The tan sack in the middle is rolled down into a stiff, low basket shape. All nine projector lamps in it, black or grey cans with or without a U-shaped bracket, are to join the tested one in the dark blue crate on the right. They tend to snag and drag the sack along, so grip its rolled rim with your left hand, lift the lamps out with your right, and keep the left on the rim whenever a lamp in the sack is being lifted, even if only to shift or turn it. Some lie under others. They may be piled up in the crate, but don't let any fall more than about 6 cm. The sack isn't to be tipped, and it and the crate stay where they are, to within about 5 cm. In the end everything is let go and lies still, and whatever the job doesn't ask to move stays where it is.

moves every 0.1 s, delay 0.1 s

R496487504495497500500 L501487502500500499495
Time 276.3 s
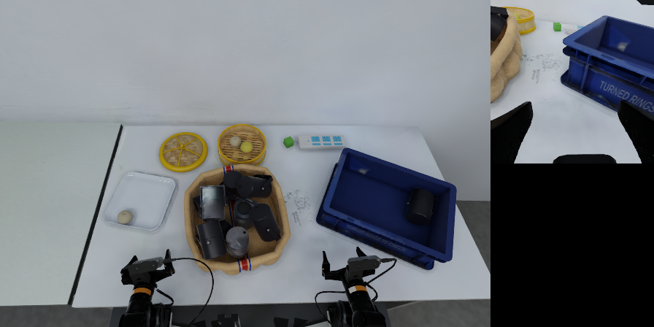C556 R577725315500543590599488506100 L427727314490545589401508485100

R492474508491494500500 L502473504499501499495
R477459518486486501500 L505454511495502497486
R465453527483480501500 L508441517492503494488
R449459532481475500500 L516451525483506491477
R438466532482473499500 L522466531475508488482
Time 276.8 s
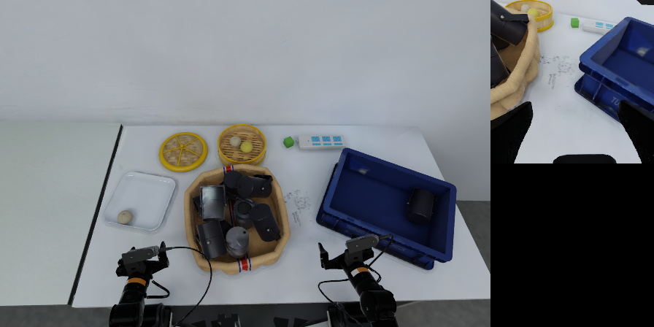C556 R571714319489555582598491520100 L427714317492549587401509485085

R430478526483474498500 L526491531469510485485
R428485521485474495500 L528508529468512484492
R430493512488477495500 L529519526469513482500
R434497506491479495500 L529522524470513481500
R450500501493485496500 L529520528473513478500
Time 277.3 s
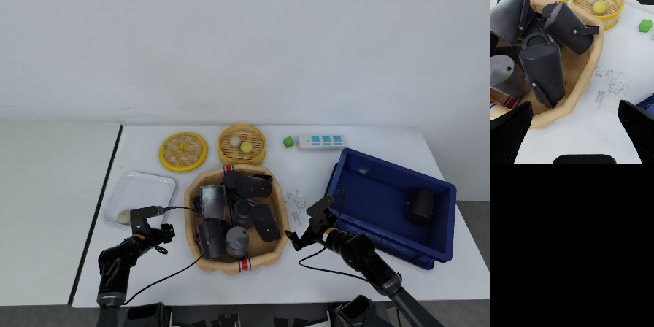C556 R542704330462573557582499557100 L436710329514579559403523492061

R464500499495489497500 L528517531475513476500
R482500499498494498500 L523510530483511479500
R492499500500497498500 L518504526489509482500
R497499500 L511499516495505489500
L506497508498503494500
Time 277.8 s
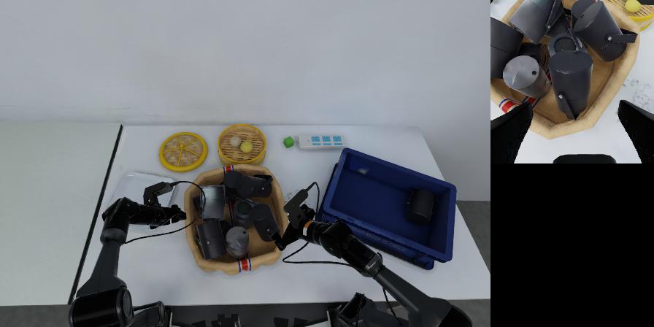C556 R528705330457578545573501569100 L445718342545585527412548494061

L504496502499502497500
L503497501
L503497501
L503497501
L502498501
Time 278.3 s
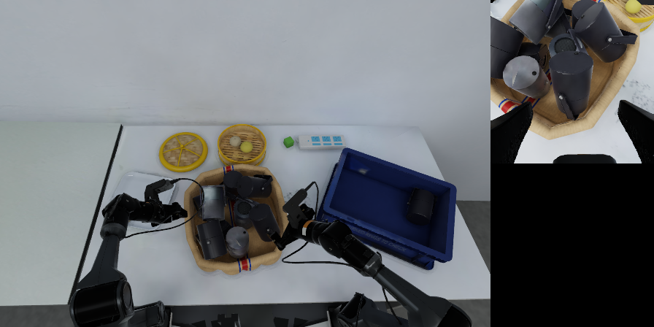C556 R528704330458579545572500569100 L446718343547585525413550495061

L502499501
hold
hold
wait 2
L504511502500499500500
L508523504500498500500
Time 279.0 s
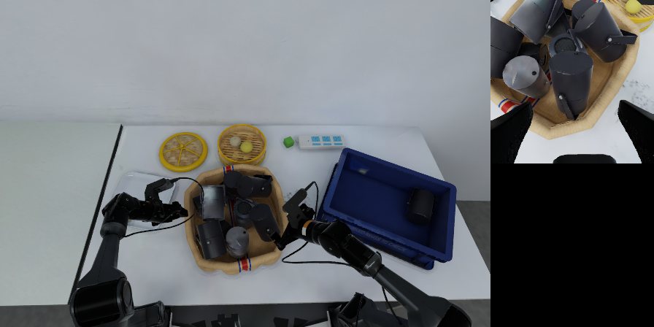C556 R528704330458579545572500569100 L446717343548584524414551495061

L512532506
L513535508
L513531508501498501495
L512527507501498501495
L507517505
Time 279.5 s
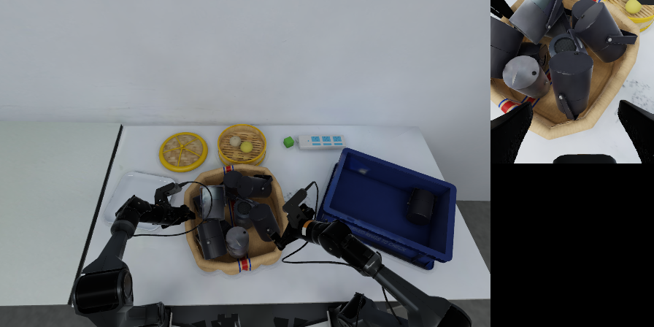C556 R528704330458579545572500569100 L452728345549584524415552494057

L503510502
L500505500
L500504499
L500504499
L499504499
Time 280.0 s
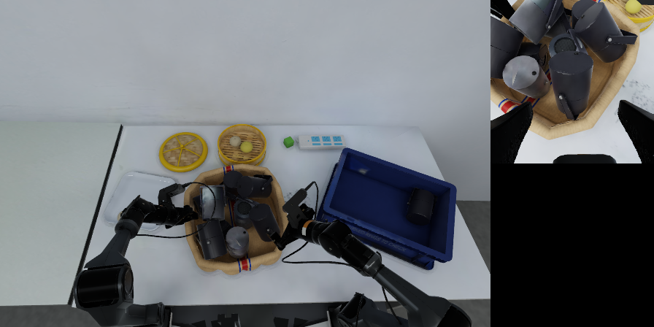C556 R528704330458579545572500569100 L453731346549584525415552493056

L499503499
L500502499
hold
L500500500500500500460
L500500500500500500460
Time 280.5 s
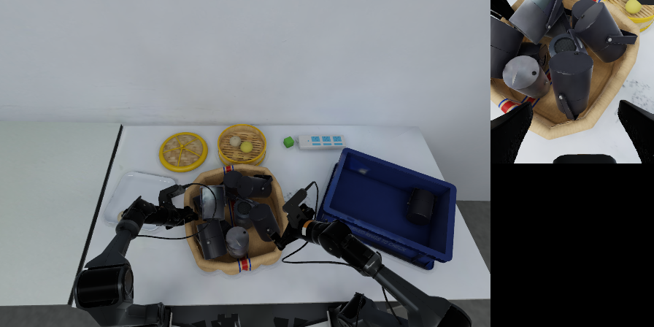C556 R528704330458579545572499569100 L453732346548584525414551493049

L500500500501500500460
L499500500500500500478
L498501500500500500479
L498501500500500500479
hold
hold
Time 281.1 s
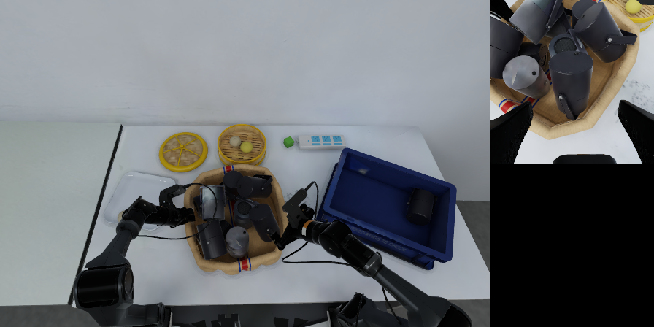C556 R528704330458579545572499569100 L454731346549584525415552493022

hold
hold
hold
R495510504
R490520508
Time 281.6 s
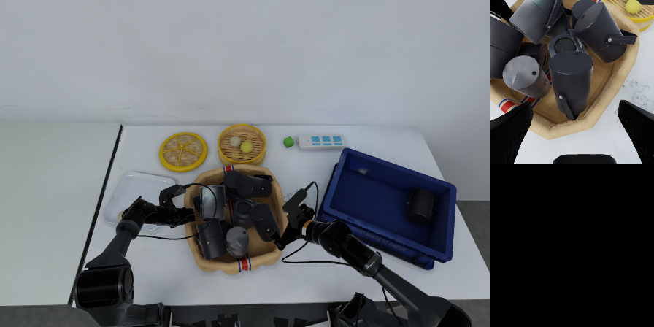C556 R528705330458579545572500569100 L454731346549584525415552494022

R485528512
R484533513
R484531513
R485529513
R486525513
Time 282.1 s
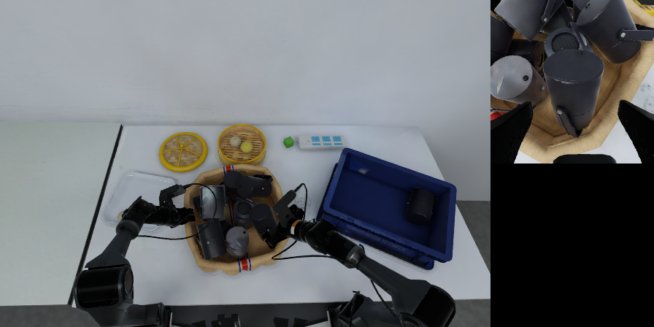C556 R522716335458579544572500569100 L454731346549584525415552494022

R487523513
R489520511
R490519510
R493515507
R495512505
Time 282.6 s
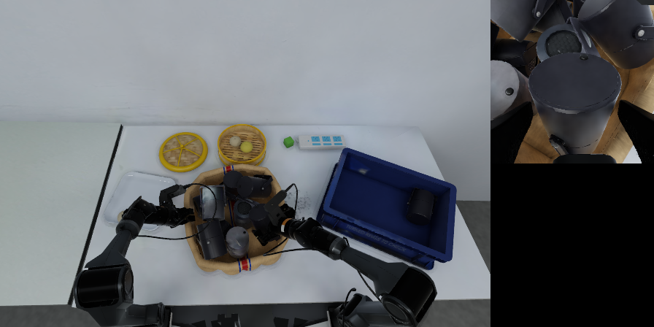C556 R517724340458579545573499569100 L454731346549584525415552494022

R497507503
R499504501
R500503500
hold
hold
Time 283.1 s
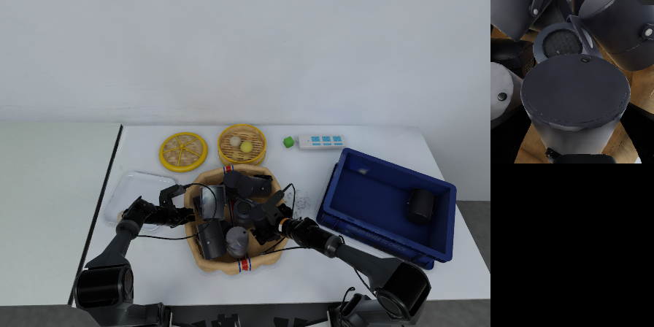C556 R516726341458579545573499569100 L454731346549584525415552494022

R501502499500499500460
R501502499500499500460
R501501500500500500469
R501501500500501500481
R501501500500501500481
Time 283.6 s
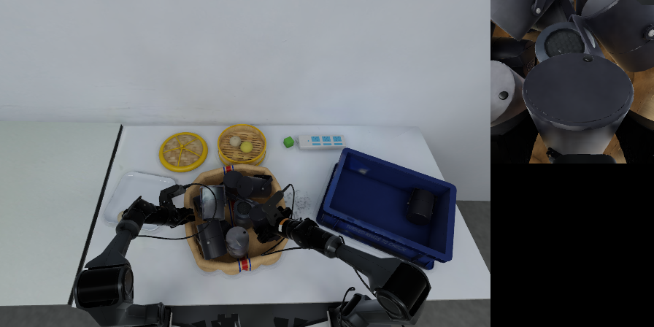C556 R516727341458579545572499570075 L454731346549584525415552494022

R501501500500501500481
hold
hold
hold
hold
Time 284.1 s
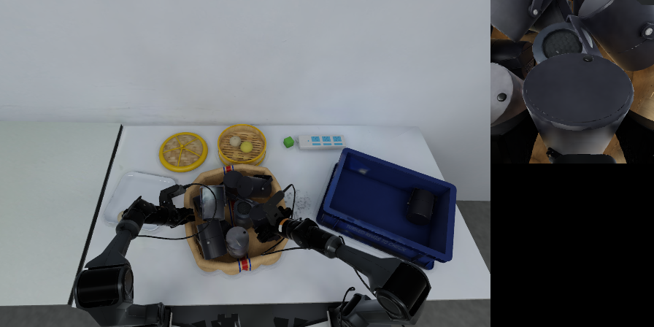C556 R516727341458579545573500569075 L454731346549584525415552494022

R501491499
R501481499
R501470499
R500460500
R498451502
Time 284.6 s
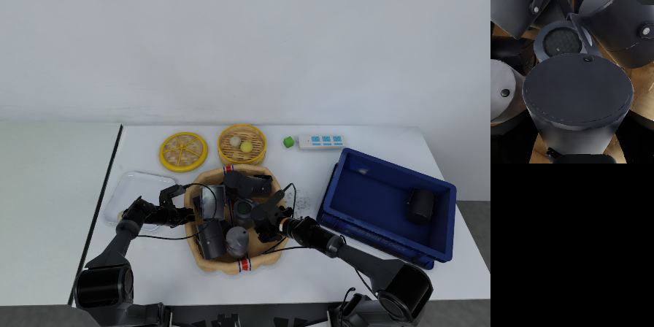C556 R517724340460581543572499569075 L454731346549584525415552494022

R496446503503500504490
R496458503503500504490
R496471503503500504490
R496481502503500503490
R496483502503500503490
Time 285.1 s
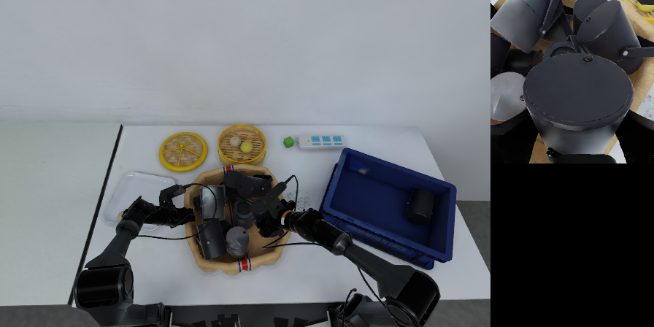C556 R517714340461582542572499569075 L454731346549584525415552494022

R496483503503500504490
R495482504503500504490
R496485503503500504490
R498490502502500503490
R499496500
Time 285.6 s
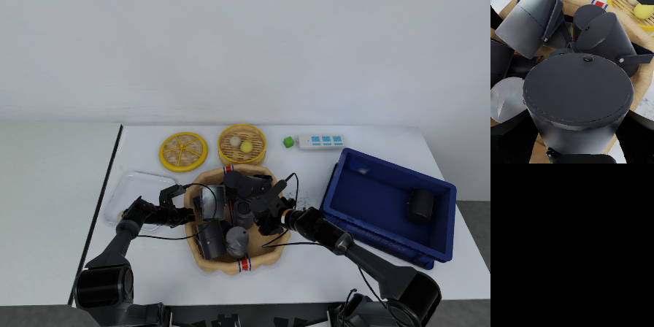C556 R516710341459580544572498569075 L454731346549584525415552494022

R499498500
hold
hold
R514493502499507500490
R529487502497513500490
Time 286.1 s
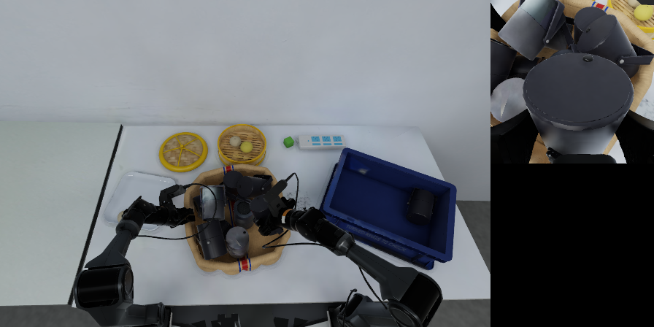C556 R516710340458579544572499569075 L454731346549584525415552494022

R551484509494524500490
R567486517492531499490
R575489525491535499490
R577491529491536500490
R578492527491535500490
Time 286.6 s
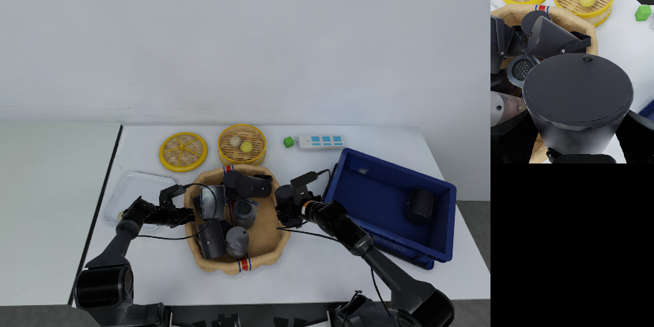C556 R538702347474582551592505539075 L454731346549584525415552494022

R579493523492533500490
R579496515492532500490
R579499509491531501490
R579503499491531503490
R579505492491530503490
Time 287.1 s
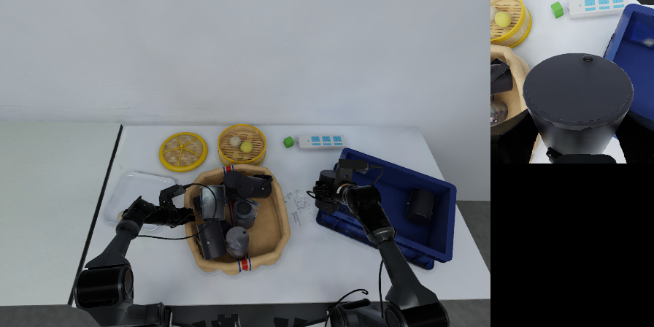C556 R567697355495585553600507497075 L454731346549584525415552494022

R578507483491531504490
R576507477492531504490
R570507471493531505490
R564506468494530505490
R547505472495524505490
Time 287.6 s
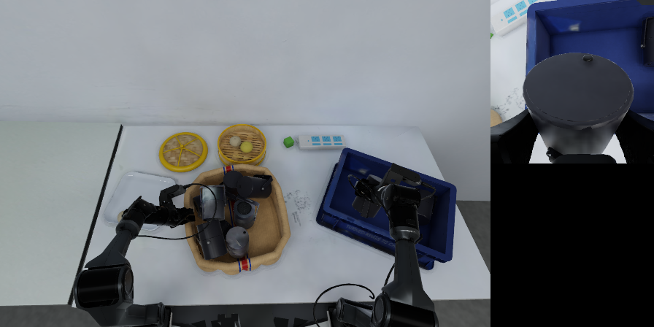C556 R600697350513589544588510453075 L454731346549584525415552494022

R534503477496519504490
R517503485497511503490
R507503491497506502490
R501504495497503502490
R500504496498502502490
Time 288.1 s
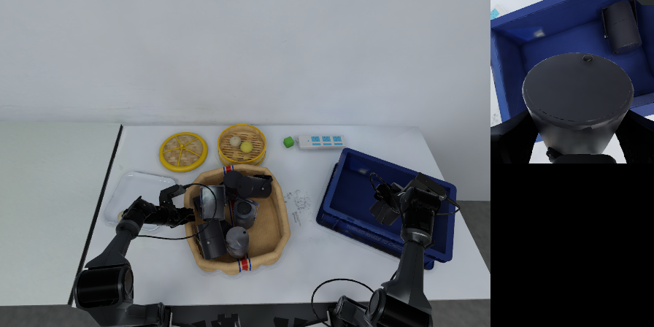C556 R614697342520591537574511434075 L454731346549584525415552494022

R500504496498501501490
R500504496
R500504497
R500503497
R500503498
R500502499
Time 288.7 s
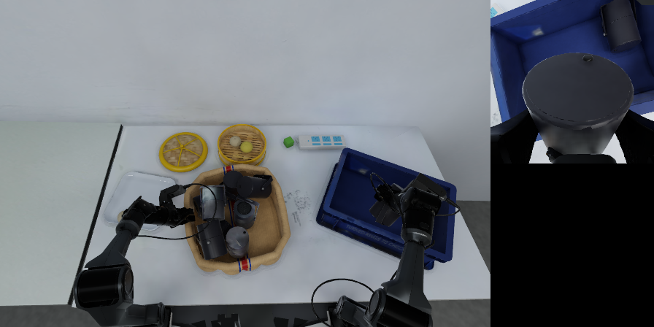C556 R614698342519591536573511433075 L454731346549584525415552494022

R500502500
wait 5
R500508513502507507490
R500515526504514514490
R501526543507524522490
R501530554510529527490
R502533559510533529490
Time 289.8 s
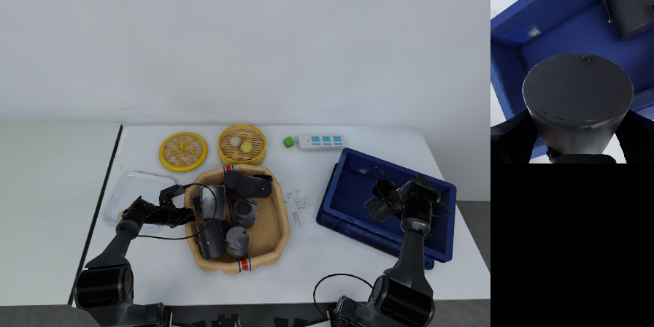C556 R614704347512593534562519424075 L454731346549584525415552495022

R502535560509534529490
R502534560507535529490
R502533559506536528490
R501533558505536528490
R501532558504536528490
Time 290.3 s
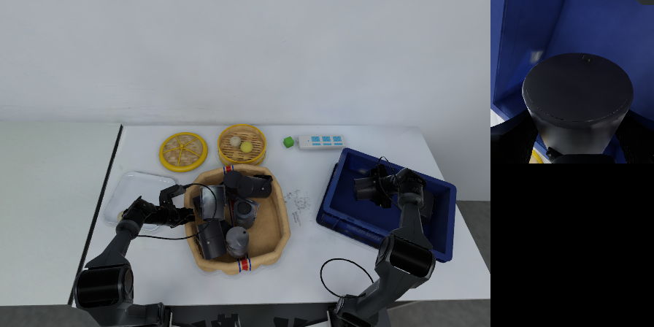C556 R615723371491592539500539408075 L454731346549584525415552495022

R499533549503529523490
R498534539503522517490
R496528528503512509490
R496521522503506504490
R495511519503502501490
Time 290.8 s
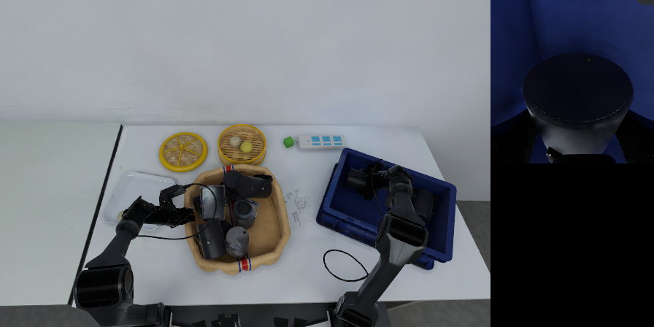C556 R615740386483589543460534415075 L454731346549584525415552495022

R495505518503501500490
R495505512
R496505507
R497505503
R497505502
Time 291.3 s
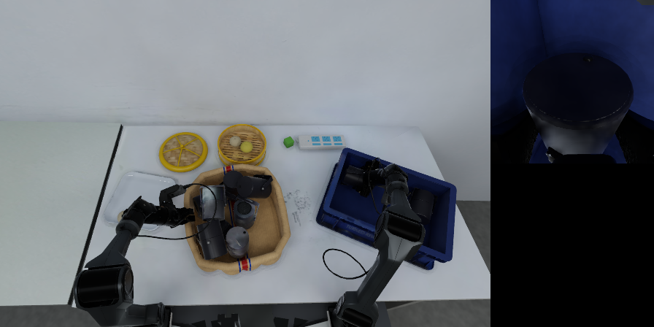C556 R615741391484587546458537417075 L454731346549584525415552495022

R497505502
R497505502
R497505502
R497504502
R497504500
R497505499
R498504499499500501514
R498504499499499501511
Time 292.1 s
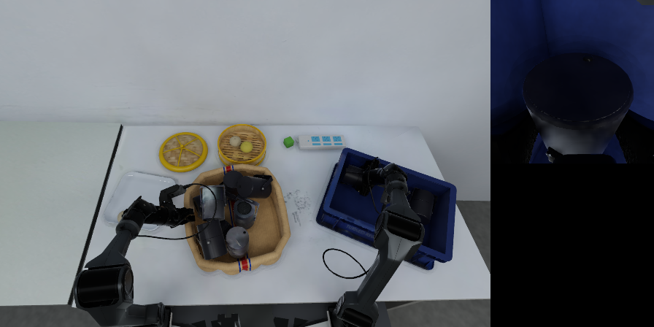C556 R615742392484587547458537417076 L454731346549584525415552495022

R498504498499499501508
R500498499
R500497498
R501497498
R499485493
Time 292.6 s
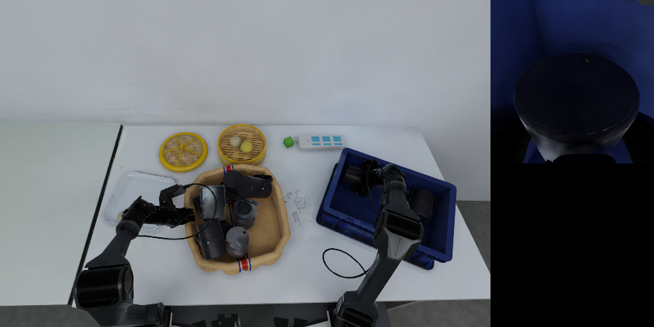C556 R614744392483587546458536417085 L454731346549584525415552495022

R498474488
R496460483
R495453480501499499500
R495448473502491494509
R494445467502484489509
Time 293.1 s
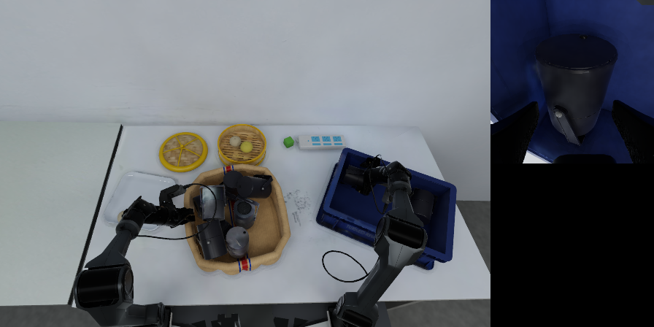C556 R611731387482586547460538416087 L454731346549584525415552495022

R495449466503480487510
R496455469503481487507
R499473479501487491500
R501487488500494495500
R503496494499498498500
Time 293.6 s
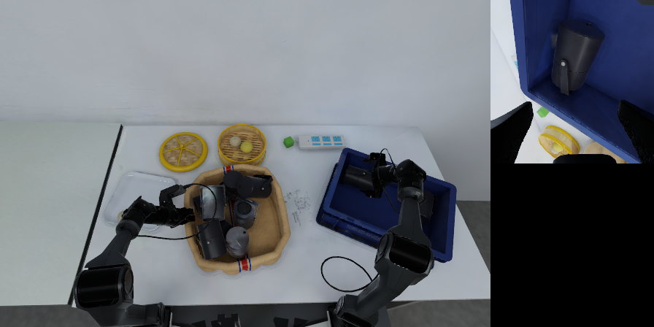C556 R608714378482586548484545412099 L454731346549584525415552495022

R504498496
R504497496
R504497497
R503497498
R502497499
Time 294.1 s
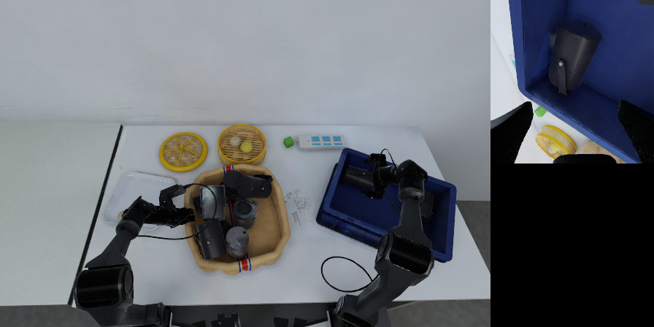C556 R608713376482587546486544411099 L454731346549584525415552495022

R501498500
R501498500
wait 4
R486497500500498502500
R472494499500495505500
R450491498499492509500
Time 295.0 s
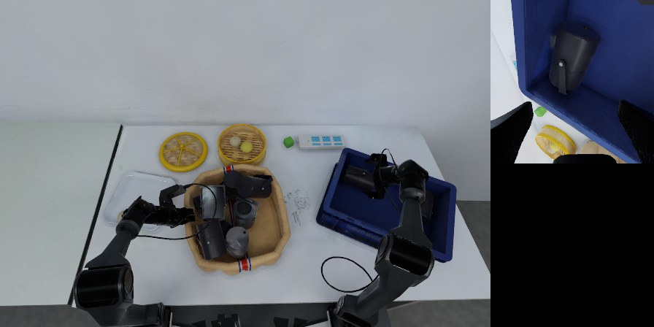C556 R608712376482587546487545411099 L454731346549584525415552495022

R432490497497489512500
R420490496496488515500
R417491495495487516500
R416494495495487516500
R416497495494487516500
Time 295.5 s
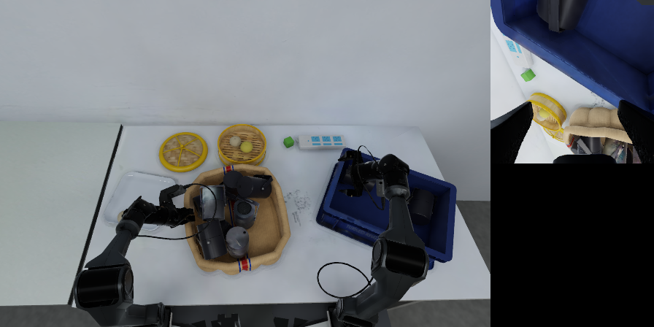C556 R584708375465585540495541409099 L454731346549584525415552495022

R416499495493487516500
R416502495492487515500
R416506496491487515500
R416508495490486514500
R423511495490488513500
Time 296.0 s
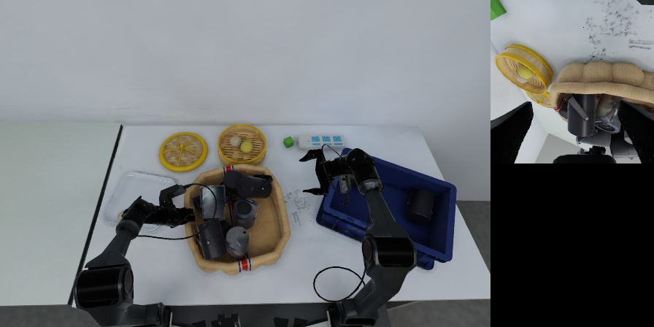C556 R548707374442578524508535407099 L454731346549584525415552495022

R431515495490489511500
R449516496492492509500
R463516497493495506500
R478511498495497504500
R487506499497499503500
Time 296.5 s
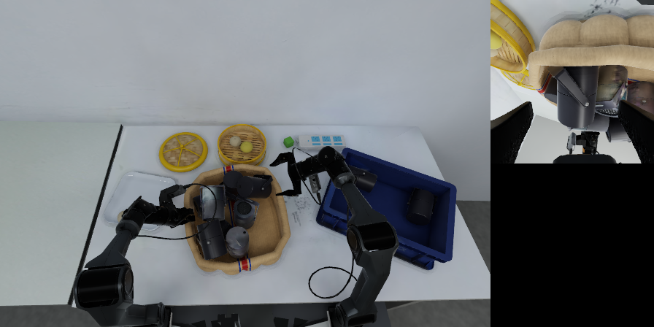C556 R526711372431572509517527405099 L454731346549584525415552495022

R492504500
R494503499
R494503499
R494504500
R495504499
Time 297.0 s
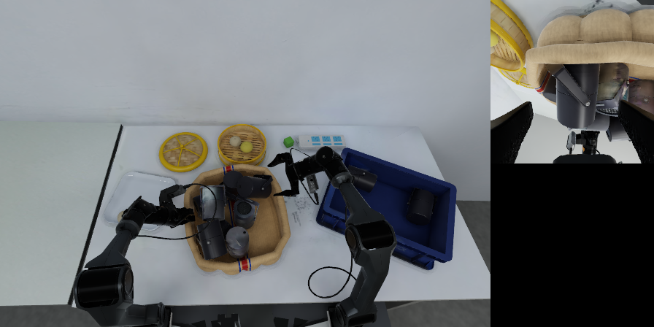C556 R525712372431572508517527405099 L454731346549584525415552495022

R497503499
R499502499
hold
hold
hold
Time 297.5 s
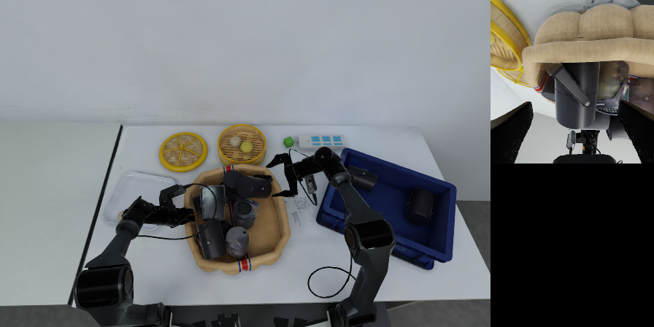C556 R524712372430571506517526405099 L454731346549584525415552495022

hold
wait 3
R490507501500499499500
R480514501499498497500
R475519502499498497500
R476520504
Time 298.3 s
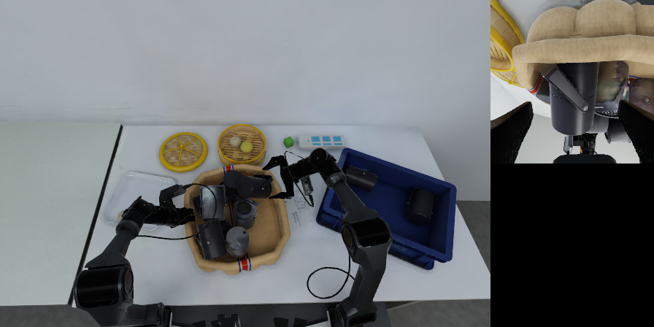C556 R521715371430571504519524405099 L454731346549584525415552495022

R480518506
R482517507
R484516506
R486515505
R489512504
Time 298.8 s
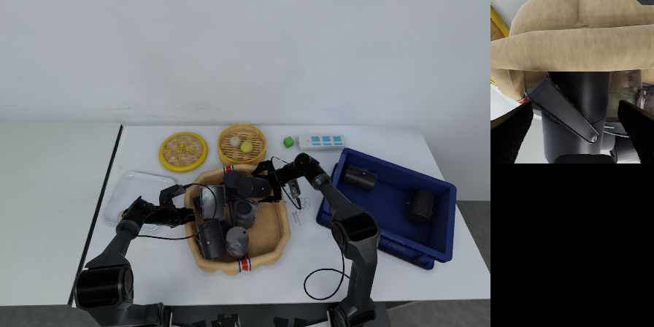C556 R511724372432573502521523405099 L454731346549584525415552495022

R492509503
R495505502
R497501502
hold
hold
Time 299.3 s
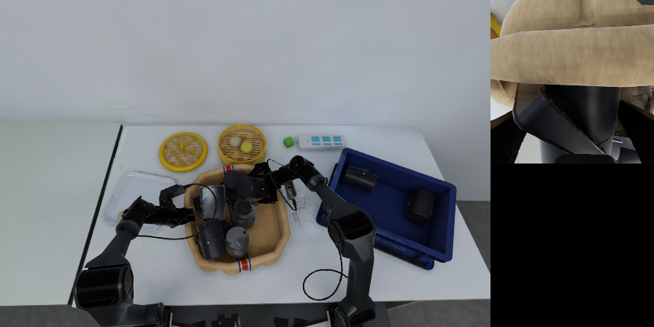C556 R508727372432573503521524405099 L454731346549584525415552495022

hold
R499499501500500500460
R499499501500500500460
R500499501500500500470
R501498502501500500481
R501498501501500500481
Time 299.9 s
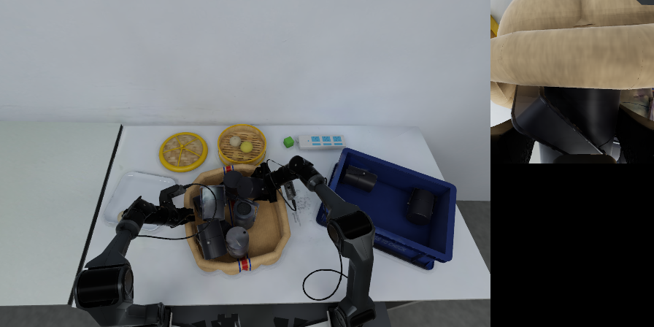C556 R508728372432573503521523405075 L454731346549584525415552495022

R501498501501500500481
R500498501
R500498501
R501498501
R500498501
R500498501
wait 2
R500488500
R500478500
R501466499
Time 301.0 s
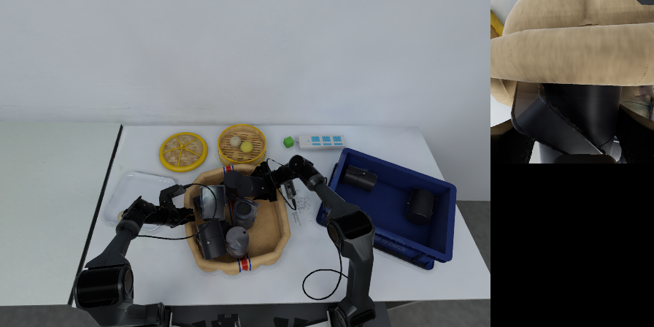C556 R508727373432573504521524405075 L454731346549584525415552495022

R501457497
R501451495
R500450495
R500465495
R500481495
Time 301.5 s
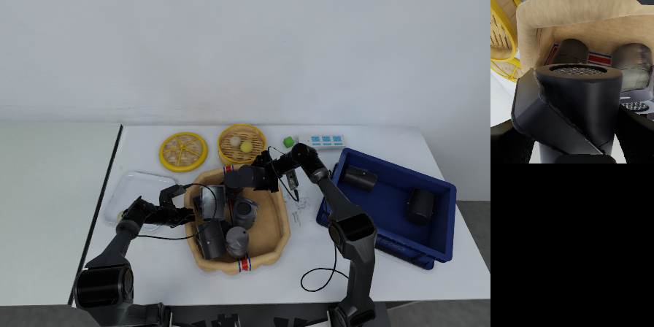C556 R508712375432573504520524405075 L454731346549584525415552495022

R500493495
R499496496
R499496497
R499496497
R499496497
R500496498
R500497499
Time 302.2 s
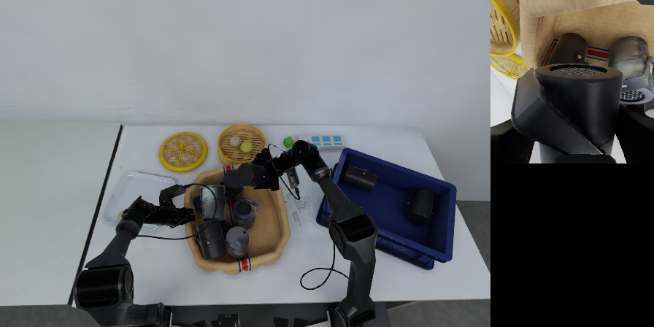C556 R508708373432573503521524405075 L454731346549584525415552495022

hold
hold
hold
R516498498505499498490
R532496496510497496490
R554495494517494493490
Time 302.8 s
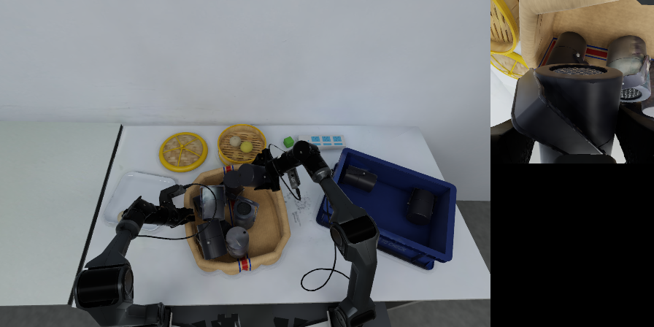C556 R508707372432573504521524405075 L454731346549584525415552495022

R571495497522493490490
R580498498525492487490
R582500497525491485490
R582501495523490483490
R581502495522489482490
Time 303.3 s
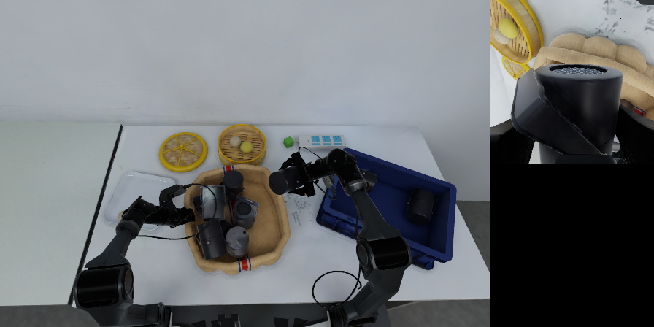C556 R538704368442579518538546420075 L454731346549584525415552495022

R582502494520488481490
R582502493518488480490
R582502492516487479490
R582502490514487478490
R580503489511486477490
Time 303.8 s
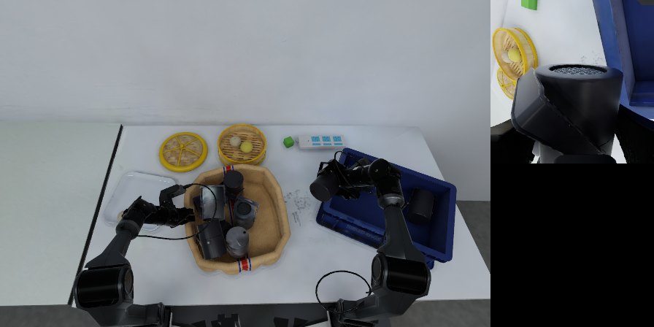C556 R572702365459585533562552441075 L454731346549584525415552495022

R580503488509486477490
R561518492502487483490
R544531496497488489490
R523546501492491496490
R511555503489493500490
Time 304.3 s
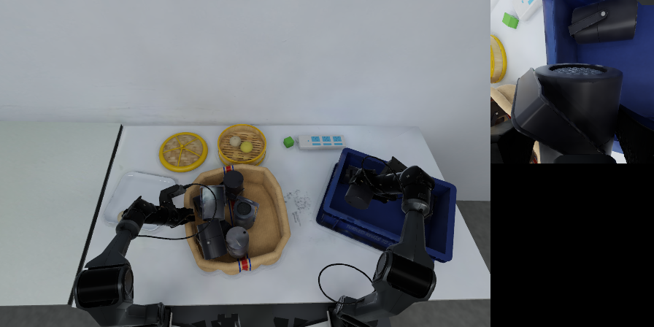C556 R597707361473590534581540458075 L454731346549584525415552495022

R507559502491496501490
R506561502495498500490
R504560502
R502558503
R498548502
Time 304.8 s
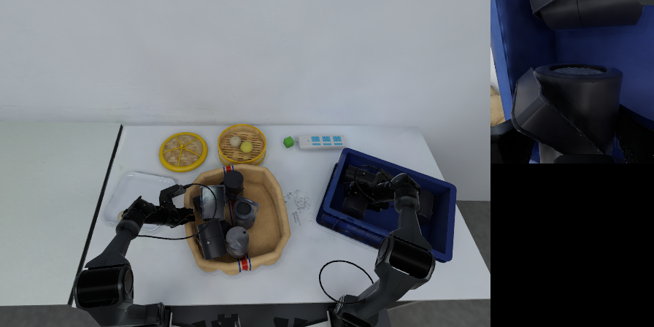C556 R599727360471593524583536458075 L454731346549584525415552495022

R494539501
R491529500
R489522499
R493516499
R497511499
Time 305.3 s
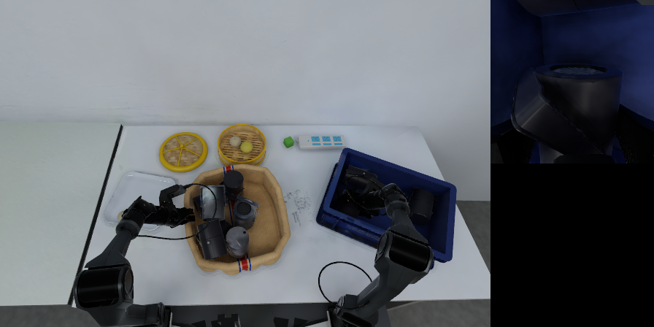C556 R596740360472593525583536458075 L454731346549584525415552495022

R500508499
R500507499
R500507499
R500507499
R500506499
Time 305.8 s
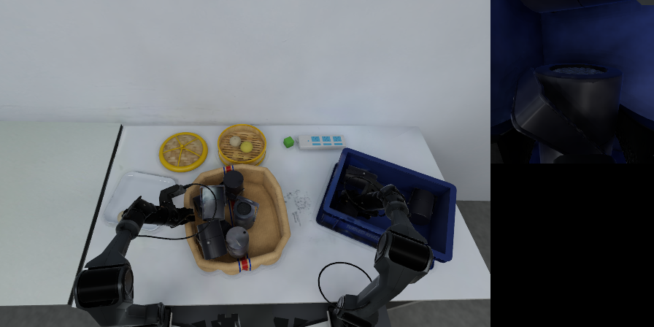C556 R595741360472593525583536459075 L454731346549584525415552495022

R500505500
R500503500
hold
hold
hold
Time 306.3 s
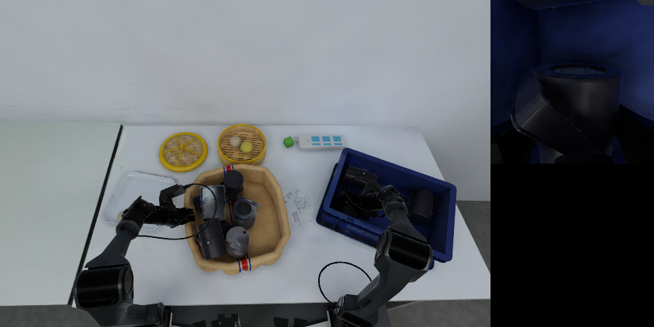C556 R595743360472593524583536458075 L454731346549584525415552495022

R500500500500500500514
R500500500500500500511
R500500500500500500508
hold
hold
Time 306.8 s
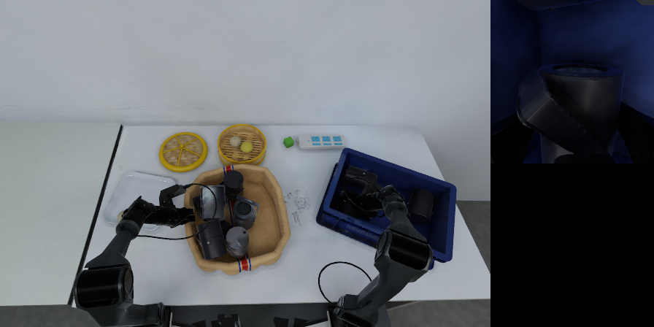C556 R595743360471593524583537458085 L454731346549584525415552495022

hold
R506488499
R511477499
R515464499
R518456497499501500500
R514447495498508501509
R508440493498514503509
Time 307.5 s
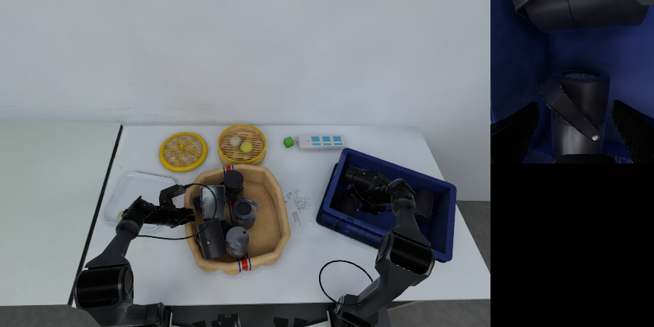C556 R600732362472592527583537458087 L454731346549584525415552495022

R503443492498517504510
R501449492498516504507
R501469493498510502500
R502485494498506501500
R502495495498502500500
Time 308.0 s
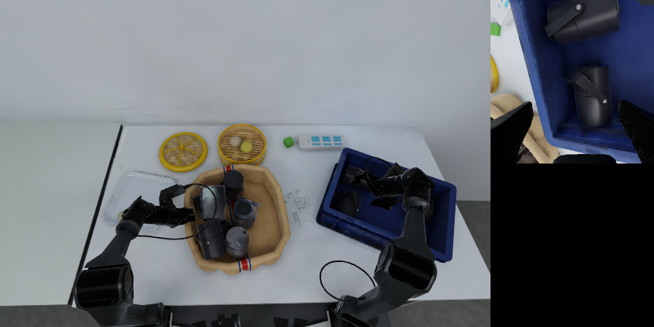C556 R600712361473591531572541444099 L454731346549584525415552495022

R503498496
R503498496
R503498497
R502498498
R501499499
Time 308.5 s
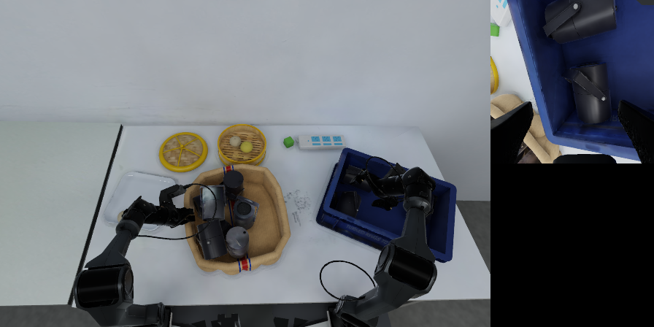C556 R601712360473592530572540443099 L454731346549584525415552495022

hold
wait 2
R485499498501493498500
R471497497501485496500
R449497495503472493500
R434498493503463492500
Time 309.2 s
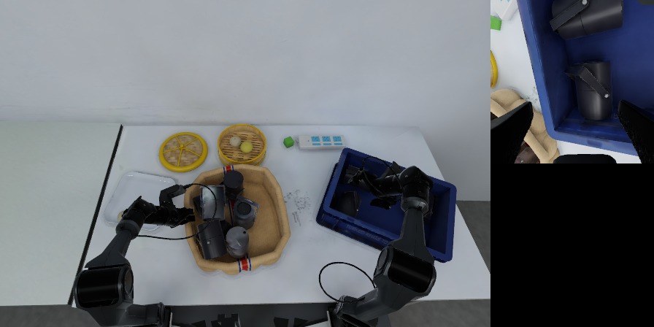C556 R599710359474592529575539446099 L454731346549584525414552495022

R425499491504458491500
R423499491505457490500
R423501490506456490500
R423503491507456491500
R423505492508456491500
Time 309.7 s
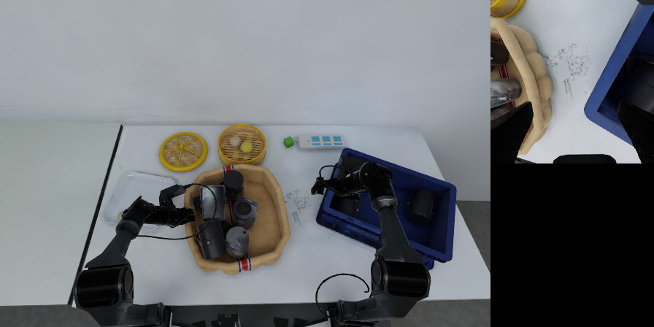C556 R565708356471594519596529505099 L454731346549584525414552495022

R423506494509457492500
R423507497510457492500
R423507498511457493500
R423508497511457493500
R422508497512457494500
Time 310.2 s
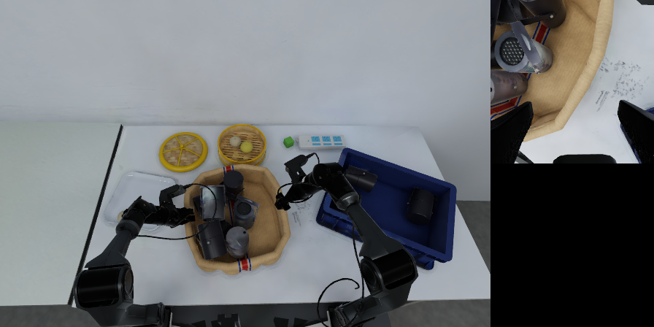C556 R537709353471595512580517558099 L454731346549584525414552495022

R427508497511460495500
R432507497510462495500
R448506497508471496500
R462507496506478497500
R479506497503487498500
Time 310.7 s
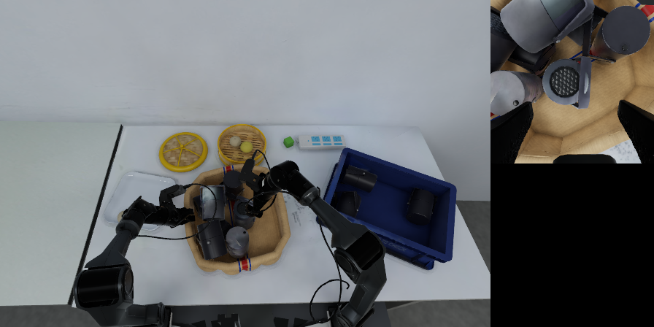C556 R507711352471595510536501593099 L454731346549584525414552495022

R489506499501493499500
R495505499500497499500
R497505499
R497505499
R496505498
R497504498
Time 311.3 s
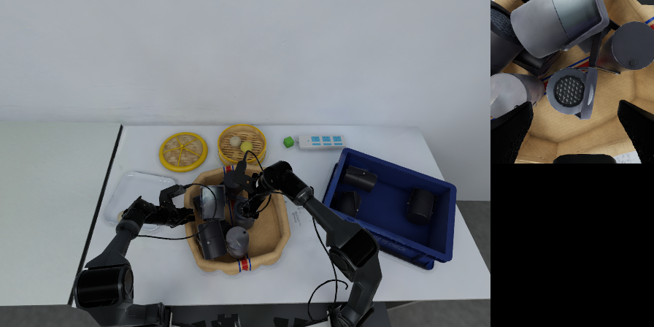C556 R504712352471595510529498596099 L454731346549584525414552495022

R498503499
hold
hold
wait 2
R497512500498500498500
R495524500496500495500
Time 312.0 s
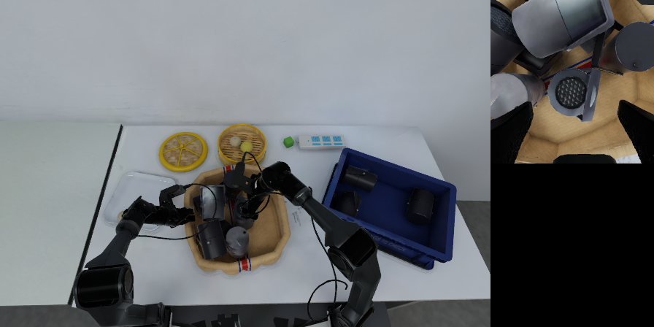C556 R503713351472595509527499596099 L454731346549584525414552495022

R494531500496500495500
R493532501496500495500
R493529502498500497500
R494528502498501498500
R494525502
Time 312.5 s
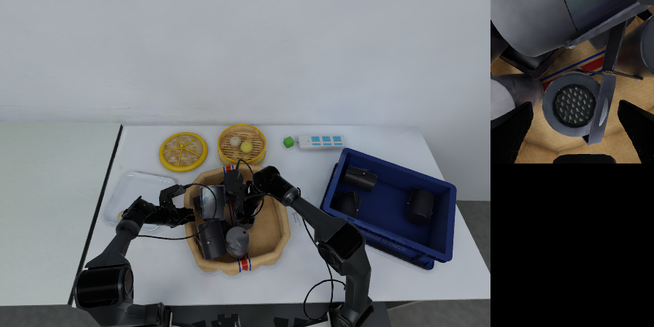C556 R501725351478598504525502597099 L454731346549584525414552495022

R495523501
R496518501
R497514501
R498508500
R499504500
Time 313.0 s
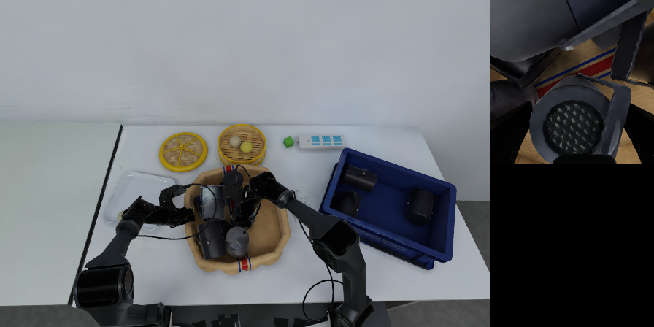C556 R499732351479598503526502597099 L454731346549584525414552495022

R500502500
hold
hold
R500502500500501500460
R500502500500501500460
R500501500500500500470
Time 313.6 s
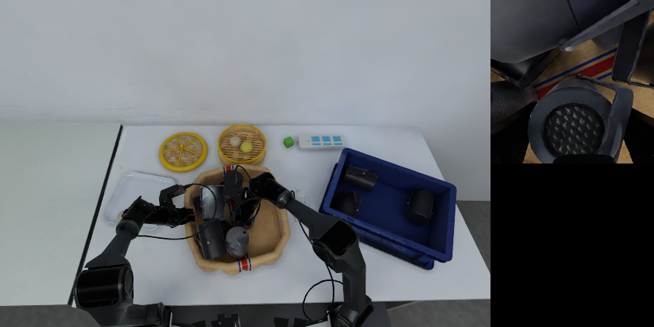C556 R499733351479598504526502597081 L454731346549584525414552495022

R501501500499500500480
R500501500499500500480
R501501500500500500480
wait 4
R501490500
R501480500
R501467499501501501490
R500454501504501503490
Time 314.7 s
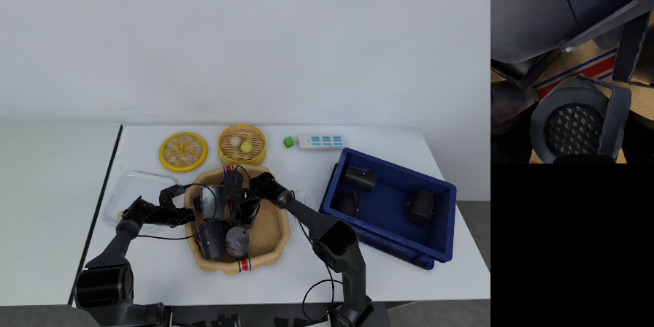C556 R499733351479598503526502597076 L454731346549584525414552495022

R499438502508501508490
R498425503512502512490
R497425502513502512490
R497430501512502512490
R497450499509501508490
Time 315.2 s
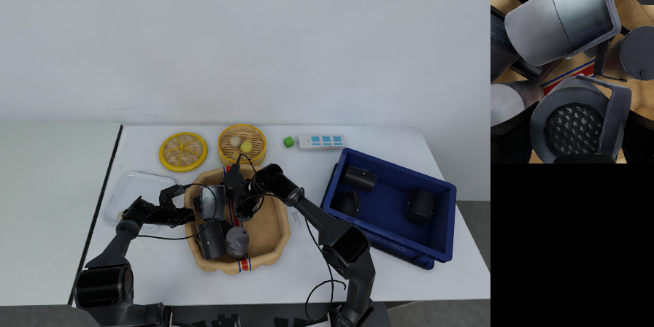C556 R500714352472595511529497596076 L454731346549584525414552495022

R498467498506500505490
R498478498504499503490
R498482499503499503490
R498482500503499503490
R498481500504499503490
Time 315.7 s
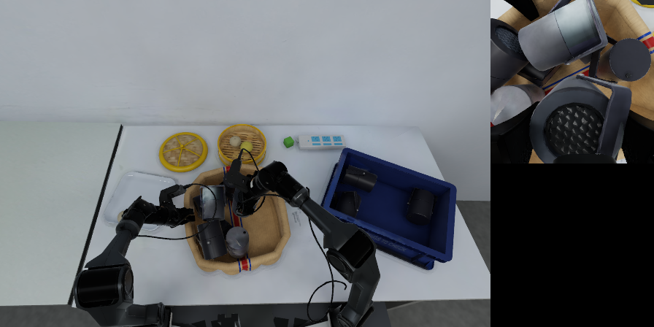C556 R499708352469594514530495595076 L454731346549584525414552495022

R498484500503499503490
R499488499502500502490
R499494499
hold
hold
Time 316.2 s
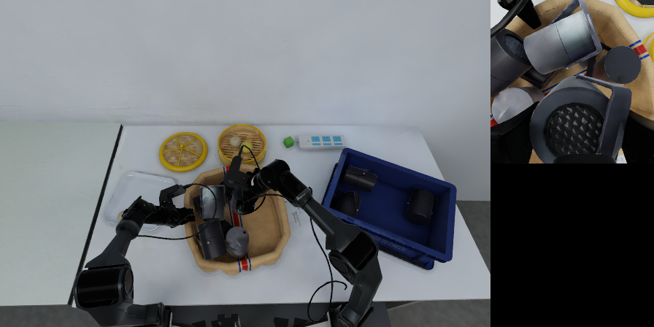C556 R499704352467593517529493595076 L454731346549584525414552495022

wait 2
R516499500500506500490
R532497500499512501490
R553495500499520501490
R568493503500526501490
R576493503500530501490
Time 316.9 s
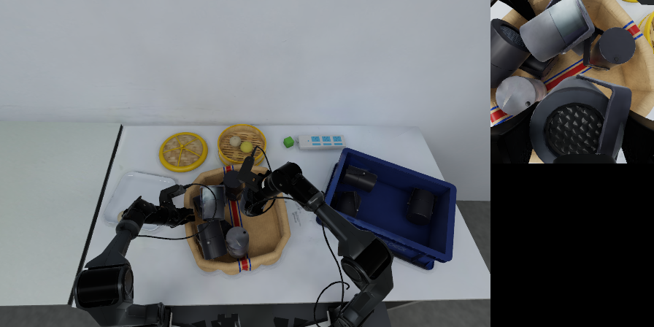C556 R509701350469593520541495591076 L454731346549584525414552495022

R578493503500531502490
R578494503500531502490
R578494503500530502490
R577494509500530501490
R577494514500531501490
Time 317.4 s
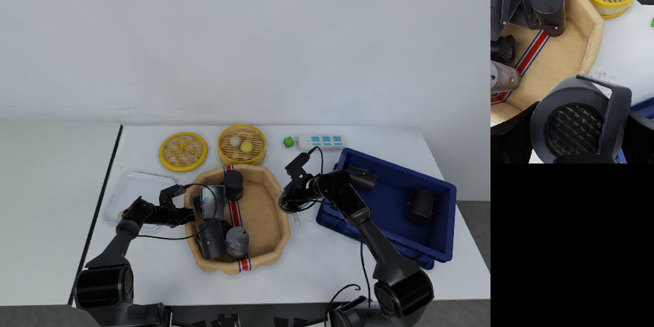C556 R542696350478592532576496565076 L454731346549584525414552495022

R577496515499530501490
R578498513498530501490
R578499508499528501490
R578497504500528501490
R577496498500527502490
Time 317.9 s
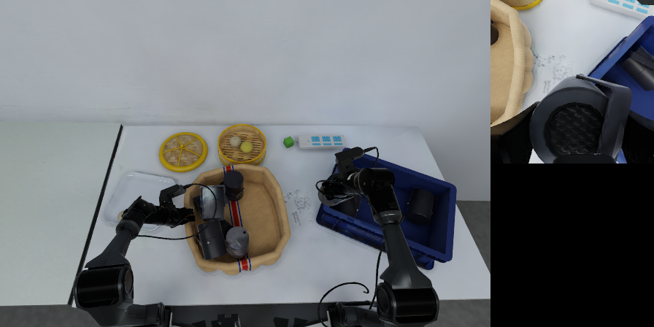C556 R571694355491592538595496531076 L454731346549584525414552495022

R576495494501527502490
R573496486501527502490
R571496480501527501490
R554512483497520503490
R537527488492514505490
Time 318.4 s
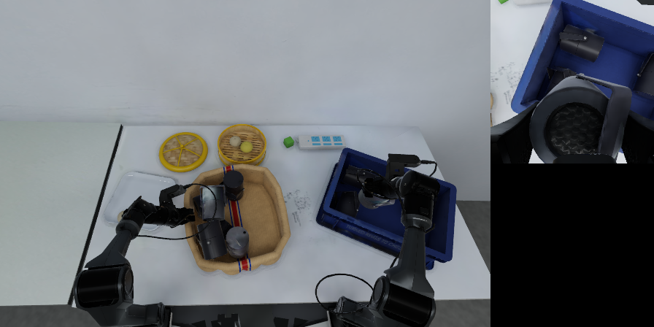C556 R604692351506592539599497490076 L454731346549584525414552495022

R520543497488507507490
R509556503484502508490
R504561505486500508490
R503561505489500506490
R503560504493500503490
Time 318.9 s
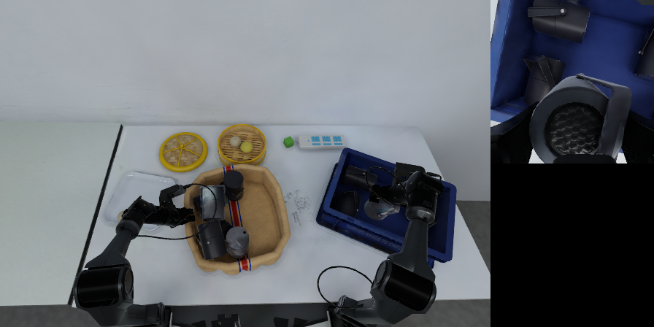C556 R613705349504597526598502479076 L454731346549584525414552495022

R502558503497500502490
R500550500
R497542498
R495531496
R494525495
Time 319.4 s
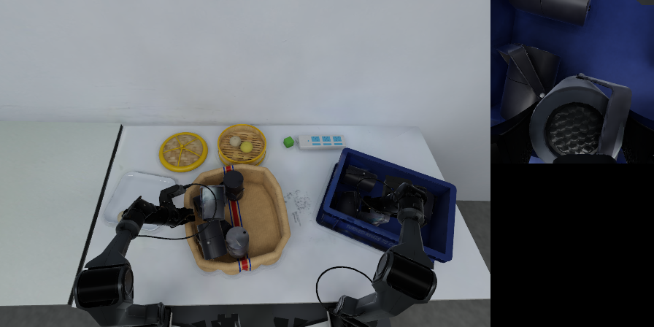C556 R613726348502598521598503478076 L454731346549584525414552495022

R495517497
R496511499
R498507500
R498506500
R498506499
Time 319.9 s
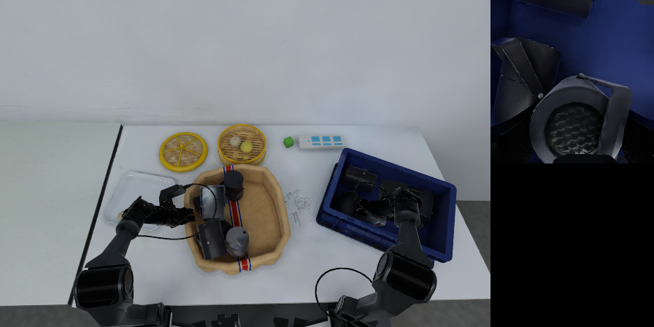C556 R612730348502598521598502478076 L454731346549584525414552495022

R498506499
R499505499
R499504499
R500503499
R500503499
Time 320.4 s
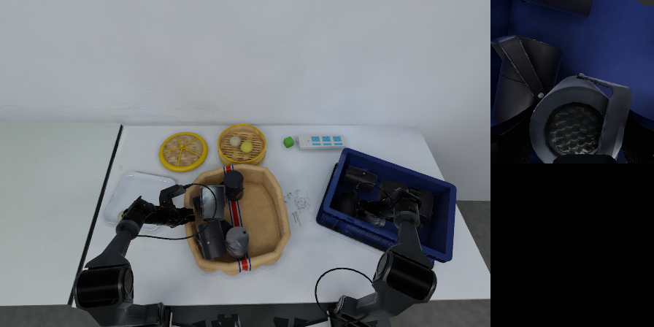C556 R612731347502598521598503478076 L454731346549584525414552495022

hold
hold
hold
R500500500500500500514
R500500500500500500511
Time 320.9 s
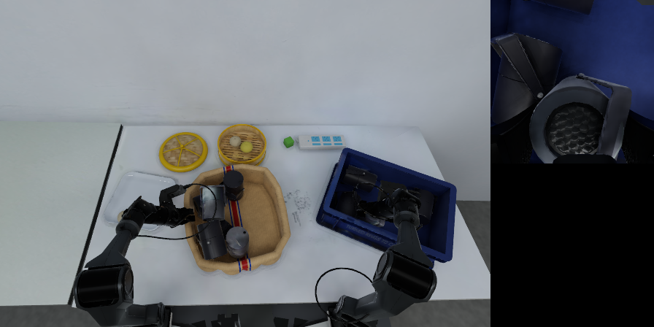C556 R612731347501598520598503478076 L454731346549584525414552495022

R500500500500500500508
hold
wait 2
R499488495
R498475491
R496460490499503501500
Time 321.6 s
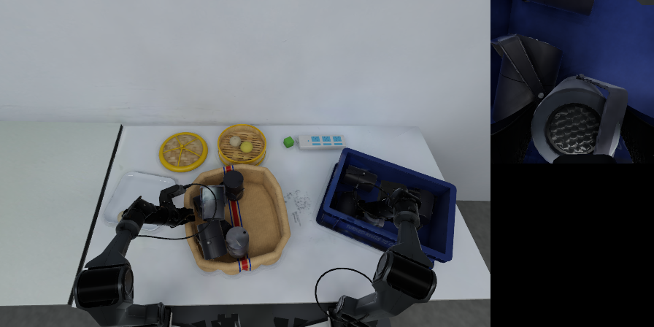C556 R611730347501598521598504479085 L454731346549584525414552495022

R495452490499506501500
R492456500499520505514
R489462509499531507514
R491477508498525506508
R496491502498514503500
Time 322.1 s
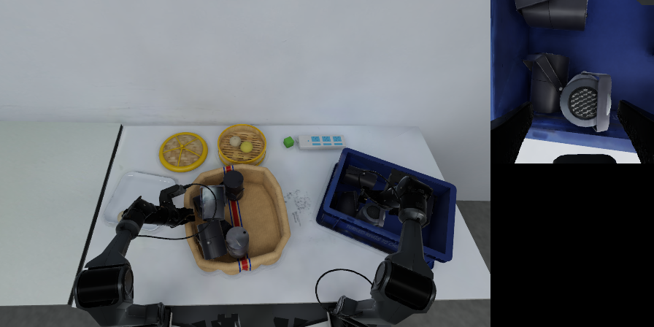C556 R608712349501597523591509459099 L454731346549584525414552495022

R500501498497505501500
R501503497497502500500
R501503497497501500500
R501502497
R501502498
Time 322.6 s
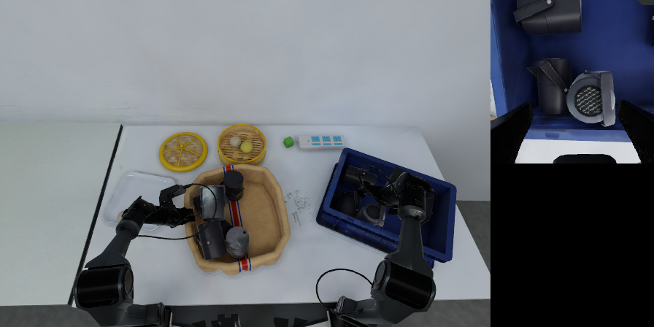C556 R608711349501598522587510451099 L454731346549584525414552495022

hold
hold
hold
hold
R486497506502496502500
R471494512504492504500
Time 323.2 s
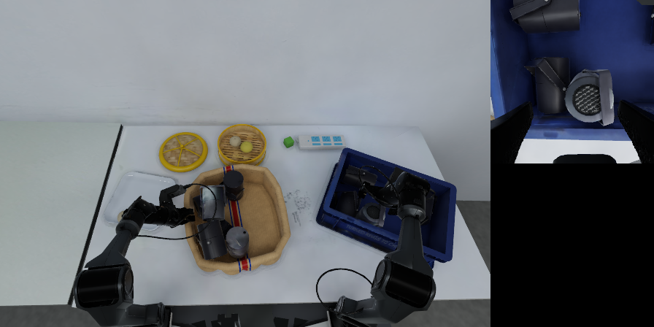C556 R608711349501598520587509452099 L454731346549584525414552495022

R448493516508487508500
R431492518510484511500
R420492513512483513500
R415492508512484514500
R415493500511484515500
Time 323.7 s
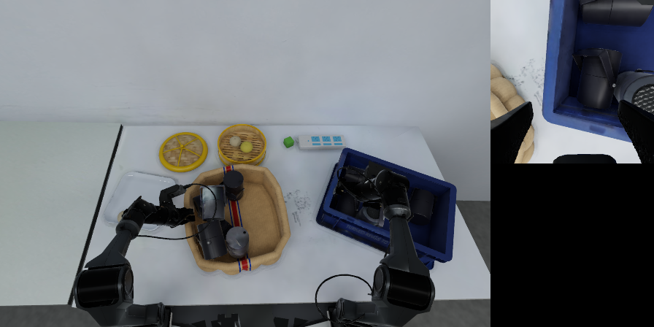C556 R584710354485595527593523470099 L454731346549584525414552495022

R415493495511485515500
R416495489510486516500
R416496487509486516500
R416497490508487516500
R416497494507488516500
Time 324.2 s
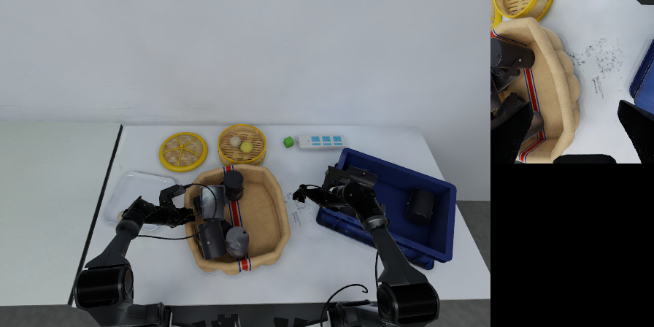C556 R549709351460586531590543496099 L454731346549584525414552495022

R416498499505490516500
R416501502503490516500
R416502503502491515500
R416498504502491515500
R422496505502493514500
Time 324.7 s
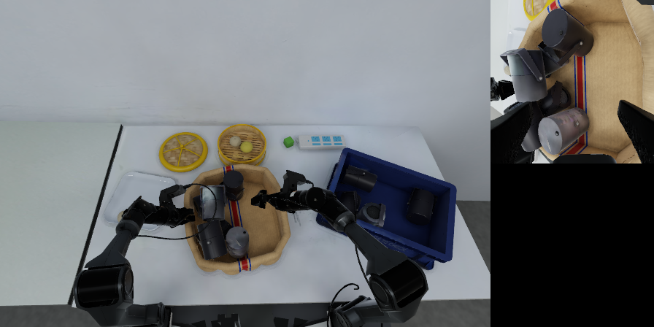C556 R517710349441576526580559511099 L454731346549584525414552495022

R428496505501494512500
R446496504501496510500
R461496504501497507500
R479496504501499505500
R490496504502501503500
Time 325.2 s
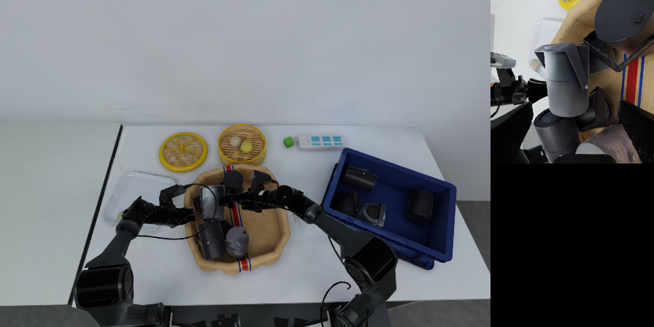C556 R489711350428567518569570518099 L454731346549584525414552495022

R497496504
R499496504
R500496503
R500497503
R500497503
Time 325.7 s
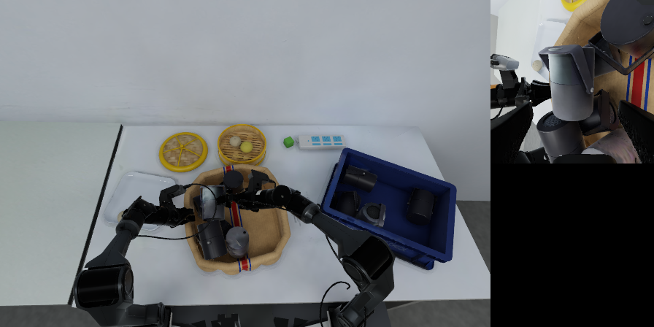C556 R487711350427566519568570519099 L454731346549584525414552495022

R500498501
hold
hold
hold
hold
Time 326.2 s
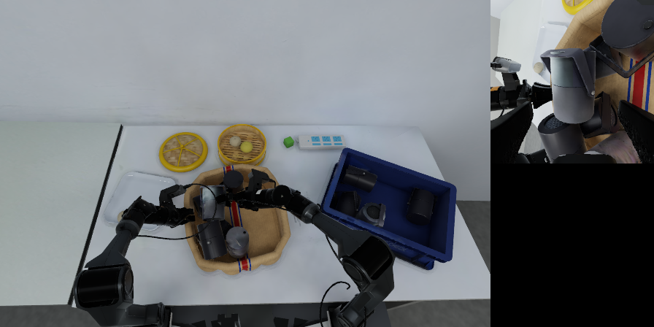C556 R487710351427565520568571519099 L454731346549584525414552495022

R491506503499499500500
R482513507
R475518510498499501500
R473521510
R474519509
R476518508
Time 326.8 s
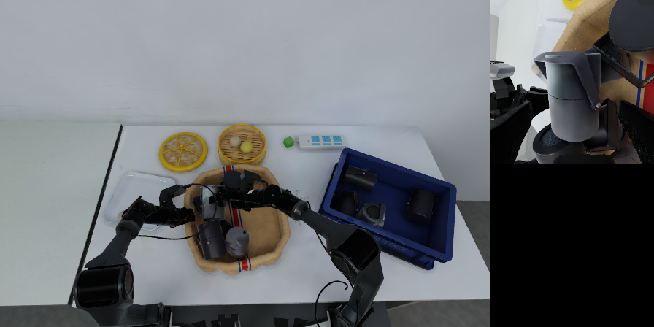C556 R481715353426565518567572518099 L454731346549584525414552495022

R478515507
R481514506
R485511505
R488508505
R492504504
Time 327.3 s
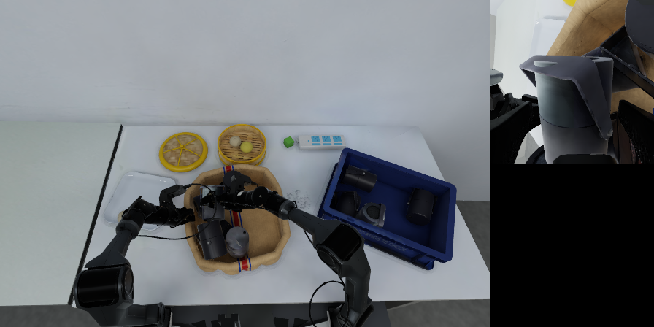C556 R472722355426565518567572518099 L454731346549584525414552495022

R495502502
R497501501
R498501501
R498501501
R498501501500500500460
R498501501500500500460
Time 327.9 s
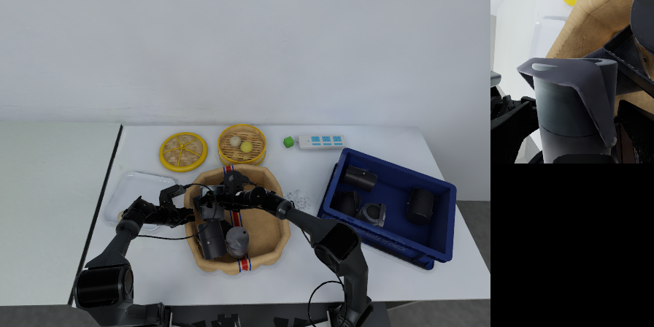C556 R471723356426565518567572518092 L454731346549584525414552495022

R499500501500500500470
R500500501500500500480
R500500501500500500480
R500501501500500500480
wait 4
R502492498
R504484497
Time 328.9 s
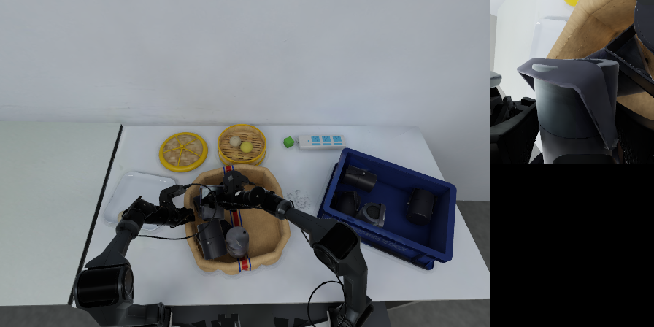C556 R471723356426565518567572518076 L454731346549584525414552495022

R506476494
R508467492
R508453491
R508444491
R506442493502500502490
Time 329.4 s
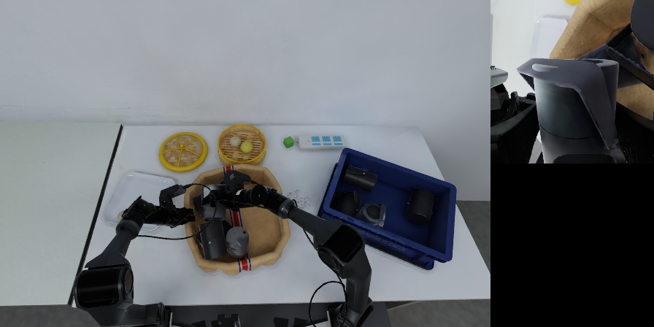C556 R473717354428567517569571516076 L454731346549584525414552495022

R504446495
R502461496
R502474496
R502482496
R501484496502500502490
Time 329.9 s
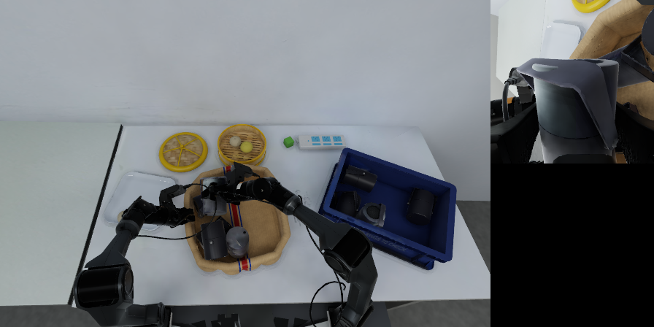C556 R474706354428567517569570516076 L454731346549584525414552495022

R501484497502500503490
R501483497502500503490
R501486498502500502490
R500491498
R499496499
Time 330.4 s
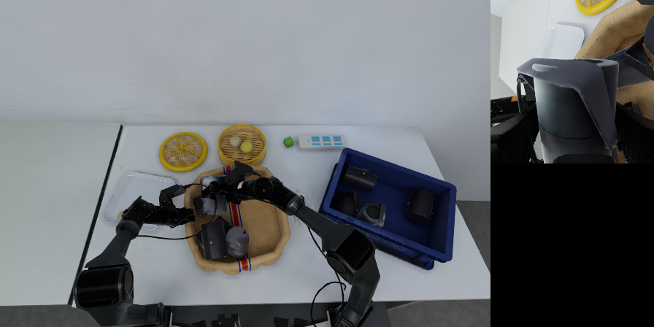C556 R474703353427566518568571518076 L454731346549584525414552495022

hold
hold
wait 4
R517501502498504499490
R533502504496509498490
R556505508493516496490
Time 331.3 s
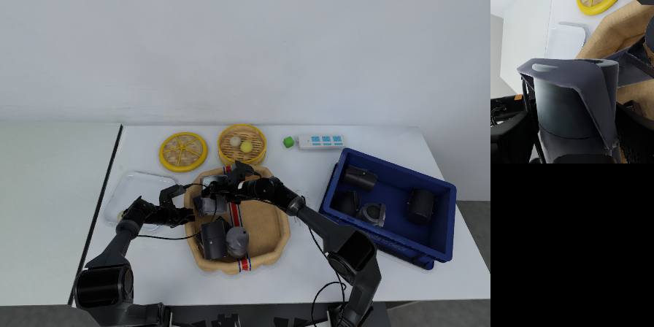C556 R475701352427565519568572516076 L454731346549584525414552495022

R572507512491521495490
R580509513489524494490
R582509512489524494490
R582510510488525495490
R582511509488525495490
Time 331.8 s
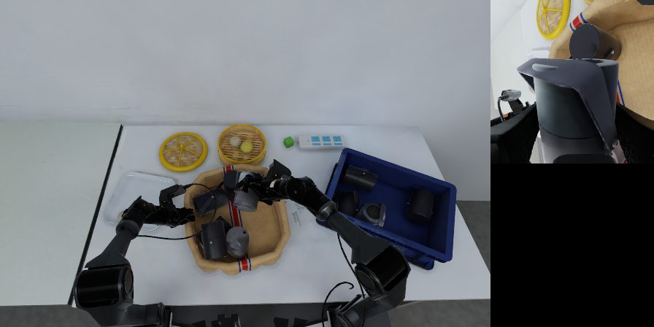C556 R505701357438573530573567487076 L454731346549584525414552495022

R582511509488526495490
R582511509488527495490
R582511508488528495490
R582511507488528496490
R582512507488528496490
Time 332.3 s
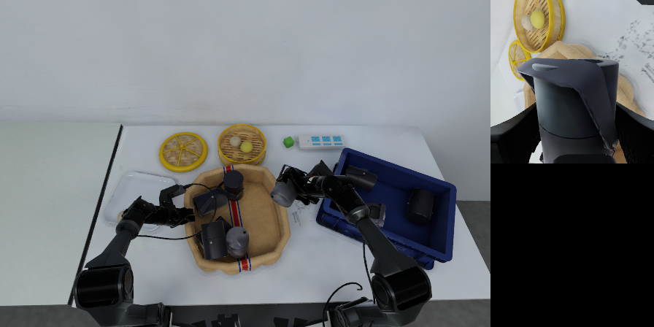C556 R538702361456581540564559451076 L454731346549584525414552495022

R582512506488529496490
R582511506489529496490
R582509507490530497490
R582509509490531497490
R582512509489531498490
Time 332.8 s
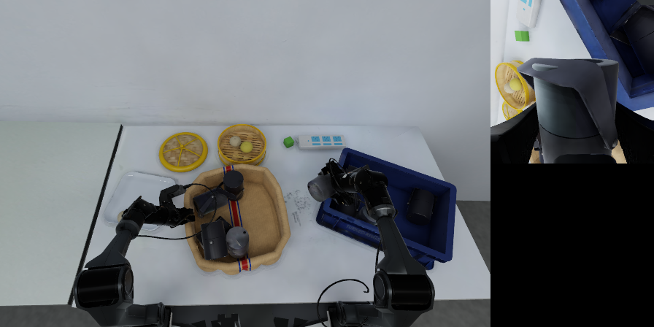C556 R572704364477588543540548422076 L454731346549584525414552495022

R583514508489532498490
R583514507489532498490
R583514506490533498490
R583514506490533498490
R582520505491534498490
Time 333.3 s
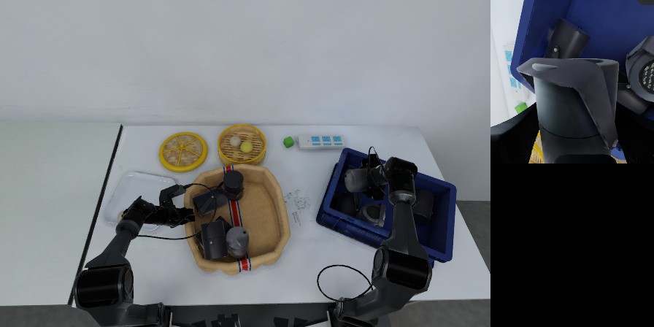C556 R606706369499593538501538407076 L454731346549584525414552495022

R581525504491534499490
R577532503491533499490
R574535503491531499490
R552544501492522500490
R532552498492514501490
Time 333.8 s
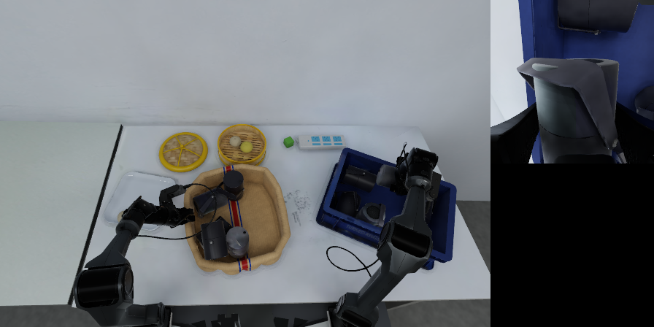C556 R637715373516595525461530413076 L454731346549584525414552495022

R515558497494507501490
R508560499496503501490
R507554500
R508546502
R509534502
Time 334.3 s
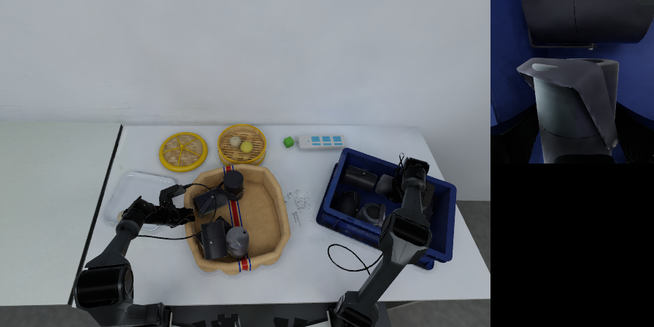C556 R642734373516597519453525415076 L454731346549584525414552495022

R510527502
R509519499
R507513497
R506508496
R506506497
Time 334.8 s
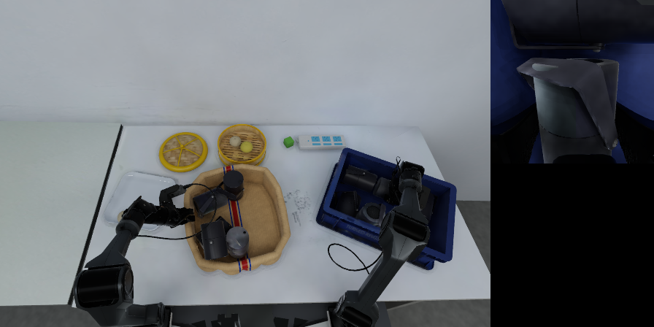C556 R643741375516597519453524415076 L454731346549584525414552495022

R506506497
R506506496
R504506496
R502504497
R500503498
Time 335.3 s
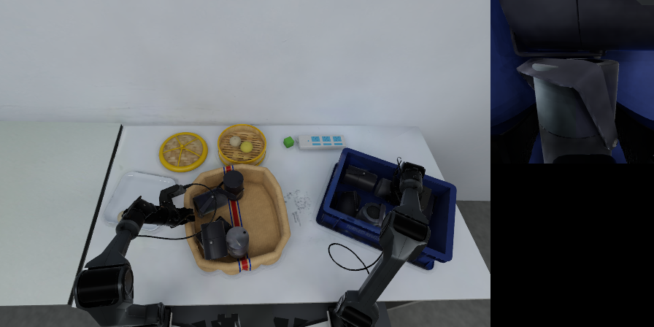C556 R645742375517597518453524415076 L454731346549584525415552495022

R499503499
R499503498
R499502499
hold
hold
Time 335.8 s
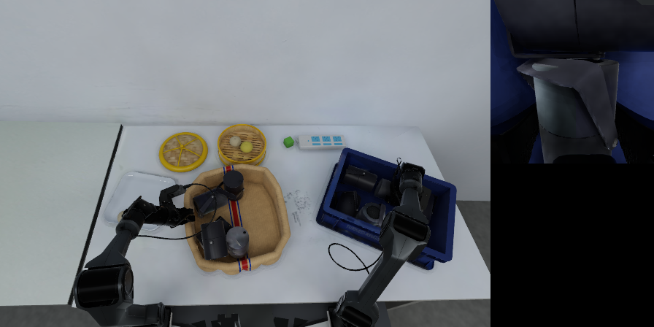C556 R645742374517597518453524415076 L454731346549584525415552495022

R500500500500500500514
R500500500500500500511
R500500500500500500508
hold
hold
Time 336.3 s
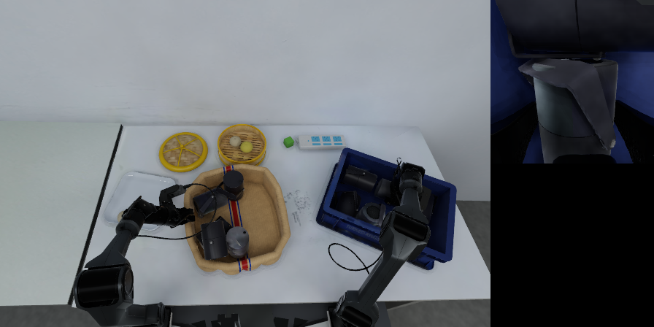C556 R645742374517597518453524415086 L454731346549584525415552495022

hold
R497487496
R494474494
R490461490499499500500
R486454488499497500500
R475449486497488498509
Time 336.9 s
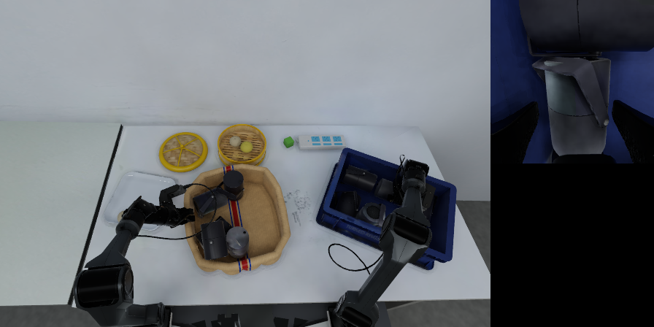C556 R644736374518596519453526416086 L454731346549584525415552495022

R465446484496480496509
R461452486495476495510
R464460486494477495506
R476480489494485498500
R487494492495492500500
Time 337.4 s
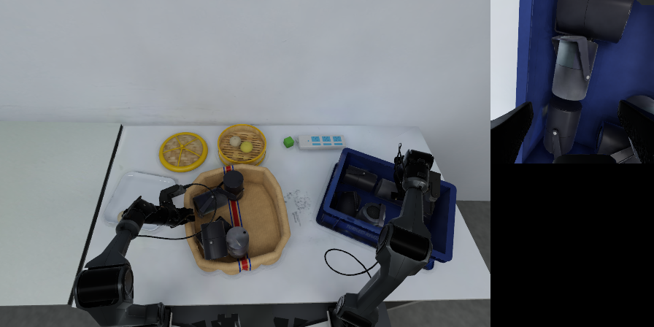C556 R633712369519596522476526406099 L454731346549584525415552495022

R494502495497496500500
R496502497498498500500
R497502498
R497502498
R498502498
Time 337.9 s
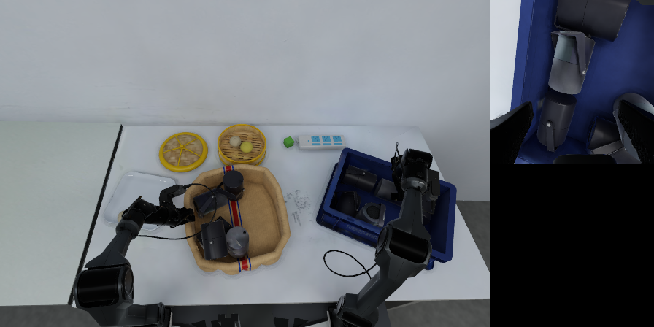C556 R631711367519596520480524405099 L454731346549584525415552495022

R498502498
R498501499
hold
hold
hold
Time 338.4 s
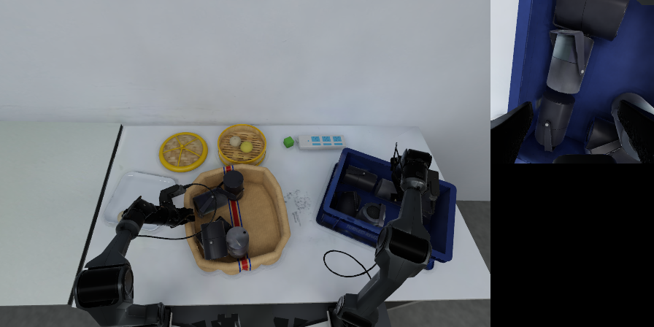C556 R630712367518596519481523405099 L454731346549584525415552495022

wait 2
R487494500500496499500
R474487501501492497500
R452488502500486495500
R437491502498482495500
R427498502497480494500
R424502502497479494500
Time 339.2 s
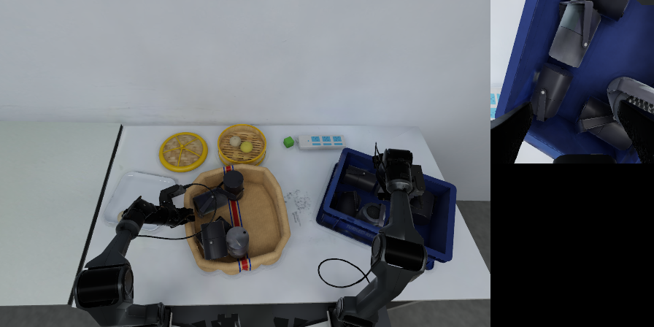C556 R613708367520596522500522402099 L454731346549584525415552495022

R424504502499479493500
R424504503500479493500
R424504504502479493500
R423503506503479493500
R423503506504479493500
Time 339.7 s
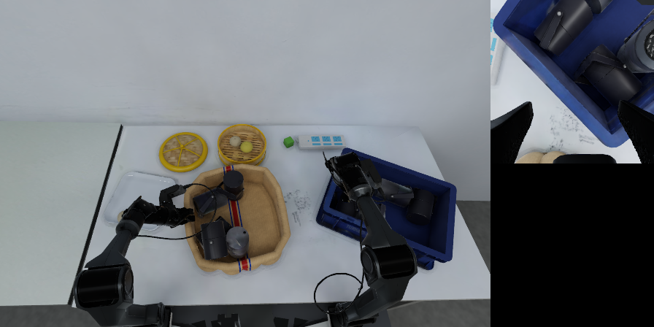C556 R580709367522594525534517408099 L454731346549584525415552495022

R422503507504479493500
R421507507503478493500
R420507508504478494500
R420506507505478494500
R420505507505479494500
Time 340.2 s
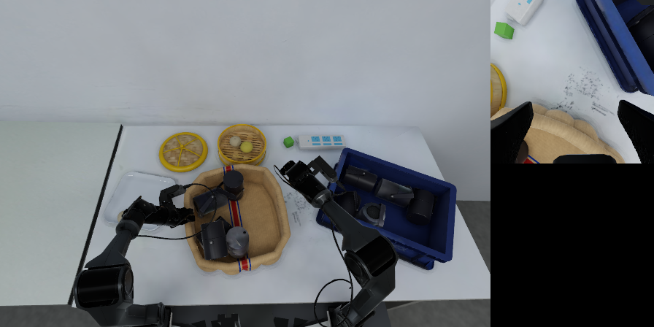C556 R547711368521591536565515425099 L454731346549584525415552495022

R419505508506479495500
R419505507506478495500
R419505506507477494500
R419505506507477494500
R426505505507479495500
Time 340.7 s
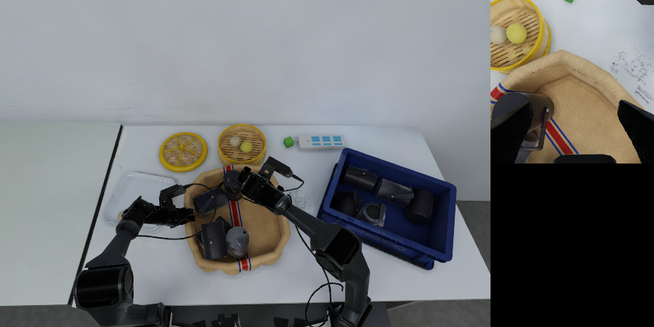C556 R513713370514586549586514451099 L454731346549584525415552495022

R433505505506481496500
R450504505505486497500
R463503504504490497500
R480502503502495498500
R491502503
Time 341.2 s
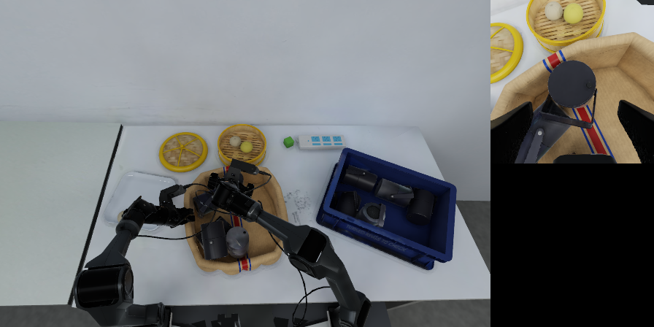C556 R489715371505582557596512474099 L454731346549584525415552495022

R497502503
R499502503
R499502502
R499502502
R499501502
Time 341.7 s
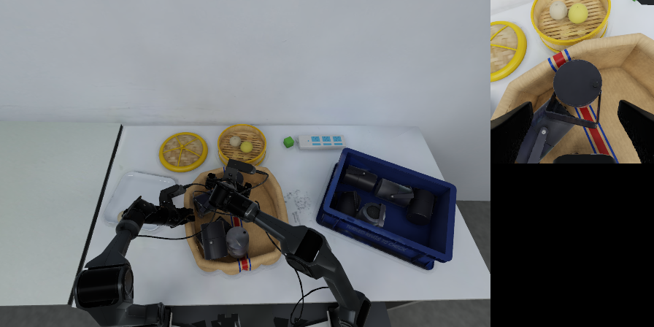C556 R488715371505582558596512475099 L454731346549584525415552495022

hold
hold
hold
hold
R503509508499501501500
R505518516497503502500
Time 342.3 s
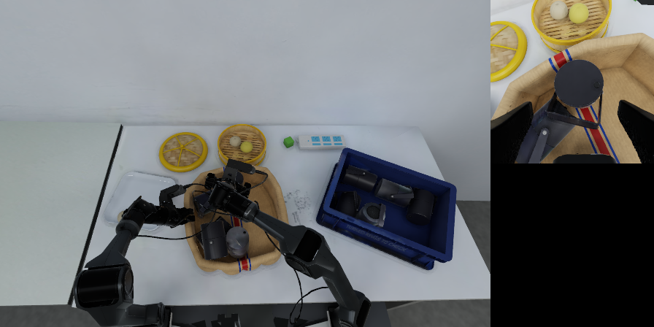C556 R488715372505582558596512475099 L454731346549584525415552495022

R505524519496504501500
R503527520496503501500
R501525517497502501500
R498523514497501501500
R497520512
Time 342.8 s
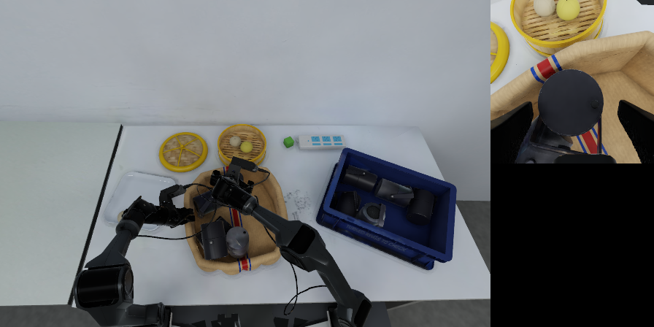C556 R491725379510584554595508469099 L454731346549584525415552495022

R497518511498500501500
R497514509
R497511507
R497506503
R497503502
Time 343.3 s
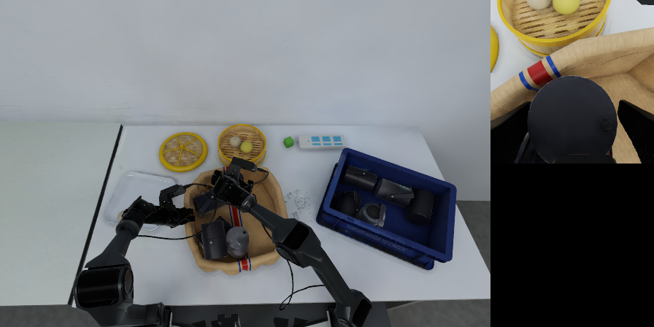C556 R492732383512585552594507468099 L454731346549584525415552495022

R496501501
R496500501
R496500501
R496500500500499502460
R497501500500499502460
R498501500500500501470
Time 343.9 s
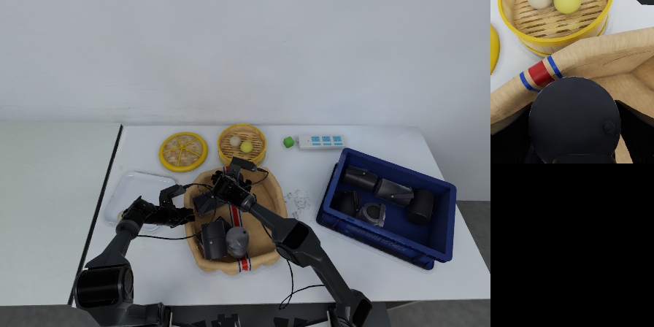C556 R491732383511585552594508468081 L454731346549584525415552495022

R499501500499500501480
R499501500499500501480
R500500500500500501480
hold
hold
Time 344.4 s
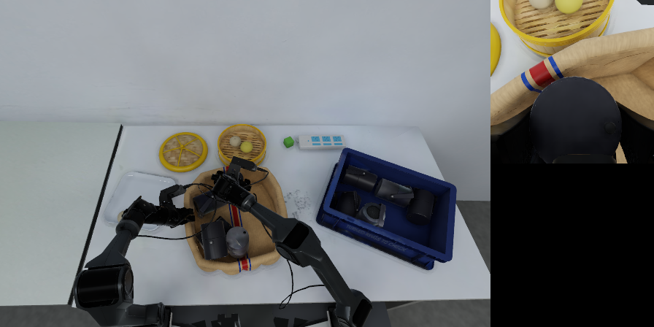C556 R491732383510585552595508468076 L454731346549584525415552495022

hold
hold
R499491499501499501490
R499481499502499502490
R500469499504498503490
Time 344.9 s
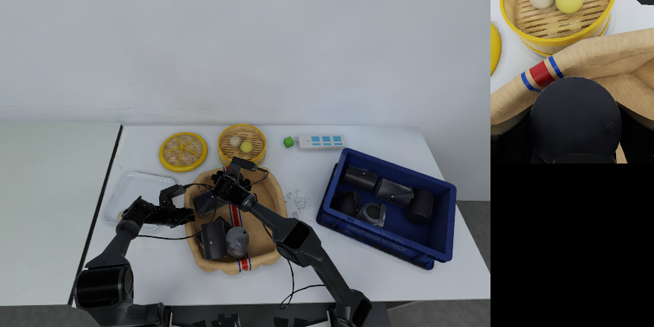C556 R491732383510585552595508469076 L454731346549584525415552495022

R500458500505498504490
R500442501508496505490
R500431501510495506490
R501430500510495506490
R501434499510495506490
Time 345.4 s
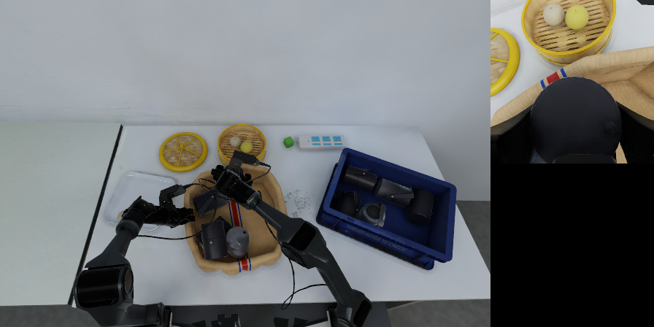C556 R491719384503583556595515473076 L454731346549584525415552495022

R501453498507497504490
R501470498504498502490
R500480498503499501490
R501484498
R501484498
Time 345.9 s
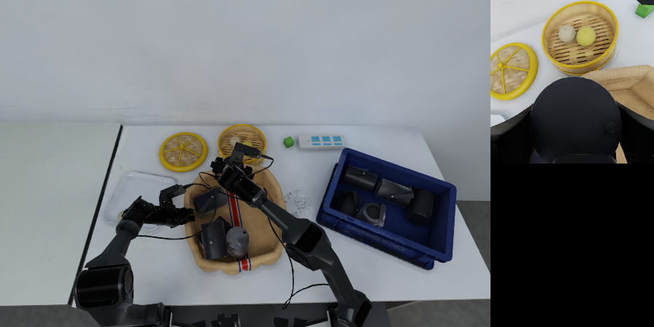C556 R490709384497580560595521477076 L454731346549584525415552495022

R501484498
R501486499
R501488500
R502493501
R502497501
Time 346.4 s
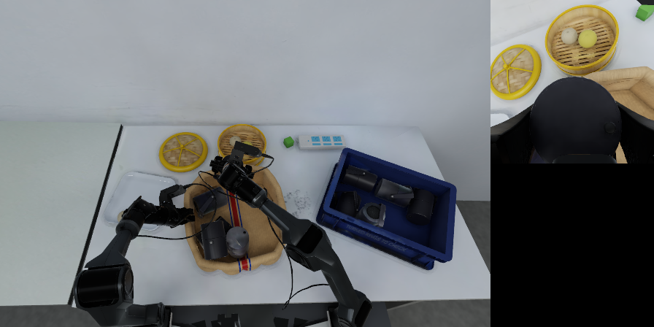C556 R490705383496579562595522477076 L454731346549584525415552495022

hold
hold
hold
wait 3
R515499496498501498490
R531496492496502497490
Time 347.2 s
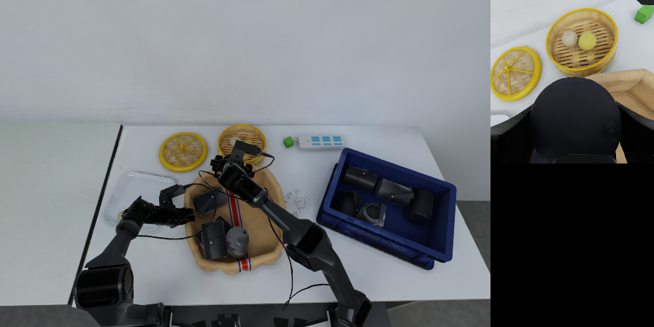C556 R490704384497578562595522477076 L454731346549584525415552495022

R552491488495504496490
R565487487494505496490
R573487486493505497490
R574489484493505498490
R574493482493505498490
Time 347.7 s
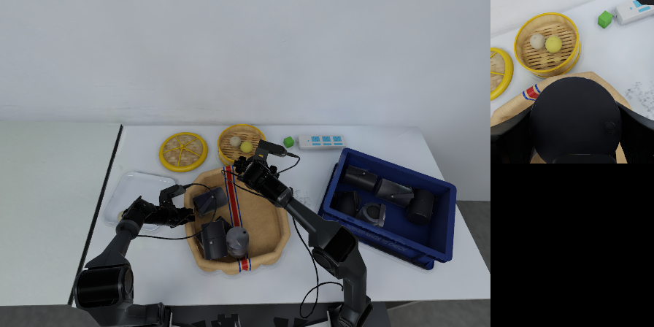C556 R511700378505582557595513472076 L454731346549584525415552495022

R573496482493504499490
R572498482493504500490
R571498481494504501490
R571498482495504501490
R571498482496504501490
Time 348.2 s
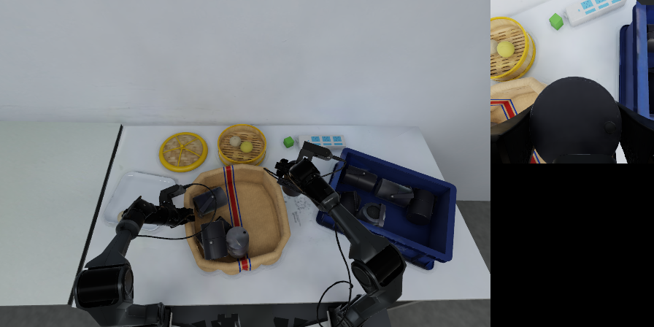C556 R544696370512587548593508464076 L454731346549584525415552495022

R571499482497503501490
R571499482497503502490
R570499483498503502490
R569498483499503502490
R569498484500503501490
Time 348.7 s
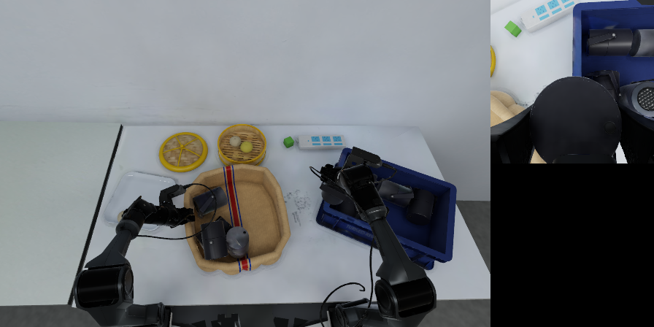C556 R579693360515589543590506456076 L454731346549584525415552495022

R569497484501503501490
R569497485502503501490
R569497486503503501490
R570497487504504500490
R571497488505504500490
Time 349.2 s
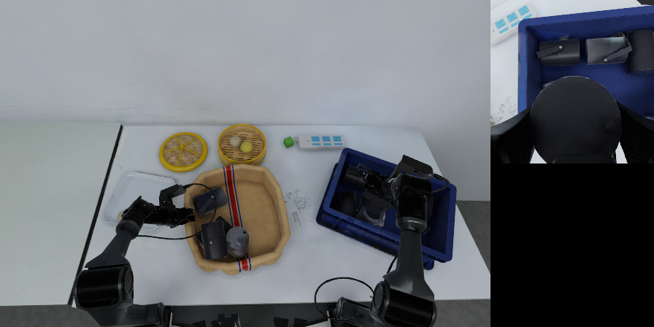C556 R611692351519589542586505450076 L454731346549584525415552495022

R571496490506504499490
R572497492506504498490
R554513497506503499490
R538529501505502499490
R520543504504501501490
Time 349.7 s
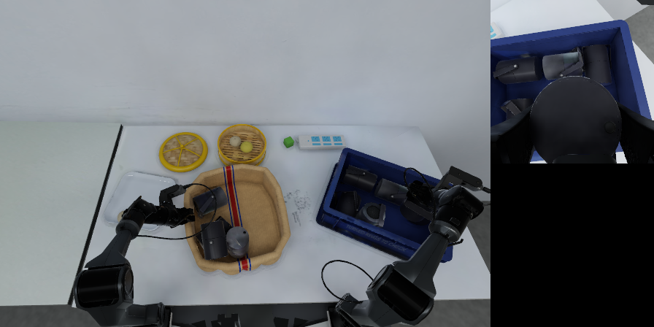C556 R638693344525586544583504445076 L454731346549584525415552495022

R510552506503501502490
R506554507503501502490
R505554507503502502490
R504552507503502501490
R503552506503502501490
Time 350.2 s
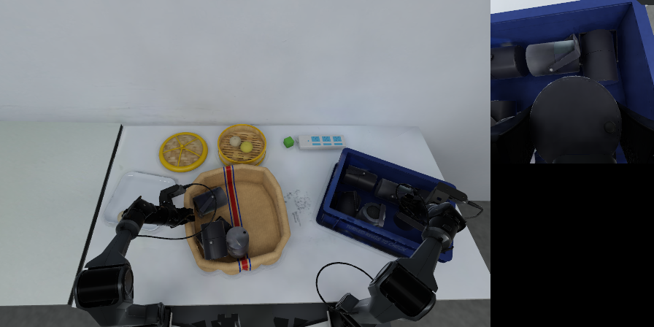C556 R640713344524586545584505446076 L454731346549584525415552495022

R499543505503502501490
R496534503503502501490
R493524503503502501490
R493518502503502502490
R496512502502503502490
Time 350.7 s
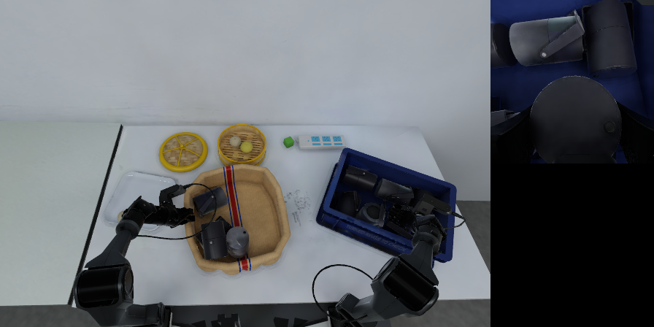C556 R638728343524586546584505446076 L454731346549584525415552495022

R499506502502503502490
R501503503502503501490
R502503503502503501490
R502503502502503502490
R502503502502503502490
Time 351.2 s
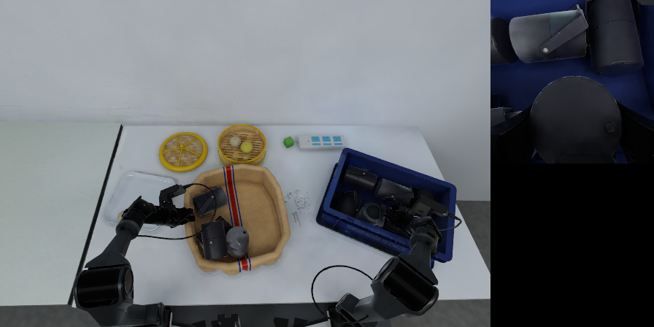C556 R637730343524585546584505446076 L454731346549584525415552495022

R501502502501502502490
R501503501
R501502500
hold
hold
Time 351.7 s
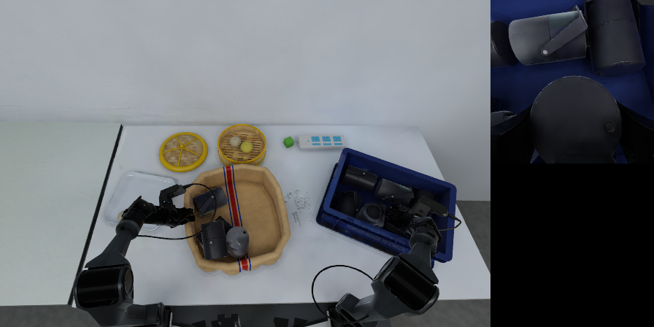C556 R637730344524585547583507445076 L454731346549584525415552495022

R500501500500500500514
R500501500500500500511
R499501500500500500508
R497502499
R498502499
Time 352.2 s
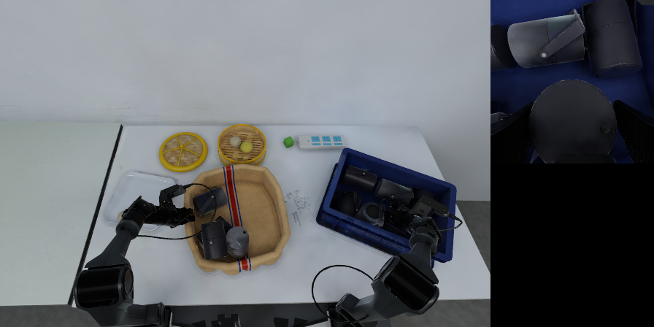C556 R638729344525584548583507444086 L454731346549584525415552495022

R498502499
R499492501
R500481502
R502469504
R503459506500501500500
R491459509502508504507
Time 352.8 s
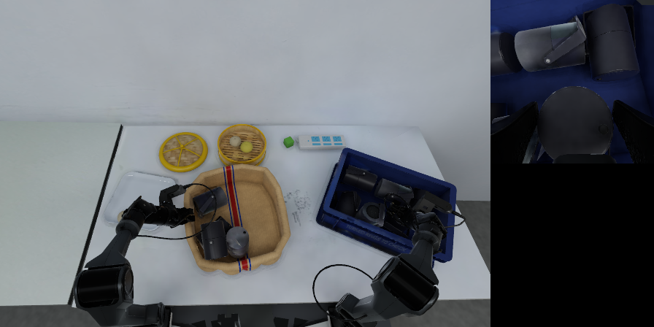C556 R638726345523585547582509444086 L454731346549584525415552495022

R479462511504515508508
R471471511505520511511
R470478511506521511507
R481486506504515507500
R492491502502508503500
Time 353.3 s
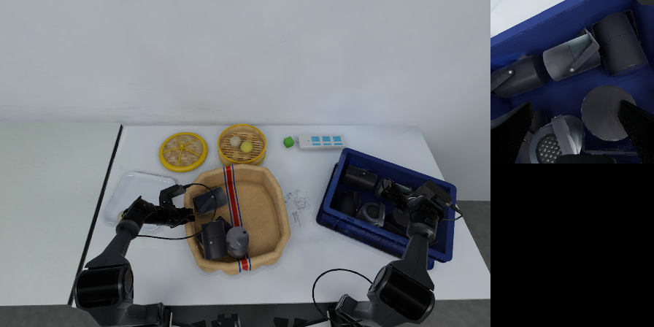C556 R630713351523585547569520430099 L454731346549584525415552494022

R500493499
R501494499
R502494499
R502494499
R502495499
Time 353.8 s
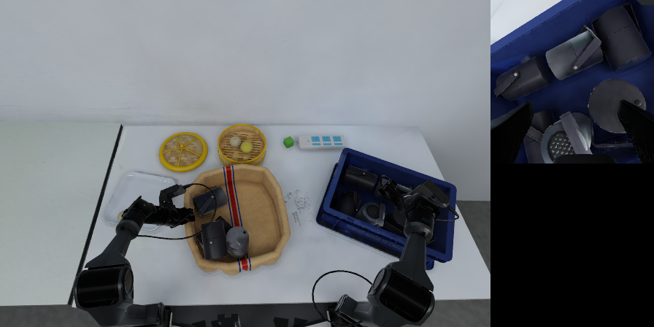C556 R628712351523586546563523426099 L454731346549584525415552494022

R501497499
hold
hold
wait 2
R484496502501499503494
R468492503501499506494
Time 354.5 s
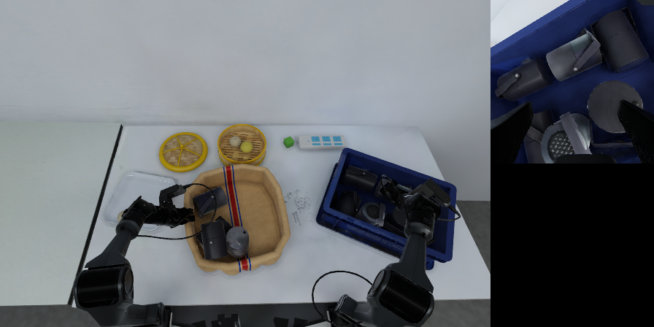C556 R628711351524585547564523426099 L454731346549584525415552494022

R445490505502498511500
R429491506501498514500
R419495506500498517500
R416500505499499518500
R416503505498499517500
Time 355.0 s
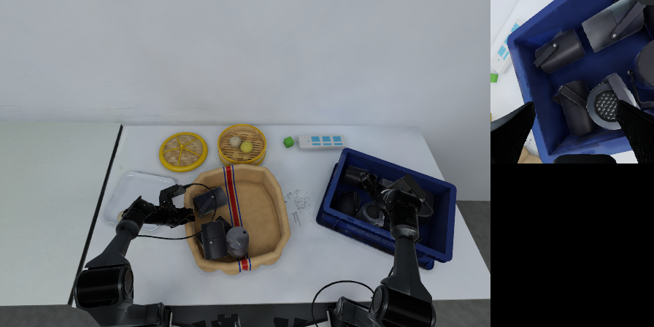C556 R606706354510586550562533429094 L454731346549584525415552494022

R416504505496500517500
R416506504495500516500
R416506505494500516500
R416511507492499515500
R416515507491499514500
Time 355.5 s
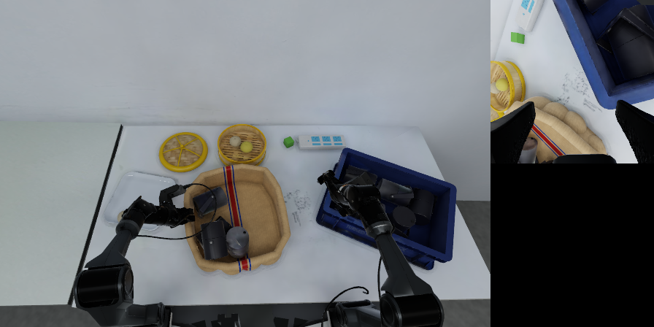C556 R570705357489588547554545429094 L454731346549584525415552494022

R416519507490499513500
R416520507490500512500
R416520508490500511500
R415520508490500511500
R414520508489499511500
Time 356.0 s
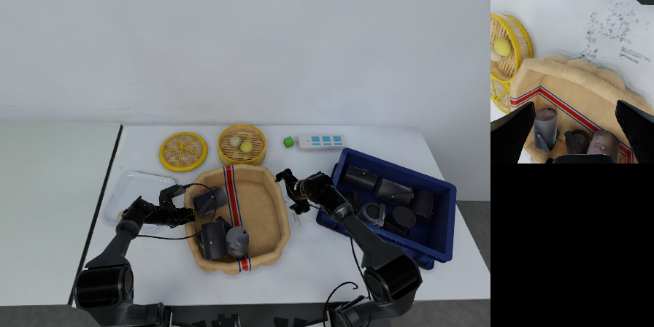C556 R531711360472590534548544424094 L454731346549584525415552494022

R414520507488499510500
R413520505487499509500
R415521503485499507500
R421521501485500506500
R427521500486500504500
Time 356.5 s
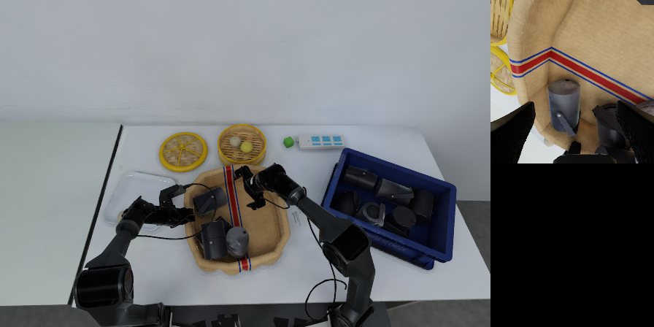C556 R495718365460589521544539419094 L454731346549584525415552494022

R445518498488500503500
R460515496490499501500
R479511496493499500500
R490508496496500500500
R496506495497500500500
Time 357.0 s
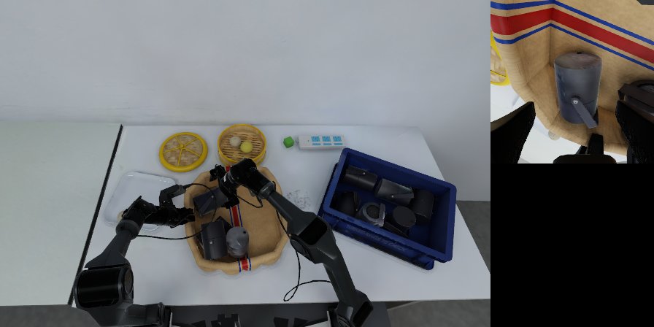C556 R477722366457589512543532415094 L454731346549584525415552494022

R497505496
R497505496
R497506496
R498505496
R499504497
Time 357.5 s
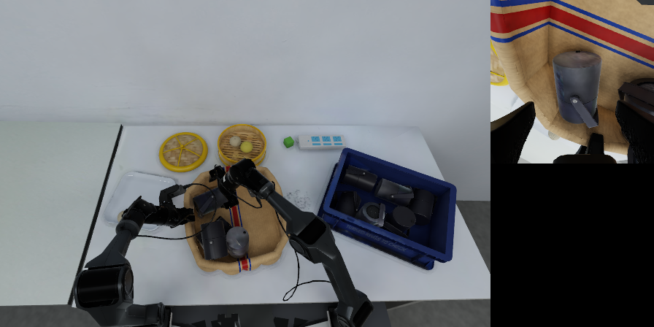C556 R476723366457590511542531415094 L454731346549584525415552494022

R500503498
R500503499
R501503499
R501502499
hold
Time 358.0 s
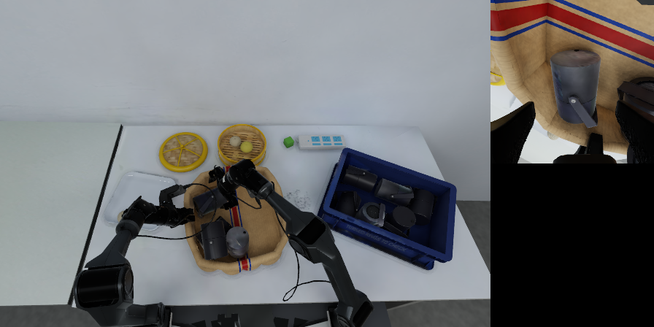C556 R476724365457590510542530414094 L454731346549584525415552494022

hold
hold
R494509501
R488519501500500499500
R484526502
R482527505
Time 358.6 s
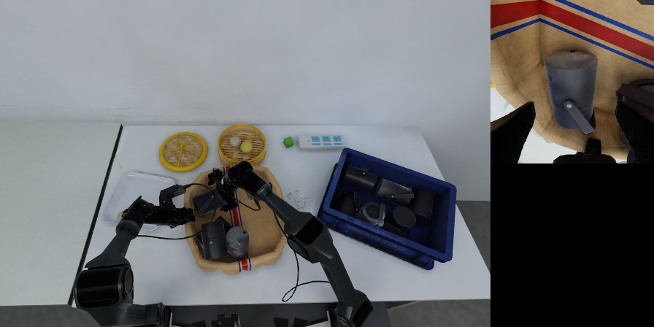C556 R475727365458590508543528414094 L454731346549584525415552494022

R483523508
R485519510503501501500
R487516509504501501500
R489514509504501501500
R491509509504501501500
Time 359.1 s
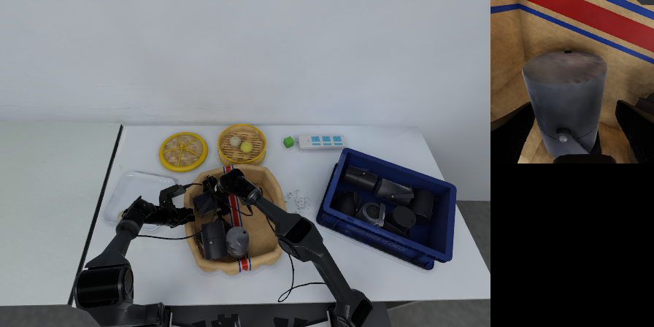C556 R469739365459591506544526414094 L454731346549584525415552494022

R492506509503501502500
R495502507503501501500
R497499506503500501500
R497496506503500501500
R498495506503500501500
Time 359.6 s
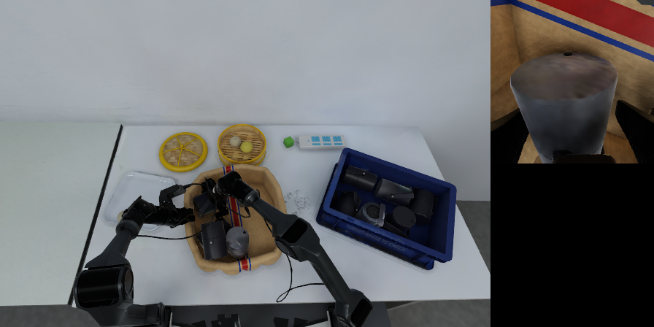C556 R467743365459591507543526414094 L454731346549584525415552494022

R498495506503500501500
R499496505503500501461
R499497504502500501461
R499498503502500500476
R500498502501500500481
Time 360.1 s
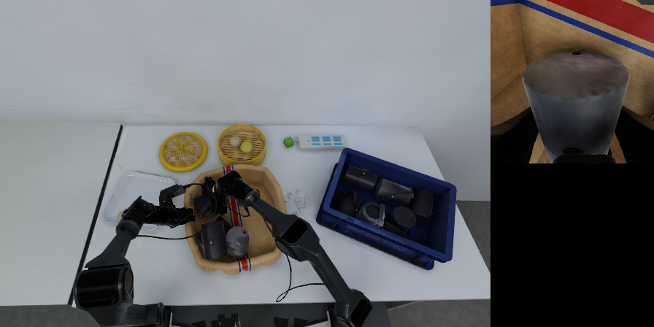C556 R466743366458590509543528414075 L454731346549584525415552494022

R500499501501500500481
R501499501500500500481
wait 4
R503491501
R506483501
R508475501
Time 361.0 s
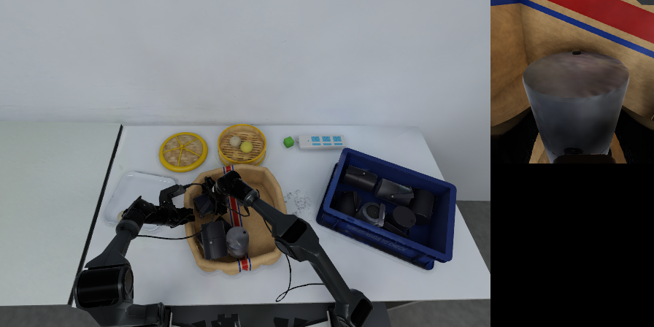C556 R467742366459591509543528414075 L454731346549584525415552494022

R509467501
R509455502503501504490
R510446501504501505490
R507445501505502506490
R505450500504502506490
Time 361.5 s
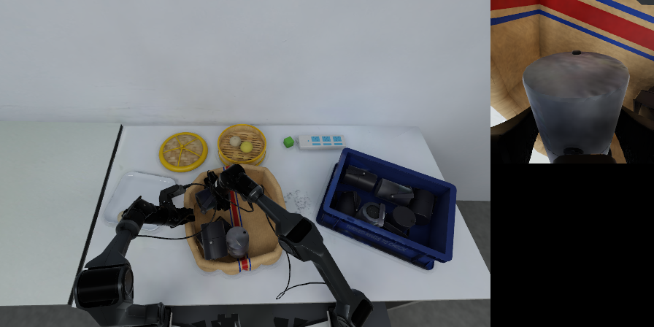C556 R470731367458590510543529414075 L454731346549584525415552494022

R502465500503502504490
R500477500502501503490
R500485500
R499489499
R499490499
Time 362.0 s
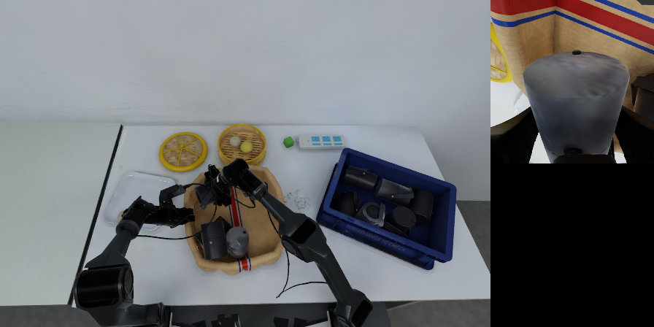C556 R471723367456589513541532415075 L454731346549584525415552494022

R499489499
R499490499
R499492499
R499495499
R499498500
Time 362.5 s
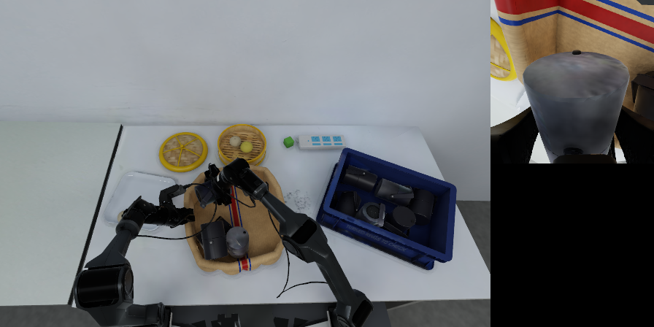C556 R471721367455588514541534415075 L454731346549584525415552494022

hold
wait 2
R515497502502499498490
R530494504505499496490
R552490508509497493490
R567486513512496491490
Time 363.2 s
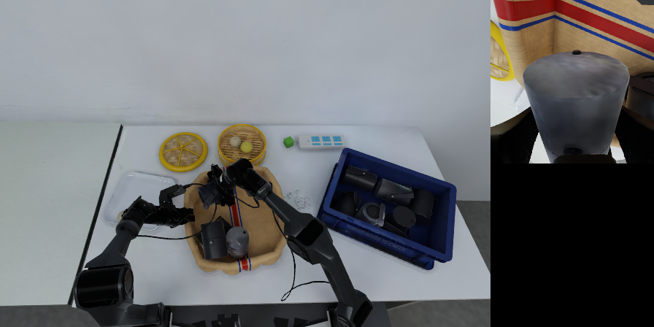C556 R474720366457589513542533416075 L454731346549584525415552494022

R577485517513496488490
R579485517513495486490
R579485515511495485490
R579486513510494485490
R579487512509494484490
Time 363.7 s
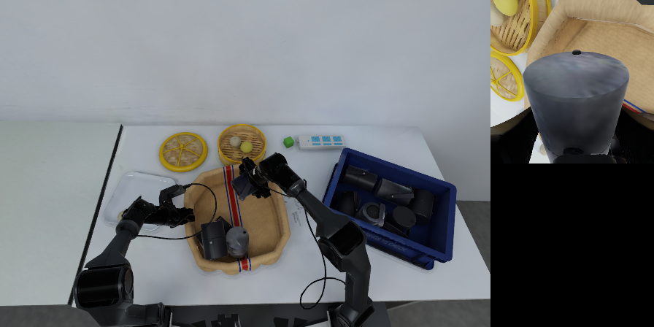C556 R507712371470592526552538424075 L454731346549584525415552494022

R580488511507493483490
R581490510505493481490
R582492508504493481490
R583493508502493480490
R583494507501493480490
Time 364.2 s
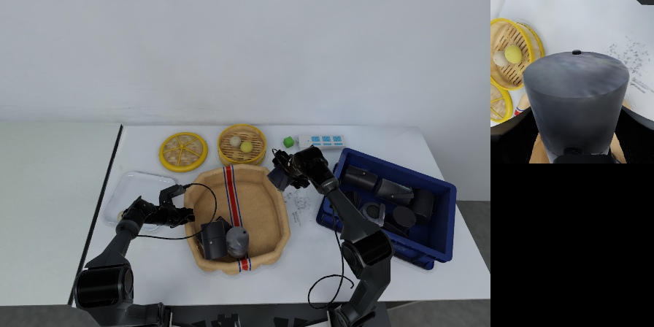C556 R538705376486593533566534433075 L453731346549584525415552494022

R583493507500493480490
R582493507500493481490
R582494507499493481490
R582494508499493480490
R582499509498493480490
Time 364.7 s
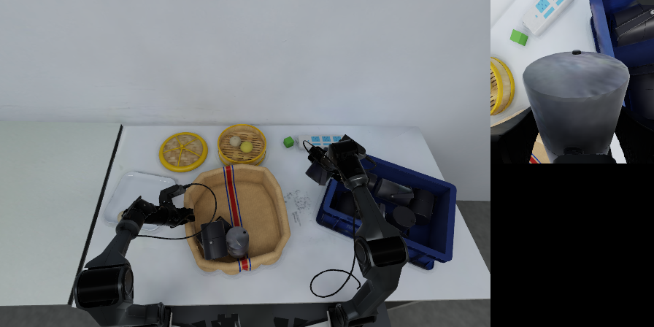C556 R571701379505594534577518439075 L453731346549584525415552494022

R582505509496493480490
R578518509492493482490
R574528510489494484490
R552541509488496490490
R533549507488497494490
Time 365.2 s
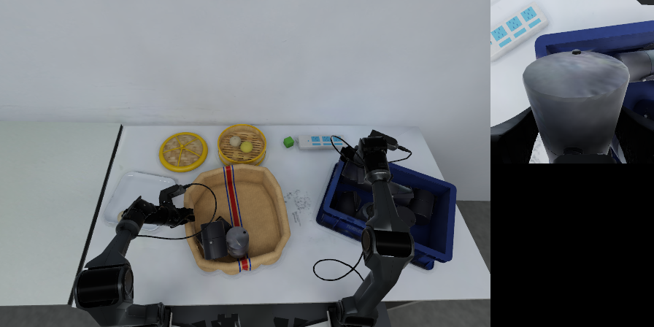C556 R602705382522593528583497445075 L453731346549584525415552494022

R517547505492498497490
R508544504495498498490
R505535502497499498490
R504527502
R505518501
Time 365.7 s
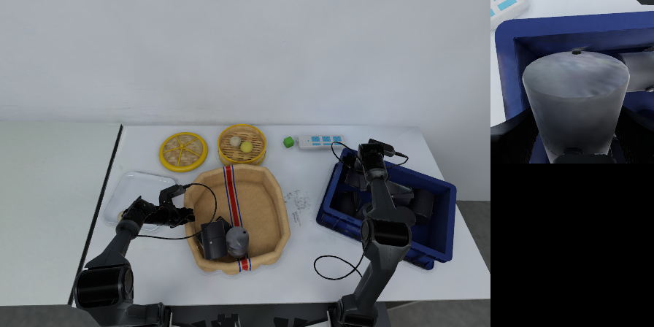C556 R607720383524595521584491447075 L453731346549584525415552494022

R505511500
R504508500
R504507500
R504507499
R504507499
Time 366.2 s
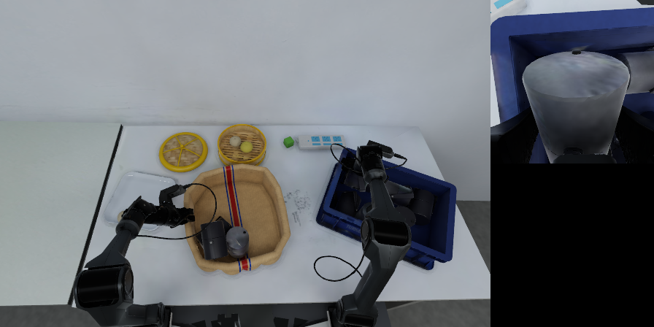C556 R607722383524595521584491447075 L453731346549584525415552494022

R503507499
R502506499
R501506499
R501505499
R501505498
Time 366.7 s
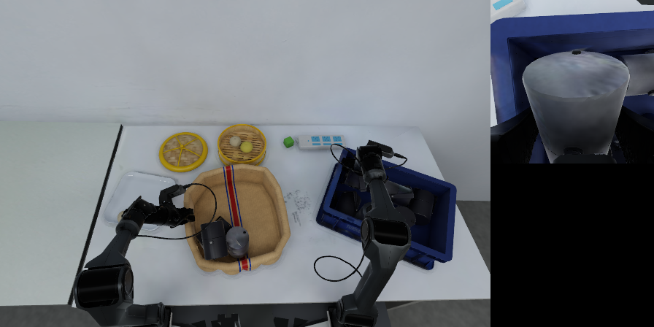C556 R608722384525594522584489447075 L453731346549584525415552494022

R501505498
R501505498
R500504499
R500504499
R500504499
R500504499
R500504499
R500503499499500500514
R500503499499500500511
R500503499499500500508
R500494500
R500490501
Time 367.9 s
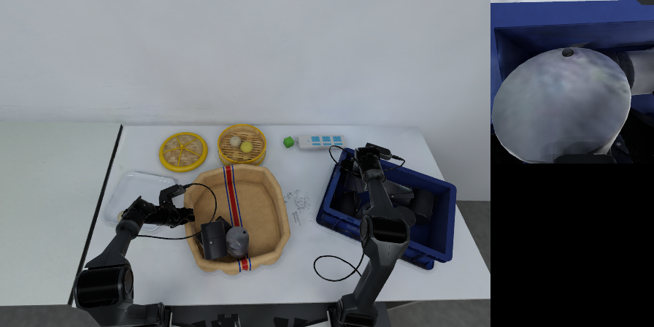C556 R608726383525595518584487448085 L453731346549584525415552494022

R500491501
R495481495
R490472489
R486464482
R483462478500498500500
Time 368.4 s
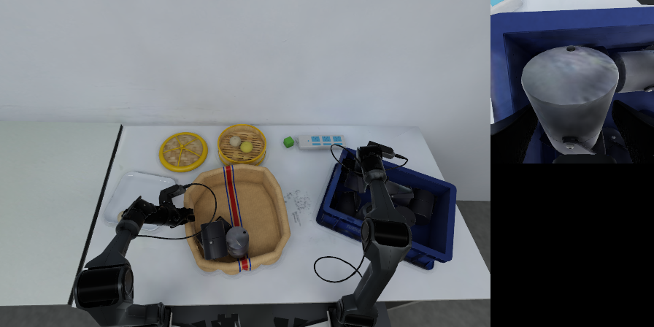C556 R608720381526594520584488447085 L453731346549584525415552494022

R485456475500489496508
R489450474501480493508
R493452476501476491511
R496457479501475491508
R496475487500483494500
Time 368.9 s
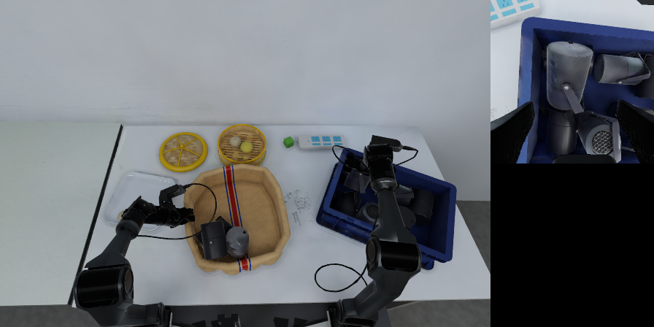C556 R604702373528592527590485460096 L453731346549584525415552494022

R496491493499491497500
R495501497499497500500
R496503498
R496502499
R497501499
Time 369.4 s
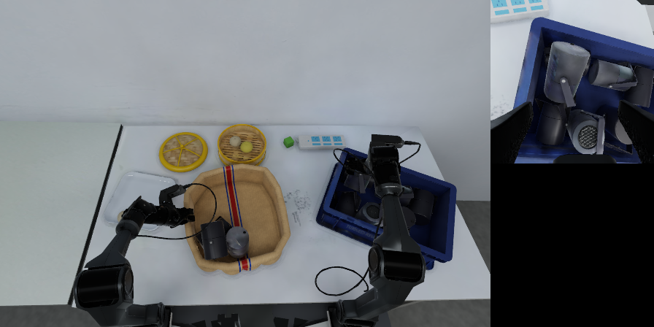C556 R604696370529590532594480473099 L453731346549584525415552494022

R497501499
R497500500
R498500500
hold
hold
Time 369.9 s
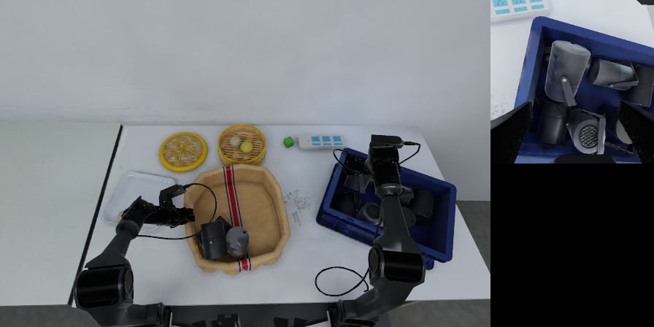C556 R604696370528591532594480473099 L453731346549584525415552494022

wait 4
R486501496500497502500
R472502492500495504500
R452504486500491508500
R439505483500489510500
R430505480500488512500
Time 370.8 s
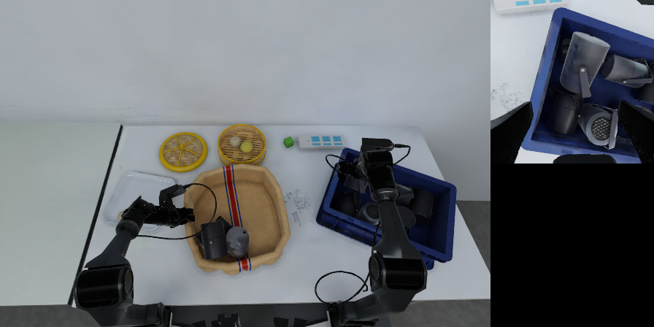C556 R596696367523592533596483479099 L453731346549584525415552494022

R426505480500488512500
R425505480500489512500
R425505480499489512500
R425504480498489512500
R425504480498488512500
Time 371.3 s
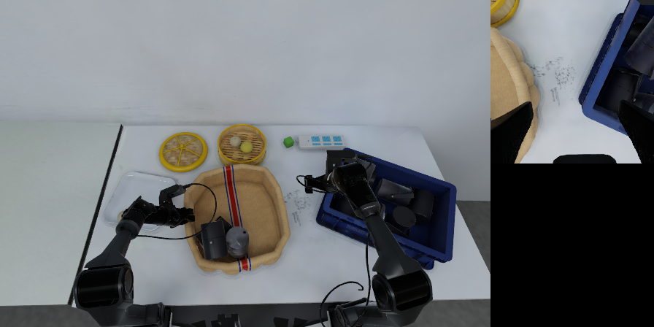C556 R565698357502594533600499498099 L453731346549584525415552494022

R425504479497488512500
R424505479496488512500
R424506479495489511500
R423507481494489510500
R422506482494489510500
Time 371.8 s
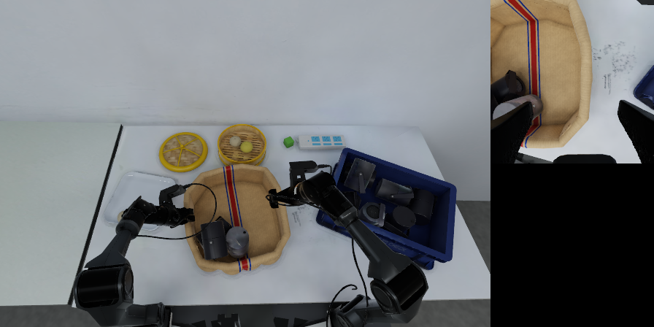C556 R530700346480595525597516517099 L453731346549584525415552494022

R421505482493488510500
R421505481492488510500
R421505480492488509500
R428505481492490508500
R435505483493491506500
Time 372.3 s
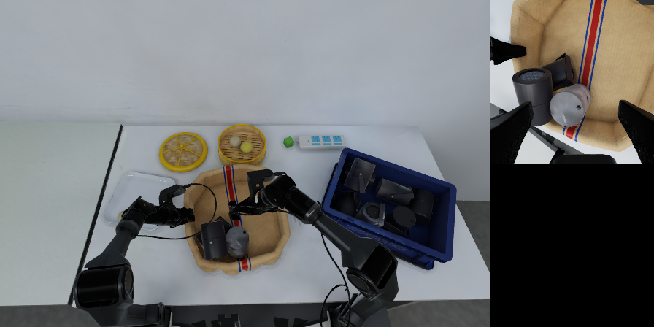C556 R498702337465593510590530532099 L453731346549584525415552494022

R451504487494493504500
R465504490495495503500
R481503495497497501500
R491502499
R496502501
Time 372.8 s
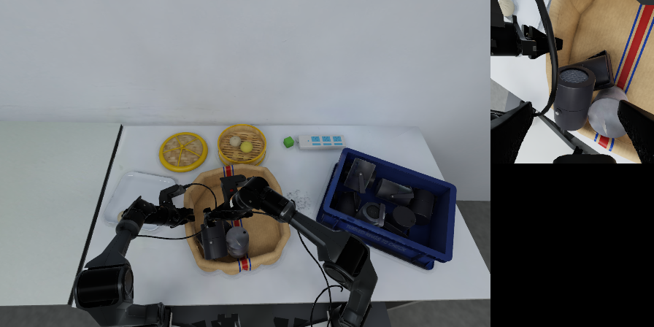C556 R482704332460592500585537538099 L453731346549584525415552494022

R497502501
R498502501
R498502501
R498502501
hold
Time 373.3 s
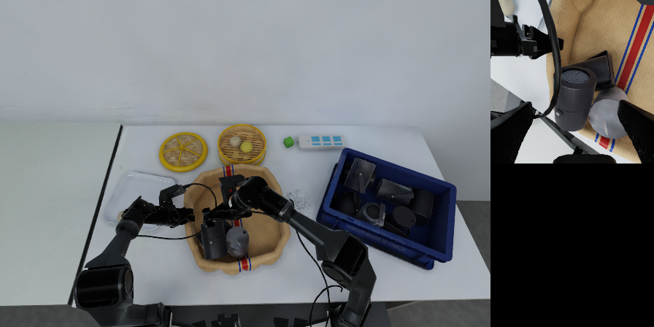C556 R481704332460592500585537538099 L453731346549584525415552494022

hold
hold
hold
R495510498500501497500
R489521496501501493500
R486530496501501492500
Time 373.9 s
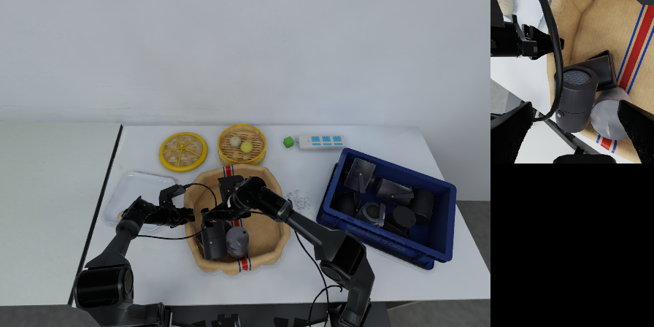C556 R480705332461592499586536537099 L453731346549584525415552494022

R487533499502500492500
R489530502502500495500
R490527505502500498500
R491524505
R492524504
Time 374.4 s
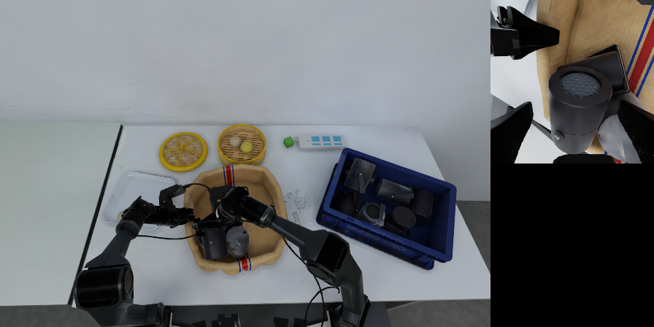C556 R475717330469595498588530537099 L453731346549584525415552494022

R494520503
R495516503
R498509503
R500507502
R501505502
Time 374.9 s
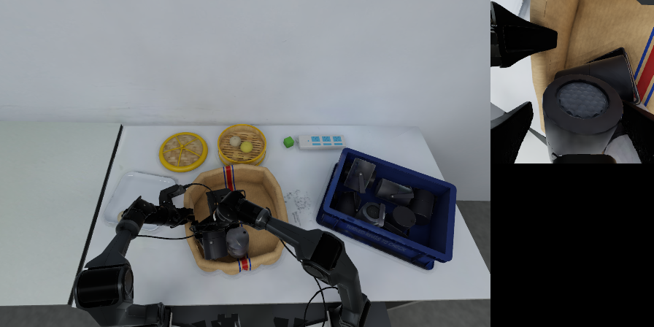C556 R473723331468595499588530537099 L453731346549584525415552494022

R501505501
R501505501
R501504501501500499460
R501504501501500499460
R501502501501500499470
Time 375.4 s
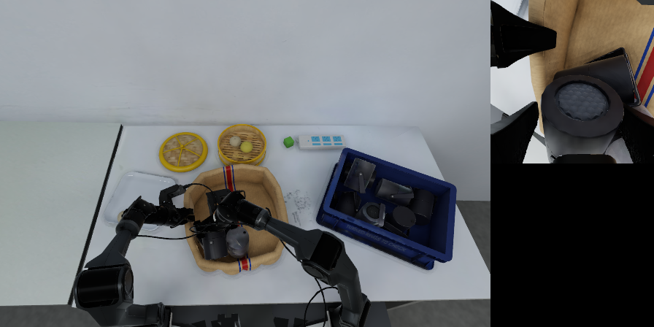C556 R473724331469595499588529537081 L453731346549584525415552494022

R500501501501500500480
R500501501501500500480
R501501501500500500480
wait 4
R500492500
R501484500
R501475500501500500490
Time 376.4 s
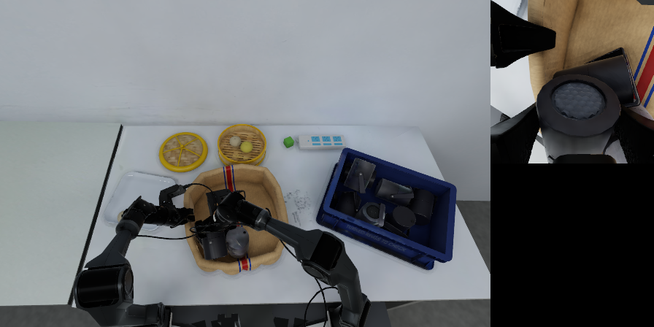C556 R473724331469595500588529537076 L453731346549584525415552494022

R501466500501501502490
R499453500503502506490
R499444499504502509490
R499441499505502510490
R499441499505502511490
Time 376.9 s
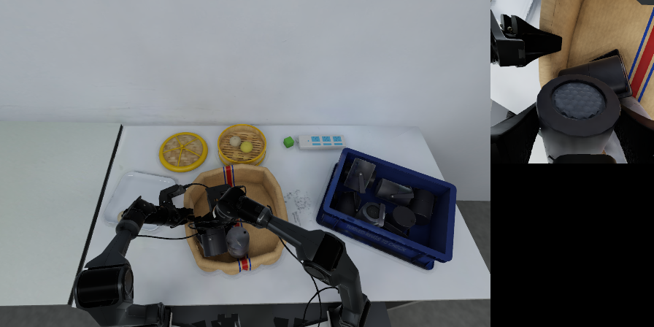C556 R473717331469595501588528537076 L453731346549584525415552494022

R500456498504501508490
R500470497502501506490
R500479497501500504490
R500482497501500503490
R500482497501500503490
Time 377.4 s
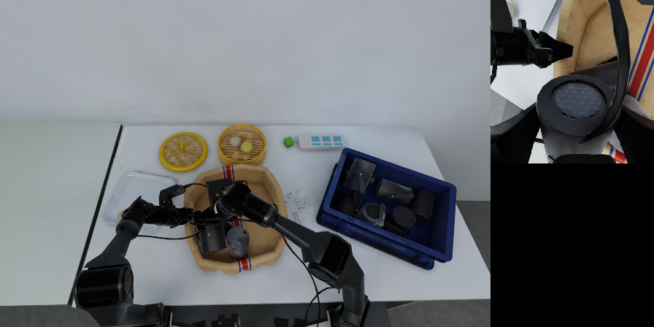C556 R473707332463593505587533537076 L453731346549584525415552494022

R499481497501500504490
R499483498501501504490
R499488499
R499494499
hold
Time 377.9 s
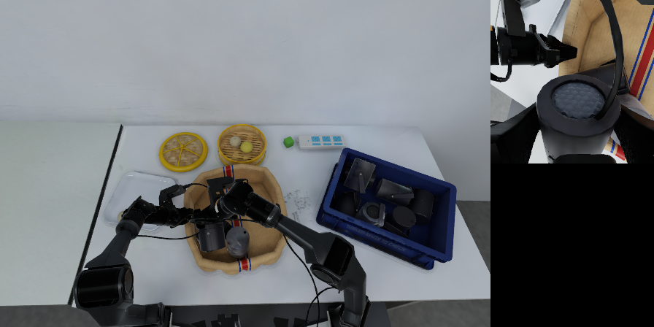C556 R473702331460592507586534537076 L453731346549584525415552494022

hold
hold
R515497503500505500490
R531494507500511500490
R552491514501519500490
R566489521501525500490
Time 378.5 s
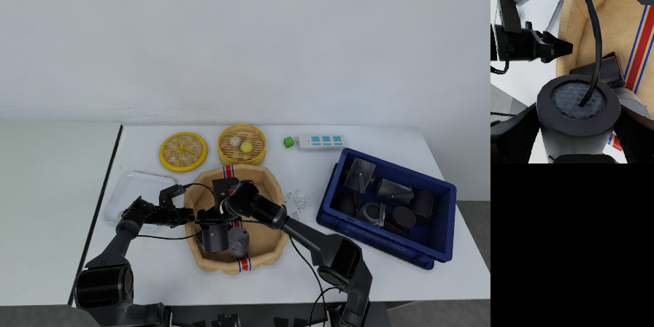C556 R476701330461592507587535535076 L453731346549584525415552494022

R575491525502529500490
R577492524502529500490
R577494523502529499490
R577495523502529499490
R578495522502529499490
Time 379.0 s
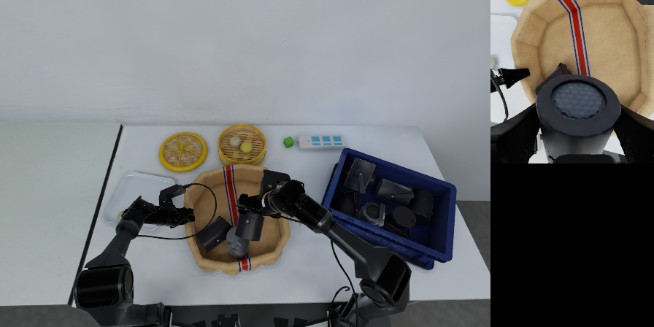C556 R509695338467592523594535496076 L453731346549584525415552494022

R579496521502529499490
R579496524502529498490
R578497526501529498490
R578497527501529497490
R578498527501529497490
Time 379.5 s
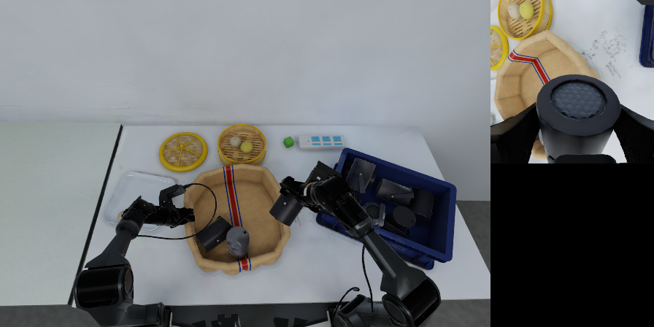C556 R537690346478590537586536463076 L453731346549584525415552494022

R579497522501528497490
R580495518501528498490
R581493512502528498490
R582492508502528498490
R581492508502528498490
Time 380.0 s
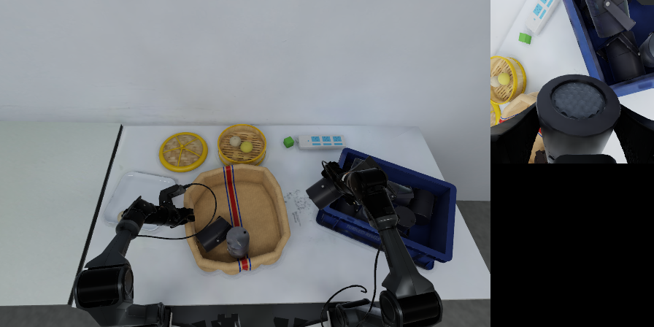C556 R573688355498590544562536430076 L453731346549584525415552494022

R581491510502528498490
R570504512499524498490
R559518514494520499490
R537537511492512500490
R520549509492506501490
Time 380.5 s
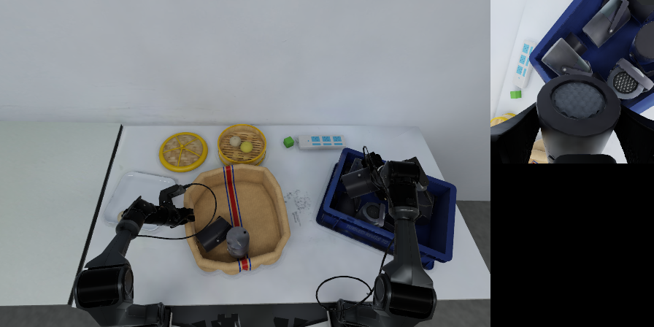C556 R601687359514590542535535413076 L453731346549584525415552494022

R510556506494503500490
R506559506497501499490
R505554505
R504547505
R503535505
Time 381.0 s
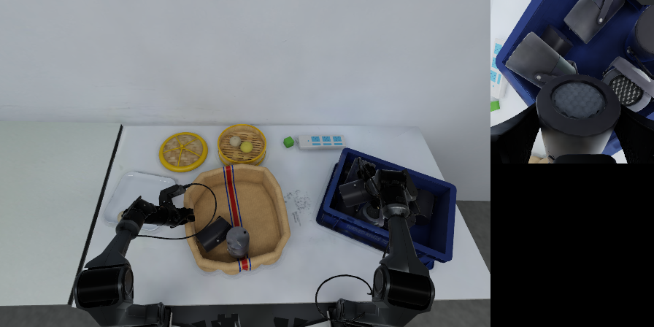C556 R603705359514592536531530410076 L453731346549584525415552494022

R503527505
R503518504
R502512503
R502509502
R503508502
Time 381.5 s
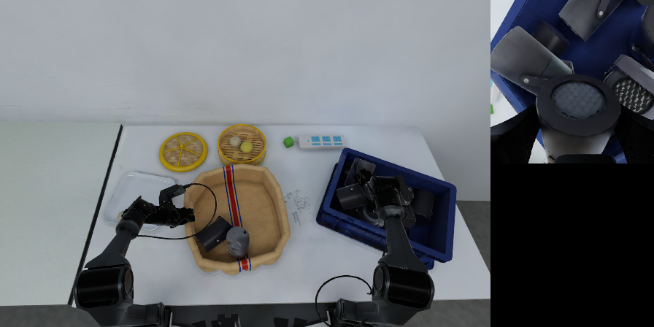C556 R603713360515592537531531410076 L453731346549584525415552494022

R503508501
R503508501
R502507501
R502505500
R501502500
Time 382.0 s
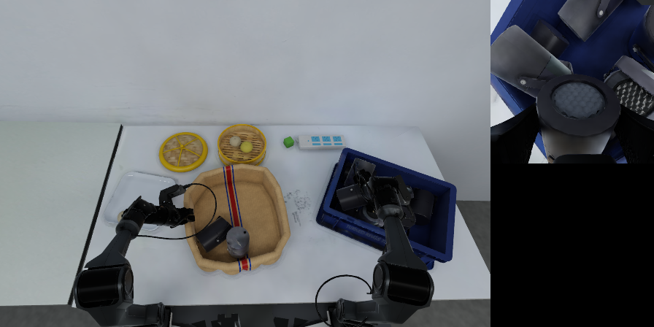C556 R604715361516592536531530410076 L453731346549584525415552494022

hold
R501500500500500500514
R500500500500500500511
R500500500500500500508
hold
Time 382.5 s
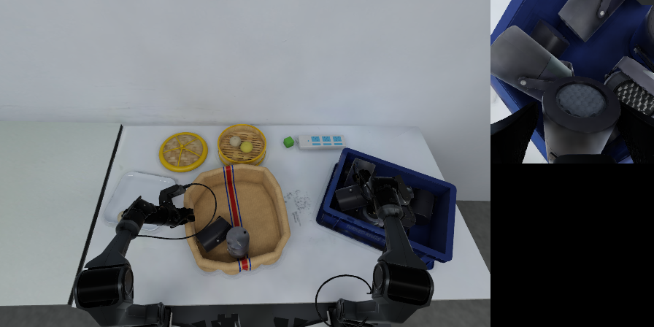C556 R604715361516592537531530410086 L453731346549584525415552494022

hold
hold
R496493494
R491485490
R487475485
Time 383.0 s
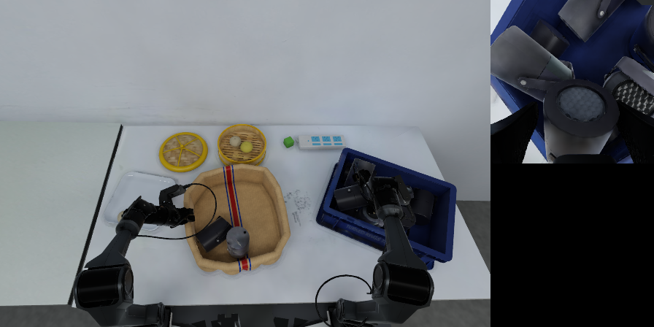C556 R603715360516592536531530410086 L453731346549584525415552494022

R484468482
R487462485498493497506
R491458488497486494506
R497460494495480491511
R500463498495476490508
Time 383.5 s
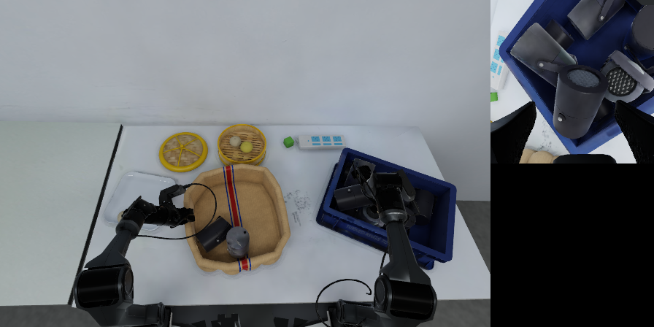C556 R599701356517591537540528413093 L453731346549584525415552494022

R499477498496483493500
R498492498496490497500
R498501498497497500500
R498503498497499501500
R498503499
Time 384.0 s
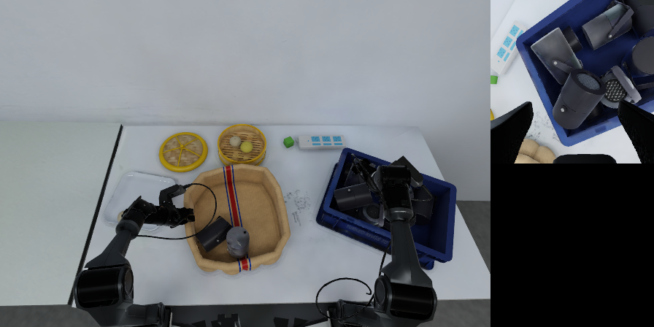C556 R599692356518591538558522421099 L453731346549584525415552494022

R498503499
R498502500
hold
hold
hold
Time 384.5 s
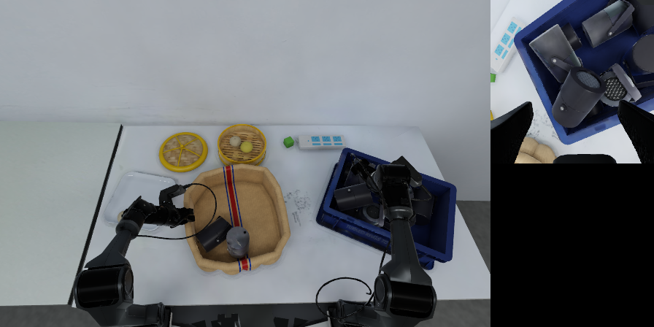C556 R599693356516592536558521421099 L453731346549584525415552494022

hold
R486503498499493500500
R473506496498486499500
R452511496496476498500
R438514498495469498500
R429514497495466497500
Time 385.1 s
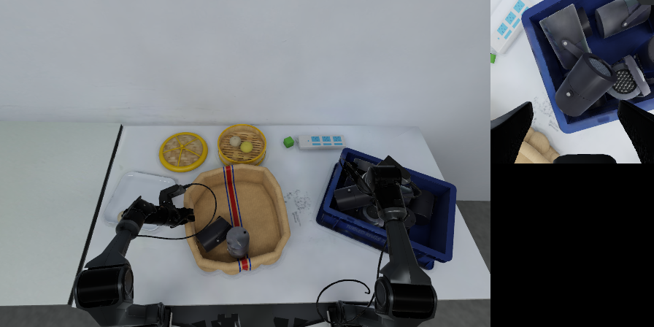C556 R589695356511593535571517431099 L453731346549584525415552494022

R425514495495465497500
R424516490495466496500
R425518486495466496500
R428519479495467496500
R430518476496467495500
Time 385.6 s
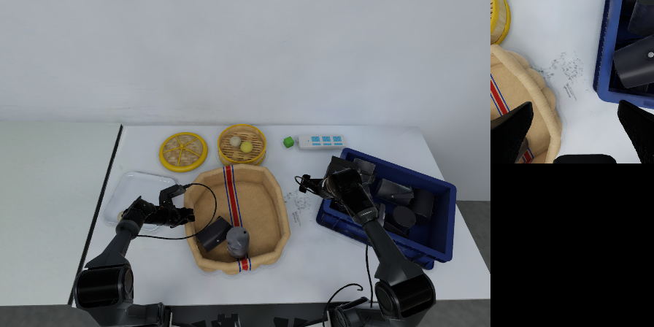C556 R557701352498595531596511473099 L453731346549584525415552494022

R431518470496466495500
R433518466497466495500
R436519461497464495500
R438519458498463495500
R436519460498462495500
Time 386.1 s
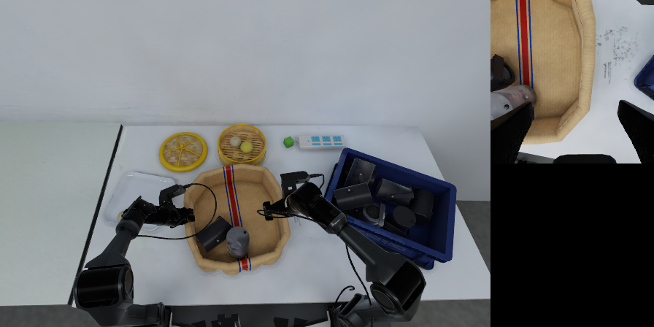C556 R529707339491597522597504523099 L453731346549584525415552494022

R433519464498462496500
R436516472499465497500
R440512479500469498500
R453508486501477499500
R465505490500483499500
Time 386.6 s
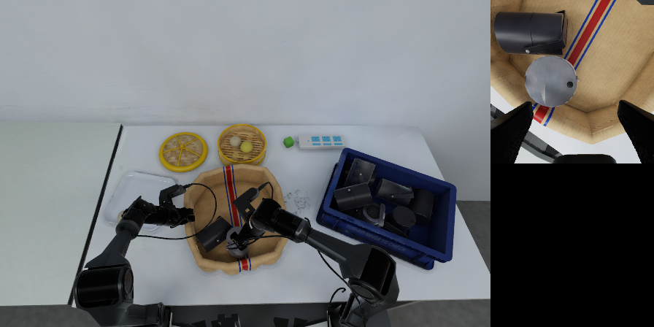C556 R504715326489599513575500567099 L453731346549584525415552494022

R481502494500491500500
R492500496500495500500
R498499497
R499499498
R499499498
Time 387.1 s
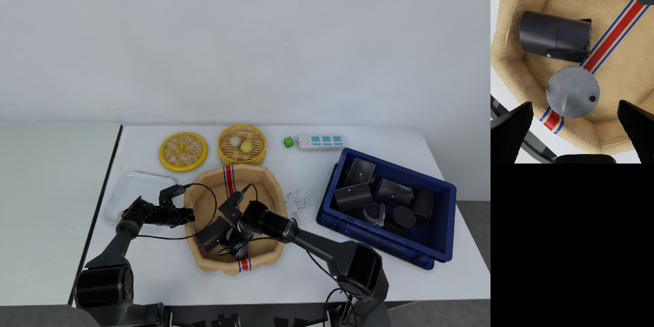C556 R497716324488599512566499575099 L453731346549584525415552494022

R499499498
R499499498
hold
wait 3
R498512501499501499500
R496524502498502498500
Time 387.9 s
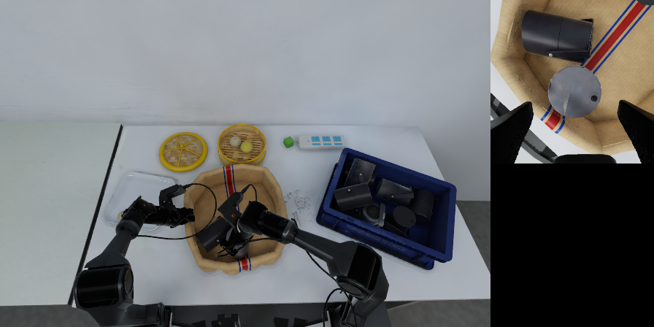C556 R497716324488599511566499575099 L453731346549584525415552494022

R495533503497503498500
R495538503498503498500
R496536504
R497533505
R497529506
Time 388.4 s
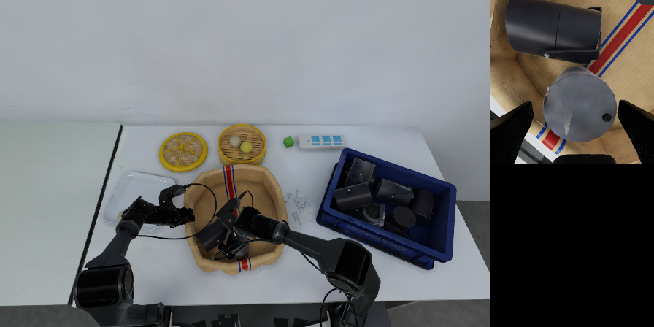C556 R495728324491599509567499575099 L453731346549584525415552494022

R498526506
R499521505
R499517505
R500511504
R501507504
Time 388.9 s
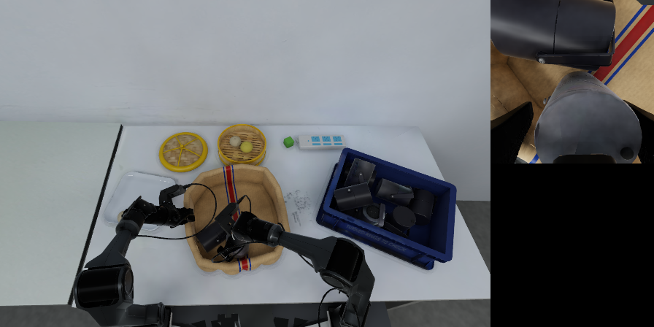C556 R494735324491599509567500575099 L453731346549584525415552494022

R502505503
R503505503
R503505503
R502503503500501500460
R501502502500500500460
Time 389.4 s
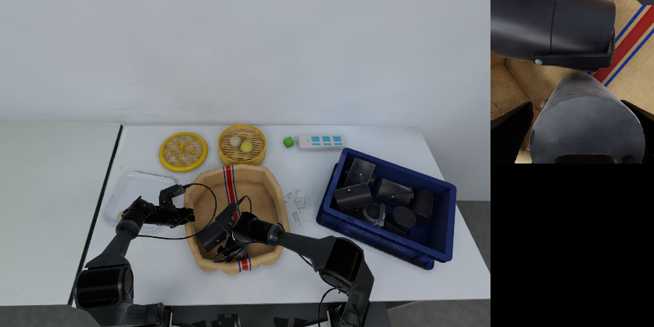C556 R494737325491599509567500574099 L453731346549584525415552494022

R501501501500500500470
R500501501500500500480
R500501500500500500480
R500501500500500500480
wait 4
R500490500
R500479499
R501466499
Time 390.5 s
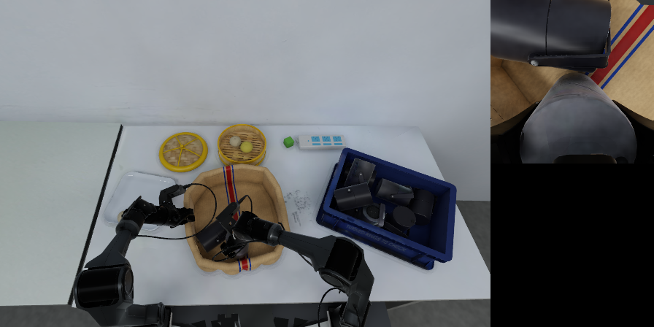C556 R494737325491599509568500573076 L453731346549584525415552494022

R500453501
R499444500
R499440500502499504490
R500454498502499504490
R500470497501499503490
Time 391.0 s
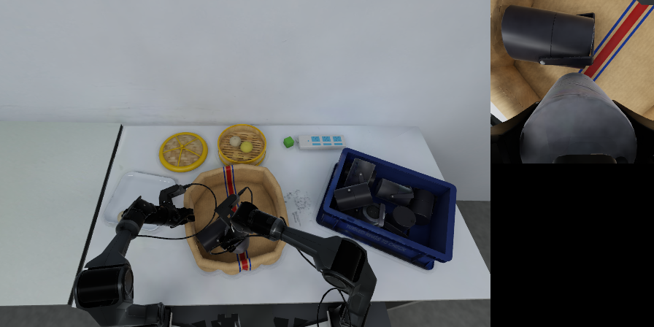C556 R495724326493599509569499573076 L453731346549584525415552494022

R499481496
R498485496
R498485497501499503490
R497485497501499503490
R498487497501499503490
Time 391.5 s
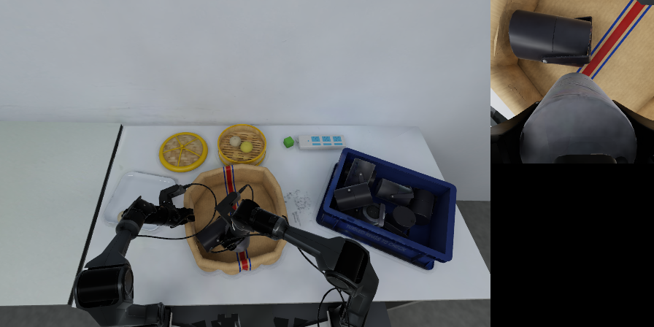C556 R495721326492599509569499573076 L453731346549584525415552494022

R498491498
R499495499
hold
hold
hold
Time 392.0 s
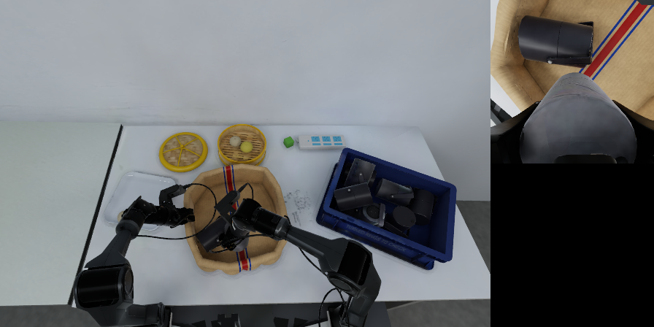C556 R494718326490599510568500573076 L453731346549584525415552494022

hold
R513492501501505501490
R526483501502511503490
R547477503502521505490
R561476507502529505490
R566476523503536506490
R564477536505539507490
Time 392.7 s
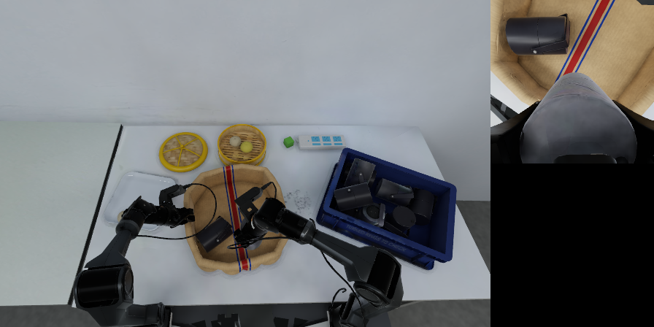C556 R508708325486598514582504557076 L453731346549584525415552494022

R563479544505539506490
R563481547506537505490
R564483544506533504490
R566483542505531503490
R569483537506529502490
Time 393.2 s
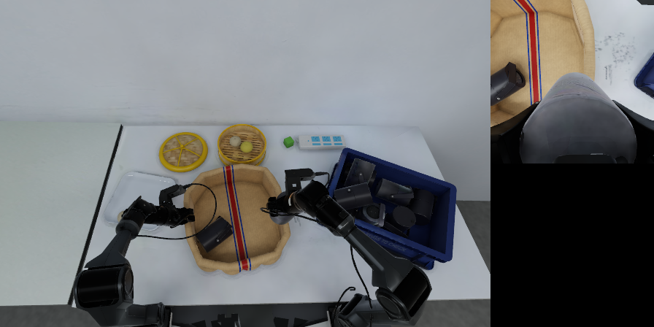C556 R531699340487595527599510514076 L453731346549584525415552494022

R572483533506528502490
R574483527506526501490
R575483523506525501490
R576484515506524500490
R576484510506523500490
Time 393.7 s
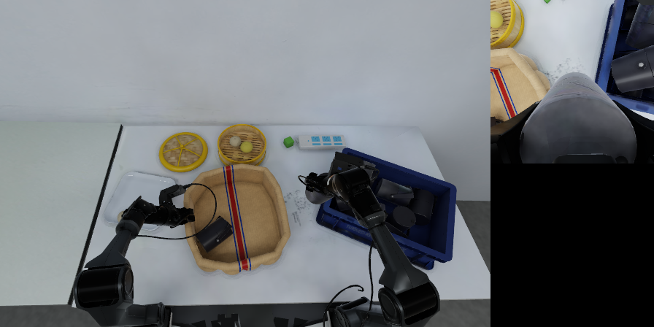C556 R564691354498592538595513472076 L453731346549584525415552494022

R575484504506523500490
R575484500506523500490
R575487493505523499490
R576490488505524499490
R574498482502525500490
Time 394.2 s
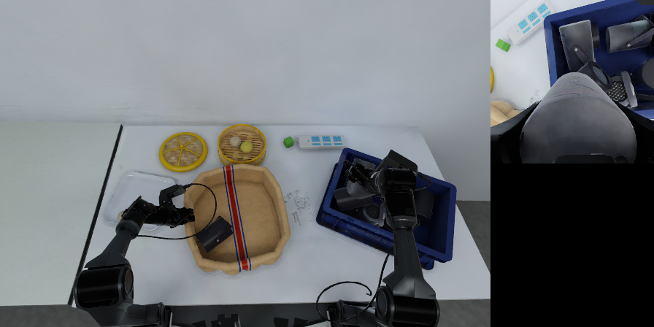C556 R595686353512590542580516442076 L453731346549584525415552494022

R573503478501526501490
R571509473499528503490
R569514468497530504490
R566520463497534506490
R564524460497538507490
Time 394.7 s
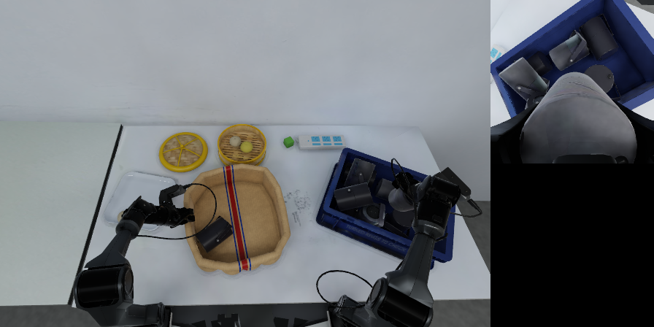C556 R625686341526590535551518416076 L453731346549584525415552494022

R567524470498539507490
R572525482498538506490
R561532492496529506490
R546539497494520507490
R528547500492511509490
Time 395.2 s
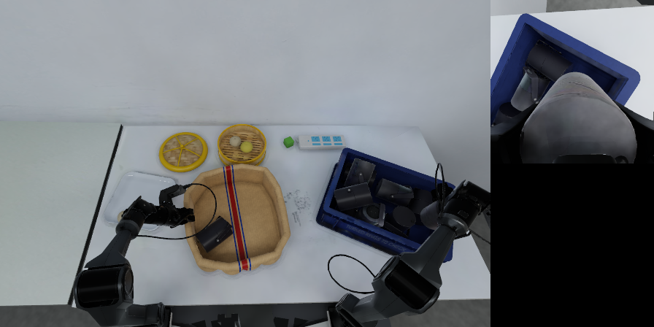C556 R648694332530594519507518402076 L453731346549584525415552494022

R518552502491507510490
R512554501490504509490
R510555500491503509490
R509556499493502506490
R508558498495502504490
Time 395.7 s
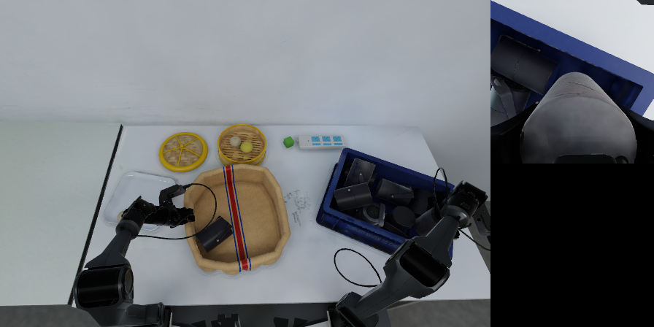C556 R653714333517598505496506400076 L453731346549584525415552494022

R508551497497502502490
R507547496497502502490
R508535495
R510526494
R508517494
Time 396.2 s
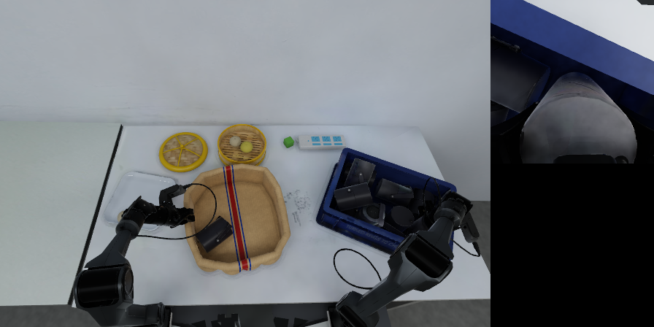C556 R655732333513599502496502400076 L453731346549584525415552494022

R506512494
R504509495
R504508495
R504508494
R504508494
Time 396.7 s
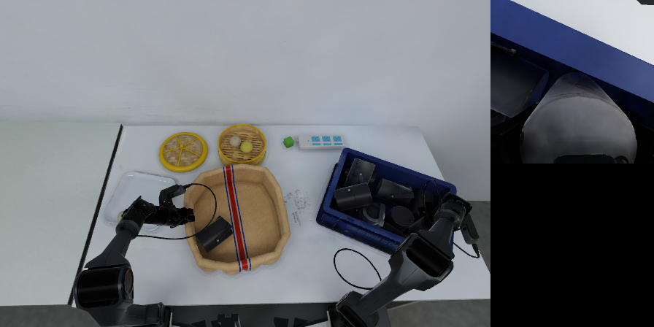C556 R656734333513599502495503400076 L453731346549584525415552494022

R503507495
R502505497
R501502499
hold
hold
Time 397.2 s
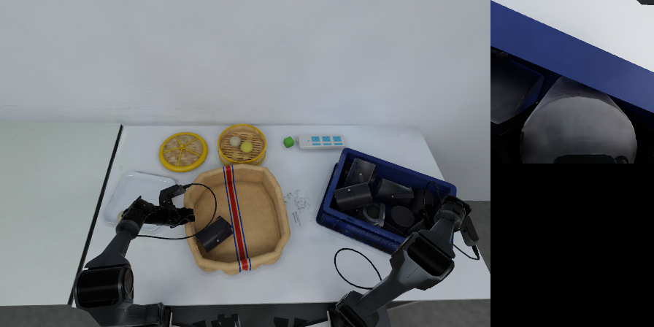C556 R657736332513599500494501400076 L453731346549584525415552494022

R500500500500500500514
R500500500500500500511
R500500500500500500508
hold
hold
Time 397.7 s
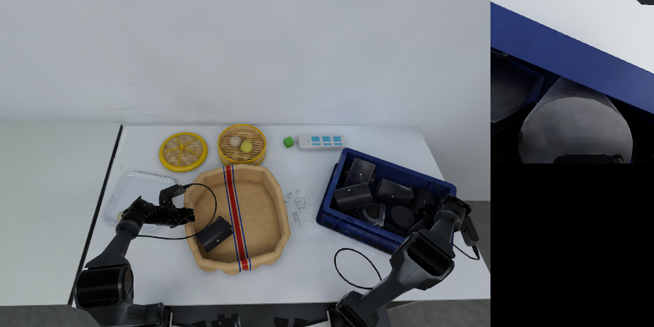C556 R657736332513599501494501400086 L453731346549584525415552494022

hold
R499487499
R499474499
R497460500500499500500
R495452499
R484447506502492496505
R473444512505486492505
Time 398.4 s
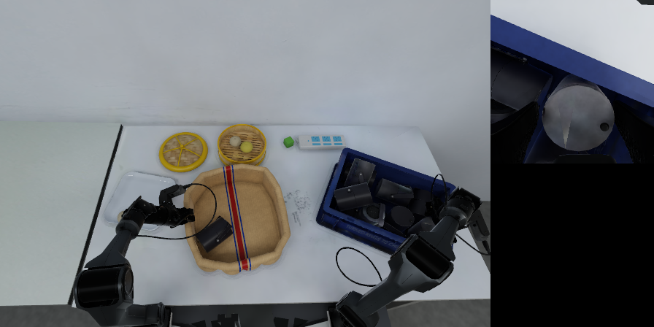C556 R658723332516599502494503400087 L453731346549584525415552494022

R463440519507481489509
R459438523508478486507
R462447519506480488507
R468456515505483490500
R481475508502489494500
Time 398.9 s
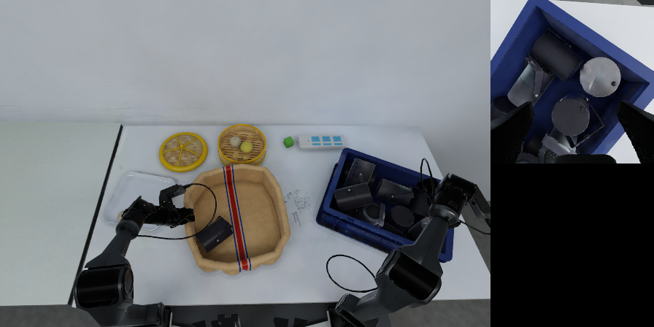C556 R645699340529594518520513403098 L453731346549584525415552494022

R490488503500494497500
R496497501499497499500
R497499500
R497499500
R497499500
R497499500
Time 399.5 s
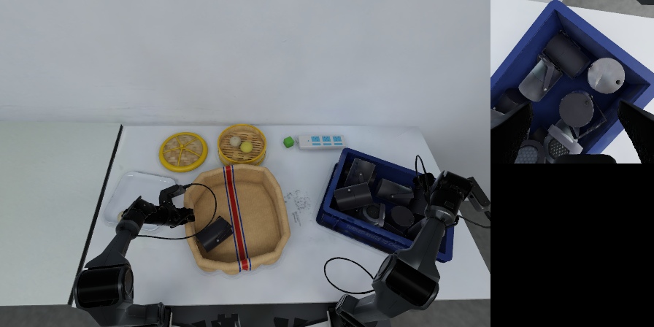C556 R642695341532592521526513404099 L453731346549584525415552494022

R498499500
hold
hold
hold
R485501500501499502500
R471503499502497503500
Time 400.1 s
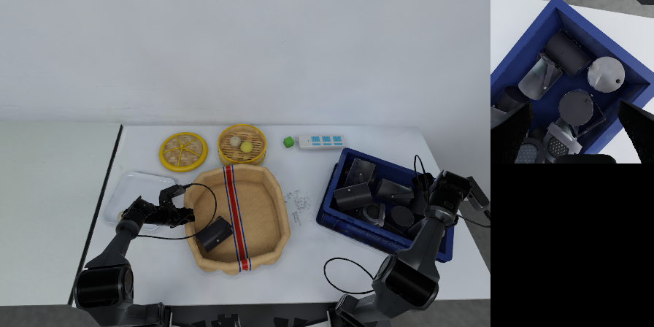C556 R641694342532592521527513405099 L453731346549584525415552494022

R450509504504494506500
R437514510505493509500
R430516522505492511500
R428515530505493512500
R426516531504493512500
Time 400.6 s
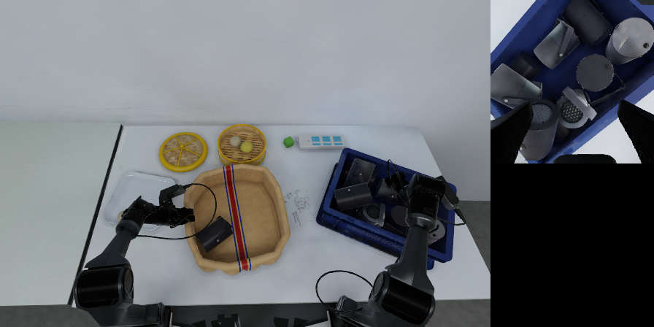C556 R619697345522594528537518409099 L453731346549584525415552494022

R424517528504494512500
R423518521503495512500
R422518516501495511500
R421518509500495511500
R421519504499495510500
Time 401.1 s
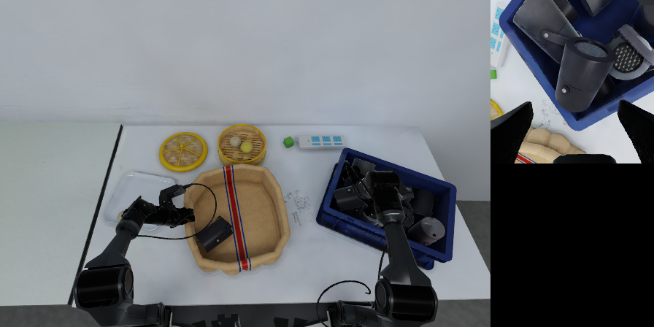C556 R590701354507594533543527414099 L453731346549584525415552494022

R422521497498496509500
R423521492498496508500
R425521485497496508500
R426521480496495508500
R428522473495495509500
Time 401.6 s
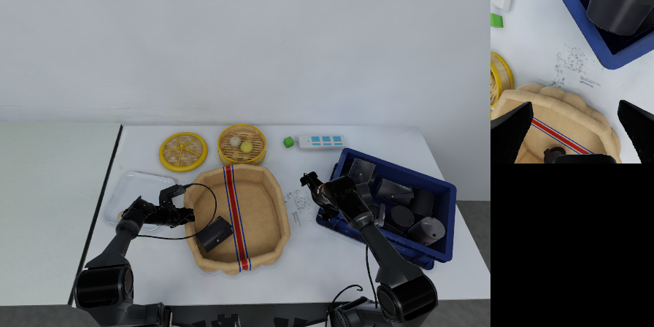C556 R553706351491594532548532419099 L453731346549584525415552494022

R430523469495495509500
R430524467494494508500
R429525467493494508500
R426525475492494508500
R423524483491494508500
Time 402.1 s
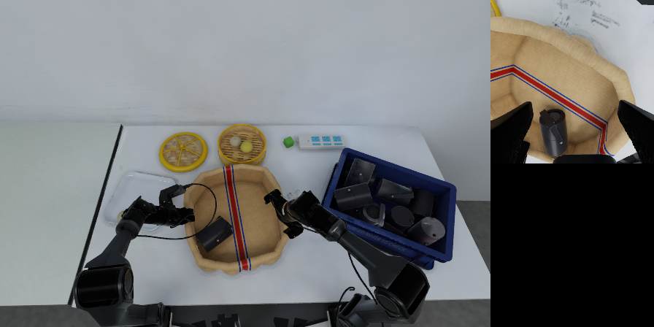C556 R524713338478594525554533423099 L453731346549584525415552494022

R420522490491494507500
R418519494491494507500
R425518494492495506500
R432517494492495505500
R449515495493497503500
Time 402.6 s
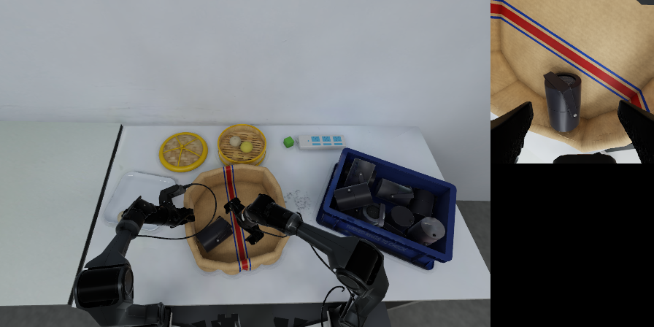C556 R495720335469594514559531425099 L453731346549584525415552494022

R463513495494498502500
R481510495495499500500
R492508496496500500500
R498506496497501499500
R499506497497501499500
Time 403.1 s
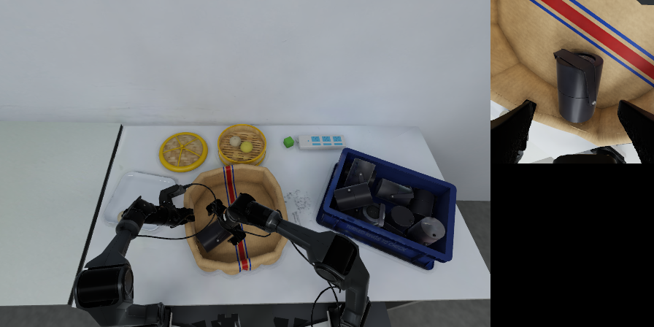C556 R480723335465593509561530427099 L453731346549584525415552494022

R499506497497501499500
R498506497497501500500
R499506497
R500504498
R500502499
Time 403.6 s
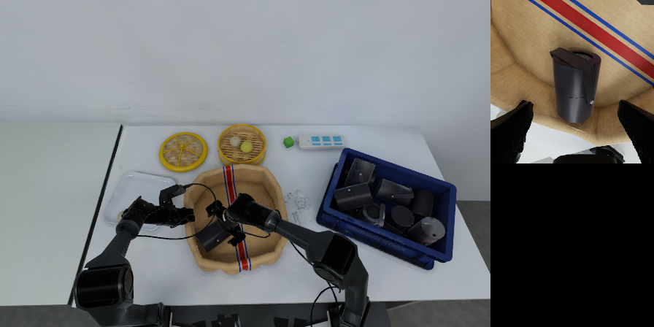C556 R480724334465594507561528426099 L453731346549584525415552494022

R501502500
R501502500
R501502500
hold
hold
hold
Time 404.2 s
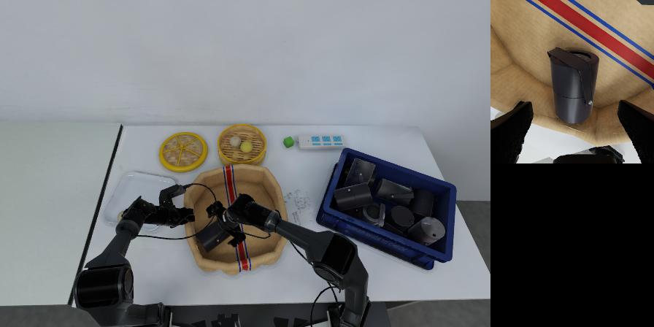C556 R480724334466594506561527425099 L453731346549584525415552494022

hold
R494510501
R489521501500500501500
R486529501
R485531500500499502500
R485528500
R485525500
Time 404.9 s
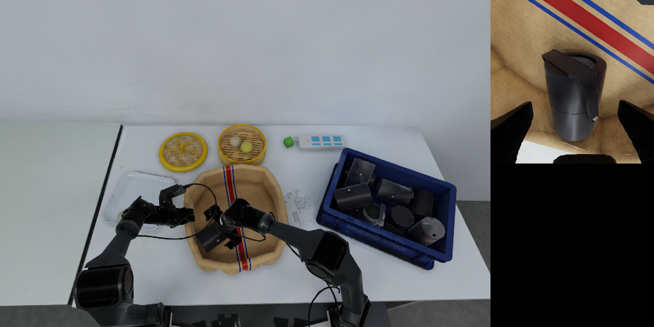C556 R477734334465594506560527425099 L453731346549584525415552494022

R487522500
R489520500
R491515500
R493511499
R495505498
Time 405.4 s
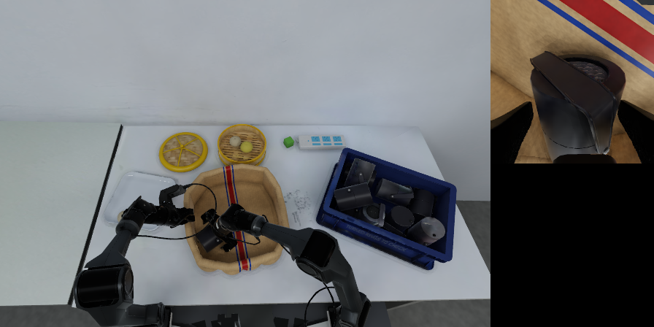C556 R473743335464593506560528425099 L453731346549584525415552494022

R496501498
R497500498
R497499498
R497499498
R497499498500499500460
R498499499500499500460
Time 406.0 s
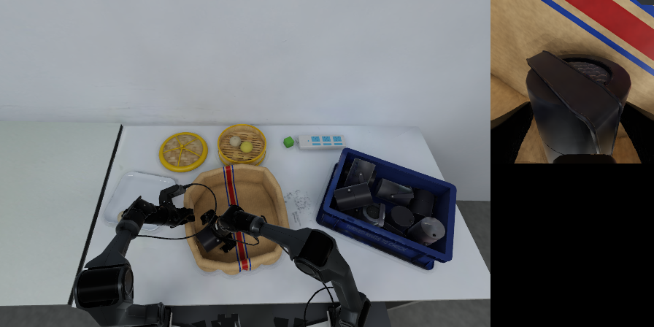C556 R472744335464593506560528425099 L453731346549584525415552494022

R498499500500499500470
R499498500500500500481
R499498500500500500481
R499498500500500500481
hold
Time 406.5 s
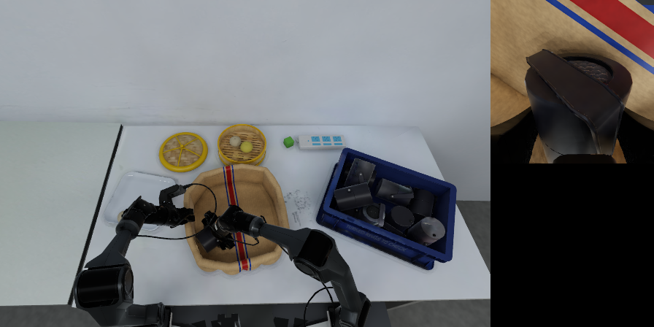C556 R472745335464593506560528425075 L453731346549584525415552494022

hold
hold
hold
R500490500
R501481500
R501471500
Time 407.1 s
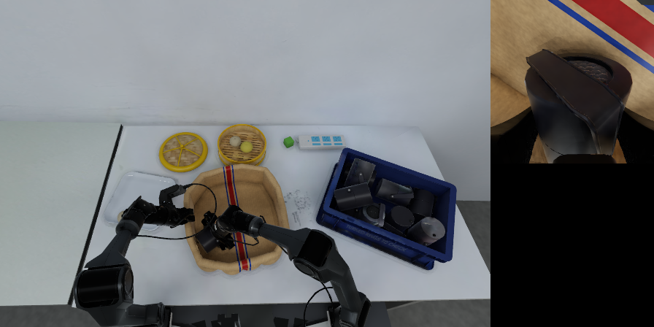C556 R472744334465594505561527425075 L453731346549584525415552494022

R500462501
R500451502
R500444502
R502445502
R502448502
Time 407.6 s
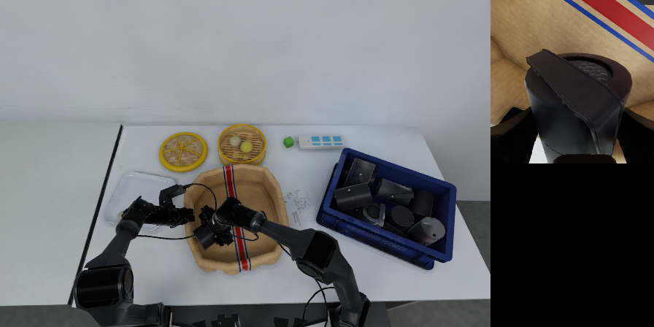C556 R471730334465594504561525425075 L453731346549584525414552494022

R503466502
R504480503
R503490503
R502492503
R502492504
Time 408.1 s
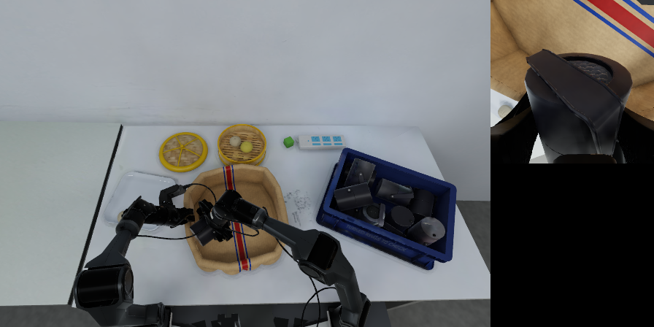C556 R471721334465594503561525425075 L453731346549584525414552494022

R502492504
R501492503
R501494503
R500496502
hold
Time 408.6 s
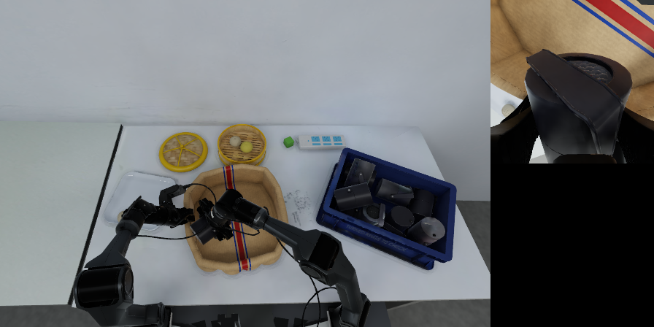C556 R471720334465593505561527425075 L453731346549584525414552495022

hold
hold
hold
R516498503500504500490
R530494505500508500490
R550490509500513501490
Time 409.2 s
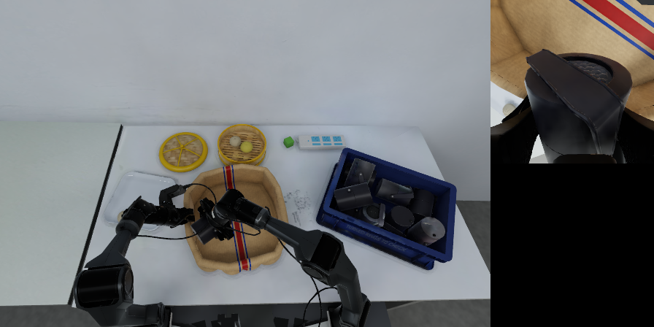C556 R474719334465593506560527425075 L453731346549584525414552495022

R562488514501516501490
R569487515501518501490
R571487515501519501490
R572487514501519501490
R572487514501519501490
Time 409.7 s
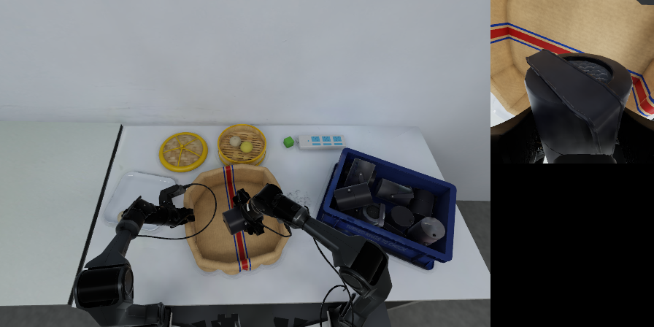C556 R501711339466593514540528413075 L453731346549584525414552495022

R572487513501518501490
R572488513501518501490
R572489513500518500490
R571490514499518500490
R569490518499517500490
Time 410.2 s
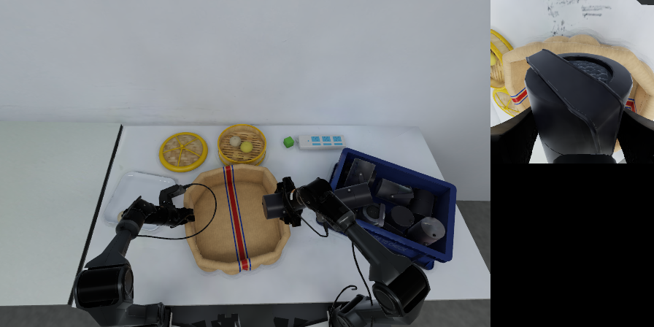C556 R529704345470592526516532407075 L453731346549584525414552495022

R568490520499517500490
R568489519499516500490
R568486518500516500490
R568485513501515500490
R569485509502515501490
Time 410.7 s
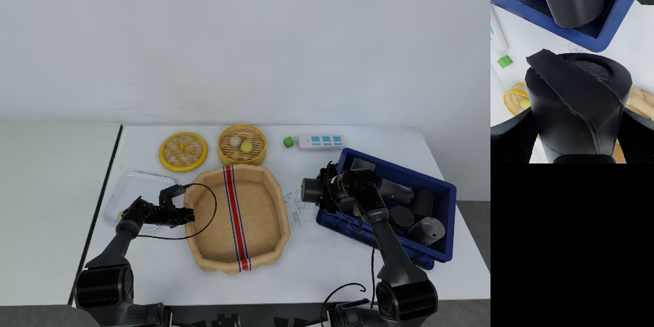C556 R563697354480592535488533406075 L453731346549584525414552495022

R570487503504516501490
R570487499505517500490
R570490501505517500490
R571492504504517500490
R571495508503517500490
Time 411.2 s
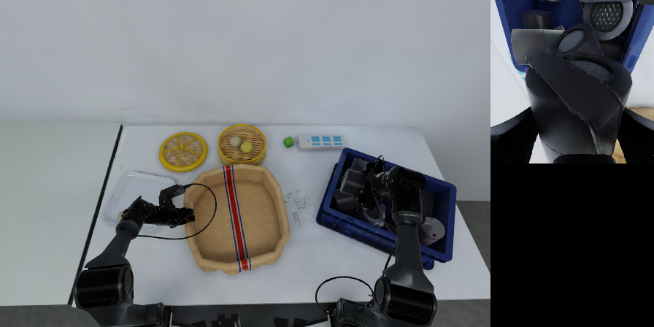C556 R594691355492589544464539415075 L453731346549584525414552495022

R572499513502517500490
R572508515500517501490
R572516515498516502490
R572522515498516502490
R572524515498516503490
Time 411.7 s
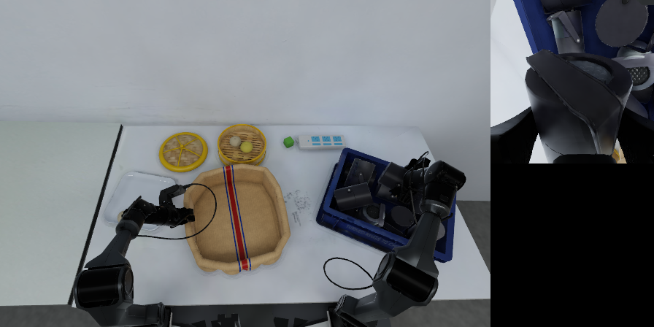C556 R625691359505589546443540428075 L453731346549584525414552495022

R573524516499516502490
R574524516501517500490
R567528513501516500490
R562530512500515500490
R542539509499510501490
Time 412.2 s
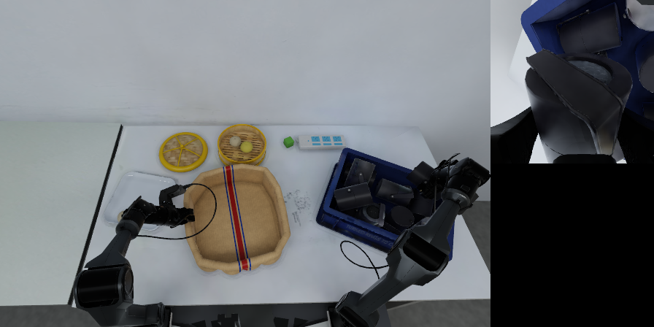C556 R654701364513589543428538442075 L453731346549584525414552495022

R524547506498505502490
R510547504
R505545503
R504535503
R503527504
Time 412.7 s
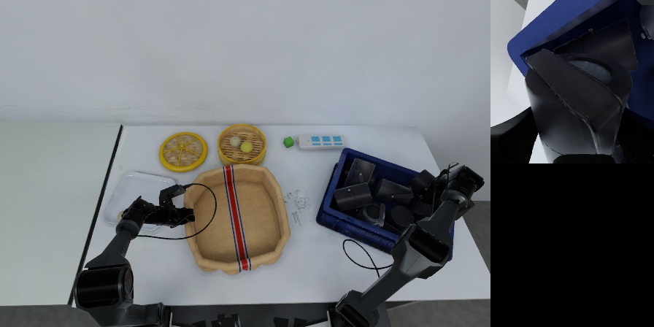C556 R661715365515591539423536447075 L453731346549584525414552495022

R503517503
R502511503
R501508503
R500508503
R500508503
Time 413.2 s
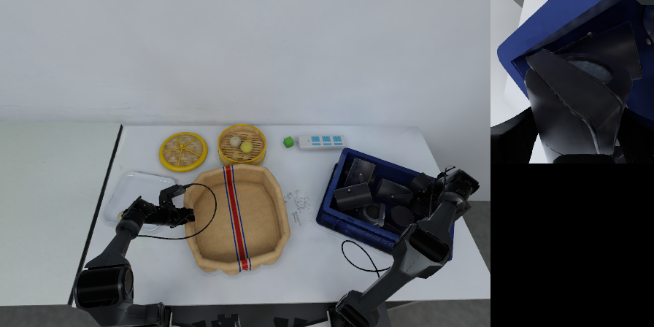C556 R662720365516591539424536447075 L453731346549584525414552495022

R500508503
R500507502
R499505501
R499503500
hold
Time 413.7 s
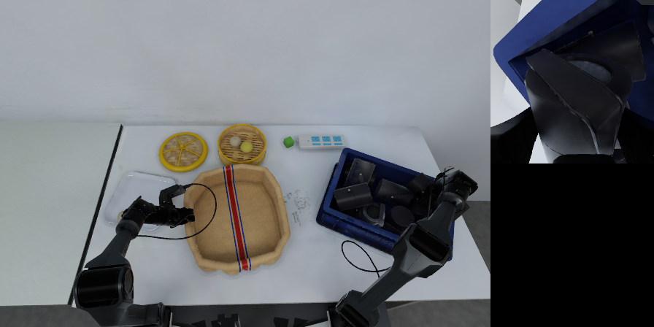C556 R662721366515590540424537447075 L453731346549584525414552495022

R500501500499500501514 L500500500500500500519
R500501500499500500511 L500500500500500500519
R500500500500500500508 L501499500500500500514
L504496499502504500500
L504495499502505500500
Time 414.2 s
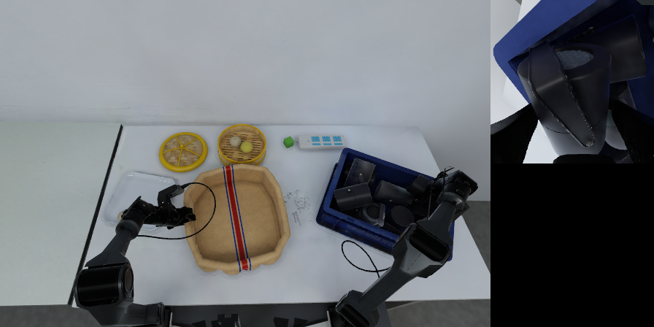C556 R662721366515590540424537447085 L452733346548584525415551489039

L504496499502505500500
L503496499502503500500
R496492497 L502496500501502500521
R492483495 L502496500501501500521
R487471493 L498489498501501500510
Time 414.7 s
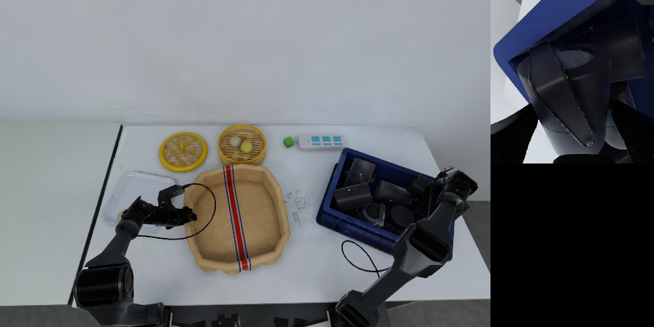C556 R662721366515590540424537447085 L452732346548584526414551492054

R484462492 L493482495
R478458492499496498500 L486476493
R473459492498493496500 L481473491
R464460493497487492511 L476472490
R458460493496482490511 L473471489
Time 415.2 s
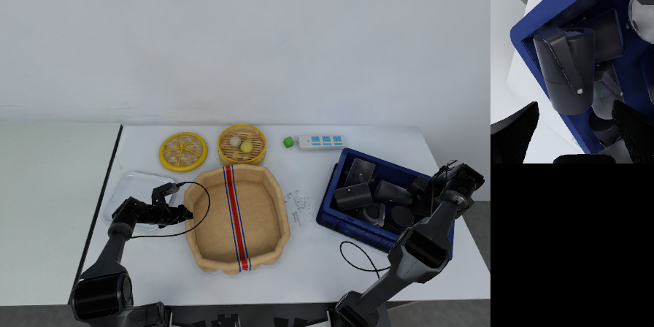C556 R654707363515590541427538443087 L448724344548584526414551495059

R461467493496482490510 L477477491
R466474493496484492505 L482482492
R480487494496490495500 L489491495
R491496495497495497500 L494495497
R497500495497498499500 L497498499
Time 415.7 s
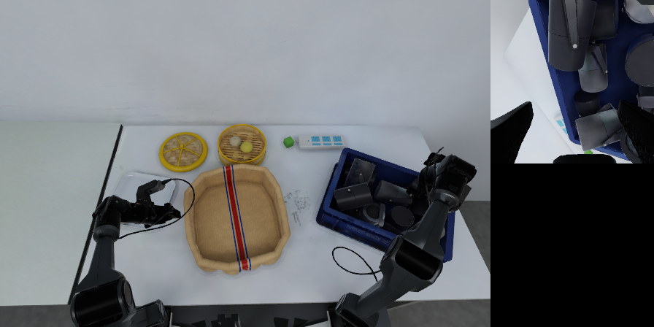C556 R641695363516589542444543429099 L441716342548584526414551494059

R499500496
R500500496
R500500497
R501499498
R500499498
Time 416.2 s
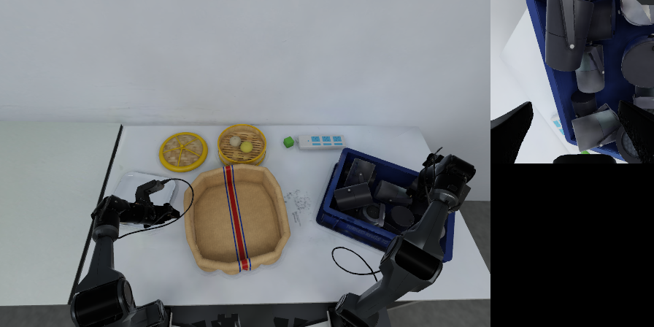C556 R641695362515590541445542428099 L440716341548584526414551494059

hold
hold
hold
hold
hold
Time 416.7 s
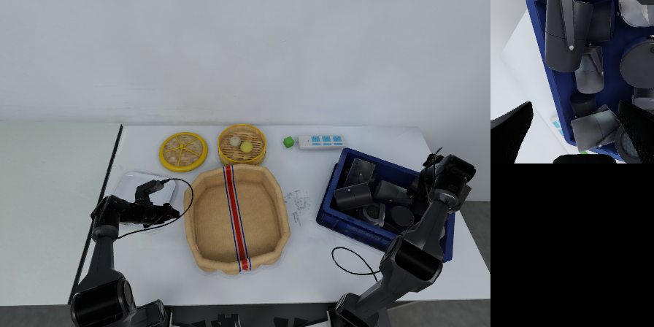C556 R641695362515590540445542427099 L440716341548584526414551494059

hold
hold
hold
hold
hold
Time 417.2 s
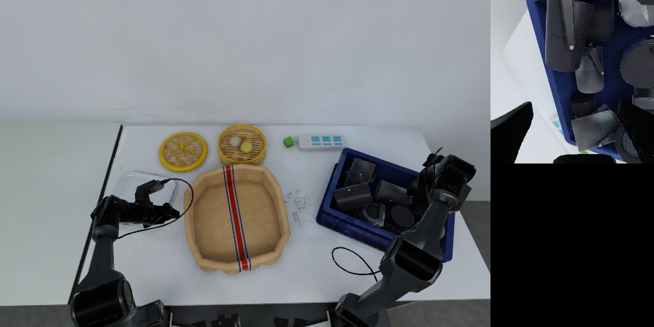C556 R641695362516590540445542427099 L440716341548584526414551494059

hold
hold
hold
hold
hold
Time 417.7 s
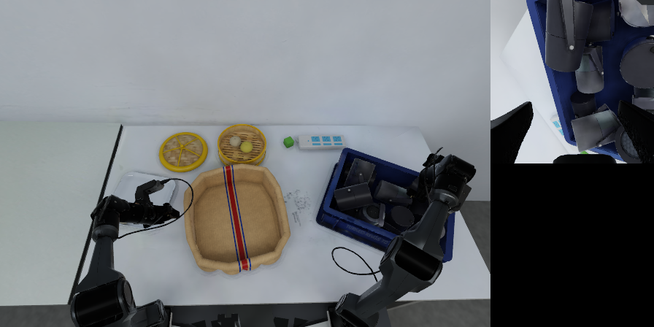C556 R641695362516590540445542427099 L440716341548584526414551494059

done
